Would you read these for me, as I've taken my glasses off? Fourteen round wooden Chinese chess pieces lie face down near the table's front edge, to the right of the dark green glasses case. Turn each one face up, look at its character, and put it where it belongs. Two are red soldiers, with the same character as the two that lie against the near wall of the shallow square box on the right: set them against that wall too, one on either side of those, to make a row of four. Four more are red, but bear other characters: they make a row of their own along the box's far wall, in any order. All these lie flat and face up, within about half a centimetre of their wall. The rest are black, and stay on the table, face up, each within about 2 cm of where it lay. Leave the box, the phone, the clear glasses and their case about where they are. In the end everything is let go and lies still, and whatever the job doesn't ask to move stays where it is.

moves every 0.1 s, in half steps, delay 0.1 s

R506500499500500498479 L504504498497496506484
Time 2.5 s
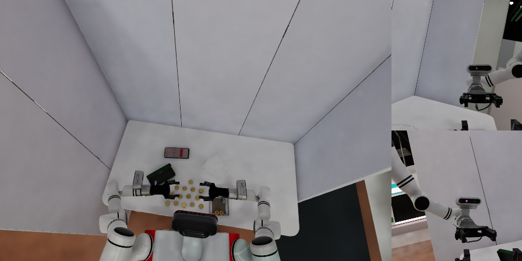C562 R510773310400495507506521598062e580746265 L486774312600501504504479402062e422743270

R512500497500500496479 L508508495493494511484
R525504493501500494486 L517520486488488521489
R535506490501500492500 L524530481483482532500
R547506487501498488500 L532536475478476540500
R553506485499498486500 L534540474473472547500e536506380
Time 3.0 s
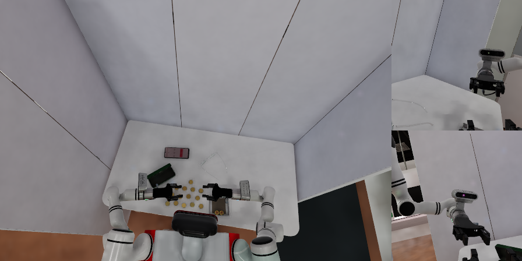C562 R516774309400500507507520598042e583746262 L490778309597522513519469407046e427748253

R557506484501498486500 L537544472471468553500e535496390
R559506484501498486500 L539548468470466559500
R559506486501498486500 L539548470470466561500
R557506486501500486500 L539544472470466561500e504504516
R549506487501500488500 L537544472470470563500e490516596
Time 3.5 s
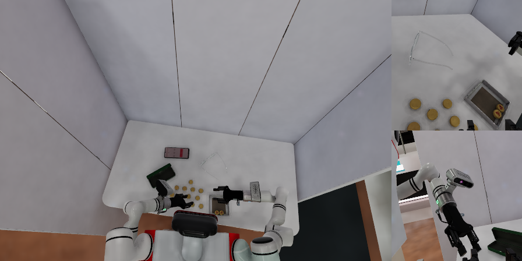C562 R530775305401512505508519598042e591743259 L500791301567571522562463431046e438748236

R545504489499500488500e533480491 L537544472470472565500
R531502493499498492500e527482493 L540540476474472563500e541482743
R524502498501500494500 L536540476474474565500e581438759
R510502499 L528534483478478561500e605408725
L523530486482480556500e620390675
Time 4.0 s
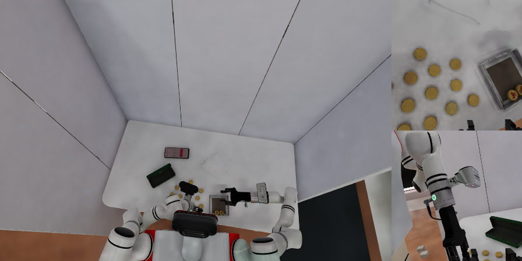C562 R538775303402519505508518598042e597740257 L509802292524597508589481459046e443746271

L516518494488486541500e599408609
L514508497492494523500e568438553
L508502499497498508500
L504500502
hold
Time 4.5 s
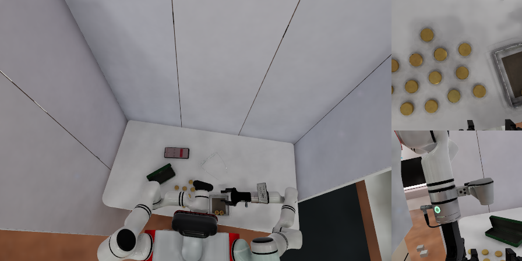C562 R538776303402520505508518598042e597739257 L512806290500600500595500468046e460731293

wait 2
L505516510
L508532521
L513552531
L516566537e515484509
L513560527e515482511
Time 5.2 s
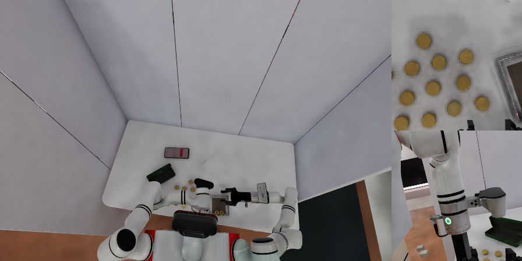C562 R538776303402520505508518598042e597739257 L514814295500600500595500468046e461730293

L508548517
L503528506
L502514498
L504504496e507484511
L502502496e505484512
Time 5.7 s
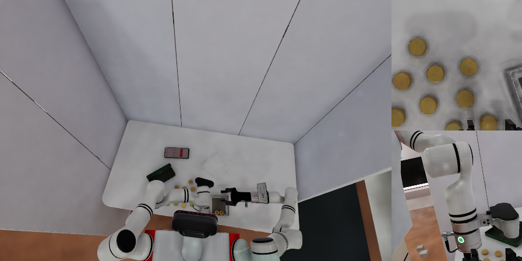C562 R538776303402520505508518598042e597739257 L515823298500600500595500469046e463728294

hold
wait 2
L500502500
L500504500
L500506500
L500506500e509482511
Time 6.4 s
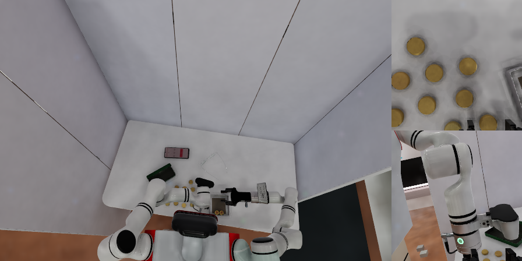C562 R538776303402520505508518598042e597739257 L515823298500600501595500468046e464726296

L502506498e509478513
L500504504
L500506502
L500506500
L500506498e509486507
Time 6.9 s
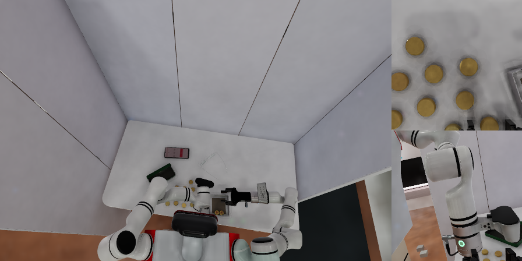C562 R538776303402520505508518598042e597739257 L515824299500600501595500469046e465724297

L500506498e511482509
L500504502
L500500500
hold
L500498500
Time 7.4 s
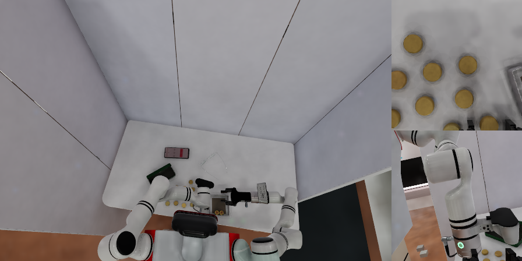C562 R538776303402520505508518598042e597739257 L515825298500600500595500468046e466722298

hold
hold
hold
L498502504500500500486
R500502500 L499502506500500500486
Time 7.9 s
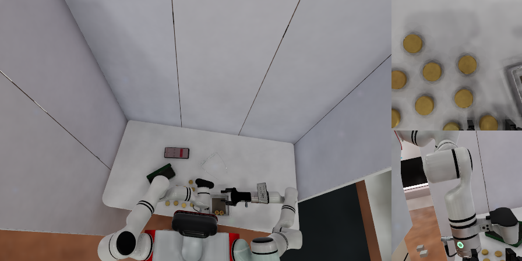C562 R538776303402520505508518598042e597739257 L515825298500600500595500468044e466722298

R500502500500500502500 L498502504500500500476
R500504498 L502502500498500500483
R498502498504498504500 L502502498498500500490e509484507
R498504498505498506500 L502502498500500500493e511480509
R498504496505500506500 L502492498500500498493
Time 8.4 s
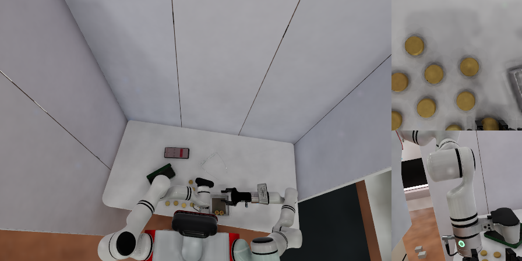C562 R538776304402518506508516598042e597739258 L515825299499600500595501468025e465720299

R498506496505500506500 L502484498500500496493
R500506496505500508500 L498462516496498482490
R498504496507498507500 L495444533493496469490
R486504497507498507500 L484418564491490453490
R476506498507498507500 L483400572488488441490
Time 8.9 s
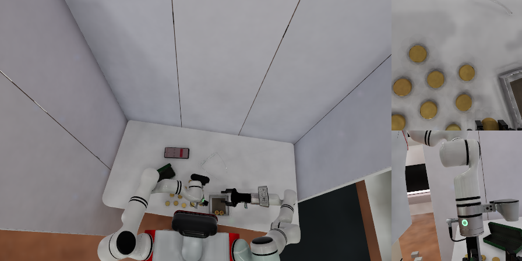C562 R538778303401512507508511599042e595739262 L516816302517599496593483469025e451716304

R456506498507498507500 L469388570487484429490
R442506500507498507500 L467380552484482421490
R428506501507500509500 L458386522480480420490
R422506500507500507500 L460388500475480416490
R420506500505500508500e468522481 L458410478474482420490
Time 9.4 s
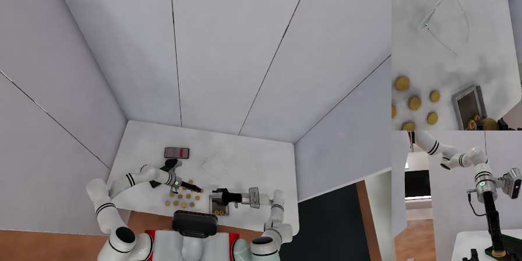C562 R525779304400506506506504600042e589743262 L509786313575565490563425479025e409719291

R420508500505500506500e469518487 L465424471476484422490
R428504503505500506500 L472454465479488432490
R434504503505500506500 L475476468482488440490
R452504501 L483488476487492455490
R466502499 L492492483491496471490
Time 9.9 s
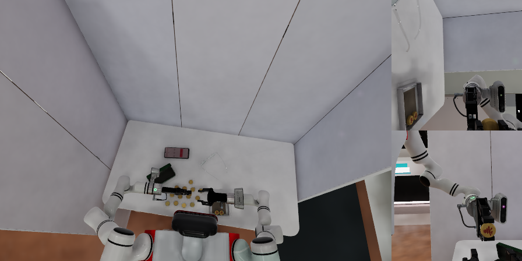C562 R507780304400501506506500600042e581747259 L500773306599510493510401497025e409736269

R484502500 L499492494496498484490
R496502496 L502494498
L502496502
hold
hold
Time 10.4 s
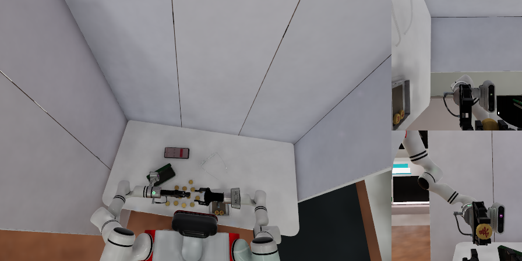C562 R504780305400500506506500600042e579748258 L500773305600500494500400500025e413739269

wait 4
R492494499
R484488500
R472478501
R466474499
R472476499500500502492
R478484500500500502492
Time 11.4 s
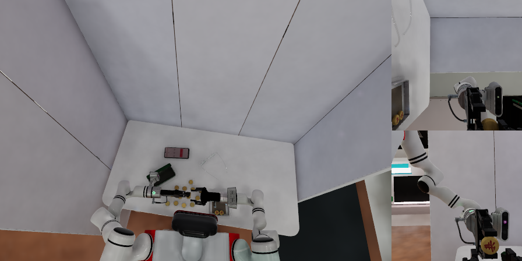C562 R499775304400500506506500600041e578750254 L500772305600500494500400500025e414739269

R488492501500502500478e511498491
R496496500500502500482e514496495
R504500504500502500489
R502500502500500500493
R502500500500500500493
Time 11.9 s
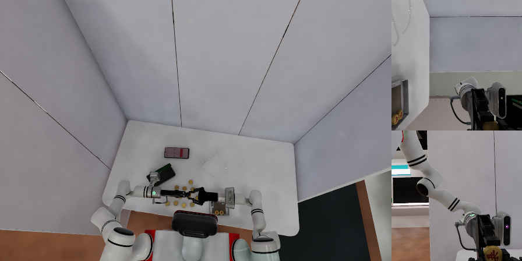C562 R496774304400500506506500600025e578750253 L500772305600500494500400500025e414739269

R502500500500500500493
L498500502500500502517
L498500502500500502517
R502502500 L486502499500500502513
R502500500500500498490 L476502498
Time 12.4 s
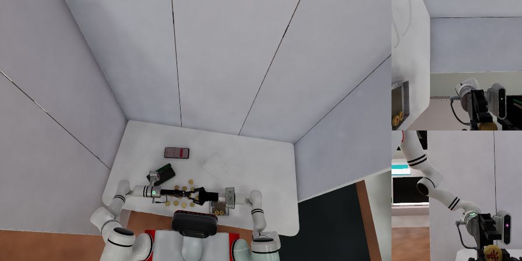C562 R497774304400500506506500600025e579750253 L500772305600501494501400500039e412739269

R512508499497498488490e529492493 L464508500501500512500
R522518498494498479490e545486489 L462514498502500522500
R542532500488500463490 L457534492502500540500
R552540497485498453490 L456548486503500550500
R566552495484496441490 L450560487506502562500
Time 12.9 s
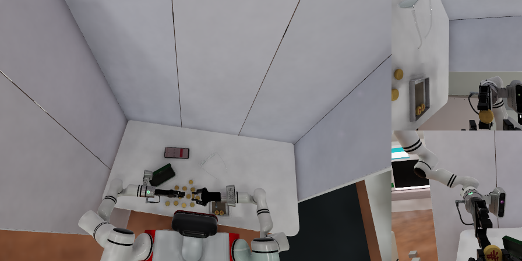C562 R502778303402519503505507600025e587746251 L491776305598520494520402499040e403732265

R572556493481494436490 L448568483505502568500
R580558494481494430490 L446572483507502574500
R584560495481494428490 L444576482508502578500
R584556497481492428490 L446572487510504577500
R582554494479490428490 L451568489512506575500
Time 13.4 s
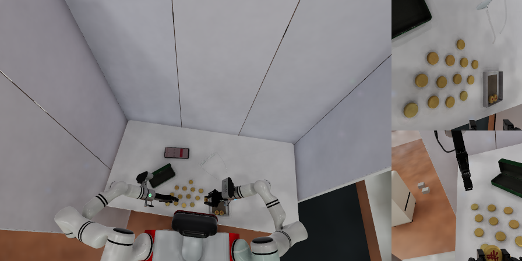C562 R521793300430571490512525596025e600735261 L478795300566575495575434500040e391715268

R576548494481488434490 L455564491513510571500
R570546497482490438490 L459562492511512569500
R558538498484492445490 L471550495510512557500
R546530497487492455504 L479542492507508548500e592558555
R530520497491496469500 L487530491503504532500e569546529
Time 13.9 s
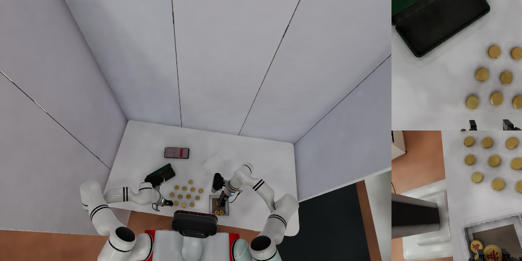C562 R540805298479593471522533592025e594726283 L466811297512599499599488496040e403714290

R518512498494496481490 L495518492502504520500
R506506499497498490490 L496508498501502510500
R502502500500498496504
hold
R500500500500500500490
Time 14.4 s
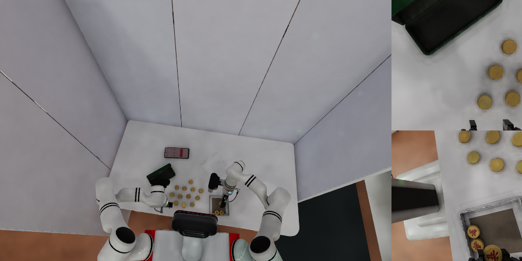C562 R544808298491594467525534591025e588725289 L464814296499600500600501494040e413720294

hold
hold
R484512498500500500504
R469526493
R453544489500498502490
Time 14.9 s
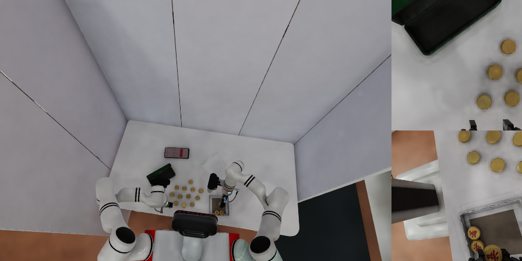C562 R542809297492594467525534591025e586726289 L465814296499600500600501494040e413720294

R444556486
R454550487
R469542491500500500504
R488526497
R494512499500500502490
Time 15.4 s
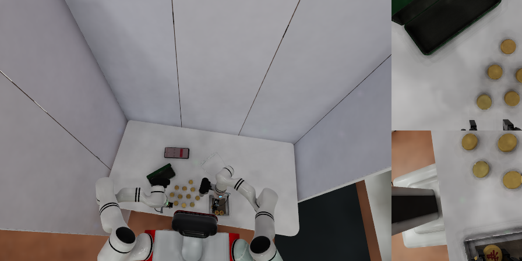C562 R533821294492594467525534591025e578731288 L465814296499600500600501494040e413720294

R498504502
hold
hold
hold
R498504500
R498506500
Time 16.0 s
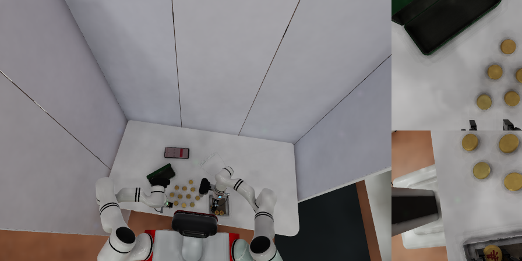C562 R533822295491594467525534591025e577732288 L465814296499600500600501494040e413720294

R500506498
R500506498
R500506500
R500506500
R500506500
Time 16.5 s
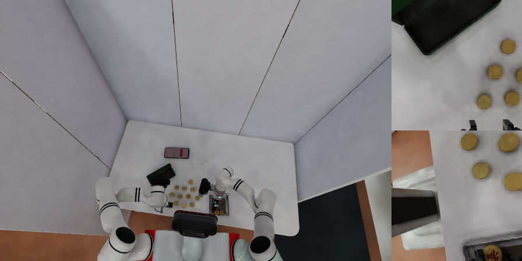C562 R532823295491594467525534591025e577732287 L465814296499600500600501494040e413720294

R500506500
R500500500
hold
hold
R500496500
R502494500
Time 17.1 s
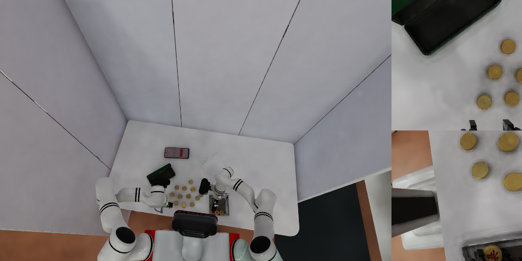C562 R532823295491594467525534591025e577732287 L465814296499600500600501494040e413720294

R502496500
hold
hold
hold
R499494492500500500516 L503510506
R497490486500500498516 L503520512
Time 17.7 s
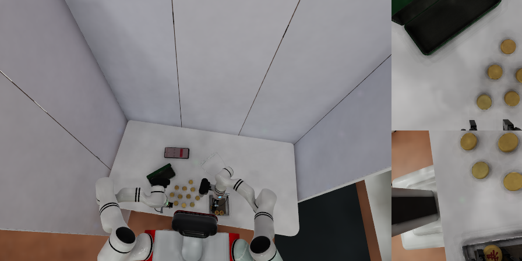C562 R532823295491594467525534591026e577732287 L465814296499600500600501494040e413720294

R500494484498500498512 L506534519
R501500486 L506544523
R498502482 L506540518
R496502476 L505534508
R496500476 L502522500500500500491
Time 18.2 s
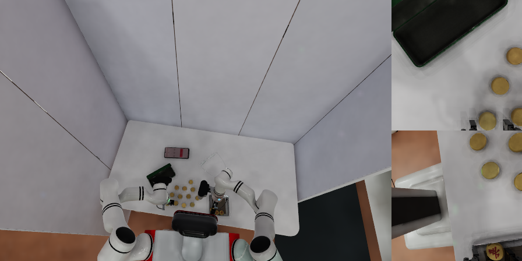C562 R531822291491594467525534590039e578733286 L466823301499600500600501494040e416723294

R498500480 L502514498500500500491
R499502488 L502506500500500498479
R501502492 L500504500500500498484
R502492498 L498502500500498500490
R502484502 L498502498500498500493
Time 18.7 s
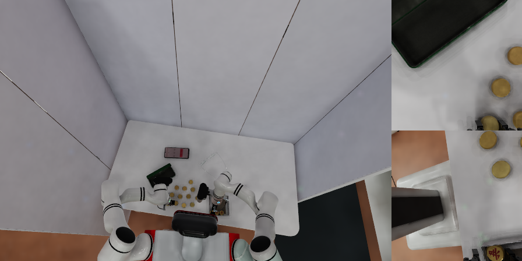C562 R530821287491594467525535590039e579733285 L466825301500600500600500493025e417724293

R500468516 L496492498500500500493
R497454526 L496484498500500500493
R490436543502500504500 L501460510
R487424552505500508500 L510438523
R482416560508500519500 L520408540499500494490e494466521
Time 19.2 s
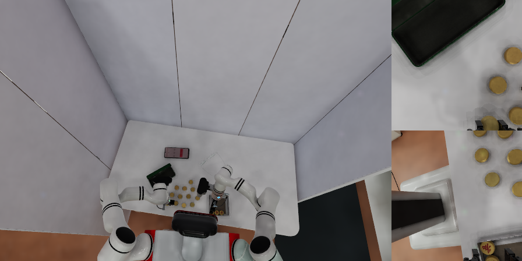C562 R529810294489594467525535590039e580729289 L467820302500600500600500494025e415721294

R478412559511500529500 L527388548499500488490e484458518
R475414553516504539500 L536376553499498472490
R472418543517504549500 L541370552498500458490
R473434529520506556500 L542378542496496444490
R467446515520508560500 L547388527496494436490
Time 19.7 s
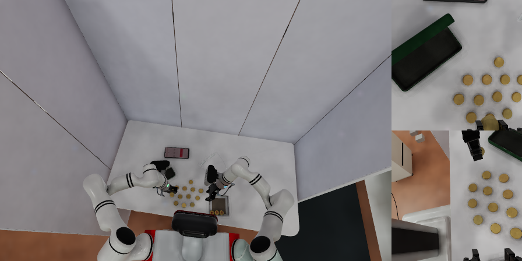C562 R521788307456588479514529595039e590725285 L477790313525597498597475491024e407711294

R466468499519510564500 L543420506493494428490e434538400
R463482496521510568500 L548444495494494422490e458574388
R465496488519510568500 L546476479490492421490
R463498490517510569500 L550486477490494419490
R463496488514508563500 L546494473488494423490
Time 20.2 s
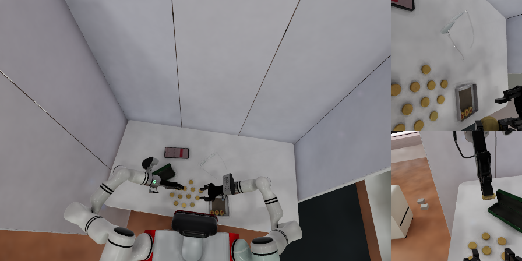C562 R512781307413550497504513599039e596739260 L489774313579561495561421492024e397722273

R464492486514506559500 L543492469488496425490
R469492487513506551500 L537490472489496435490
R473492489511504545500 L534490474490498445490
R479492492507502531500 L522490484494498460490
R483490494504500520500 L517492490495498474490
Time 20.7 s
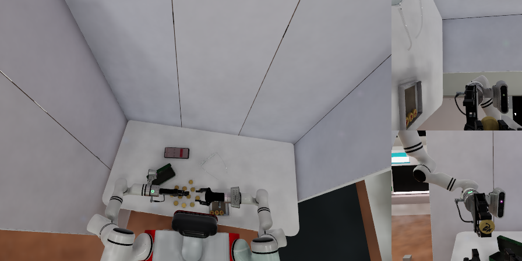C562 R505781304400507506506501600039e584747255 L498773305599509494509400499024e412740264

R492494497503500510500 L506494499499498488490
R496496498 L502496502
L498496504
L498498504
L498498504
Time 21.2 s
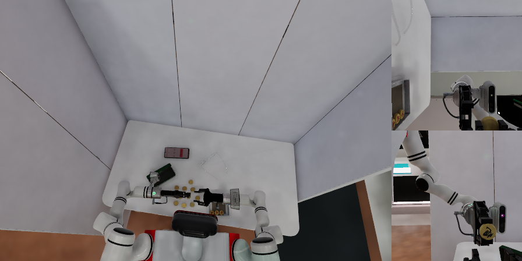C562 R503780304400500506506500600039e581748258 L500772304600501494501400500024e417742266

L498498504
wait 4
R494494501
R488486501
R480482502
R474478503
R476480502500502500495
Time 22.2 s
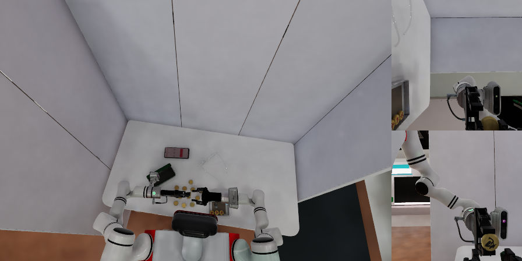C562 R500776304400500505505500600039e581749256 L500772305600501494501400500025e417742266

R482488502500502500495
R492498501498500498480e512496497
R498502500498500498482e514496501
R504504504500502498488
R504504500500500498493
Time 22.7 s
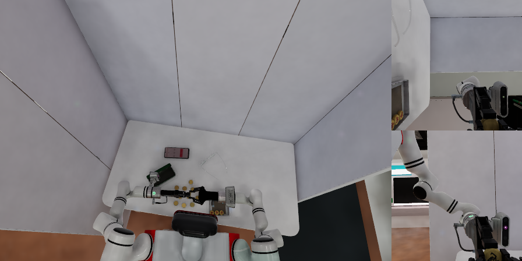C562 R497773305400500506506500600025e581749254 L500772305600501494501400500025e417742266

R504504500500500498493
R504504500500500500493
R504504500 L498502500500500500517
R504504500 L498502500500500500517
R502506498 L488500501500502500513
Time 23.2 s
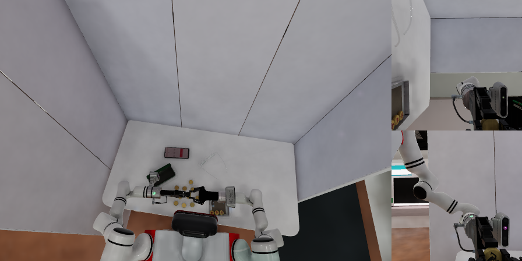C562 R497773305400500506506500600025e581749254 L500772305600501495501400500033e416742266

R498506498500500498490 L478498500
R484526498499500486490 L467504507503500508500
R470544497499498474504 L463508512502500516500
R453572495500498458500e516494494 L454520525503500528500
R441590494501498448490e517492506 L449530533504500536500
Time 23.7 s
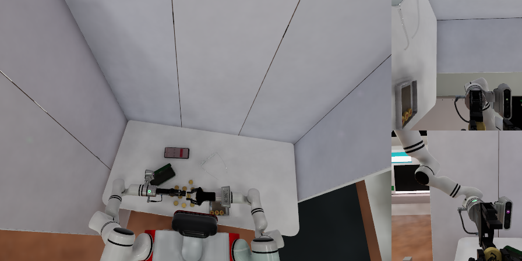C562 R492779304401514504504500600025e581749253 L493774307599509494509400500040e412739268

R435606495502496439490 L442534544504500542500
R427610495503494435504 L439538548503502548500
R426604500505494435500 L435544553505502552500
R425598498508492437490 L435546553505502552500
R434582499508490445490e400476603 L437548553505502552500
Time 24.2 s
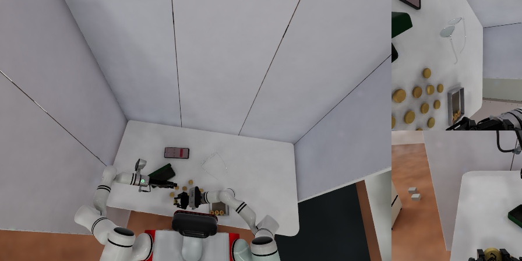C562 R476807301424565500503503600025e577746264 L478783319588547495547412498041e402728273

R439572494505488451504e385466592 L439546552505502552500
R460554500504490463500 L446544546505502548500
R473538493504492476500 L452542541504502542500
R489524493501496488490 L467538528503502534500
R494514499 L478532518503502530500
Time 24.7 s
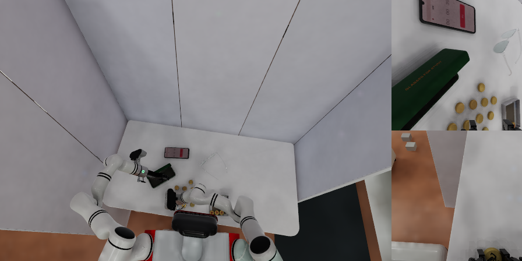C562 R466823300450587499498501600025e556740281 L464794331562578497578438496041e400718283

R498506500500500500514e502482522 L496528504503504528500
R500502500500500500514e504480524 L510526499503504526500
R507488507502498502517 L529526491503504526500
R513478505502500502509 L541526488503502526500
R534472503501502506505 L560524482504504524500
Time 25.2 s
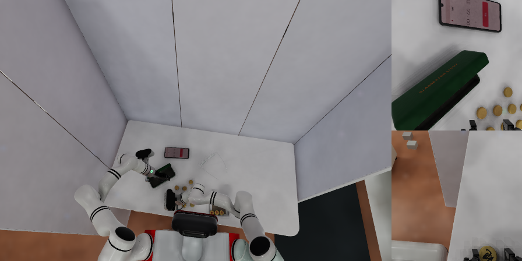C562 R465822300449586499497500600040e558737285 L465802331541591497591459497041e404716289

R555470503501502508500e582486512 L566524479502504524500
R589468505499506512500e620484498 L580522476502506524500
R605458507500506520500 L584522475502506524500
R632460509498508522500 L588522471502508522500e602524536
R641458506498510524500 L588522471502506520500e613524527
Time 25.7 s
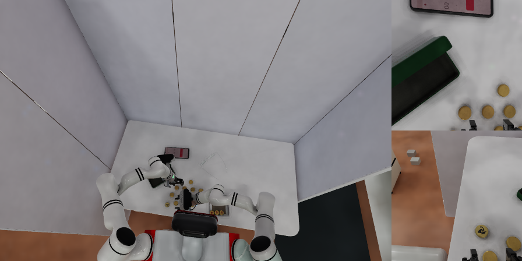C562 R482810299437578499498499600043e582734281 L484807326521598499598479496041e421717299

R649456507499512526500e638464394 L588520471502504518500
R653456505497514526500e608470374 L586518473502504518500
R646458497493514527500 L578516474502504516500
R638462492491512527500 L574516472501504514500
R616466492492510523500 L558514478501504514500
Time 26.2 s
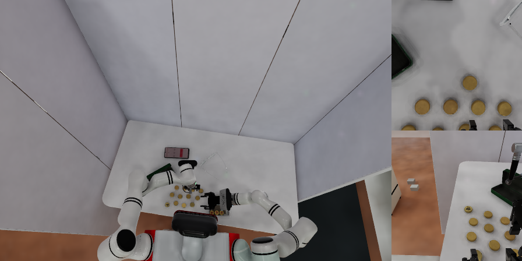C562 R518798300420560504504498600043e610727258 L505812319507600500600493495041e448720303

R598468492496508521500 L552510481501504512500
R566476493498504516500 L537506486501502506500
R546486495497504510500 L525504487498502504500
R518492498 L510502497e520486500
R508498499 L506500497e508488503
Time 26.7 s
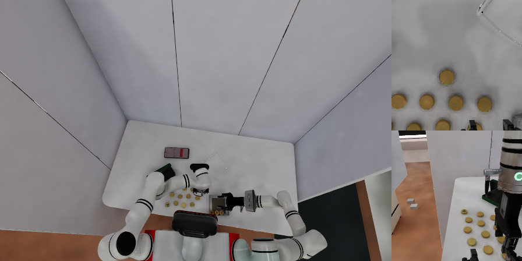C562 R536792299413549507509501600043e613725249 L515814316500600500600500494041e465719301

R500500500
L496500502
hold
hold
L499510506
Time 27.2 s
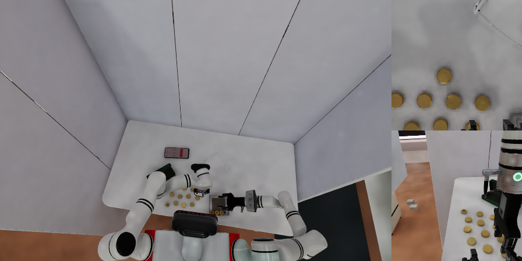C562 R537792299413548507509502600043e613725248 L515814316500600499600500494041e466718301

R496500500 L499520512
R492498503 L504534516
R488496503 L506542518
R484496502 L505540512
R480494502 L506534503
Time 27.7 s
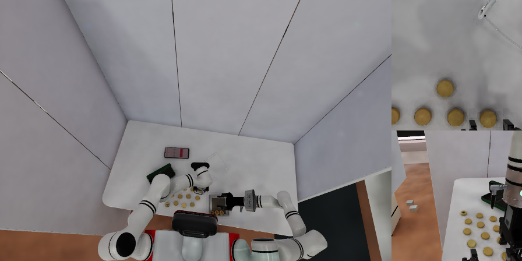C562 R535791300413548507509502600043e613725248 L514821320499600500600501493041e470719298

R476494504 L506522497500500500491
R474494505 L504510498502500500491
R472492505 L502504498500500500479
R470490505 L500504498500500500484
R469490507 L500502500500500500490
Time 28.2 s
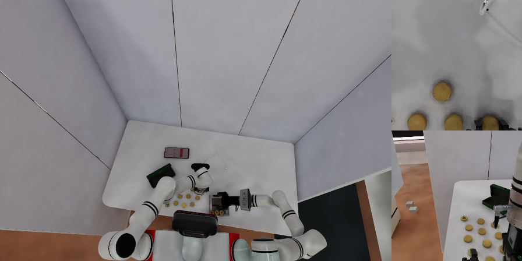C562 R529789300413548507509502600043e613725249 L515825320499600500600501494026e474718297

R467490507 L502502498500500500493
R466490505502498504500 L502492498500500498493
R464488506503498510500 L502484498500500496493
R464488506501500514500 L495464507498500482490
R462486506500498516500 L489446511499500470490
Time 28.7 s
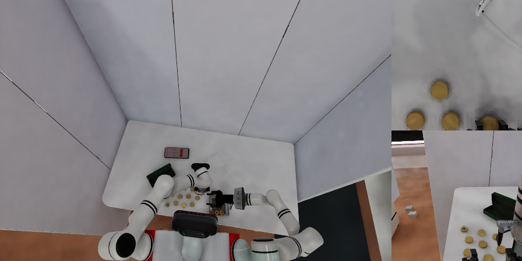C562 R520786302411544507509501600043e611728251 L517822320503600500600497493025e467717299

R464486506502498520500 L475420527499498454490
R462486506502498522500 L473402527496498440490
R464486504500500524500 L465388528495496428490
R464484504503498526500 L464382520494494420490
R466486503503498526500 L458386500492492418490
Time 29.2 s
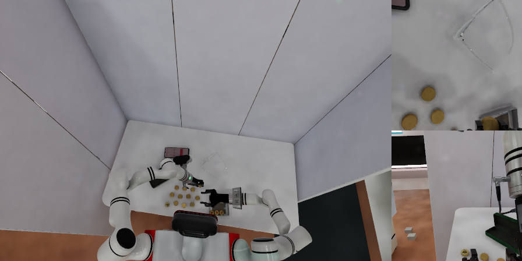C562 R512784303404527507508501600043e603735253 L513798324553585496584447491025e426718301

R466484503502498524500 L458390482490492417490
R470484503500498522500 L459410454488494417490
R474486503500498522500 L463426437486494419490
R478488502502498520500 L470456427487498431490
R480488500502498518500 L475476430490498439490
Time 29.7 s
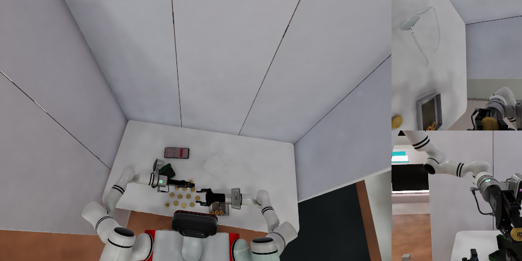C562 R506781304401508507507500600043e593742257 L503775315596529494529404496025e407733273

R484490502501500512500 L482488445492498457490
R488494501501500508500 L490492461493498471490
R496498500 L496492484498500484490
L501498494
L504494502
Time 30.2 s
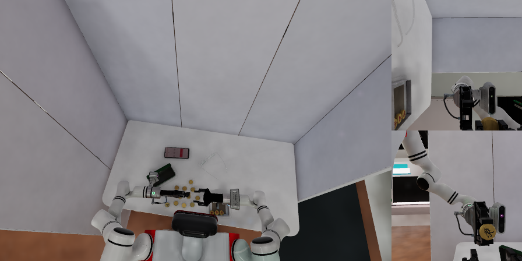C562 R503780304400500506506500600043e588744261 L499773305600501494501400500025e415740268

hold
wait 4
R492492503
R486486503
R480482502
R474480503
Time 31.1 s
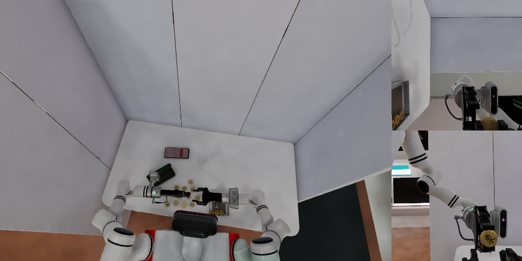C562 R501777304400499506506500600043e588744260 L500773305600500494500400500025e415740268

R476482502500500498491
R484488502500500498491
R494496501500500498477
R500502500500500498481
R502504500500500498488
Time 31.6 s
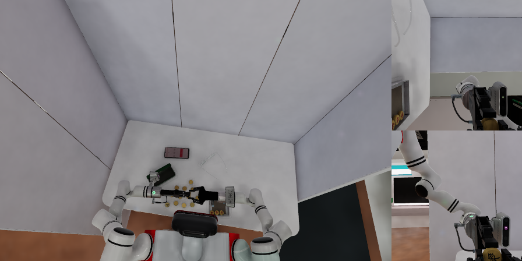C562 R496773305400500506506500600027e590744258 L500773305600500494500400500025e415740268

R500504500500500498493
R500504500500500498493
R500504500500500500493
R500504500 L498500498500500500517
L498500500500500500517
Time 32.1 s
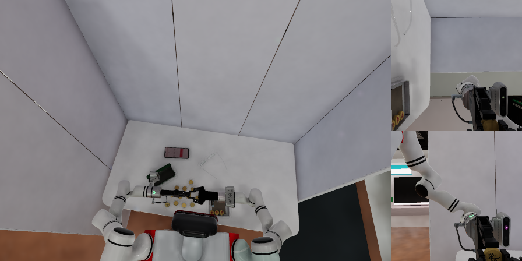C562 R496773305400500506506500600025e590744258 L500773305600500494500400500026e415740268

R500502500 L486498501500500500513
R500500500500500498490 L474502503
R507514505501498486490 L464502504501498506500
R513530511502496476490 L462504504501498508500
R522552518504494461504 L474510505501498514500
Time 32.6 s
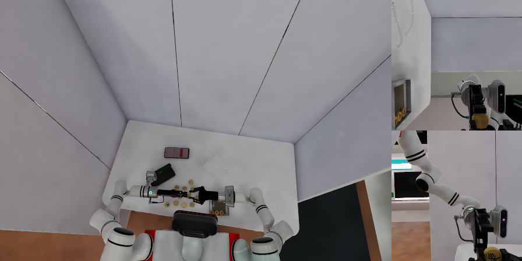C562 R497776305400507505505500600025e592742259 L495772305600502494502400500040e412739268

R524564522505492449500 L490512501502500520500
R533578529508490439490 L496516500502500524500
R537586532509488433490 L494522499501500528500
R540590536509486429490 L494524501503500532500
R538588538511484427490 L494526501503500534500
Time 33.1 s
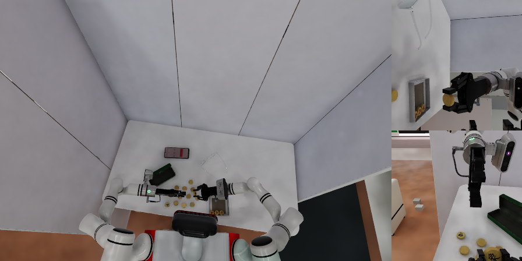C562 R505796311416554497496498600025e599731271 L493775305598521494521402499040e405735264

R536582539511484429490 L494528501504500538500
R530576535511484435490 L492530501504500540500
R523568532510486443490e413474573 L492530503506500542500
R514560523507486451504e405492554 L494532503506500544500
R507550507503488466500 L494532505507502546500
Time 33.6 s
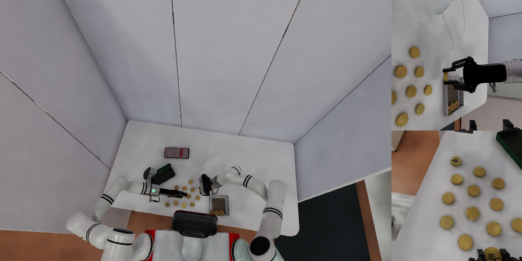C562 R514817319462592495485499599025e586718294 L492781305585552495553415499040e397726265

R500540500502492478490 L494534505507502546500
R498524498501496490490 L495532507509504545500
R496514496500498498504 L496534504509504545500
R500506498500500500514 L497534506508504543500
R500502496500500500513 L496536504508506543500
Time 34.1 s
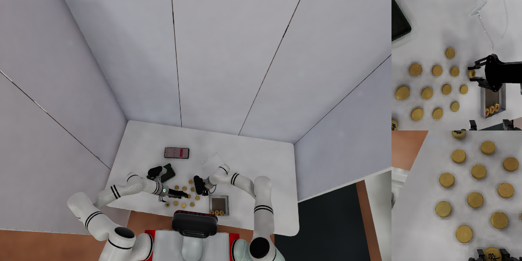C562 R515824320475597495480500598026e575719298 L491790305557582496582443498040e399716282

R502488498498500504516 L498536504506506542500
R506476501499502506508 L502536502506506540500
R545446483497512530505 L540560500505504546500
R578422460495520553500 L580580496505504550500
R619430460493528547500 L607574489504508542500e728536529
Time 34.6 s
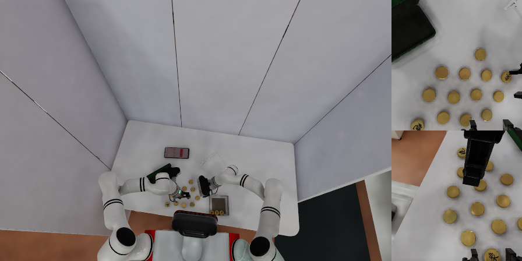C562 R517815317458591495482497598042e587718293 L494803307520598499598480497040e423716300

R608436457492524541500 L603568488502506536500e714522488
R561464470494514523500 L563538488500504520500
R524494483495508507500 L525510489501504506500
R496496496 L498500502
hold
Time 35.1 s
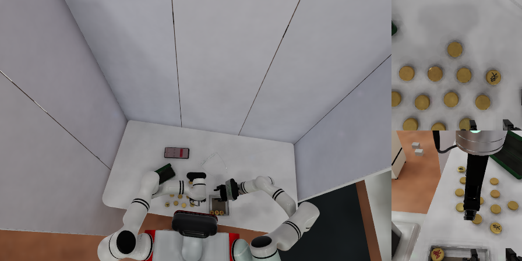C562 R534805311438579498495498600043e610717272 L510814305499600500600501494040e458720302

hold
hold
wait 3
L501510508
R500498500 L501520514
R500494502500500502500 L504534518
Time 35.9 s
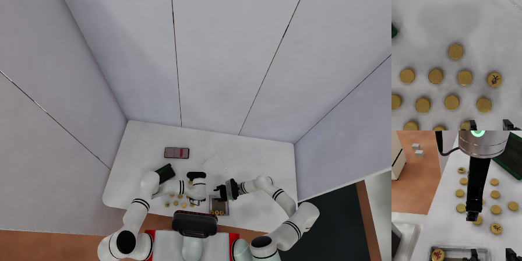C562 R534805311438578498495498600043e610717271 L509815306499600500600501494040e459721302

R500490502501500506500 L506544521
R502488504501502510500 L503542514
R502488502499502512500 L503534506e512498497
R500486502497502514500 L502522500500500498491e506492503
R498482502498502518500 L504510500500500498492
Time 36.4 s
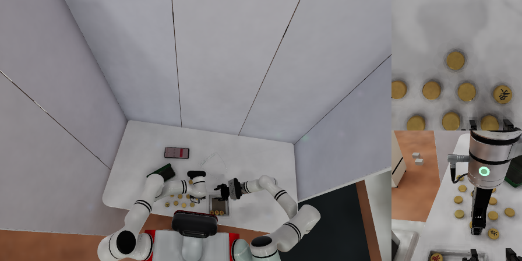C562 R534802311432573499495497600043e611718269 L510824310499600500600501494039e462722300

R498480502498504520500 L502504500500500498479
R498480500498504522500 L502504500500500500483
R498478502498502524500 L502502498500500500490
R496476500499502526500 L500502498500500500493
R492474501499504526500 L500492498500500498493e497482512
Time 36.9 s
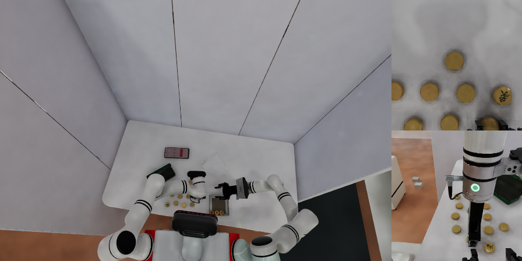C562 R534797313419559500498497600043e609723267 L510825310499600501600501494025e461721300

R490474499497504526500 L500484498498500496493e490476519
R480474498497502528500 L501460512498500482490
R469472495499502528500 L498444524499500468490
R457470490499502528500 L486420542497498452490
R455474489499504528500 L485400550496498440490
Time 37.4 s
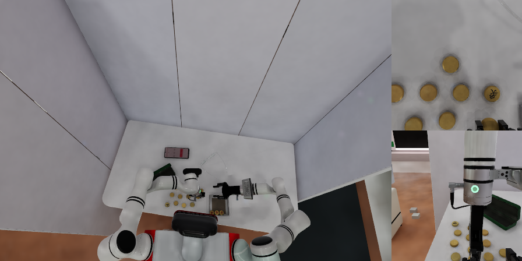C562 R529790312407538502501498600043e603730267 L511816312517599499598483492025e447717304

R448478485499502526500 L477386547495494428490
R444476484499502526500 L475378535494492420490
R442476482498502524500 L469384511492490416490
R442480480498502522500 L471386491489492415490e417576360
R446482481500502520500 L469408467486492417490
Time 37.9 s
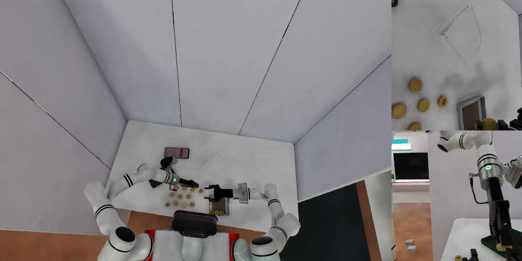C562 R516784308401516504504499600043e596738265 L507786319575566496565425491025e408720288

R448484481500502518500 L475422454486494419490
R456488484500502516500 L480454446487498429490
R461488488499502512500 L483472449490498439490
R473492491499502508500 L490486459492498457490
R483496494 L495490474495498470490
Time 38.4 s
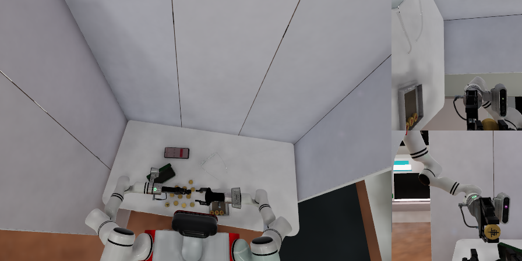C562 R505780304400502506506500600043e590743262 L500774307599510494510401498025e410737268

R492500497 L499492490498498484490
L502492498
L500494504
L500496502
L500496502
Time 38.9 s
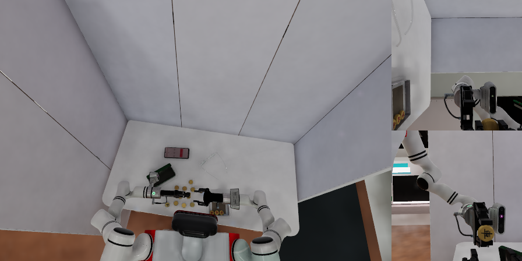C562 R503780304400501506506500600043e589744260 L500773305600501494501400500025e414740268

L500496502
hold
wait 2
R494494501
R486488501500500502500
R480480502
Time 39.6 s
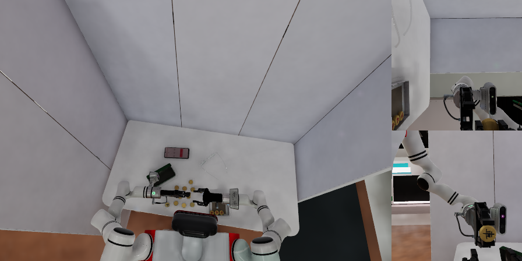C562 R502779304400501506506500600043e589744260 L500772305600500495500400500025e414740268

R472474501
R478478500500500500492
R484488502500500500492
R492494503500500500477
R498498500500500500481
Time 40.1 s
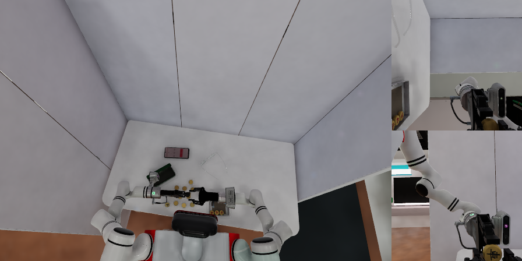C562 R497774304400500506506500600033e590744258 L500772305600500495500400500025e414740268

R500500500500500500488
R500500500500500500493
R502500500500500498493
R502500500500500498493
L500500500500500500517
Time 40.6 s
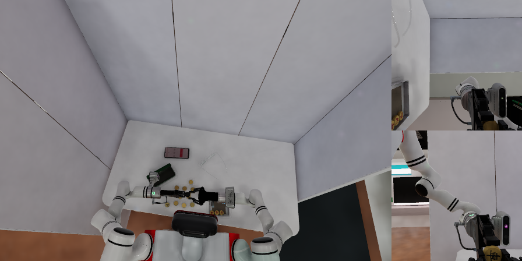C562 R496774304400500506506500600025e590744258 L500772305600500495500400500025e414740268

L500502500500500500517
R500502500 L488502501500500502513
R502504500 L476500502
R504518502501498488490 L464500502500502504500
R506530503502496476490 L462502502501502508500
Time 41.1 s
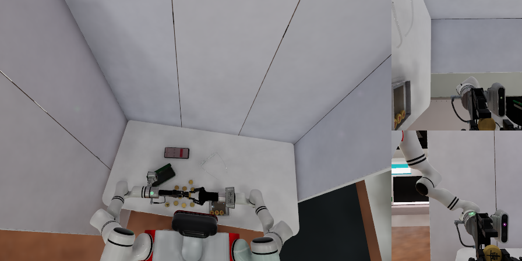C562 R497775304400502506506500600025e591743258 L497773305600501495501400500040e413739268

R513550509506494459504 L472504501501500514500
R519564510507492449500 L483510496502500518500
R526578515508490439490 L489516491500500524500
R528586517509488433490 L491520491501500528500
R528588519511486429504 L489522491503498530500
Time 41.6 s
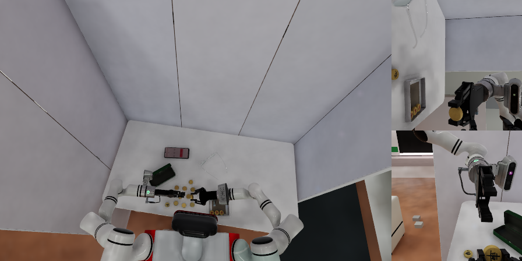C562 R501791304410543499498499600025e599734265 L492774304599516494516401499040e405735264

R528588521511486427500 L489524489503500534500
R527582523513484430490 L489528487502500538500
R521576524513482434490e418450607 L491528489504500540500
R512564519510482445504e404476582 L491532487504500542500
R505558510509484451500 L489532489504502544500
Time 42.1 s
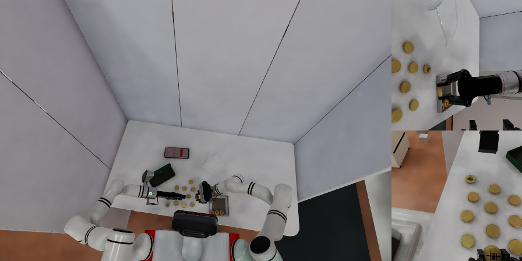C562 R509814308453588494487499599025e591718290 L491780302589546495546411499040e395726261

R502548502505490465490 L489532489506502544500
R494536499504490479490 L491532491507502546500e487452552
R498524498501496490504 L493534489507504546500
R494512497 L493534495509506545500
R496504498500500500514e499516492 L493536495508506543500
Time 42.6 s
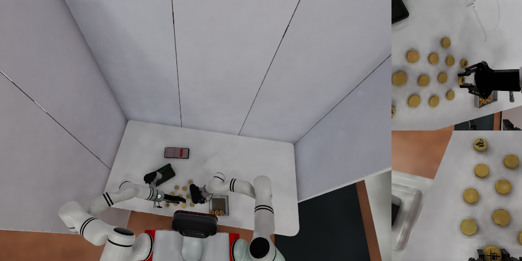C562 R510824309475597495480500598025e575718298 L489788298564577496577436499040e393715273

R496500498500500500513e503514492 L495536492508506543500
R502488498498500504516 L497538490506506542500
R504474498499502508508 L499538492504508542500
R538444494497512530505 L529558493505506546500
R565420487495520553500 L559578492505504550500
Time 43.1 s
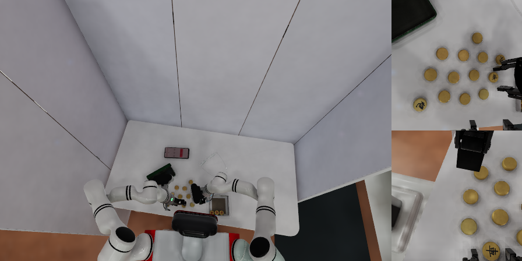C562 R510820308468595494480499598042e581719294 L488799297529596498596471497040e411717292

R600428492495526549500 L577576486504506544500e707550535
R593434487494524543500 L575568486502506538500e687532501
R551462489494516525500 L545538489500504520500
R519492492495510507500 L515510492500504504500
R496498498 L496502500
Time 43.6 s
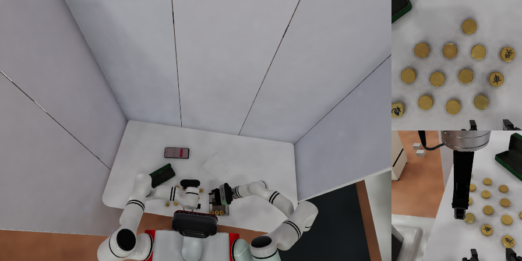C562 R527806305438579498494498600043e610717272 L502814295500600500600500494040e449725300

R496496502 L496502502
R498498502
R498498502
R498498500
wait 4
R500498502 L501510506
L501520512
R500494504 L502534518
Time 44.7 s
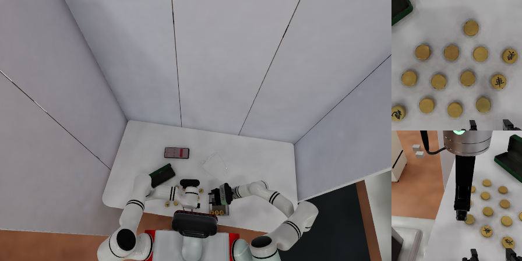C562 R526805306438578499495498600043e610717272 L502815296500600500600500494040e449725300

R500492504 L504542522
R501488508 L504540516e516498498
R501488508 L505534506e516496500
R499486510 L506520499500500500492
R501484508 L504510498500500502492
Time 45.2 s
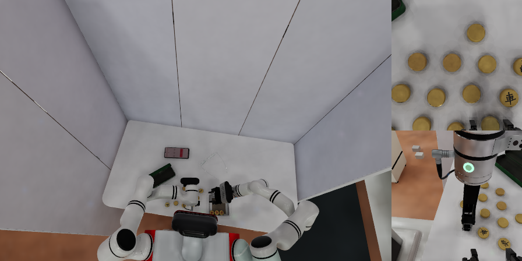C562 R526803307438578499495498600043e610715273 L502824301500600500600500494039e451726299

R501480508 L506504495500500500479
R501480508 L502502498500500500483
R501480510 L500500498500500500490e505486510
R501478508 L502500498500500500493e505484512
R501476506500498504500 L502492498498502498493
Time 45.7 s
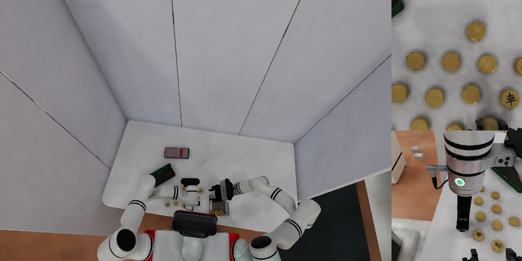C562 R526798309438578499495498600043e611713274 L502825300499600501600501495025e451725300

R500476504499500508500 L502482498498500498493
R496480502498502516500 L499452512499500486490
R492480499498502520500 L502428524500500476490
R481480494497506526500 L497394547498498462490
R473476491497504532500 L499368554497498450490
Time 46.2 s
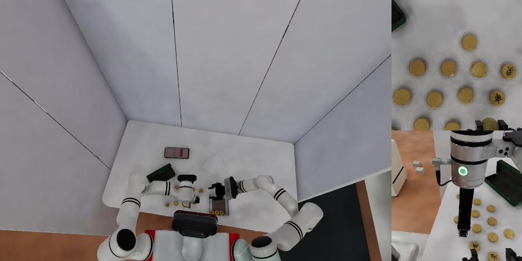C562 R525792311428570499496496600043e611715270 L503814303513599499599487493025e440720302

R469478487496504537500 L492356563496496440490
R462478486496506539500 L493354553495496434490
R458478484496506541500 L491376531493492430490e367508401
R456478484496504543500 L491396511491494427490e404546381
R456478484496504541500 L489440487486494425490
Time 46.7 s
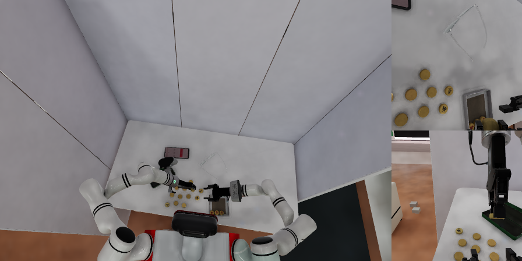C562 R517786309410543502501496600043e607728262 L503780315565576496575435491024e406715290

R454476483496504541500 L492468483486494425490
R458478484496504539500 L497488466485496429490
R458480484496504537500 L501486468487496431490
R464482486499502530500 L503486466488498441490
R469484487499500526500 L503484470491498449490
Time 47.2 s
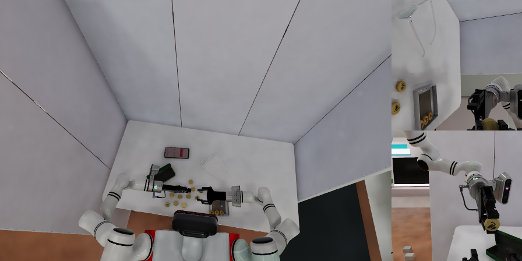C562 R507782305401512505505499600043e595740260 L500774309597524494524403496025e406735267

R477488494498500518500 L504486481494498464490
R481488494499500512500 L505490489496500476490
R492492497 L504488500499502488490
L506492501
L505492506
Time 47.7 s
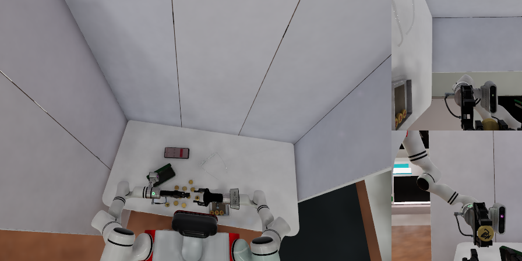C562 R503780304400500506506500600043e589744261 L499773304600501494501400500025e415741267

L504494504
L504494504
L503496506
L502498504
hold
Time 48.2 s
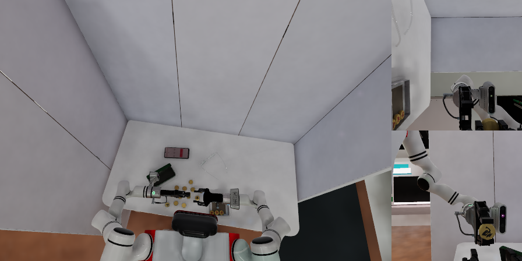C562 R503780304400500506506500600043e589744261 L500773305600501494501400500025e415741268

hold
hold
hold
R492494501
R486488501
R478480502
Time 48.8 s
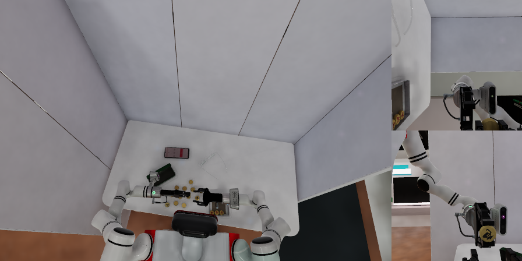C562 R502779304400499506506500600043e589744261 L500772305600501494501400500025e415741268

R474478501
R478480500500500498492
R484488502500500498492
R492496501500500498477
R498500498500500498481
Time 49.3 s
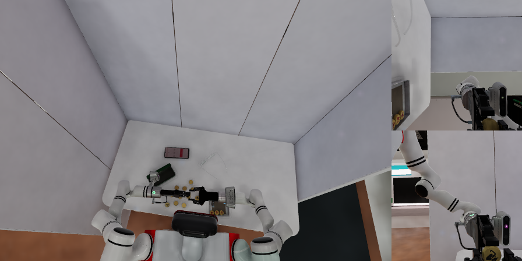C562 R497773304400500506506500600033e590744258 L500772305600501494501400500025e415741268

R500502498500500498488
R500502500500500500493
R500502500500500500493
R500502500500500500493
L498500500500498498517
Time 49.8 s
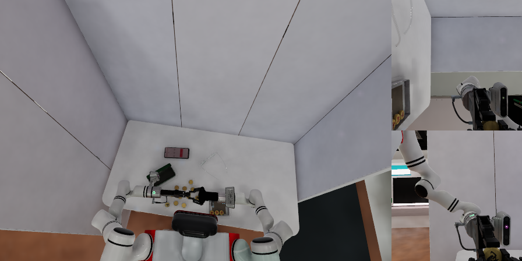C562 R496773304400500506506500600025e590744258 L500773305600501494501400500025e415740268

L498500500500498498517
R500502500 L488500501500500500513
R500502500502500498490 L476500500
R502516498503496486490 L464502504500500504500
R504530496504492476504 L462502506501500508500
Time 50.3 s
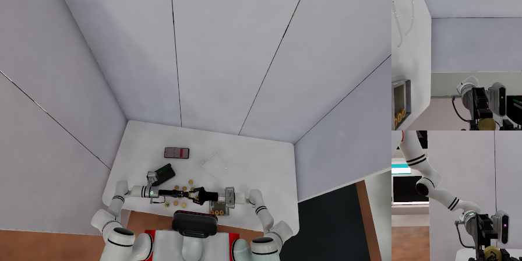C562 R496774304400502506506500600025e591743258 L497773305600501494501400500040e414740268

R506554495508488461500 L469504507501500514500
R506566495509486449500 L475510507502500518500
R512580495512484438500 L477516508502498522500
R514588497515482432500 L477520508503498526500
R514592499517478428500 L477522510503500532500
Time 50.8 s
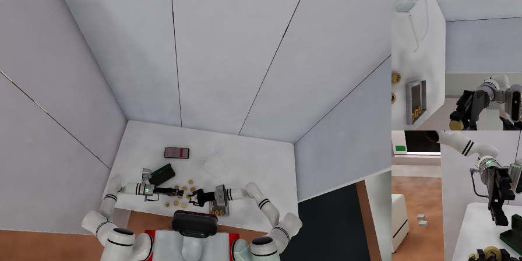C562 R497790301410543494492497600025e598734267 L490774307599516494516401499040e406735266

R514590501519476428500 L479524512501500534500
R512584503521476432500 L479526514504500538500
R506578503520474436500e400456605 L479530512504500540500
R500566502517476446500e385482576 L481530514504500542500
R497562494511478453500 L484532516504502544500
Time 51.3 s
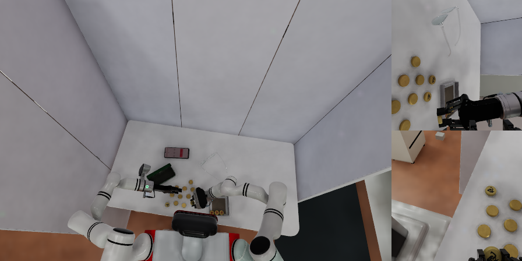C562 R502813300454588490473497596025e587719292 L486780310589546495546411499040e397727266

R499550494507484465500 L484532518506504544500
R493538495504488478500 L484534518506502544500
R499526494501494490500e469522493 L488534517507502546500
R497514494e495522488 L488534517507504546500
R502508496500500500514 L490534519508506543500
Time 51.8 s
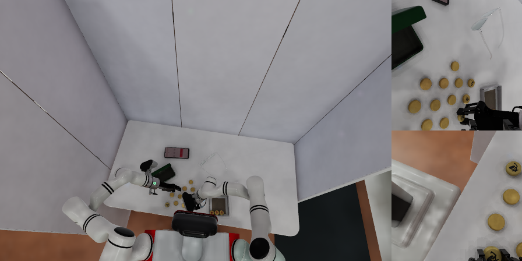C562 R502824300476597491463500593025e568720298 L482788314564577496577436498040e395715278

R500504496500500500514 L492538517506504544500
R502488498498502504516 L495538515506504544500
R504474500499504506508 L497538512504506542500e571502567
R551444505495516529500 L543558508505506546500e631526581
R595422504493526549500 L589580501503504552500
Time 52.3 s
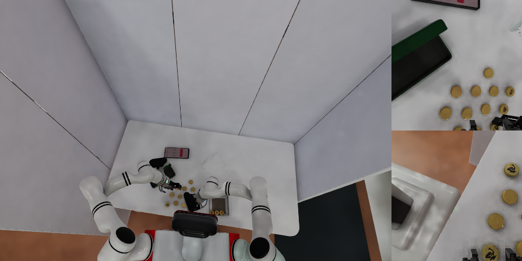C562 R502819299469595490464498593042e575720295 L481799318529596499596471497040e410711295

R638432516490536543500e702480371 L620576492504510542500
R630436511490532537500e647482360 L616570490504508536500
R574466498492520521500 L565540491500504520500
R529494493494510505500 L523510490501504506500
R498498496 L494502503
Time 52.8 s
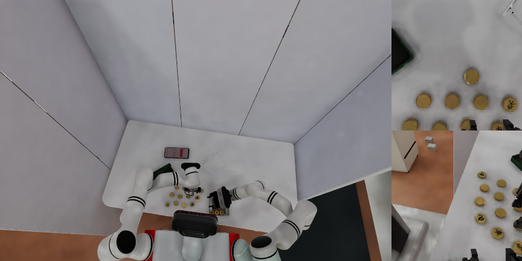C562 R525805301441581494484496599042e609716273 L503814317501600500600499494040e452717305

L496502502
L496502500
L496502500
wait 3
R498498500 L500510504
R498496500 L501520510
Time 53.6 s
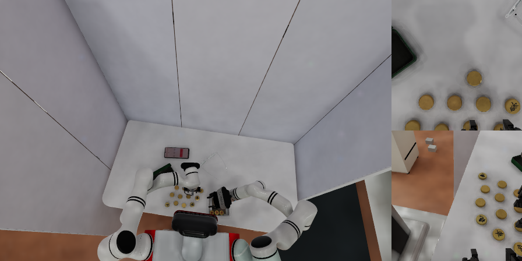C562 R525805301441580494484496599042e610717273 L502814318500600500600500494040e453717305

R494494501 L506534518
R492492503 L506544519
R490488503 L505540514
R490486503 L507532507
R486484503 L506520501500500500492
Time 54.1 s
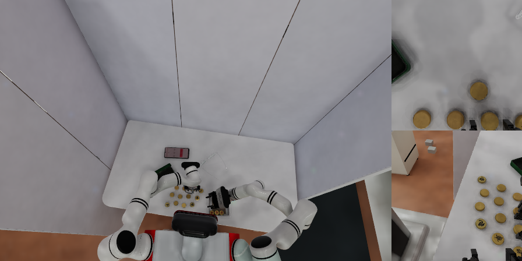C562 R523803301440580494484496599042e609716274 L502823322499600500600501494040e456720303

R484482504 L506512499500500500492
R484480504 L506504499500502498479
R484480504 L502502502500500498483e505488506
R482478506 L500502502500500500490e505486508
R481476506 L500500502500500500493
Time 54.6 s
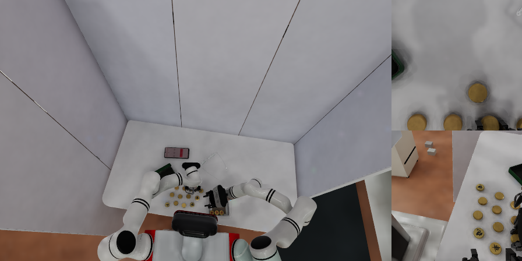C562 R519798301440580494484496599042e609714277 L503825322500600500600500493025e458720302

R479476506501502508500 L500492502500500498493
R478476504500502516500 L500484502500500498493
R480478502496506524500 L499460506498498482490
R478476500495508529500 L501442510499498468490
R480478498491510535500 L492418523499496452490
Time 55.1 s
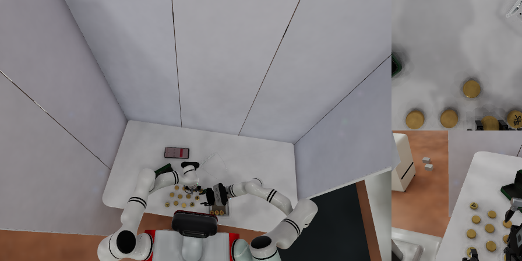C562 R513791303430571495487493599042e609717274 L504820321508600499599492492025e449718303

R478476498492508539500 L496398524496496438490
R478478496490510543500 L488384525495494428490
R475476494493510545500 L488378519494494420490
R477478494491510545500 L486382499492492416490
R478476496491508545500 L486386483489490415490
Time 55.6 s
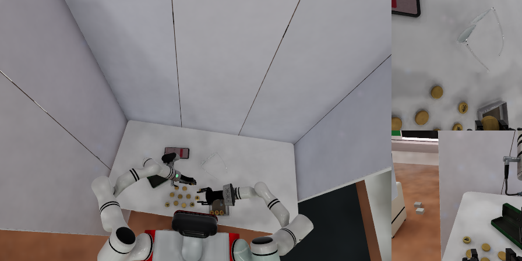C562 R508786304409541499497494600042e605730262 L504792325565576495576435491025e413719294

R478476496492508543500 L483408453488494419490
R478476496494508541500 L488424437488496421490
R481480496495506535500 L491454429489496429490
R483482496495504531500 L493474432490496439490
R488486497496502522500 L497488446492498457490
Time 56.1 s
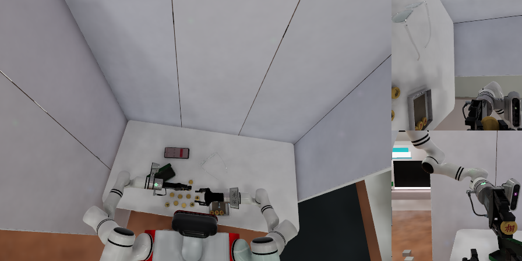C562 R505782304401509506506498600042e594741259 L500774311598518494518402497025e409735270

R490488497497500514500 L498490464495498470490
R494492499501500506500 L499492488499498486490
R496496498 L500496500
L500496504
L500496504
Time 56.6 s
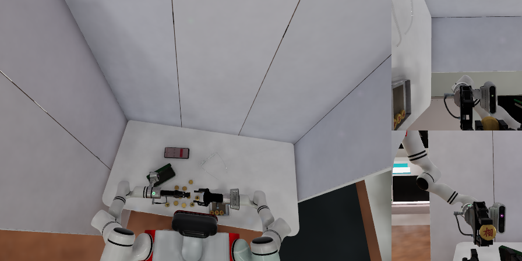C562 R503780304400501507507500600042e589744260 L500773304600501494501400500025e415741267

L500498504
L498500504
L498500504
hold
hold
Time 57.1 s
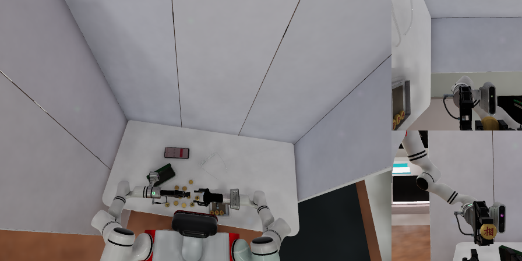C562 R503780304400501507507500600042e589744260 L500773305600501494501400500025e415741267

hold
R494494501
R486486503
R480480504
R474478503
R478482502498500500492
R484486504498500500492
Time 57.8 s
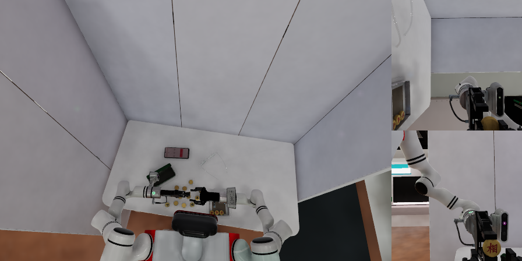C562 R498775304400500506506500600041e590744258 L500773305600501494501400500025e415741267

R492494503500500500477
R500500500500500500481
R502502500500500498488
R502502498500500498493
R502502498500500500493
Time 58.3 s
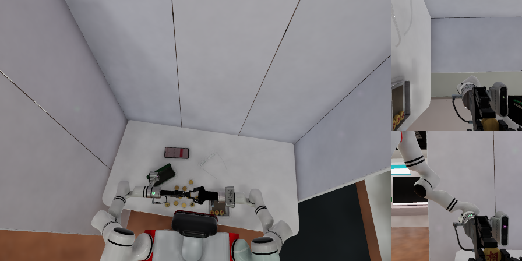C562 R496773305400500506506500600025e590744258 L500773305600501494501400500025e415741267

R502502498498498500493
L500500500500500500517
L500500500500500500517
L488500501500500500513
R500500500 L476500500
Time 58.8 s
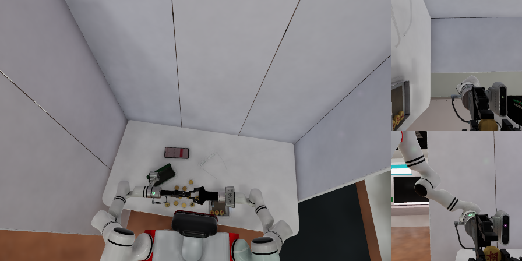C562 R497774305400500506506500600025e591743258 L499773305600501494501400500039e414740267

R510510501503500488490 L466506501501502512500
R520518500504498478490 L462514502500502522500
R538532502506498461490 L458534502502500538500
R548542501509496451490 L460550498503500550500
R563550504512494438504 L458560500506500562500
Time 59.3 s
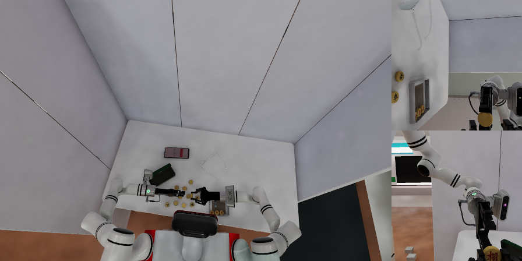C562 R501778304402520503503497600025e599737258 L491776306598520494520402499040e406735266

R569558503511494431500 L456568502505500568500
R575556506517492426490 L456572504507502574500
R581560508518490424490 L456576504508504578500
R582554514518488424504e507398590 L459572508510506577500
R578550514518488424500e476424597 L459572508510506575500
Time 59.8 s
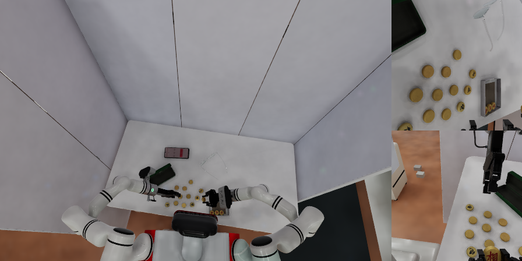C562 R519793302433574501493492599025e612715270 L481794307566575495575434500040e395720270

R569546511519486430490 L463566512511508571500
R563544510517484434490 L467562509509510567500
R551536507512486444504 L479552506508508556500e596528577
R539528504509488453500 L482546504505506548500e598534556
R526520501507492467490 L486534501501504534500
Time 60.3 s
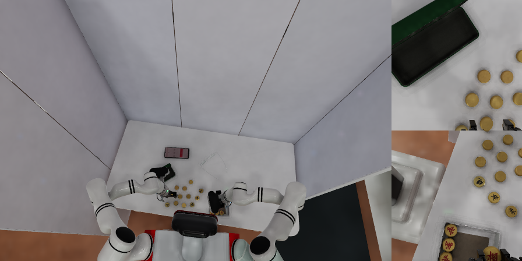C562 R536805303485599507479489597025e600706290 L472810309514599499599486496040e409717293

R514514503504494478490 L494520501502504522500
R506506501501498490504 L494510501501502512500
L498504498
R498500500500500500490
hold
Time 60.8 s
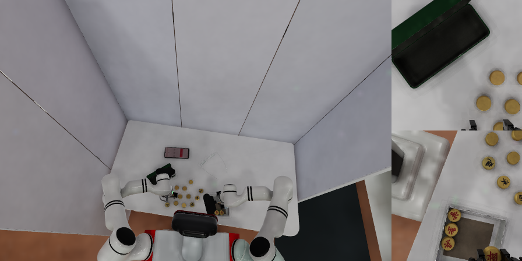C562 R539807303498600509475491596025e591708295 L471814309500600500600500494040e420719298

R498500500500500500504
hold
R500500502500500500490
hold
R500500500500500500504
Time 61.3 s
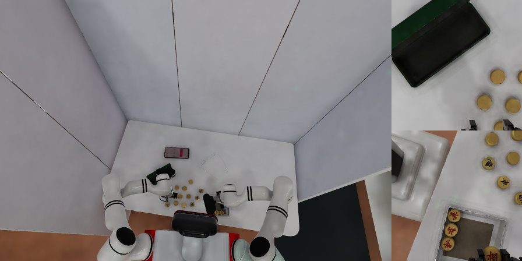C562 R539807303498600509475491596025e591709295 L470814309500600500600500494040e420719298

hold
R490514501508500501490 L503510506
R482530500514498503490 L503520514
R471552491519496506504 L506532519
R463564494523498508500e491598449 L508542523
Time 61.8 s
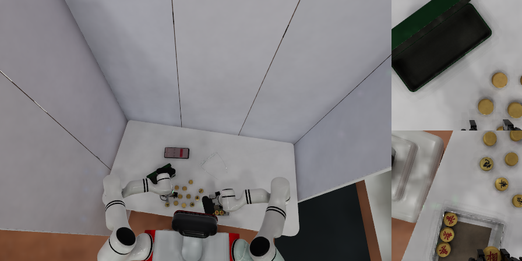C562 R537811305497598517475483595025e590713294 L470817311499600500600501494040e421721298

R467558489515498507490e494590444 L508540517
R483550490506500503490 L507534509
R494530497504500502504 L504522504500500500491
R496516496e503528472 L502512498500500500491
R496504504500500502514e504522476 L502506498500500500479
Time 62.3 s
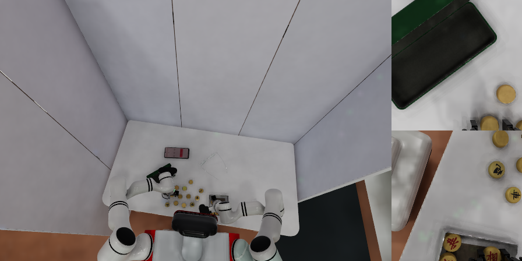C562 R532822304493596527474472592025e588728286 L471825314499600500600501493036e425724298

R499500508498504500513 L500504500500498500484
R497496510498502500522 L500502500500498498490
R497494512500500500514 L500502500500498498493
R497496512500500500509e499510490 L500492500500498498493
R497500512e497514488 L500484500500498496493
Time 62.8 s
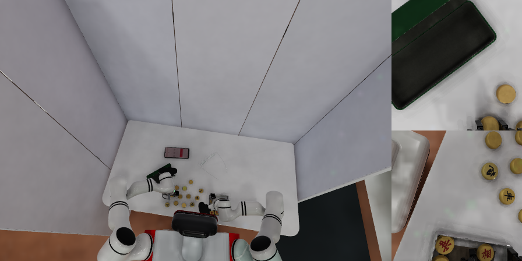C562 R531822307493596527475472593048e588730284 L472825314499600500600501493025e423724297

R497504510 L507460509498498482490
R496502519 L512444517497498468490
R492498521 L523418532497496452490e409476459
R492500517 L534400537496496440490e410482445
R493500511 L542386534495494426490
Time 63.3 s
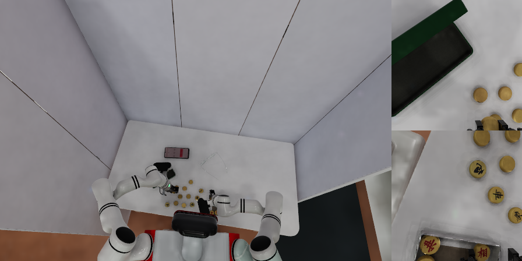C562 R531822311493596527476472593049e587730284 L477811318527596497596473491025e411720292

R495500507 L545378526494492420490
R498492498500498500492 L549382503492490416490
R499482494500500500492 L552386481489494415490
R498462502500500500495 L550408455488496417490
R497448510 L549420449490496419490
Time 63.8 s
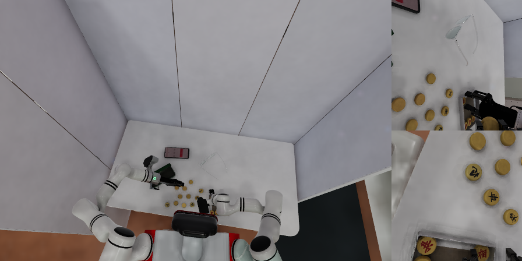C562 R530819312493596527476472593043e587729285 L490781319584554494554416493025e402726276

R488428523499500506500e510476515 L542454441489496429490
R485414528497500512500e518470514 L539474446492496439490
R479406530495502527500 L528490457494498456490
R477404527490500539500 L517492472493498471490
R472408525487502554500 L507492489497498486490
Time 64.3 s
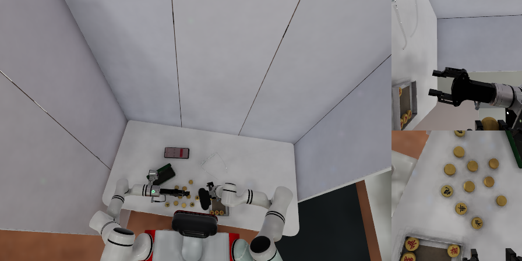C562 R524798318478595523479472594042e593722286 L499773305600505494505400499025e413740267

R470416517484504562500 L504494498
R470442501479508568500 L498498504
R465460490477508575500e532556400 L498500504
R465482469476508579500e497588396 L498500504
R456492458474506581500 L498498504
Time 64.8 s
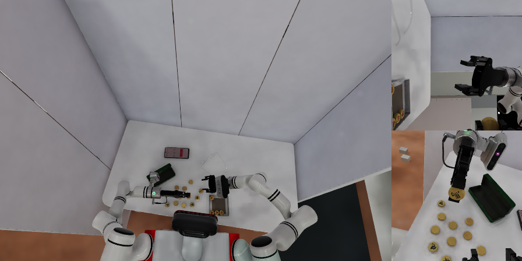C562 R515782319428568512494477597042e606723270 L500773304600501494501400500025e416741267

R457496448474506577500
R454488446477504573500
R461490448480502562500
R465488453484502556500
R474488466488500539500
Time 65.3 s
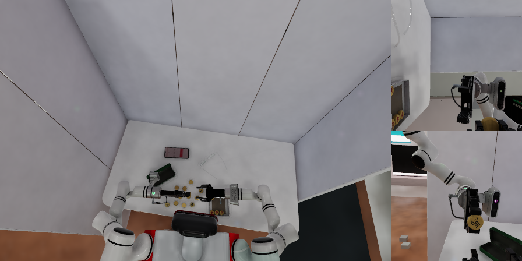C562 R506781308402516507506494600042e593742257 L500772305600500494500400500025e416741267

R479490476493498527500
R489490493499500514500
R493496495
hold
hold
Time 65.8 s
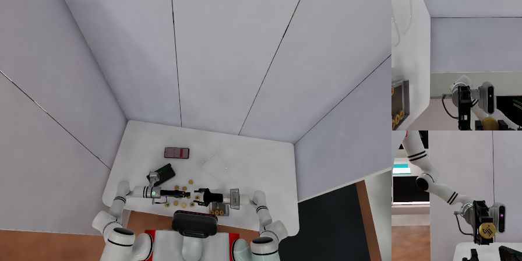C562 R503780304400500506506500600042e586746259 L500772305600500494500400500025e416741267

hold
R492492501
R486486501
R478480500
R474478501
R478480502498500498492
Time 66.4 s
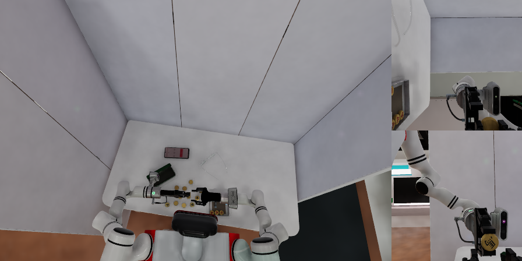C562 R499776304400499506506500600042e586746257 L500772305600501494501400500025e416741267

R484486502498500498492
R492496501500500498478
R498502500500500498482
R500504500500500498488
R502504500500500500493
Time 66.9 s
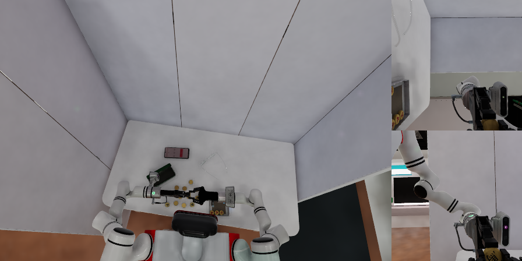C562 R496773305400500506506500600025e586746256 L500772305600500494500400500025e416741267

R502504500500500500493
R500502498500500498493
L500500500500500500517
L500500500500500500517
R500504500 L488500501500500500513
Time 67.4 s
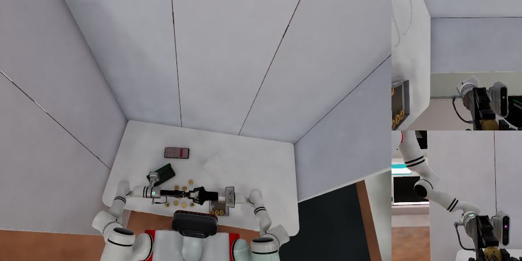C562 R496773304400501506506500600025e587746256 L500772305600501494501400500033e415741267

R498504502 L476500500
R479532506502496482490 L467506509501502512500
R463562512503492466490 L466510518502502522500
R448596519506488445504 L449520533506500536500
R436622523507484433500 L434528543505500546500
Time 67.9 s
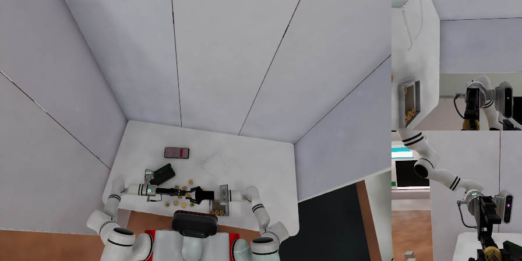C562 R491783306402518502502500600025e585745261 L492774308599511494511401500041e410737268

R429626529511482427490 L413536555506500556500
R425626532512480422490 L402542562506502560500
R429602529515478428504 L396544565506502562500
R434584527513478434500 L394544565506502562500
R451556517509482455490 L403544558506504556500
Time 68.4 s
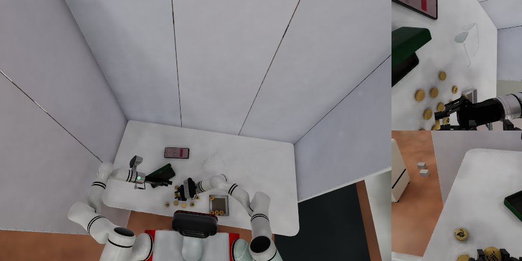C562 R476816312435576492487500599025e570735286 L469784322582558495557418498041e398722275

R464536498505486471490 L413544555505502552500
R485524493501494486504 L436540539502502544500
R487510495e474486505 L454536527504502538500
R496504498500500500514e495488507 L491534511503502534500
R496498504502500500513 L514534503503502534500
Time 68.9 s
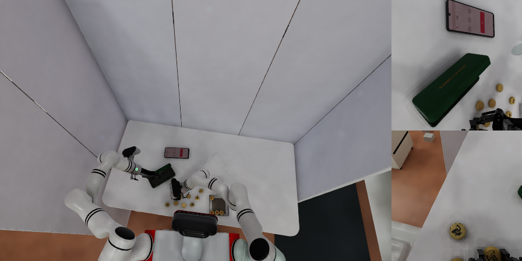C562 R471824313451587489480501598026e550728292 L452794332552585497585448497041e398712285

R504486504502500502516 L544534498503506532500
R510476503500502502509 L558536498505506532500
R537464504499508510505 L582534496505506528500
R558454500500510518500 L590536495503506528500
R600446500499518526500 L602534494503506526500
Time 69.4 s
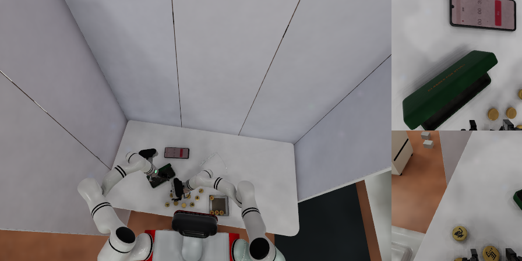C562 R474817312446584490482500598043e561728292 L465803331526596498596474497041e408711294

R622436498497522534500 L604532493503508526500e624528552
R642436494496526537500 L600530492502508524500e630528537
R646434489494528537500 L599530488502504520500
R637440484491524535500 L585524489502504518500
R625446481491522533500 L574520493502504516500
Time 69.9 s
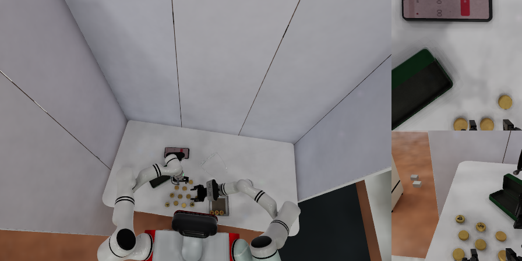C562 R504800310421562501498497600043e599730272 L489811330506600499600494496041e437716305

R589460483492516525500 L552514495501504510500
R561474486494512517500 L536510494501504506500
R525484493497506508500 L516504498
R510498497 L510500499
hold
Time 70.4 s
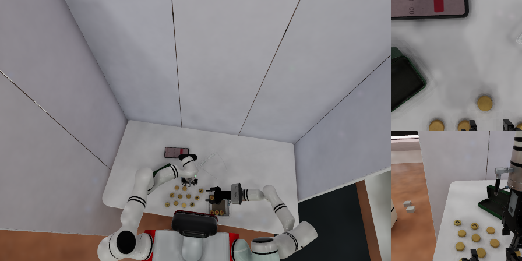C562 R521792307413549507509502600043e608730256 L498814329500600499600500494041e453716305

hold
hold
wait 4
R498498500 L503510506
L503520512
R496498500500500502500 L506532516
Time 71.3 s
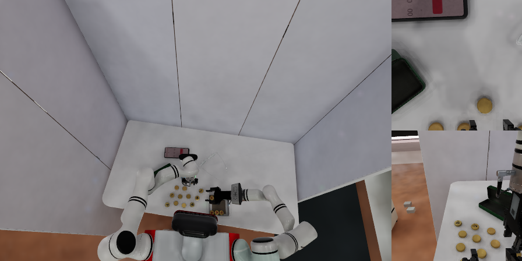C562 R520792307413549507509502600043e608730256 L499816330499600500600500493041e455717305

R494496499 L508542519
R490494497501500506500 L509540511
R488492499501500508500 L508534503
R488492497501500510500 L506522499500498500491
R486490497501498512500 L502510498500498500491
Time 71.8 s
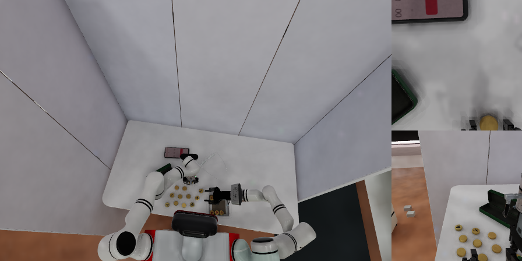C562 R519791307411545507509501600043e607731255 L500824334499600500600501493039e464719301

R483490496499500512500 L502504498500500500479
R482486498501500512500 L500504500500500500484
R482486498501500514500 L500502498500500500490
R482488498500500516500 L500502498500500500493
R479486496500498516500 L498492500500500498493
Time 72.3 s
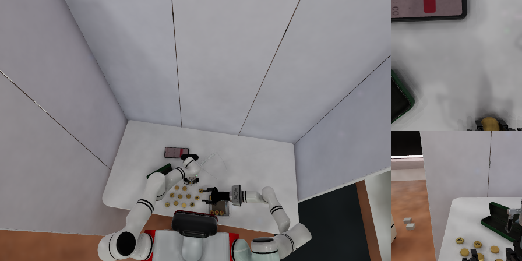C562 R515788306407535507508501600043e604735255 L501825333499600500600501493025e464719301

R478484496502498516500 L496484500500498498493
R478482496502498516500 L494468501498498484490
R478484496502500516500 L496458498499500470490e374488531
R480484498502500516500 L484442502497498454490e335492515
R479486496502498516500 L490430497496498440490
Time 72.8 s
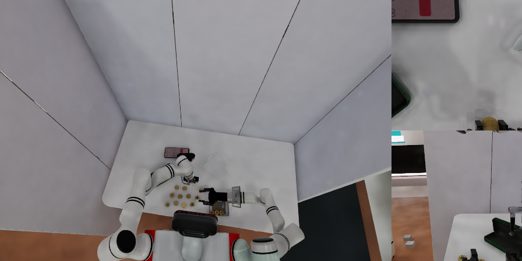C562 R510785305403522507507501600043e598739256 L502817332517599499598483492025e447719303

R479486496502498516500 L488418499495494428490
R480484498502498516500 L489412493492494422490
R482484498501498514500 L488408477492494416490
R482484498501498514500 L492406459489494415490
R484488498501500512500 L491412433486494419490
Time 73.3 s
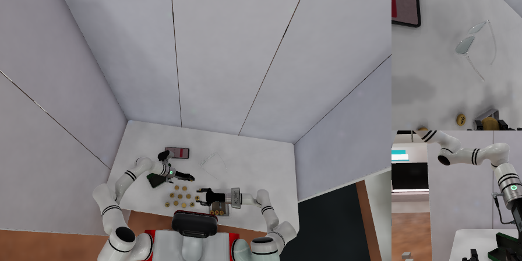C562 R506782304401509506506500600043e593742258 L502795329575566496565425492025e415727288

R484488498501500512500 L497410414488496421490
R488490499501500510500 L494422406491498431490
R490490499501498508500 L495432410492498439490
R492492499 L497452432494500456490
R494494501 L497466452495500470490
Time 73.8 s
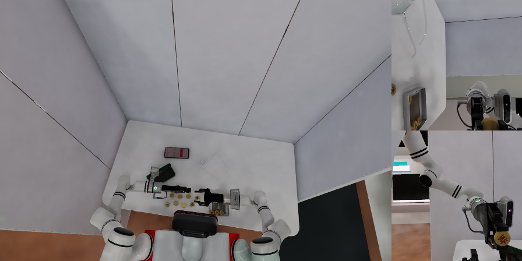C562 R504780304400502506506500600043e589744260 L500776309599510494510401498025e414739270

R496496500 L498480478499500486490
L499494492
hold
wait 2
R492492501
R486486501
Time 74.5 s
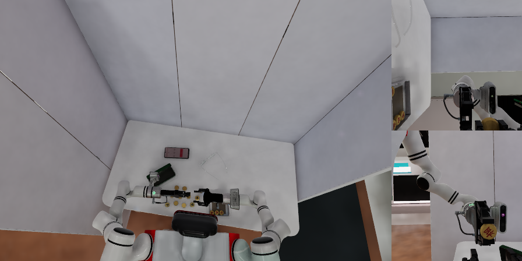C562 R503779304400501506506500600043e588744260 L500773305600501494501400499025e416741267

R480482502500500502500
R476478502
R476478500498500500491
R484486502500500498491
R494498501500502498477
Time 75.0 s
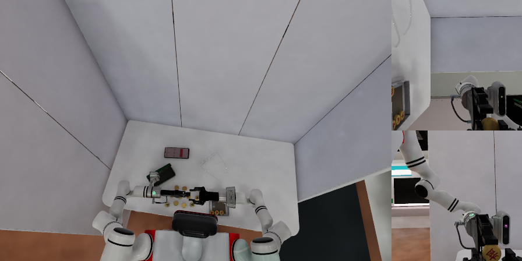C562 R497774304400500506506500600038e589744258 L500773305600501494501400499025e416741267

R500502500500500500482
R502504498500500500489
R500502498500500500493
R502502498500500498493
R502502500500500498493
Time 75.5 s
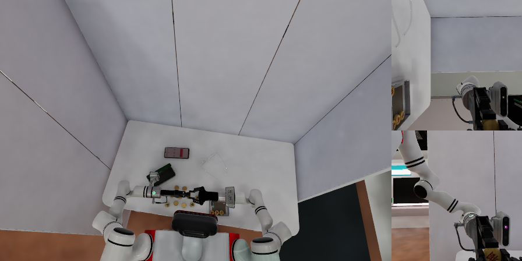C562 R496773305400500506506500600025e589745257 L500773305600501494501400499025e416741267

L500500500500500500517
L500500500500500500517
R502502500 L488500501500500500513
L476500500
R512510499501498488490 L466508505501500512500
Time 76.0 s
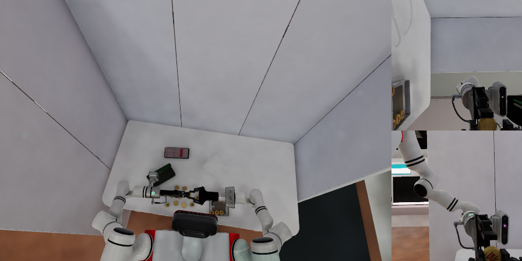C562 R497774305400500506506500600025e590744257 L498773305600501494501400500040e414741267

R522518498504498478490 L465514508500500524500
R540530500506498461504 L463534512502500540500
R552542499507496451500 L467548511503500550500
R567550503512494440490 L470558517506500560500
R575556502513492432490 L468568519507502568500
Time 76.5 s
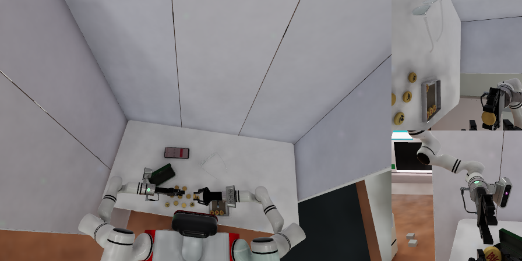C562 R505780303405530503502496600025e601735257 L490779308595531494531405500040e404734265

R581556504515492426504 L468572525507502574500
R585560505516492422500 L471574529510504575500
R585556507518488424490 L473572531512506575500
R586550511519486426490e491432585 L473570531512506575500
R577546510517486430504e466466582 L479564530511508571500
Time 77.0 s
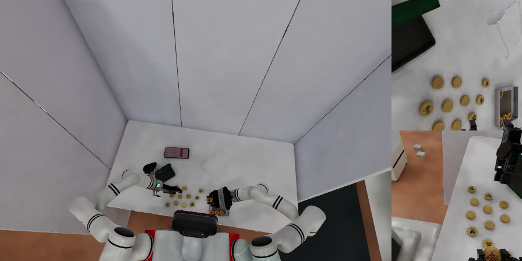C562 R525796302443582502490491599025e612714270 L482799313555583496583445500040e400721279

R569544507515486432500 L483560528509508567500
R555536504512488442490 L488550523506508558500e612510577
R543528504511488453490 L492542519505508548500e612516553
R528520499507492467504 L495532511503504534500
R512512499504492479500 L499520506502504522500
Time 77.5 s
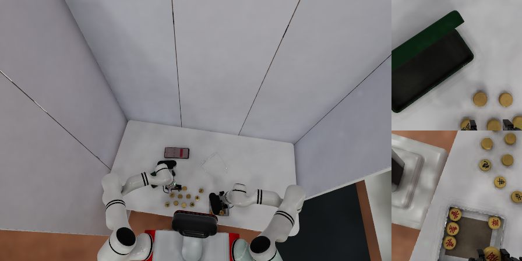C562 R542806303492599509477490597025e600711288 L477812319507600499600493495040e422719300

R504506502501496492490 L498508504501502512500
hold
R498498500500500500504
hold
R498498500500500500490
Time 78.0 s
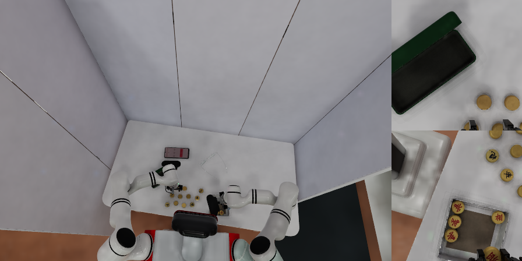C562 R543807303498600510474490596025e596712290 L477814320500600500600500494040e428719302

hold
R498500500500500500504
hold
R500500500500500500490
hold
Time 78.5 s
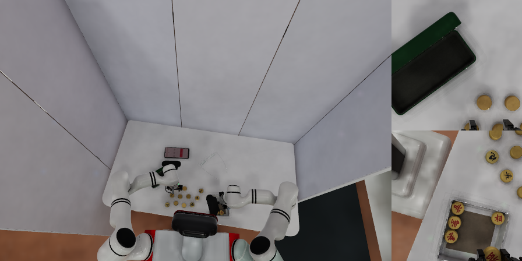C562 R543807303498600509474490596025e596713290 L477814320499600500600501494040e429719302

R500500500500500500504
R496514500506500501500 L503510508
R490530503515500505490 L503520514
R479552496519500506490 L508534519
R474564499523500508504 L508544523
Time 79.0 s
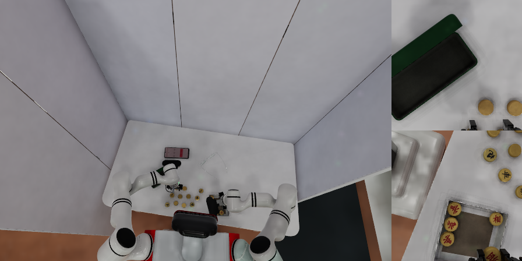C562 R542811304497598517475483595025e596717288 L477817322499600500600501494040e430720302

R478560496517498506500 L508540517
R485550495509500505490e499558448 L507534509
R492530499e500542458 L506522501500500498492
R495516494498502502504 L504512500500500498492
R494502505500500500514 L500506500500500500479
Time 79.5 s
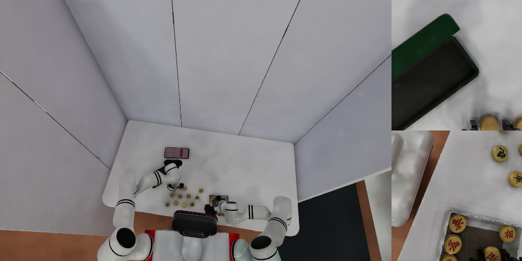C562 R539823304493596527476472593025e596729278 L478825325499600500600501494036e435723301

R495498511500500500513 L500504500500500500483
R495494515500500500522e498506496 L500502498500500500490
R495494515500500500515e497508494 L500502498500500500493
R497500508498500500509 L500492500500500498493
R499502508 L500484500500500496493
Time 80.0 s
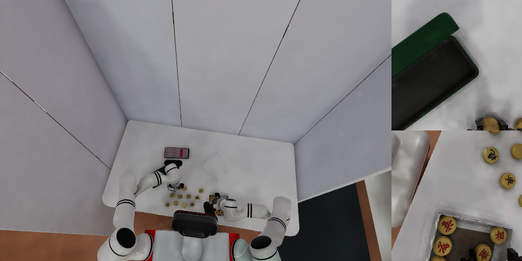C562 R538822307493596527475472593048e594730278 L479825325499600500600501494025e434723300

R496500517 L502468504498500482490
R494500523 L509456505499498468490
R492500521 L515440513497496452490
R490500517 L525428513496498438490
R493500511 L530416515495494426490e412518426
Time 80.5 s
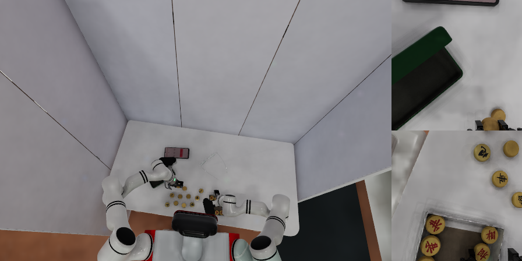C562 R537822311493596526475473593049e593729280 L483814326527596498596473491025e420722296

R495500509 L533410509494494420490e440536422
R498492500500500500493 L537408488492492416490
R500482496500500500493 L541404472489494415490
R496462500500500500494 L541406446488496417490
R495448511e501488512 L537408432490496419490
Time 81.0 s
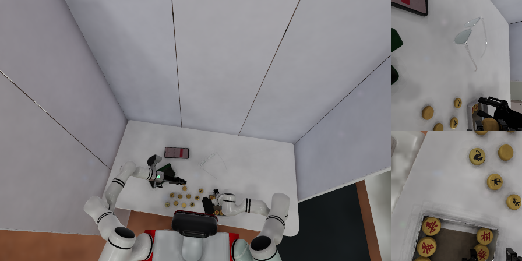C562 R536819312493596526475473593043e593728282 L493791323584554494554416494025e409731279

R484428524501500506500e508476515 L531422425491496429490
R481416526497500512500 L527430427492496439490
R471404531495500527500 L519448446496498456490
R467402530490500539500 L510466463497498472490
R462408524487502554500 L505482485499498486490
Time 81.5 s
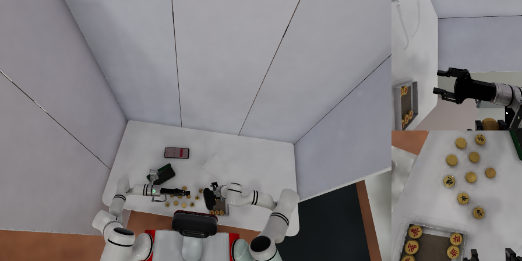C562 R529798317478595523479472594042e598721284 L500774306600505493504400499025e416741268

R462418518484506562500 L500496496
R460442502479508570500e548526415 L498498504
R453458491478506577500e519562410 L500496504
R448482467474508579500 L500496504
R444490459476508581500 L500498504
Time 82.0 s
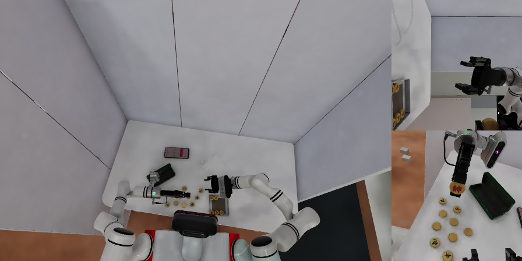C562 R518782319428568511494478597042e608723268 L500773304600501494501400500025e417742267

R447496449476506577500
R446492447477504573500
R453490451480502564500
R459490454484500556500
R469488467490500539500
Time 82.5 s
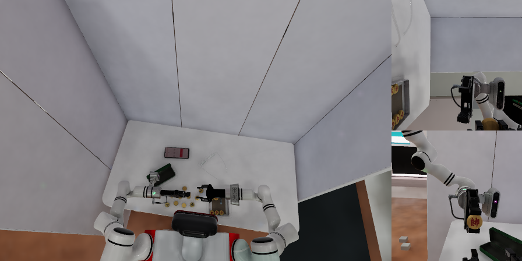C562 R507781308401516507506495600042e594742257 L500773305600500494500400500025e417742267

R475488476492500525500
R489492491497500512500
R496498496
hold
hold
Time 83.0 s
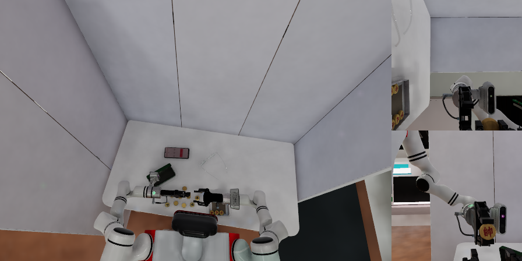C562 R503780304400500506506500600042e586746259 L500773305600500494500400500024e417742267

hold
R494494501
R486486501
R478480502
R474478501
R478482502500502498493
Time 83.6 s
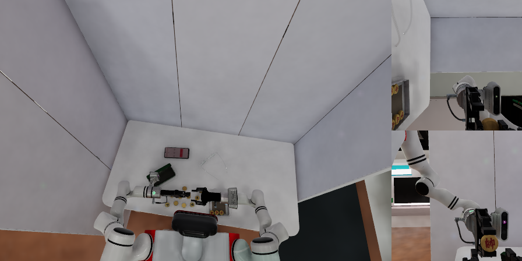C562 R499776304400499506506500600042e586746257 L500773305600500494500400500024e417742267

R486490501500502498493
R494498501500500498478
R498502498500500500481
R500502500500500500488
R500502500498500498494
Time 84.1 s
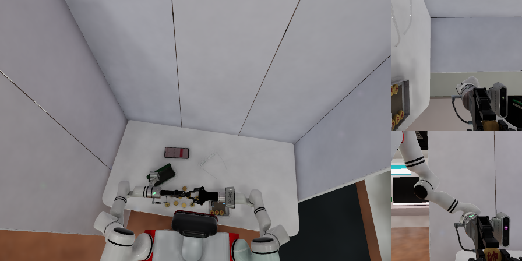C562 R497773304400500506506500600025e586746255 L500773305600500494500400500024e417742267

R500502500498500498493
R502502498500500500493
R502504498500500500504 L498500498500500500517
R500502498 L498500500500500500517
R500502500500500498490 L486498501500500502513
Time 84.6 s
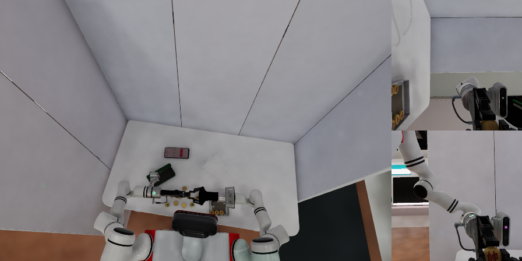C562 R497773304400500506506500600025e587746255 L500773305600500494500400500032e417742267

R502500502 L474500501
R516510500501500488504 L464508500501500512500
R526518499504498478500 L462516498500500522500
R546532499506496461490 L461534494502500538500
R558542500507494451490 L467550489503500550500
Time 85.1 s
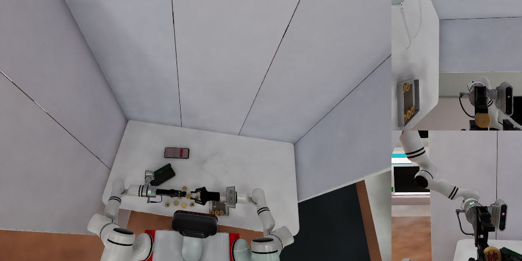C562 R500776304401511505504498600025e592743254 L493774305599512494512401500040e411739264

R575550502512494440504 L467560487506500562500
R582556500513494432500 L466568485507500568500
R593558501515492426490 L466574483507500574500
R597560504516490422490 L466578483508502578500
R597556506516490422504 L469574487510506577500
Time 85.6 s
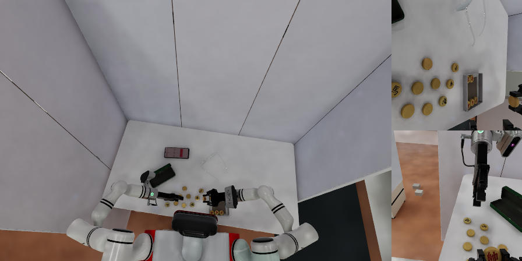C562 R519789302423563501495492600025e609728257 L486791301576565495565424500040e399729261

R595554506516488424500 L471572491512506575500
R589550509517488428490 L475566492511508571500
R583544508515486432490 L479562490509508567500
R567534507512488444504 L487550491508508556500e610540575
R553528505509490453500 L489544491505506548500e610536551
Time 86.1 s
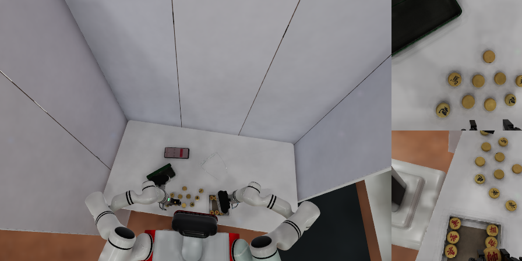C562 R543803302476597506481489598025e609716274 L479808298522598499597478496040e409728282

R532520503507492467490 L491532493503502534500
R516512502506494479490 L497520494502504522500
R506504501503496492504 L496510498501502512500
hold
R498498502500500500490
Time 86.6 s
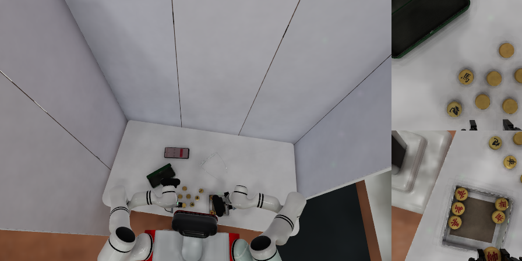C562 R550807302498600509475490596025e602718282 L478814297500600500600500494040e425733289

R496498502
R496498502500500500504
hold
R500500500500500500490
hold
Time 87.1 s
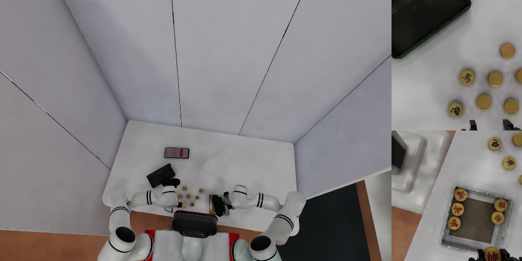C562 R550807303498600510475490596025e602719282 L477814297499600500600501494040e425733289

R494514501506500501504 L501510508
R490530501515500505500 L503520514
R479550496519498508490 L506532521
R476564498523500508490 L509542525
R480558498517500506504 L506540519
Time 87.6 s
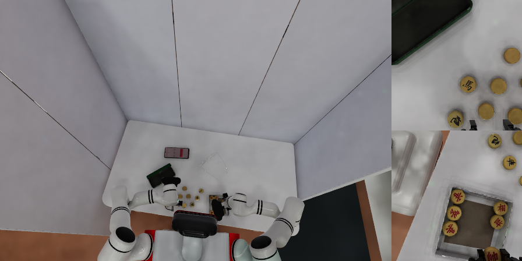C562 R548814304495598521475478594025e602724276 L477819300499600500600501494040e426733289

R486548497509500505500 L505534510
R492528501504500502490 L504520502498500498492
R494514497 L502512498498500498492
R495502507500500500514 L502506498500500498479
R497498510500500500513 L502504498500500500483
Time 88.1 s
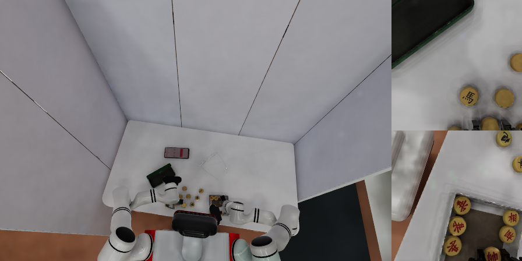C562 R545823304493596527475472593026e601731270 L478825302499600500600501494031e428734289

R493494515500500502522 L502502498500500500490
R495494515500500500515 L502500498500500500493
R495496515500500500509 L502492498500500498493
R497500512 L502482498500500496493
R494500517 L503462514498498482490
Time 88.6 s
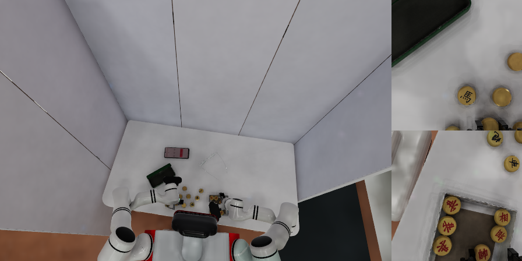C562 R545822307494596527475472593048e600730272 L479824302500600501600500493025e426734288

R490498523 L509444531497498468490
R490498521 L516418555497496452490
R492500517 L527400564496496440490
R493500511 L530386557495494428490
R493500509 L534378543494494420490
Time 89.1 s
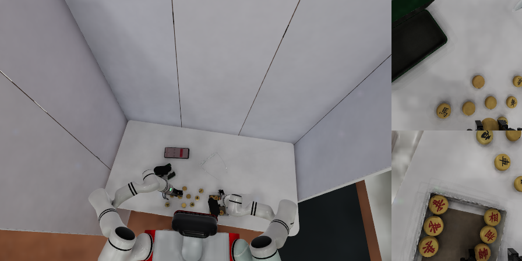C562 R544822311494596527475473593048e598729275 L485805312540592497591460492025e410728284

R496490500500500502493 L534380515492492416490e466522419
R498480496500500502493 L538384494491494414490e496544420
R496464502500500500495 L537408470490496417490
R495450511 L537422466490496419490
R480426522501498506500 L532452461489498431490
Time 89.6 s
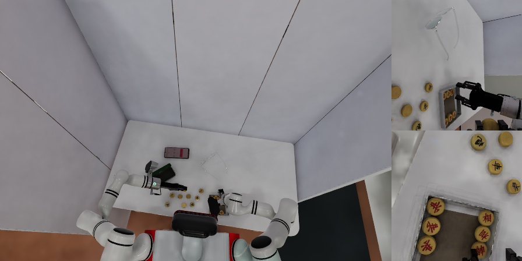C562 R542817312493596527476473593043e599727277 L494778312591541494541409495025e405734267

R472414525497500512500 L530472463492498439490
R463404532495500527500e527458507 L521488472494498456490
R457400531490500539500e543458488 L516490482495500470490
R452408521485504554500 L508490495499500486490
R447418515484504562500 L504494500
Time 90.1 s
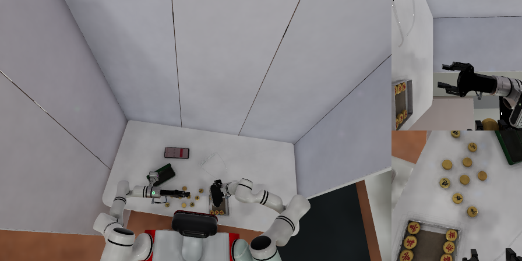C562 R532793319469593521481472594043e604719278 L500773305600502494502400500025e417742266

R446440499481506570500 L498496502
R440456488478506577500
R441480470476508579500 L498498502
R434488462476506581500 L498498502
R436496448476504577500
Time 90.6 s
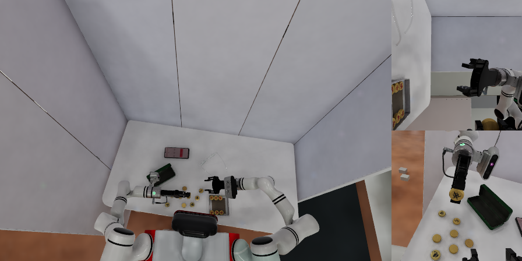C562 R518781317419558510498480598043e607727263 L500773304600501494501400501025e418742267

R436490448477504573500
R445488449480502564500
R451488455484502556500
R465488467488500539500
R473488477493498527500
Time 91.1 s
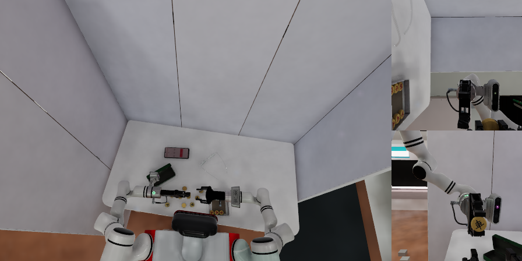C562 R506781306401508507507497600043e590744257 L500773305600501494501400500025e418742267

R485490491497500512500
R491496495
hold
hold
hold
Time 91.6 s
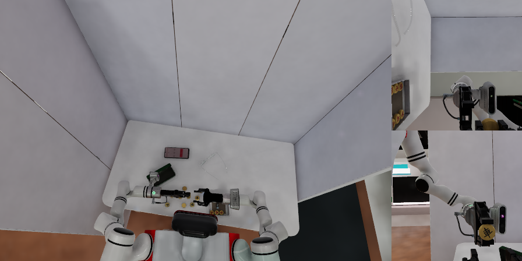C562 R503780304400500506506500600043e586746258 L500773305600501494501400500025e417742267

R494496501
R488488501
R480480500
R474476501
R478480500502500500492
R482486502502500500492
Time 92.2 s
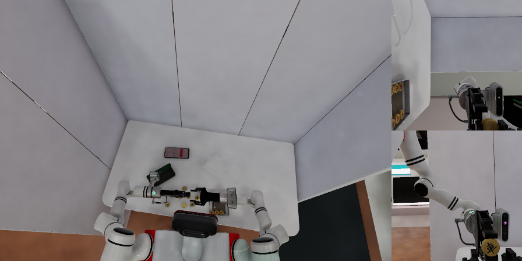C562 R498775304400500506506500600041e586746256 L500773305600501494501400500025e417742267

R490494501500500500478
R496498500500500500481
R500500500498500500488
R500500500498500500493
R500500500500500500493
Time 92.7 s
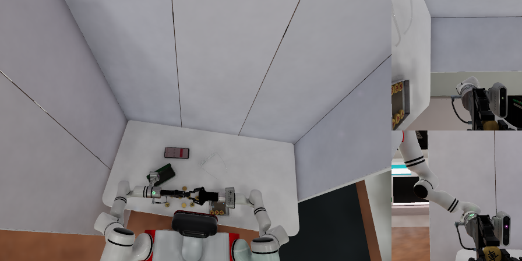C562 R497774304400500506506500600025e586747255 L500773305600501494501400500025e417742267

R500500500500500500493
L500500500500500500517
R500500500500500500504 L500500500500500500517
R500502500 L488500501500500500513
R500504500500500498490 L476500502
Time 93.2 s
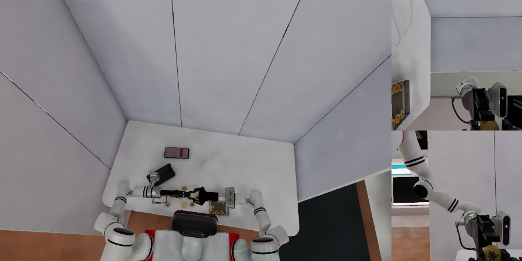C562 R497774304400500506506500600025e586746255 L499773305600501494501400500039e417742266

R490524497500496484490 L466504503501500506500
R481542496503494472504 L464506502501500512500
R472570497506492455500 L454518499502500520500
R466588497506490443500 L445528497502500524500
R460602500509486435500e519470566 L437534496501500530500
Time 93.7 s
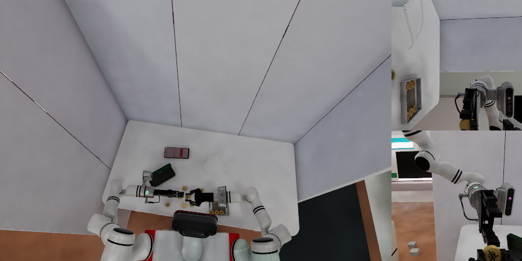C562 R491785302403524501501500600025e588744258 L490774305599510494510401499040e411739265

R458608502511484431500e498462601 L431540495502500536500
R458604504513482428490 L425544496502500540500
R458596506513482430490 L423548494502500542500
R458580504514480440504 L425550492502500544500
R462570502511480447500 L429550491502500544500
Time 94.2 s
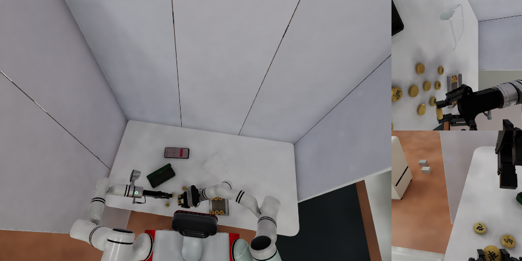C562 R482812302436577493489500599025e580736281 L472784304591542495542409498040e399731259

R474554497506486461490 L437548490504500544500
R479538492506490475490 L443546490502500544500
R493524495503494488504 L459542488502500540500
R496512496 L471540489504502538500
R500506500500500500514e495488511 L494538484504502538500
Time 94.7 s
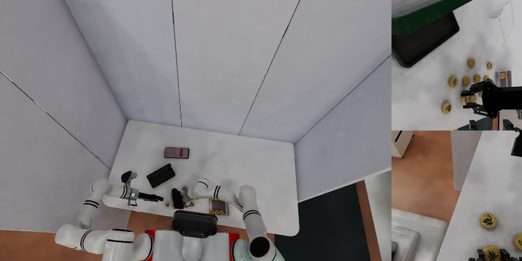C562 R478824301459591492480500598025e560732291 L459795302569572496572431496040e392723255

R498502500500500500513e497484514 L513536487504502538500
R505486508500500502516 L537534486504504538500
R511476507500502502509 L551534491506504542500
R535456505498510518505 L571532491508506541500
R557442504497514532500 L579532490508508539500
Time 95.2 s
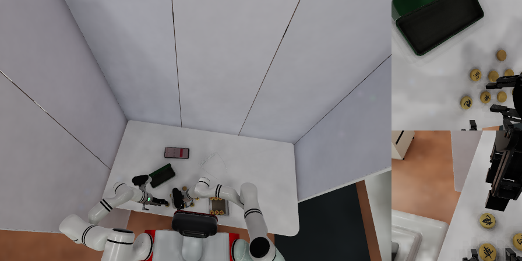C562 R478820301455589492481499598042e565730291 L465805297538592497592461498040e396724263

R600432514496524543500 L584528492506508538500
R618416510495528551500 L586526491506506536500
R630420509491532551500 L580522492505506530500e647544563
R625422505489532549500 L571518491503506526500e637526544
R594442496490524537500 L550512493502504520500
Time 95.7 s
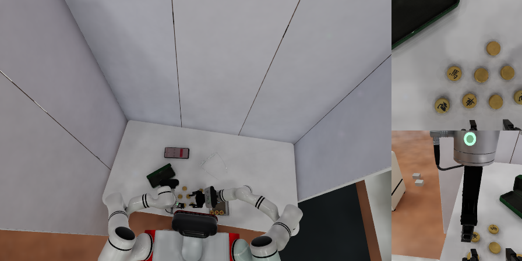C562 R501799302421561501498496600043e601730269 L483813295507600499600493496040e424737283

R568462493491518527500 L538506494501504512500
R530478495495508515500 L516504498501502506500
R510496497 L508500499e509494509
hold
hold
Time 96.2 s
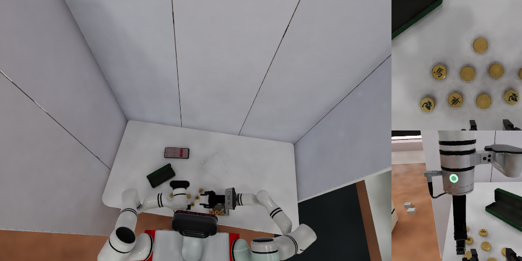C562 R513792302413548507509501600043e608731253 L489814294499600499600500494040e437738287

hold
hold
L505510508
R500498500 L504520516
R498496500 L504534522
R496494500 L507542525
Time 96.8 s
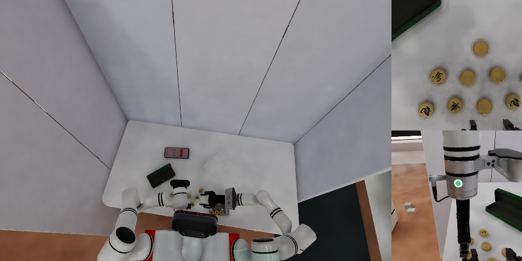C562 R513792302413548507509501600043e608731253 L489817296500600500600500494040e437737288

R496496502 L506540518e505490514
R498496504 L503534510e504488516
R496494504 L499520506500500500492
R496494504 L498512504502500500492
R494494505 L500506500500500500479
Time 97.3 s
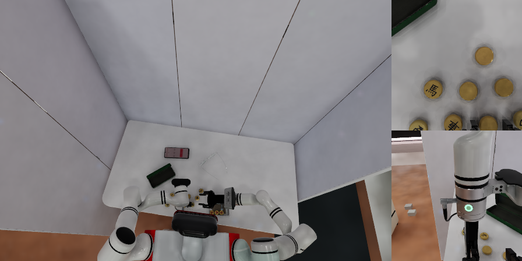C562 R511790302412548507509502600043e608730253 L490825299500600500600500494036e438736290

R494492505 L498504500500500500483e501488514
R494492505 L500502498500500500490e502486518
R494492505 L500500500500500500493
R492492505500500502500 L500492500500500500493
R492490505 L500482500500500498493
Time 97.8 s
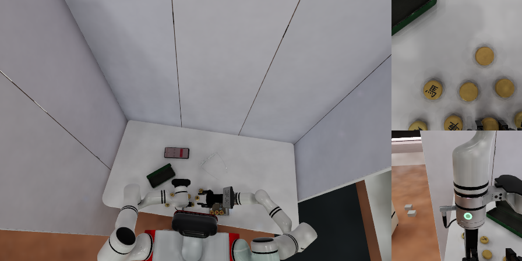C562 R509788302412548507509502600043e608730254 L490825299500600500600500494025e437734292

R492488505501500508500 L503454512499500486490
R490486505503500512500 L505430526498498476490
R490490503500500516500 L503396548498496462490e400458508
R490490501500500518500 L508370558497498450490
R490488501500500520500 L506358562498496442490
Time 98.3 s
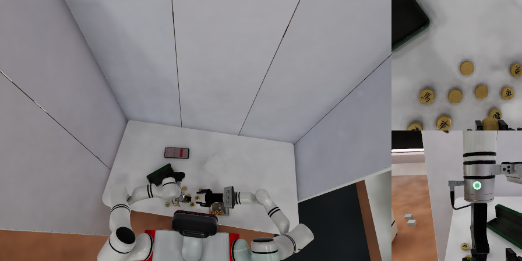C562 R507785303408539507508501600043e605733254 L493807305523597498597477493025e424729292

R490488501500500522500 L511356553496496436490
R490488503500500524500 L511376531493496430490
R490486501500498524500 L511396513493494426490e448532403
R488486501500498522500 L509442491488494425490e485564389
R488486501502498522500 L514472478488496425490
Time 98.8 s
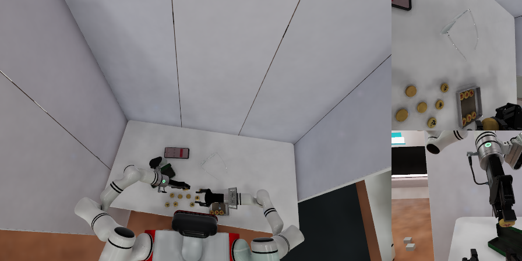C562 R506783303402521507507501600043e598740254 L496776314575566496566425492025e403727277

R490488501502500520500 L515490468487496429490
R490488501500500520500 L515488468487496433490
R492490503502498518500 L513490469488498443490
R492490501501498514500 L513490473491500451490
R494490503501498510500 L512490481494500464490
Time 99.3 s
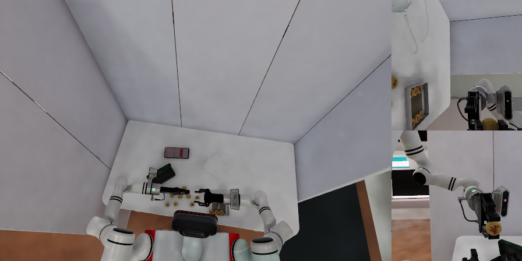C562 R504781304400504507507500600043e590744258 L499774307599515495515401498025e412740263

R496496502501500506500 L509490487496500476490
R498496502 L504492496499500488490
L504496500
L502496504
L502496504
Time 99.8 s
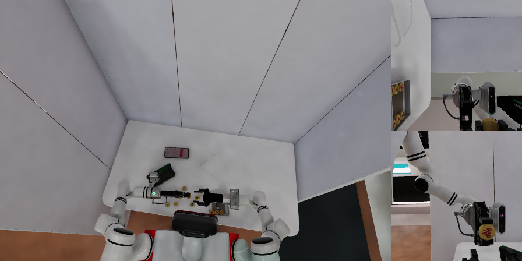C562 R503780304400500506506500600043e588744260 L500773304600501495501400499025e418743266

L502496502
L500496502
hold
hold
hold
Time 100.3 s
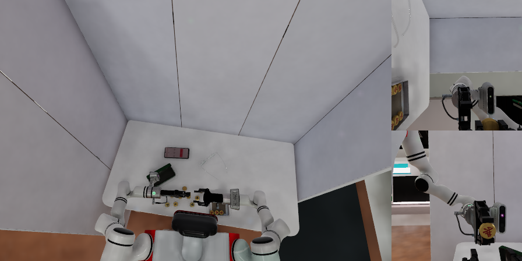C562 R503780304400500506506500600043e588744260 L500772305600500494500400499025e418743266

hold
R492494501
R486486501
R478480502
R474478501
R476482500500500500492
R482488502500500498492
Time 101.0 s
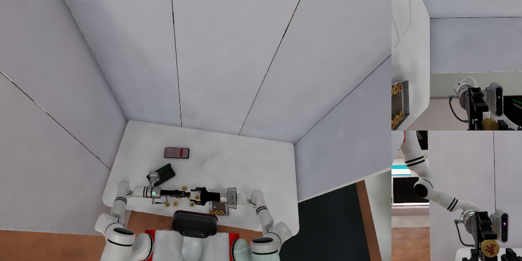C562 R498774304400500506506500600042e589744257 L500772305600500494500400499025e418743266

R490494501500500498477
R498500500500500500481
R500504500500500500488
R500504500500500498493
R500504500500500498493
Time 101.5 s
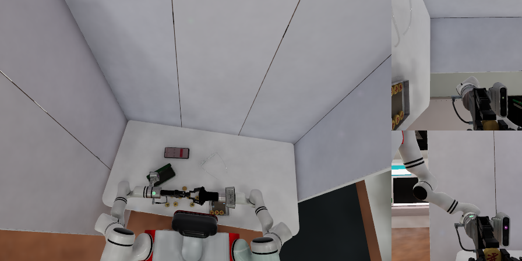C562 R497773304400500506506500600025e589744257 L500772305600500494500400500025e418743266

R500504500500500500493
L500500500500500500517
L500500500500500500517
L488500501500500500513
R500500500500500498490 L476500502
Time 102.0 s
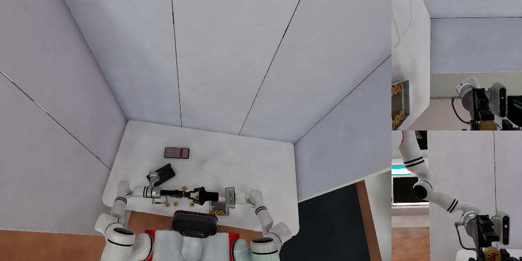C562 R497774304400500506506500600025e590744257 L499772305600500494500400500039e417742266

R514508499499496486490 L466508503501500512500
R528518497498492476504 L462516502500500524500
R548532499500488462500 L468536501502500540500
R560540498499484450490 L476550500503500550500
R576548500498480438490 L480558500506500560500
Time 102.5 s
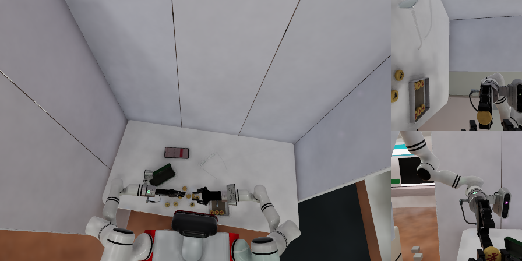C562 R503778303402521499499503600025e597738260 L492776306598521494521402500040e410739263

R586554499499476432504 L478568500507500568500
R595558500500474426500 L478574502507500574500
R599558500500472422490 L478578504508502578500
R597554502500472422490 L482572506512504577500
R595552502498472424504 L485570510512506575500
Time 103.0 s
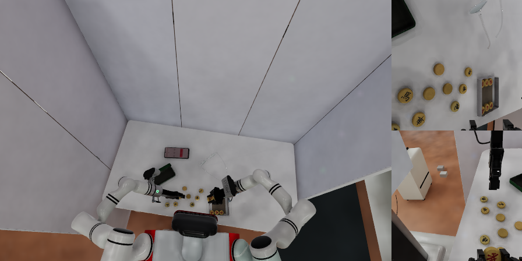C562 R526793301437574478483514598025e606717278 L487795305566575495575434500040e402730267

R589548501497472430500 L487566509511508569500
R583544502497474434490 L493560507509508565500
R566538497496476444490 L496550502506506556500
R554532499497478452504 L500544502505506548500
R536522498499486466500 L500532500503504534500
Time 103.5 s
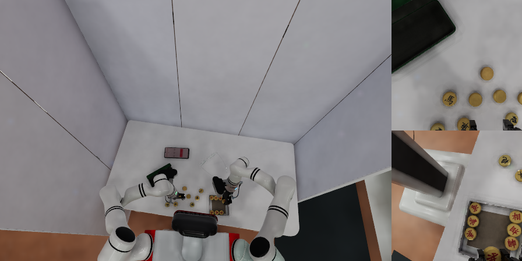C562 R548805301494594468477530592025e591707296 L483810307513599499599487496040e420729290

R522514498498490478490 L504518500502504522500
R512506499499496490490 L498510502501502510500
R502502498500498498504 L502504500
hold
R500500498500500500490
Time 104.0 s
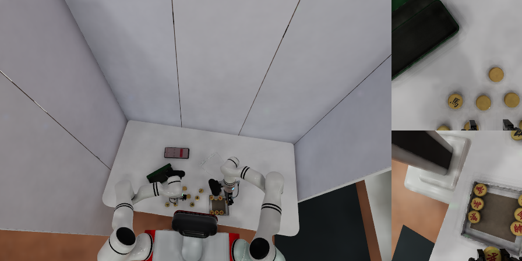C562 R552808301509594467476534591025e583708300 L483814307500600500600500494040e432730295

hold
R495514492500500500504 L501512506
R492528485 L503520512
R489548473500498500490 L506534518
R487562469 L508544523
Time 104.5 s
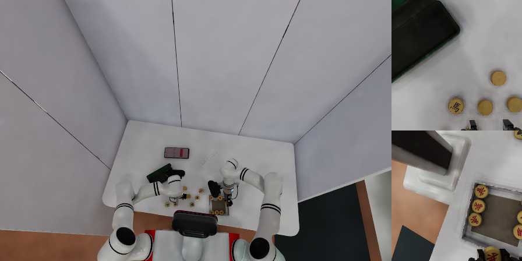C562 R552811299509594467476534591025e582710299 L483817309500600500600500494040e432730295

R487558473498500500504 L506540518
R492546483 L505532510
R495528492500500500490 L504520502500500500492
R497514494 L502512500500500500492
R499502492500500500516 L504506498500500500479
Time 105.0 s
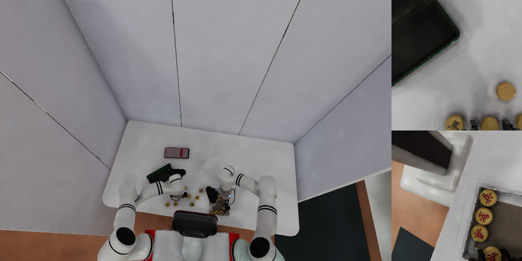C562 R550822295509594467476534591025e579717297 L484825312499600500600501494036e435732294

R505496485500500500516 L502504498500500500483
R504496483500500500512e515508490 L502502498500500500490e499490510
R507498487e513510489 L500502498500500500493e499488510
R506500479 L502492498500502498493
R508500475 L502484498500500496493
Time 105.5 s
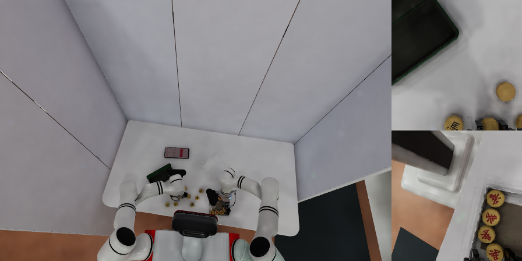C562 R550822292509594467476534591039e582718296 L484825312500600500600500494025e434730295

R508500479 L505462510498500482490
R506500483 L506444519499500470490
R505500487 L512418537497496452490
R503502492 L520400540496498438490
R500492500 L520384540497494428490
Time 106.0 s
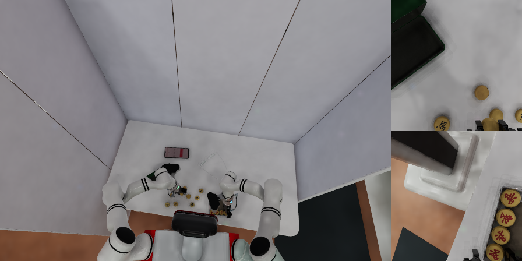C562 R552822288509594467476534591039e585718294 L488811316528596498596472492025e420727291

R498482502500500502500 L525378526492494422490
R489470515501504514500e533488489 L526382503492494416490e455530414
R483464526501508526500 L527386485491494414490e487550411
R472458537502516538500 L526410457488496417490
R456452545503520548500 L529422449490496419490
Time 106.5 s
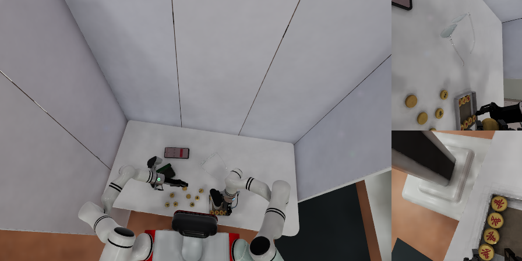C562 R548815292495595468474530592039e592716291 L495781318584554495554416494025e406731274

R442446544504524560500 L524454443489498431490
R436442541503526566500 L521474448492498439490
R428440525501528570500 L516486460494500456490
R419438514502530574500 L513490471493500471490
R418440504502530576500 L507492489499500486490
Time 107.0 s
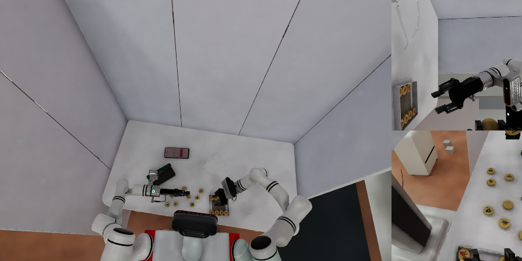C562 R531800302438575478479511597039e604720277 L499773306600505494505400499025e416742266

R416440503502528576500 L506496495
R417442498499526572500 L502496500
R417442498499524568500 L502496500
R430448499500518558500
R438454500499516552500
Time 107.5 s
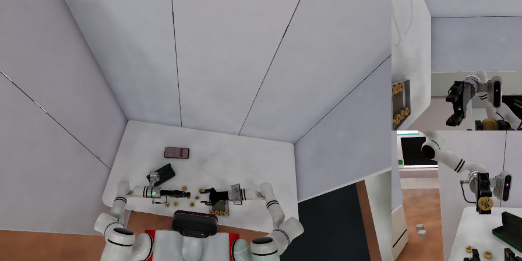C562 R511786304403524499499500600039e598738261 L500773305600501494501400500025e418742266

R456466500500510536500
R468476497498506524500
R484484502501504512500
R492492499
hold
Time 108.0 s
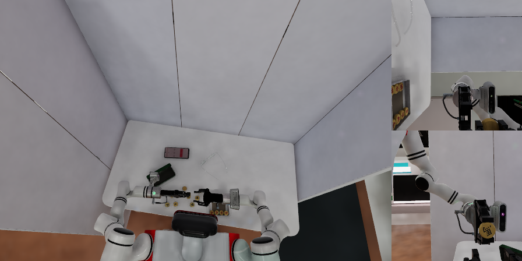C562 R503780304400501506506500600039e588745260 L500773305600501494501400500025e418743266

hold
hold
R494492501
R486486501
R480480502
R474476501
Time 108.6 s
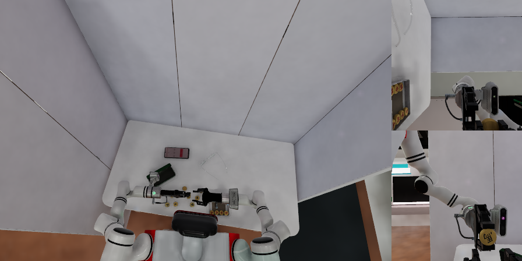C562 R501778304400500506506500600039e588745258 L500773305600501494501400500025e418743266

R478478500500500500495
R484486500500500500495
R492494499500500500480
R498500498500500500482
R500502498498500500489
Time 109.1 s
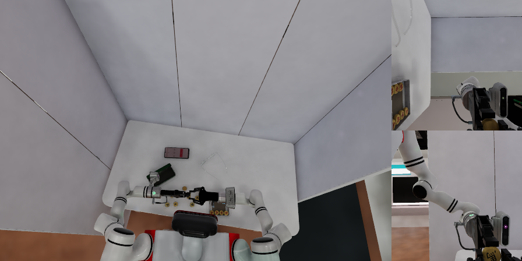C562 R497773304400500506506500600027e589745256 L500773305600501494501400500025e418743266

R500502498498500500493
R500502498500498500493
R500502498500498498493
L500500500500500498517
L498500500500500498517
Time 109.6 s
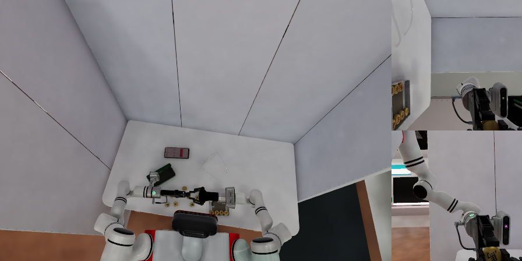C562 R497773304400500506506500600025e589745256 L500773305600501494501400500026e417742266

L488500501500500500513
R500502502 L476498502
R492524505500498484490 L464504504501500506500
R484542506503494470490 L460510504501500512500
R479568512505492453504 L454520503502500520500
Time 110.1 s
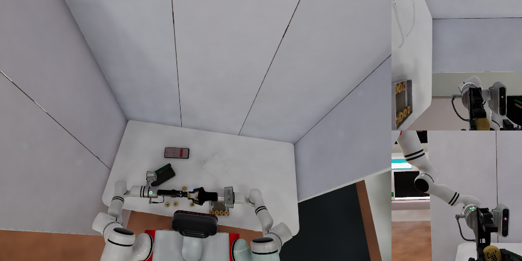C562 R496777304400508504504500600025e590743258 L495773305600503494503400500040e415741266

R476588517506490439500 L448528503501500526500
R472600521509486429490 L440536504501500532500
R470606525512484424490 L436542504502500536500
R471602529514482424504 L434546505502500538500
R469596527515480426500 L432548505504500540500
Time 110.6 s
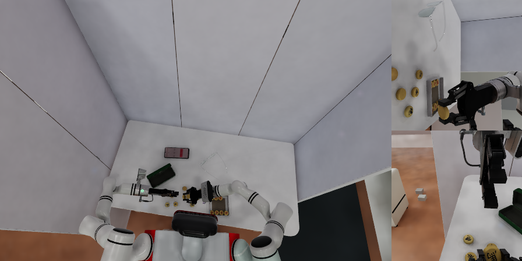C562 R489803306422563495494500600025e589734276 L482780306596528494528404499040e405735263

R468580525513480434490 L434550503504500544500
R465566516510480443490 L436550502503500546500
R474552505506486459504 L444550504502500544500
R479538494503488474500 L450548505502500542500
R493526495501494486490 L462544502502500540500
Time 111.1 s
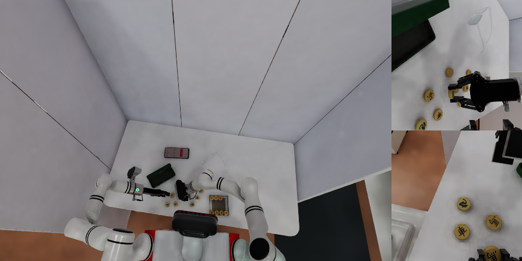C562 R484822312463593493482500598025e560723297 L467791308579561495561421497040e396727261

R493512495 L472542503504500540500
R498506496500500500514 L494538503504502538500
R500502498500500500514 L510536503504504538500
R502488500500500502516 L534536503506504540500
R506474501500502504508 L549538503506504542500
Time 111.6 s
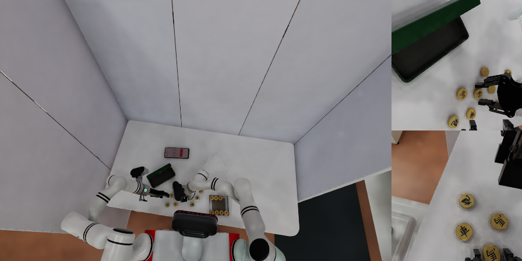C562 R483824311466594493480500598037e557723296 L466801308553585497585447498040e396724266

R534454503500510520505 L568534501506506542500
R558442500498514536500 L575534502504506542500
R603430504495524549500 L580532500504508540500
R618416496494530559500 L578530500504508540500
R632420493492534559500 L572526497503506534500
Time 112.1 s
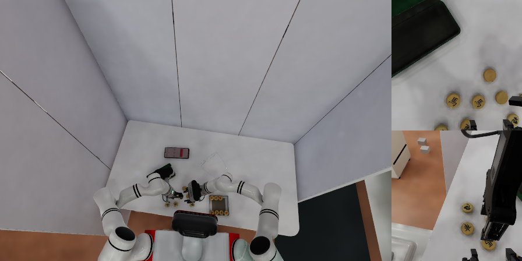C562 R494808309438579495488496599043e586724288 L483810307519598498598481497040e417729287

R629424487490532557500 L566522497503506528500e634508535
R597442482488524543500 L544516498502504520500
R567460483489518531500 L530510499501502514500
R527476491496508517500 L508506503501500510500
R510494497496504504500
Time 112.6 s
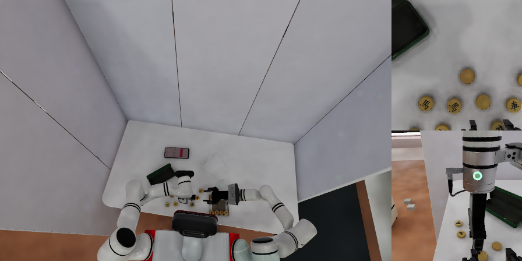C562 R518792307413549507508500600043e608729258 L496814307501600500600499494040e443731296

L494502503
L494502503
L494502503
L496500502
hold
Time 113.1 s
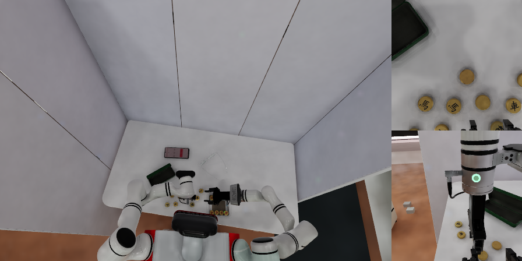C562 R519792306413548507509501600043e609729256 L496814307500600500600500494040e444731296

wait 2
L501510506
R498498500 L501520514
R496498498 L506534519
R494498499 L506542523
R494496499 L506540516e509492507
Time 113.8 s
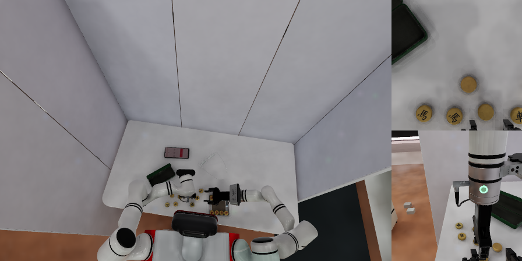C562 R518791306413548507509502600043e609729256 L496819310499600500600501494040e446731296

R492496499 L503534510e507490509
R492496499 L500520504500500498492
R490496499 L498512502500500500492
R488494499 L500506498500500500479
R486492499 L500504498500500500483
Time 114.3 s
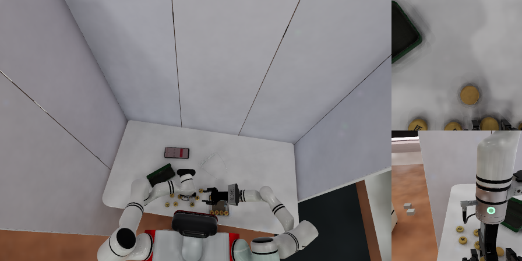C562 R516790306413548507509502600043e609728256 L496825312499600500600501494031e447730296

R486492499 L502502500500500500490e499486512
R488492499 L502502498500500500493e500482516
R486490497500500504500 L500492498500500498493
R486490497501498508500 L500484498500500496493
R484490498501500514500 L499462510498500482490
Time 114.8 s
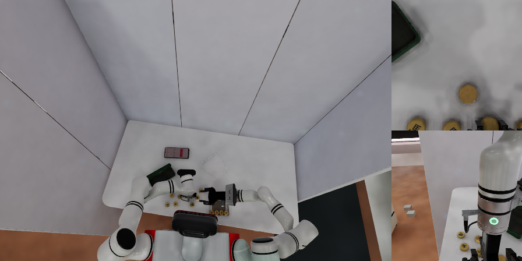C562 R512787305412546507508501600043e609729256 L497824312500600500600500494025e445727298

R484490498502500518500 L502444518497500468490
R481490494500500520500 L498420536497496452490
R481486496500500522500 L502402540496496440490
R481486496500500524500 L496388541495494428490
R481488496500500524500 L499380528494494420490
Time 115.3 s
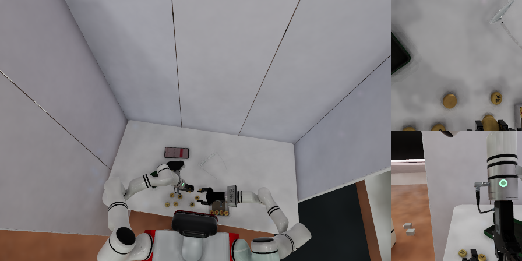C562 R508784305405531507508500600043e603735255 L500804318540592497591460491024e422725294

R481488494500498524500 L496384504492492416490
R483488496501498526500 L498388484489492415490
R484488498500498524500 L496410462486494419490
R483486496500498522500 L501424450488496421490
R486488497500498518500 L502454443489498431490
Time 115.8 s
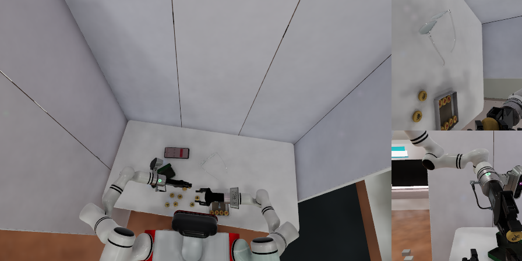C562 R505782304401511507507500600043e594741257 L500777316591541494541409494024e406732273

R488492497500498516500 L503478445490498439490
R492492499501500512500 L502490458492498457490
R494494499501500508500 L503492470493498471490
R496498500 L501492488499498486490
L502496496
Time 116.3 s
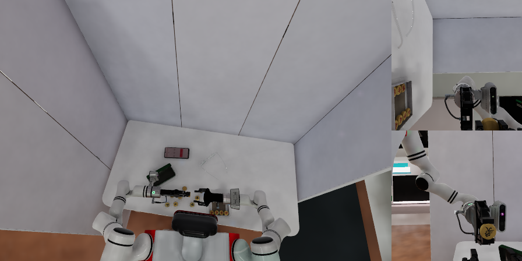C562 R503780304400501506506500600043e589744261 L500773305600502494502400500024e416742267

hold
hold
hold
R492494499
R486486499
R482482500
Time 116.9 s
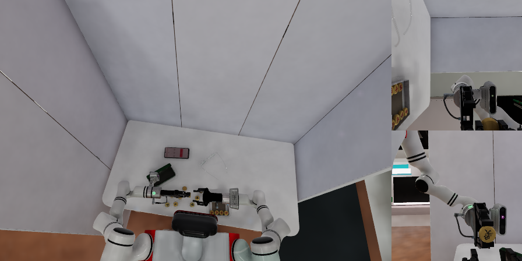C562 R502778304400500506506500600043e588744260 L500772305600501494501400500025e416742266

R478478500
R480482500500500500491
R484488500500500498492
R492496499500500498477
R500502500500500500481
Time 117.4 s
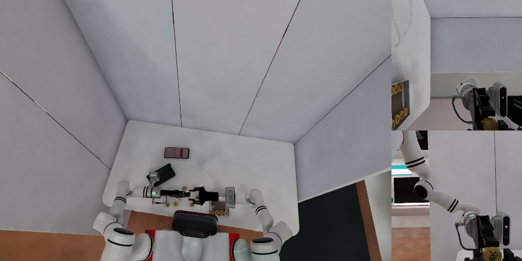C562 R497773304400500505505500600033e590744257 L500772305600501494501400500025e416742266

R504506500500502498488
R502504500500500498493
R502506500500500500493
R502506498500500500493
R502504498 L500498500500500498517
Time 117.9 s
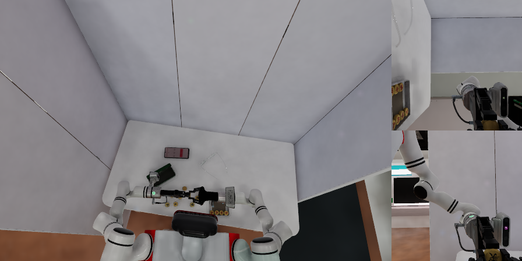C562 R496773304400499506506500600025e590744257 L500773305600501494501400500025e416742266

R502504498 L500498500500500498517
R502504500 L490498501500502500513
R500502502500500498490 L480498500
R498516502501498486490 L466502503502500504500
R496530504502496476504 L462504504501500508500
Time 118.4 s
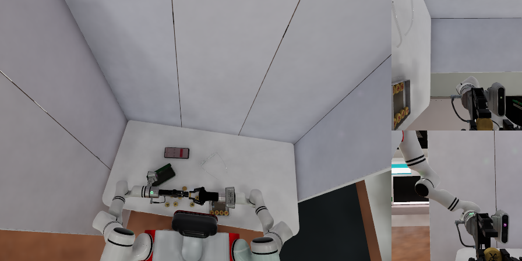C562 R497774304400502506506500600025e591743258 L497772305600501494501400500040e415741267

R499552510504494461500 L462508506501500514500
R499566512505492449490 L464510506502500518500
R500578516508490439490 L463516510502500524500
R502588520509488431504 L461518510501500528500
R502590524511486429500 L461520512501500530500
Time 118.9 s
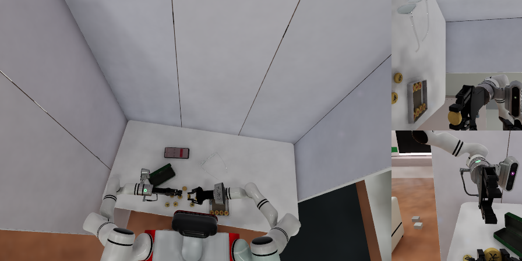C562 R496791305410543499498499600025e596735267 L488774307599516494516401499040e408737266

R501588528513484428490 L463524512503500534500
R499582526513482430490 L463528514504500538500
R492574525513480434504 L463530514502500540500
R490566517510482445500e371474573 L463532516502502542500
R489558507507484451500e370494541 L464532518504502544500
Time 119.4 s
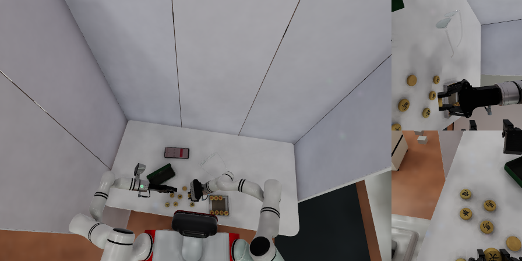C562 R497814311453588495487499599025e582719295 L479780311589546495546411499040e398728265

R494550499505490465500 L468532519504502544500
R489538495504490478500 L470536517505502546500
R498526496501496488500 L472536517507502546500
R494512497 L474536519507504546500
R500506498500500500514 L478538518505504546500
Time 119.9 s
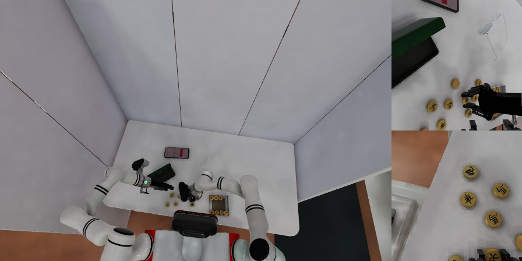C562 R496824311475597495480500598025e562719299 L471788315564577496577436497040e394719272

R500502498500500500514 L484538518505504546500
R502488498498500504516 L487538515506504544500
R504474502499502508508 L489538515506504542500
R538444494497512530505 L539560508505504546500
R569422487497520553500 L587580503503506552500
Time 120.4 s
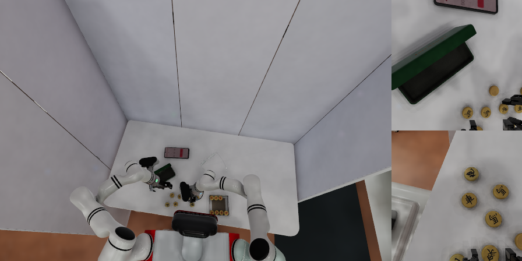C562 R496820310468595494480499598042e568719298 L468799319529596499596471498040e403715287

R602428494497524549500 L620576496502510542500
R597436490494524543500 L614568496504508536500
R554464493494516525500e579506424 L566540495502506520500
R524494498494510505500 L524512496501506506500
R498498498 L492502503
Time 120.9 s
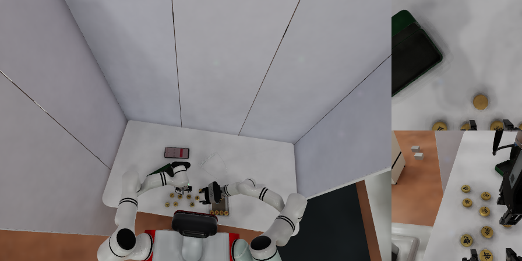C562 R513805307438579498495498600043e603718280 L490814318501600500600499494040e439721303

R498498498 L496500500
R498498498 L496500502
L496502502
L496502500
hold
hold
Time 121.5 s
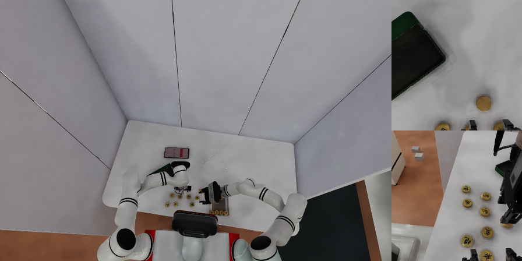C562 R513805307438579498495498600043e603719280 L490814319500600500600500494040e440721303

hold
R498498500 L501510506
L503520512
R498494498500500504500 L506534519
R498490498501500506500 L508542523
R498490496499502510500 L508540515
R496488498499504512500 L507532507
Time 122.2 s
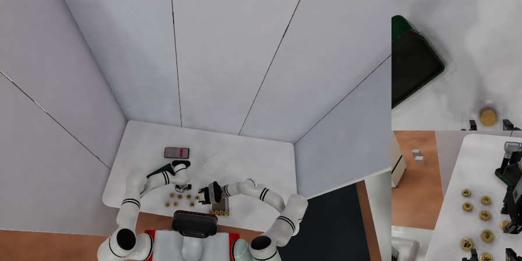C562 R512803307435576498494497600043e604719278 L490821323500600500600500494040e443723302

R496488496497506514500 L504520504500500500492
R494484497498504518500 L502512502502498500492
R495482494496504521500 L504506502502500500479
R493480495496504522500 L502504500500500500483
R491478493496504524500 L502502500500500500490
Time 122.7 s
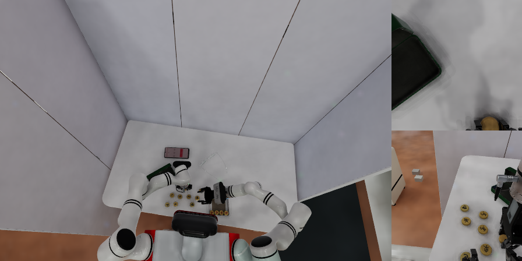C562 R510799307424565500496496600043e606724271 L490825324499600501600501494026e445724301

R491478493494506525500 L500502500500500500493
R491478493495506527500 L500492500500500498493e493486509
R489476493497504528500 L500484500500500496493e485482512
R489476493497504528500 L505466506498498482490
R487474493497504528500 L507456509499498468490
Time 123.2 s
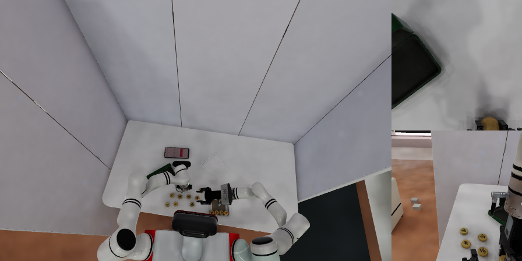C562 R508792306411546501499496600043e604732263 L491823323503600500600497493025e442723301

R489474493495504529500 L504440516497496452490
R489474493495504529500 L508428519496496438490
R489476495497504526500 L508418519495494428490
R487476495499504526500 L511412513492494420490
R490476497498504524500 L514406495492492416490
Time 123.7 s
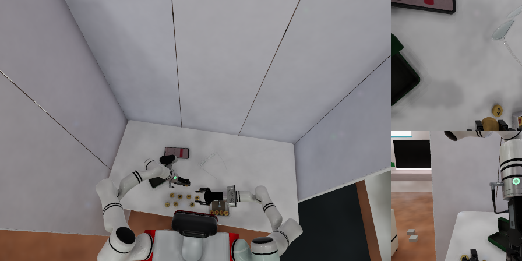C562 R506786305403524504503497600043e598738259 L495805326552585496585448491025e416724292

R491478495496502522500 L514402476489490415490
R492480497498502520500 L511408449488494417490
R490482497498502518500 L513410434488496419490
R492484499498502516500 L513422426489496431490
R494486499499502514500 L511430429492496439490
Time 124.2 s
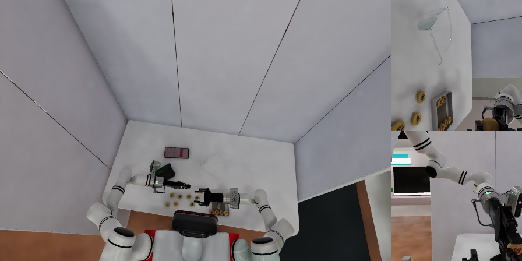C562 R504782304400506506506499600043e591742260 L499782315595529494529404496025e411736274

R496490500501500508500 L505450447494498456490
R498494500498500504500 L502466464495498470490
L501482486499498486490
L500496498
L498498504
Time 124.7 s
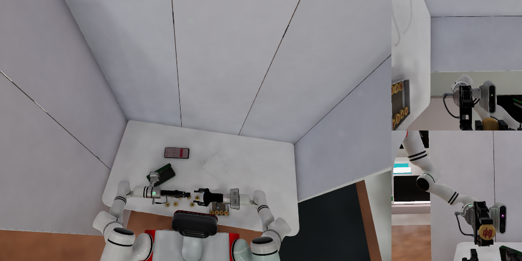C562 R503780304400501506506500600043e589744261 L500773304600501494501400500025e416742267

L498498504
L498500504
L498500504
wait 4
R492494501
R486488499
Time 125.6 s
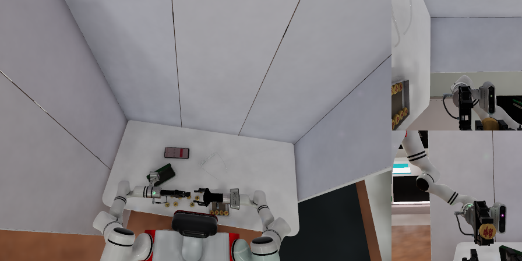C562 R503779304400500506506500600043e589744261 L500772305600500494500400500025e416742267

R478480500
R474478503
R478480502502500500491
R484486502502500500491
R492494499500500498477
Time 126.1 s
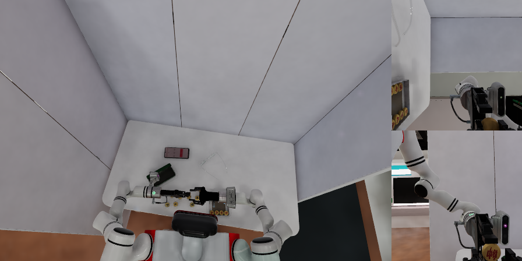C562 R497774304400499506506500600039e590744258 L500773305600501494501400500025e416742267

R498500500500500498481
R502506500500500498488
R502504498502500500493
R502504498502500500493
R502504498500500498493
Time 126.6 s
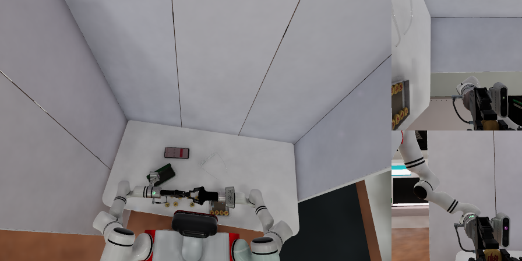C562 R496773305400499506506500600025e590744258 L500773305600501494501400500025e416741267

R502504498 L500500500500500500517
R502504498 L500500500500500500517
L488500501500500500513
R500498502 L476500500
R514508501499502488490 L472502501501500506500
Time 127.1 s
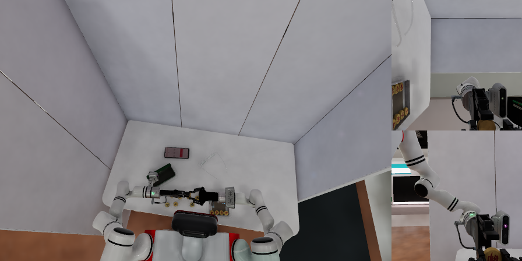C562 R497774304400501506506500600025e592743257 L498773305600501495501400501040e415741267

R526516499498504478490 L476502500503502510500
R550532501498506462504 L476510500502502518500
R564544500495508450500 L476514500502500524500
R583552502496510438490 L474520499503500528500
R592560499495510430490 L474524497501500532500
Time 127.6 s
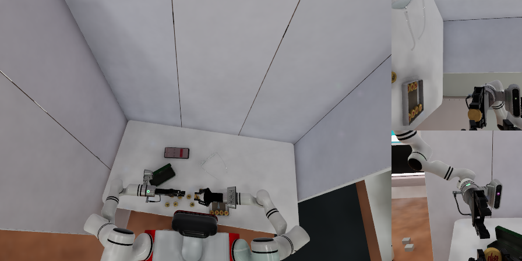C562 R506780303405530509510502599025e604733253 L492774306599514495514401499040e408738264

R601560502496512424504 L476524498503502534500
R601558504498510424500 L476524498504502536500
R567530511505502453490e521418548 L484516498502500522500
R566526515507500453490e501444550 L484516498504500520500
R580544498496508436504 L482524498501502530500
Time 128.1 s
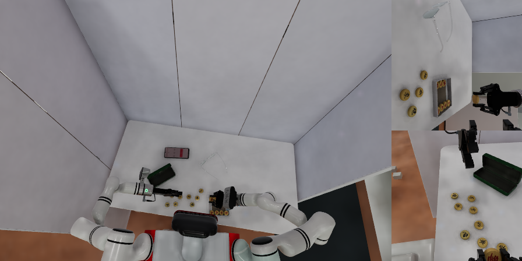C562 R527793302436576513520501598025e618708263 L487778306592538495538408498040e400731260

R595550500498502424500e465486586 L482522500503502534500
R596546512500502424500 L482520500505502532500
R571536505500500440490 L486518499505502526500
R552530499497500452490 L488516501502502524500
R534520499497502468504 L492512501502502516500
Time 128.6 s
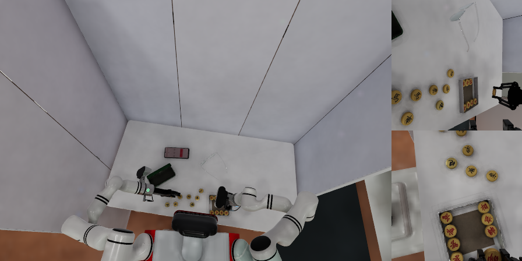C562 R549805301490599510526493596024e608707281 L482783306580560496560420498040e394725261

R518512502500500480500 L494508501503504510500
R508506501501500490500 L498506498501502506500
hold
hold
hold
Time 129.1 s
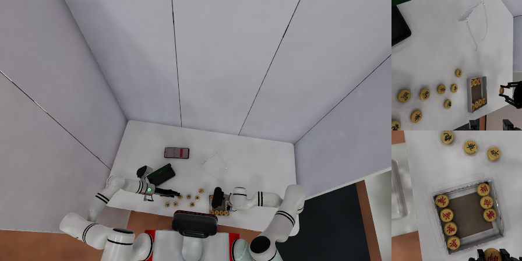C562 R554807301503599510525490596024e601711287 L482784306576565495565424497040e393722263

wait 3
R494514503506500499500 L500488500500500500509
R491530507512500497500 L500476502500500502509
R482550506518498496500 L501476506503500506506
R479564510524498496490 L499484506503500512500
R480560502516500496490e474580460 L497492508502500518500
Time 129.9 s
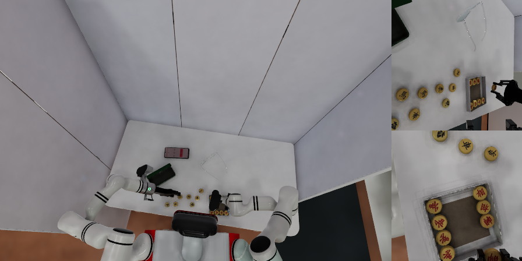C562 R552814304506598521525478594025e598717286 L482781306574568496568426497049e392720265

R484548500508500499504e484564457 L499494508502502522500
R494530497 L499494508504504524500
R498516496 L499496508504504524500
R498502504500500500514 L499498506504502518500
R501498510500500500513e503510488 L498498502503502512500
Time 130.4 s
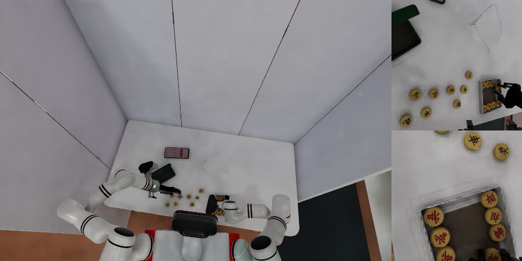C562 R550823304507596527525472593026e595728280 L482779308560580497580440496049e392713275

R501494514500500500522e505508485 L498500500501502506500
R505496510498502500515
R505498508498500500509
R503498512
R504500518
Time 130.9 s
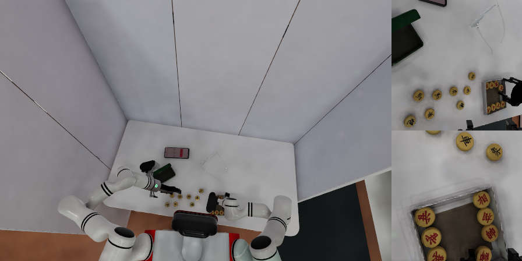C562 R551822307508596526524473593049e595729279 L481779309557582497582443495049e393712277

R504500524e504498498
R506500521e504500498
R503500514
R503500508
R501500510
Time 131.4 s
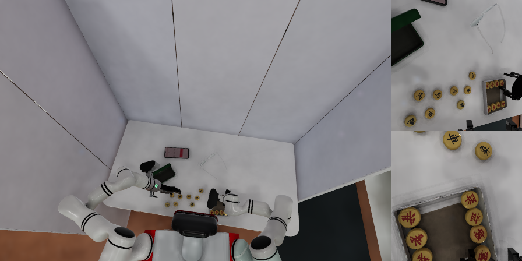C562 R552822312508596526524473593049e595728279 L481779309556583497582444495049e393712277

R500500504
hold
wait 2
R498490498 L500500500
R495482494498498502500 L498500500
R502462484488488505500 L498500500
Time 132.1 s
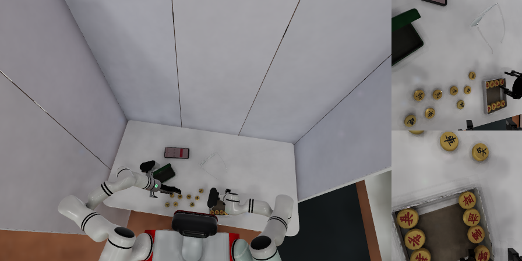C562 R552821312507596526524473593049e597726280 L481779308556582497582443495049e393712278

R508444475479478508500 L498500500
R515428470475476511500 L500500500
R518420464471474511500
R517434470477478508500
R512450481484486506500e522458496
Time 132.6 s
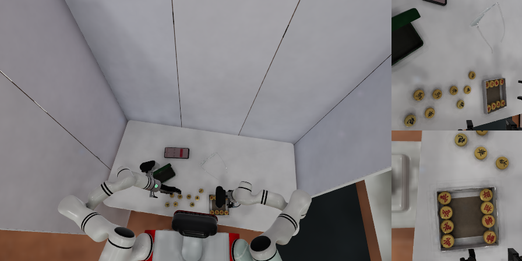C562 R553805304495600506504494600049e605711283 L481779308557582497582443495049e393712278

R507474487490494503500e510486495
R506492495
R506502495
R504502498
hold
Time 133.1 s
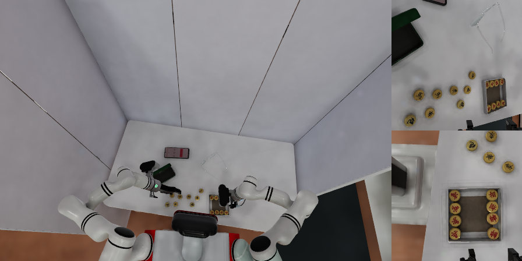C562 R554800302493600500500500600049e607707282 L481779308556582497582443495049e393712277

hold
hold
hold
hold
hold
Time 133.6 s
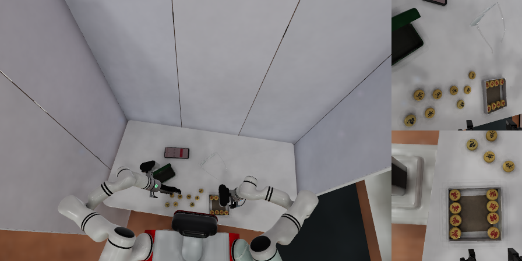C562 R554800302493600500500500600049e608707282 L481779308556582497582443495049e393712277

hold
hold
hold
hold
hold
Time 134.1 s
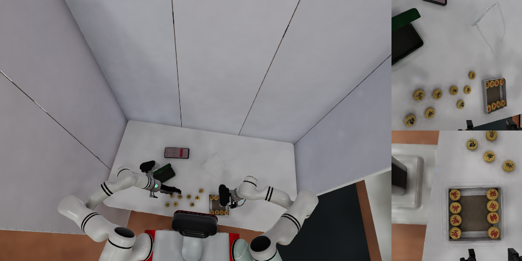C562 R554800302493600500500500600049e608707282 L481779308556582497582443495049e393712277

hold
hold
hold
hold
hold
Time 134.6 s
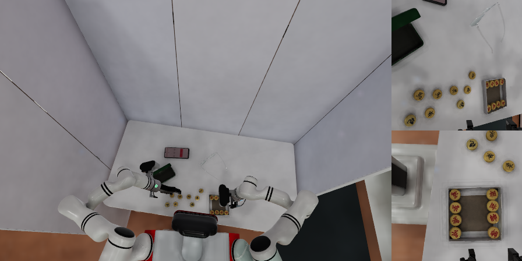C562 R555800302493600500500500600049e608707282 L481779308556582497582443495049e393712277

done
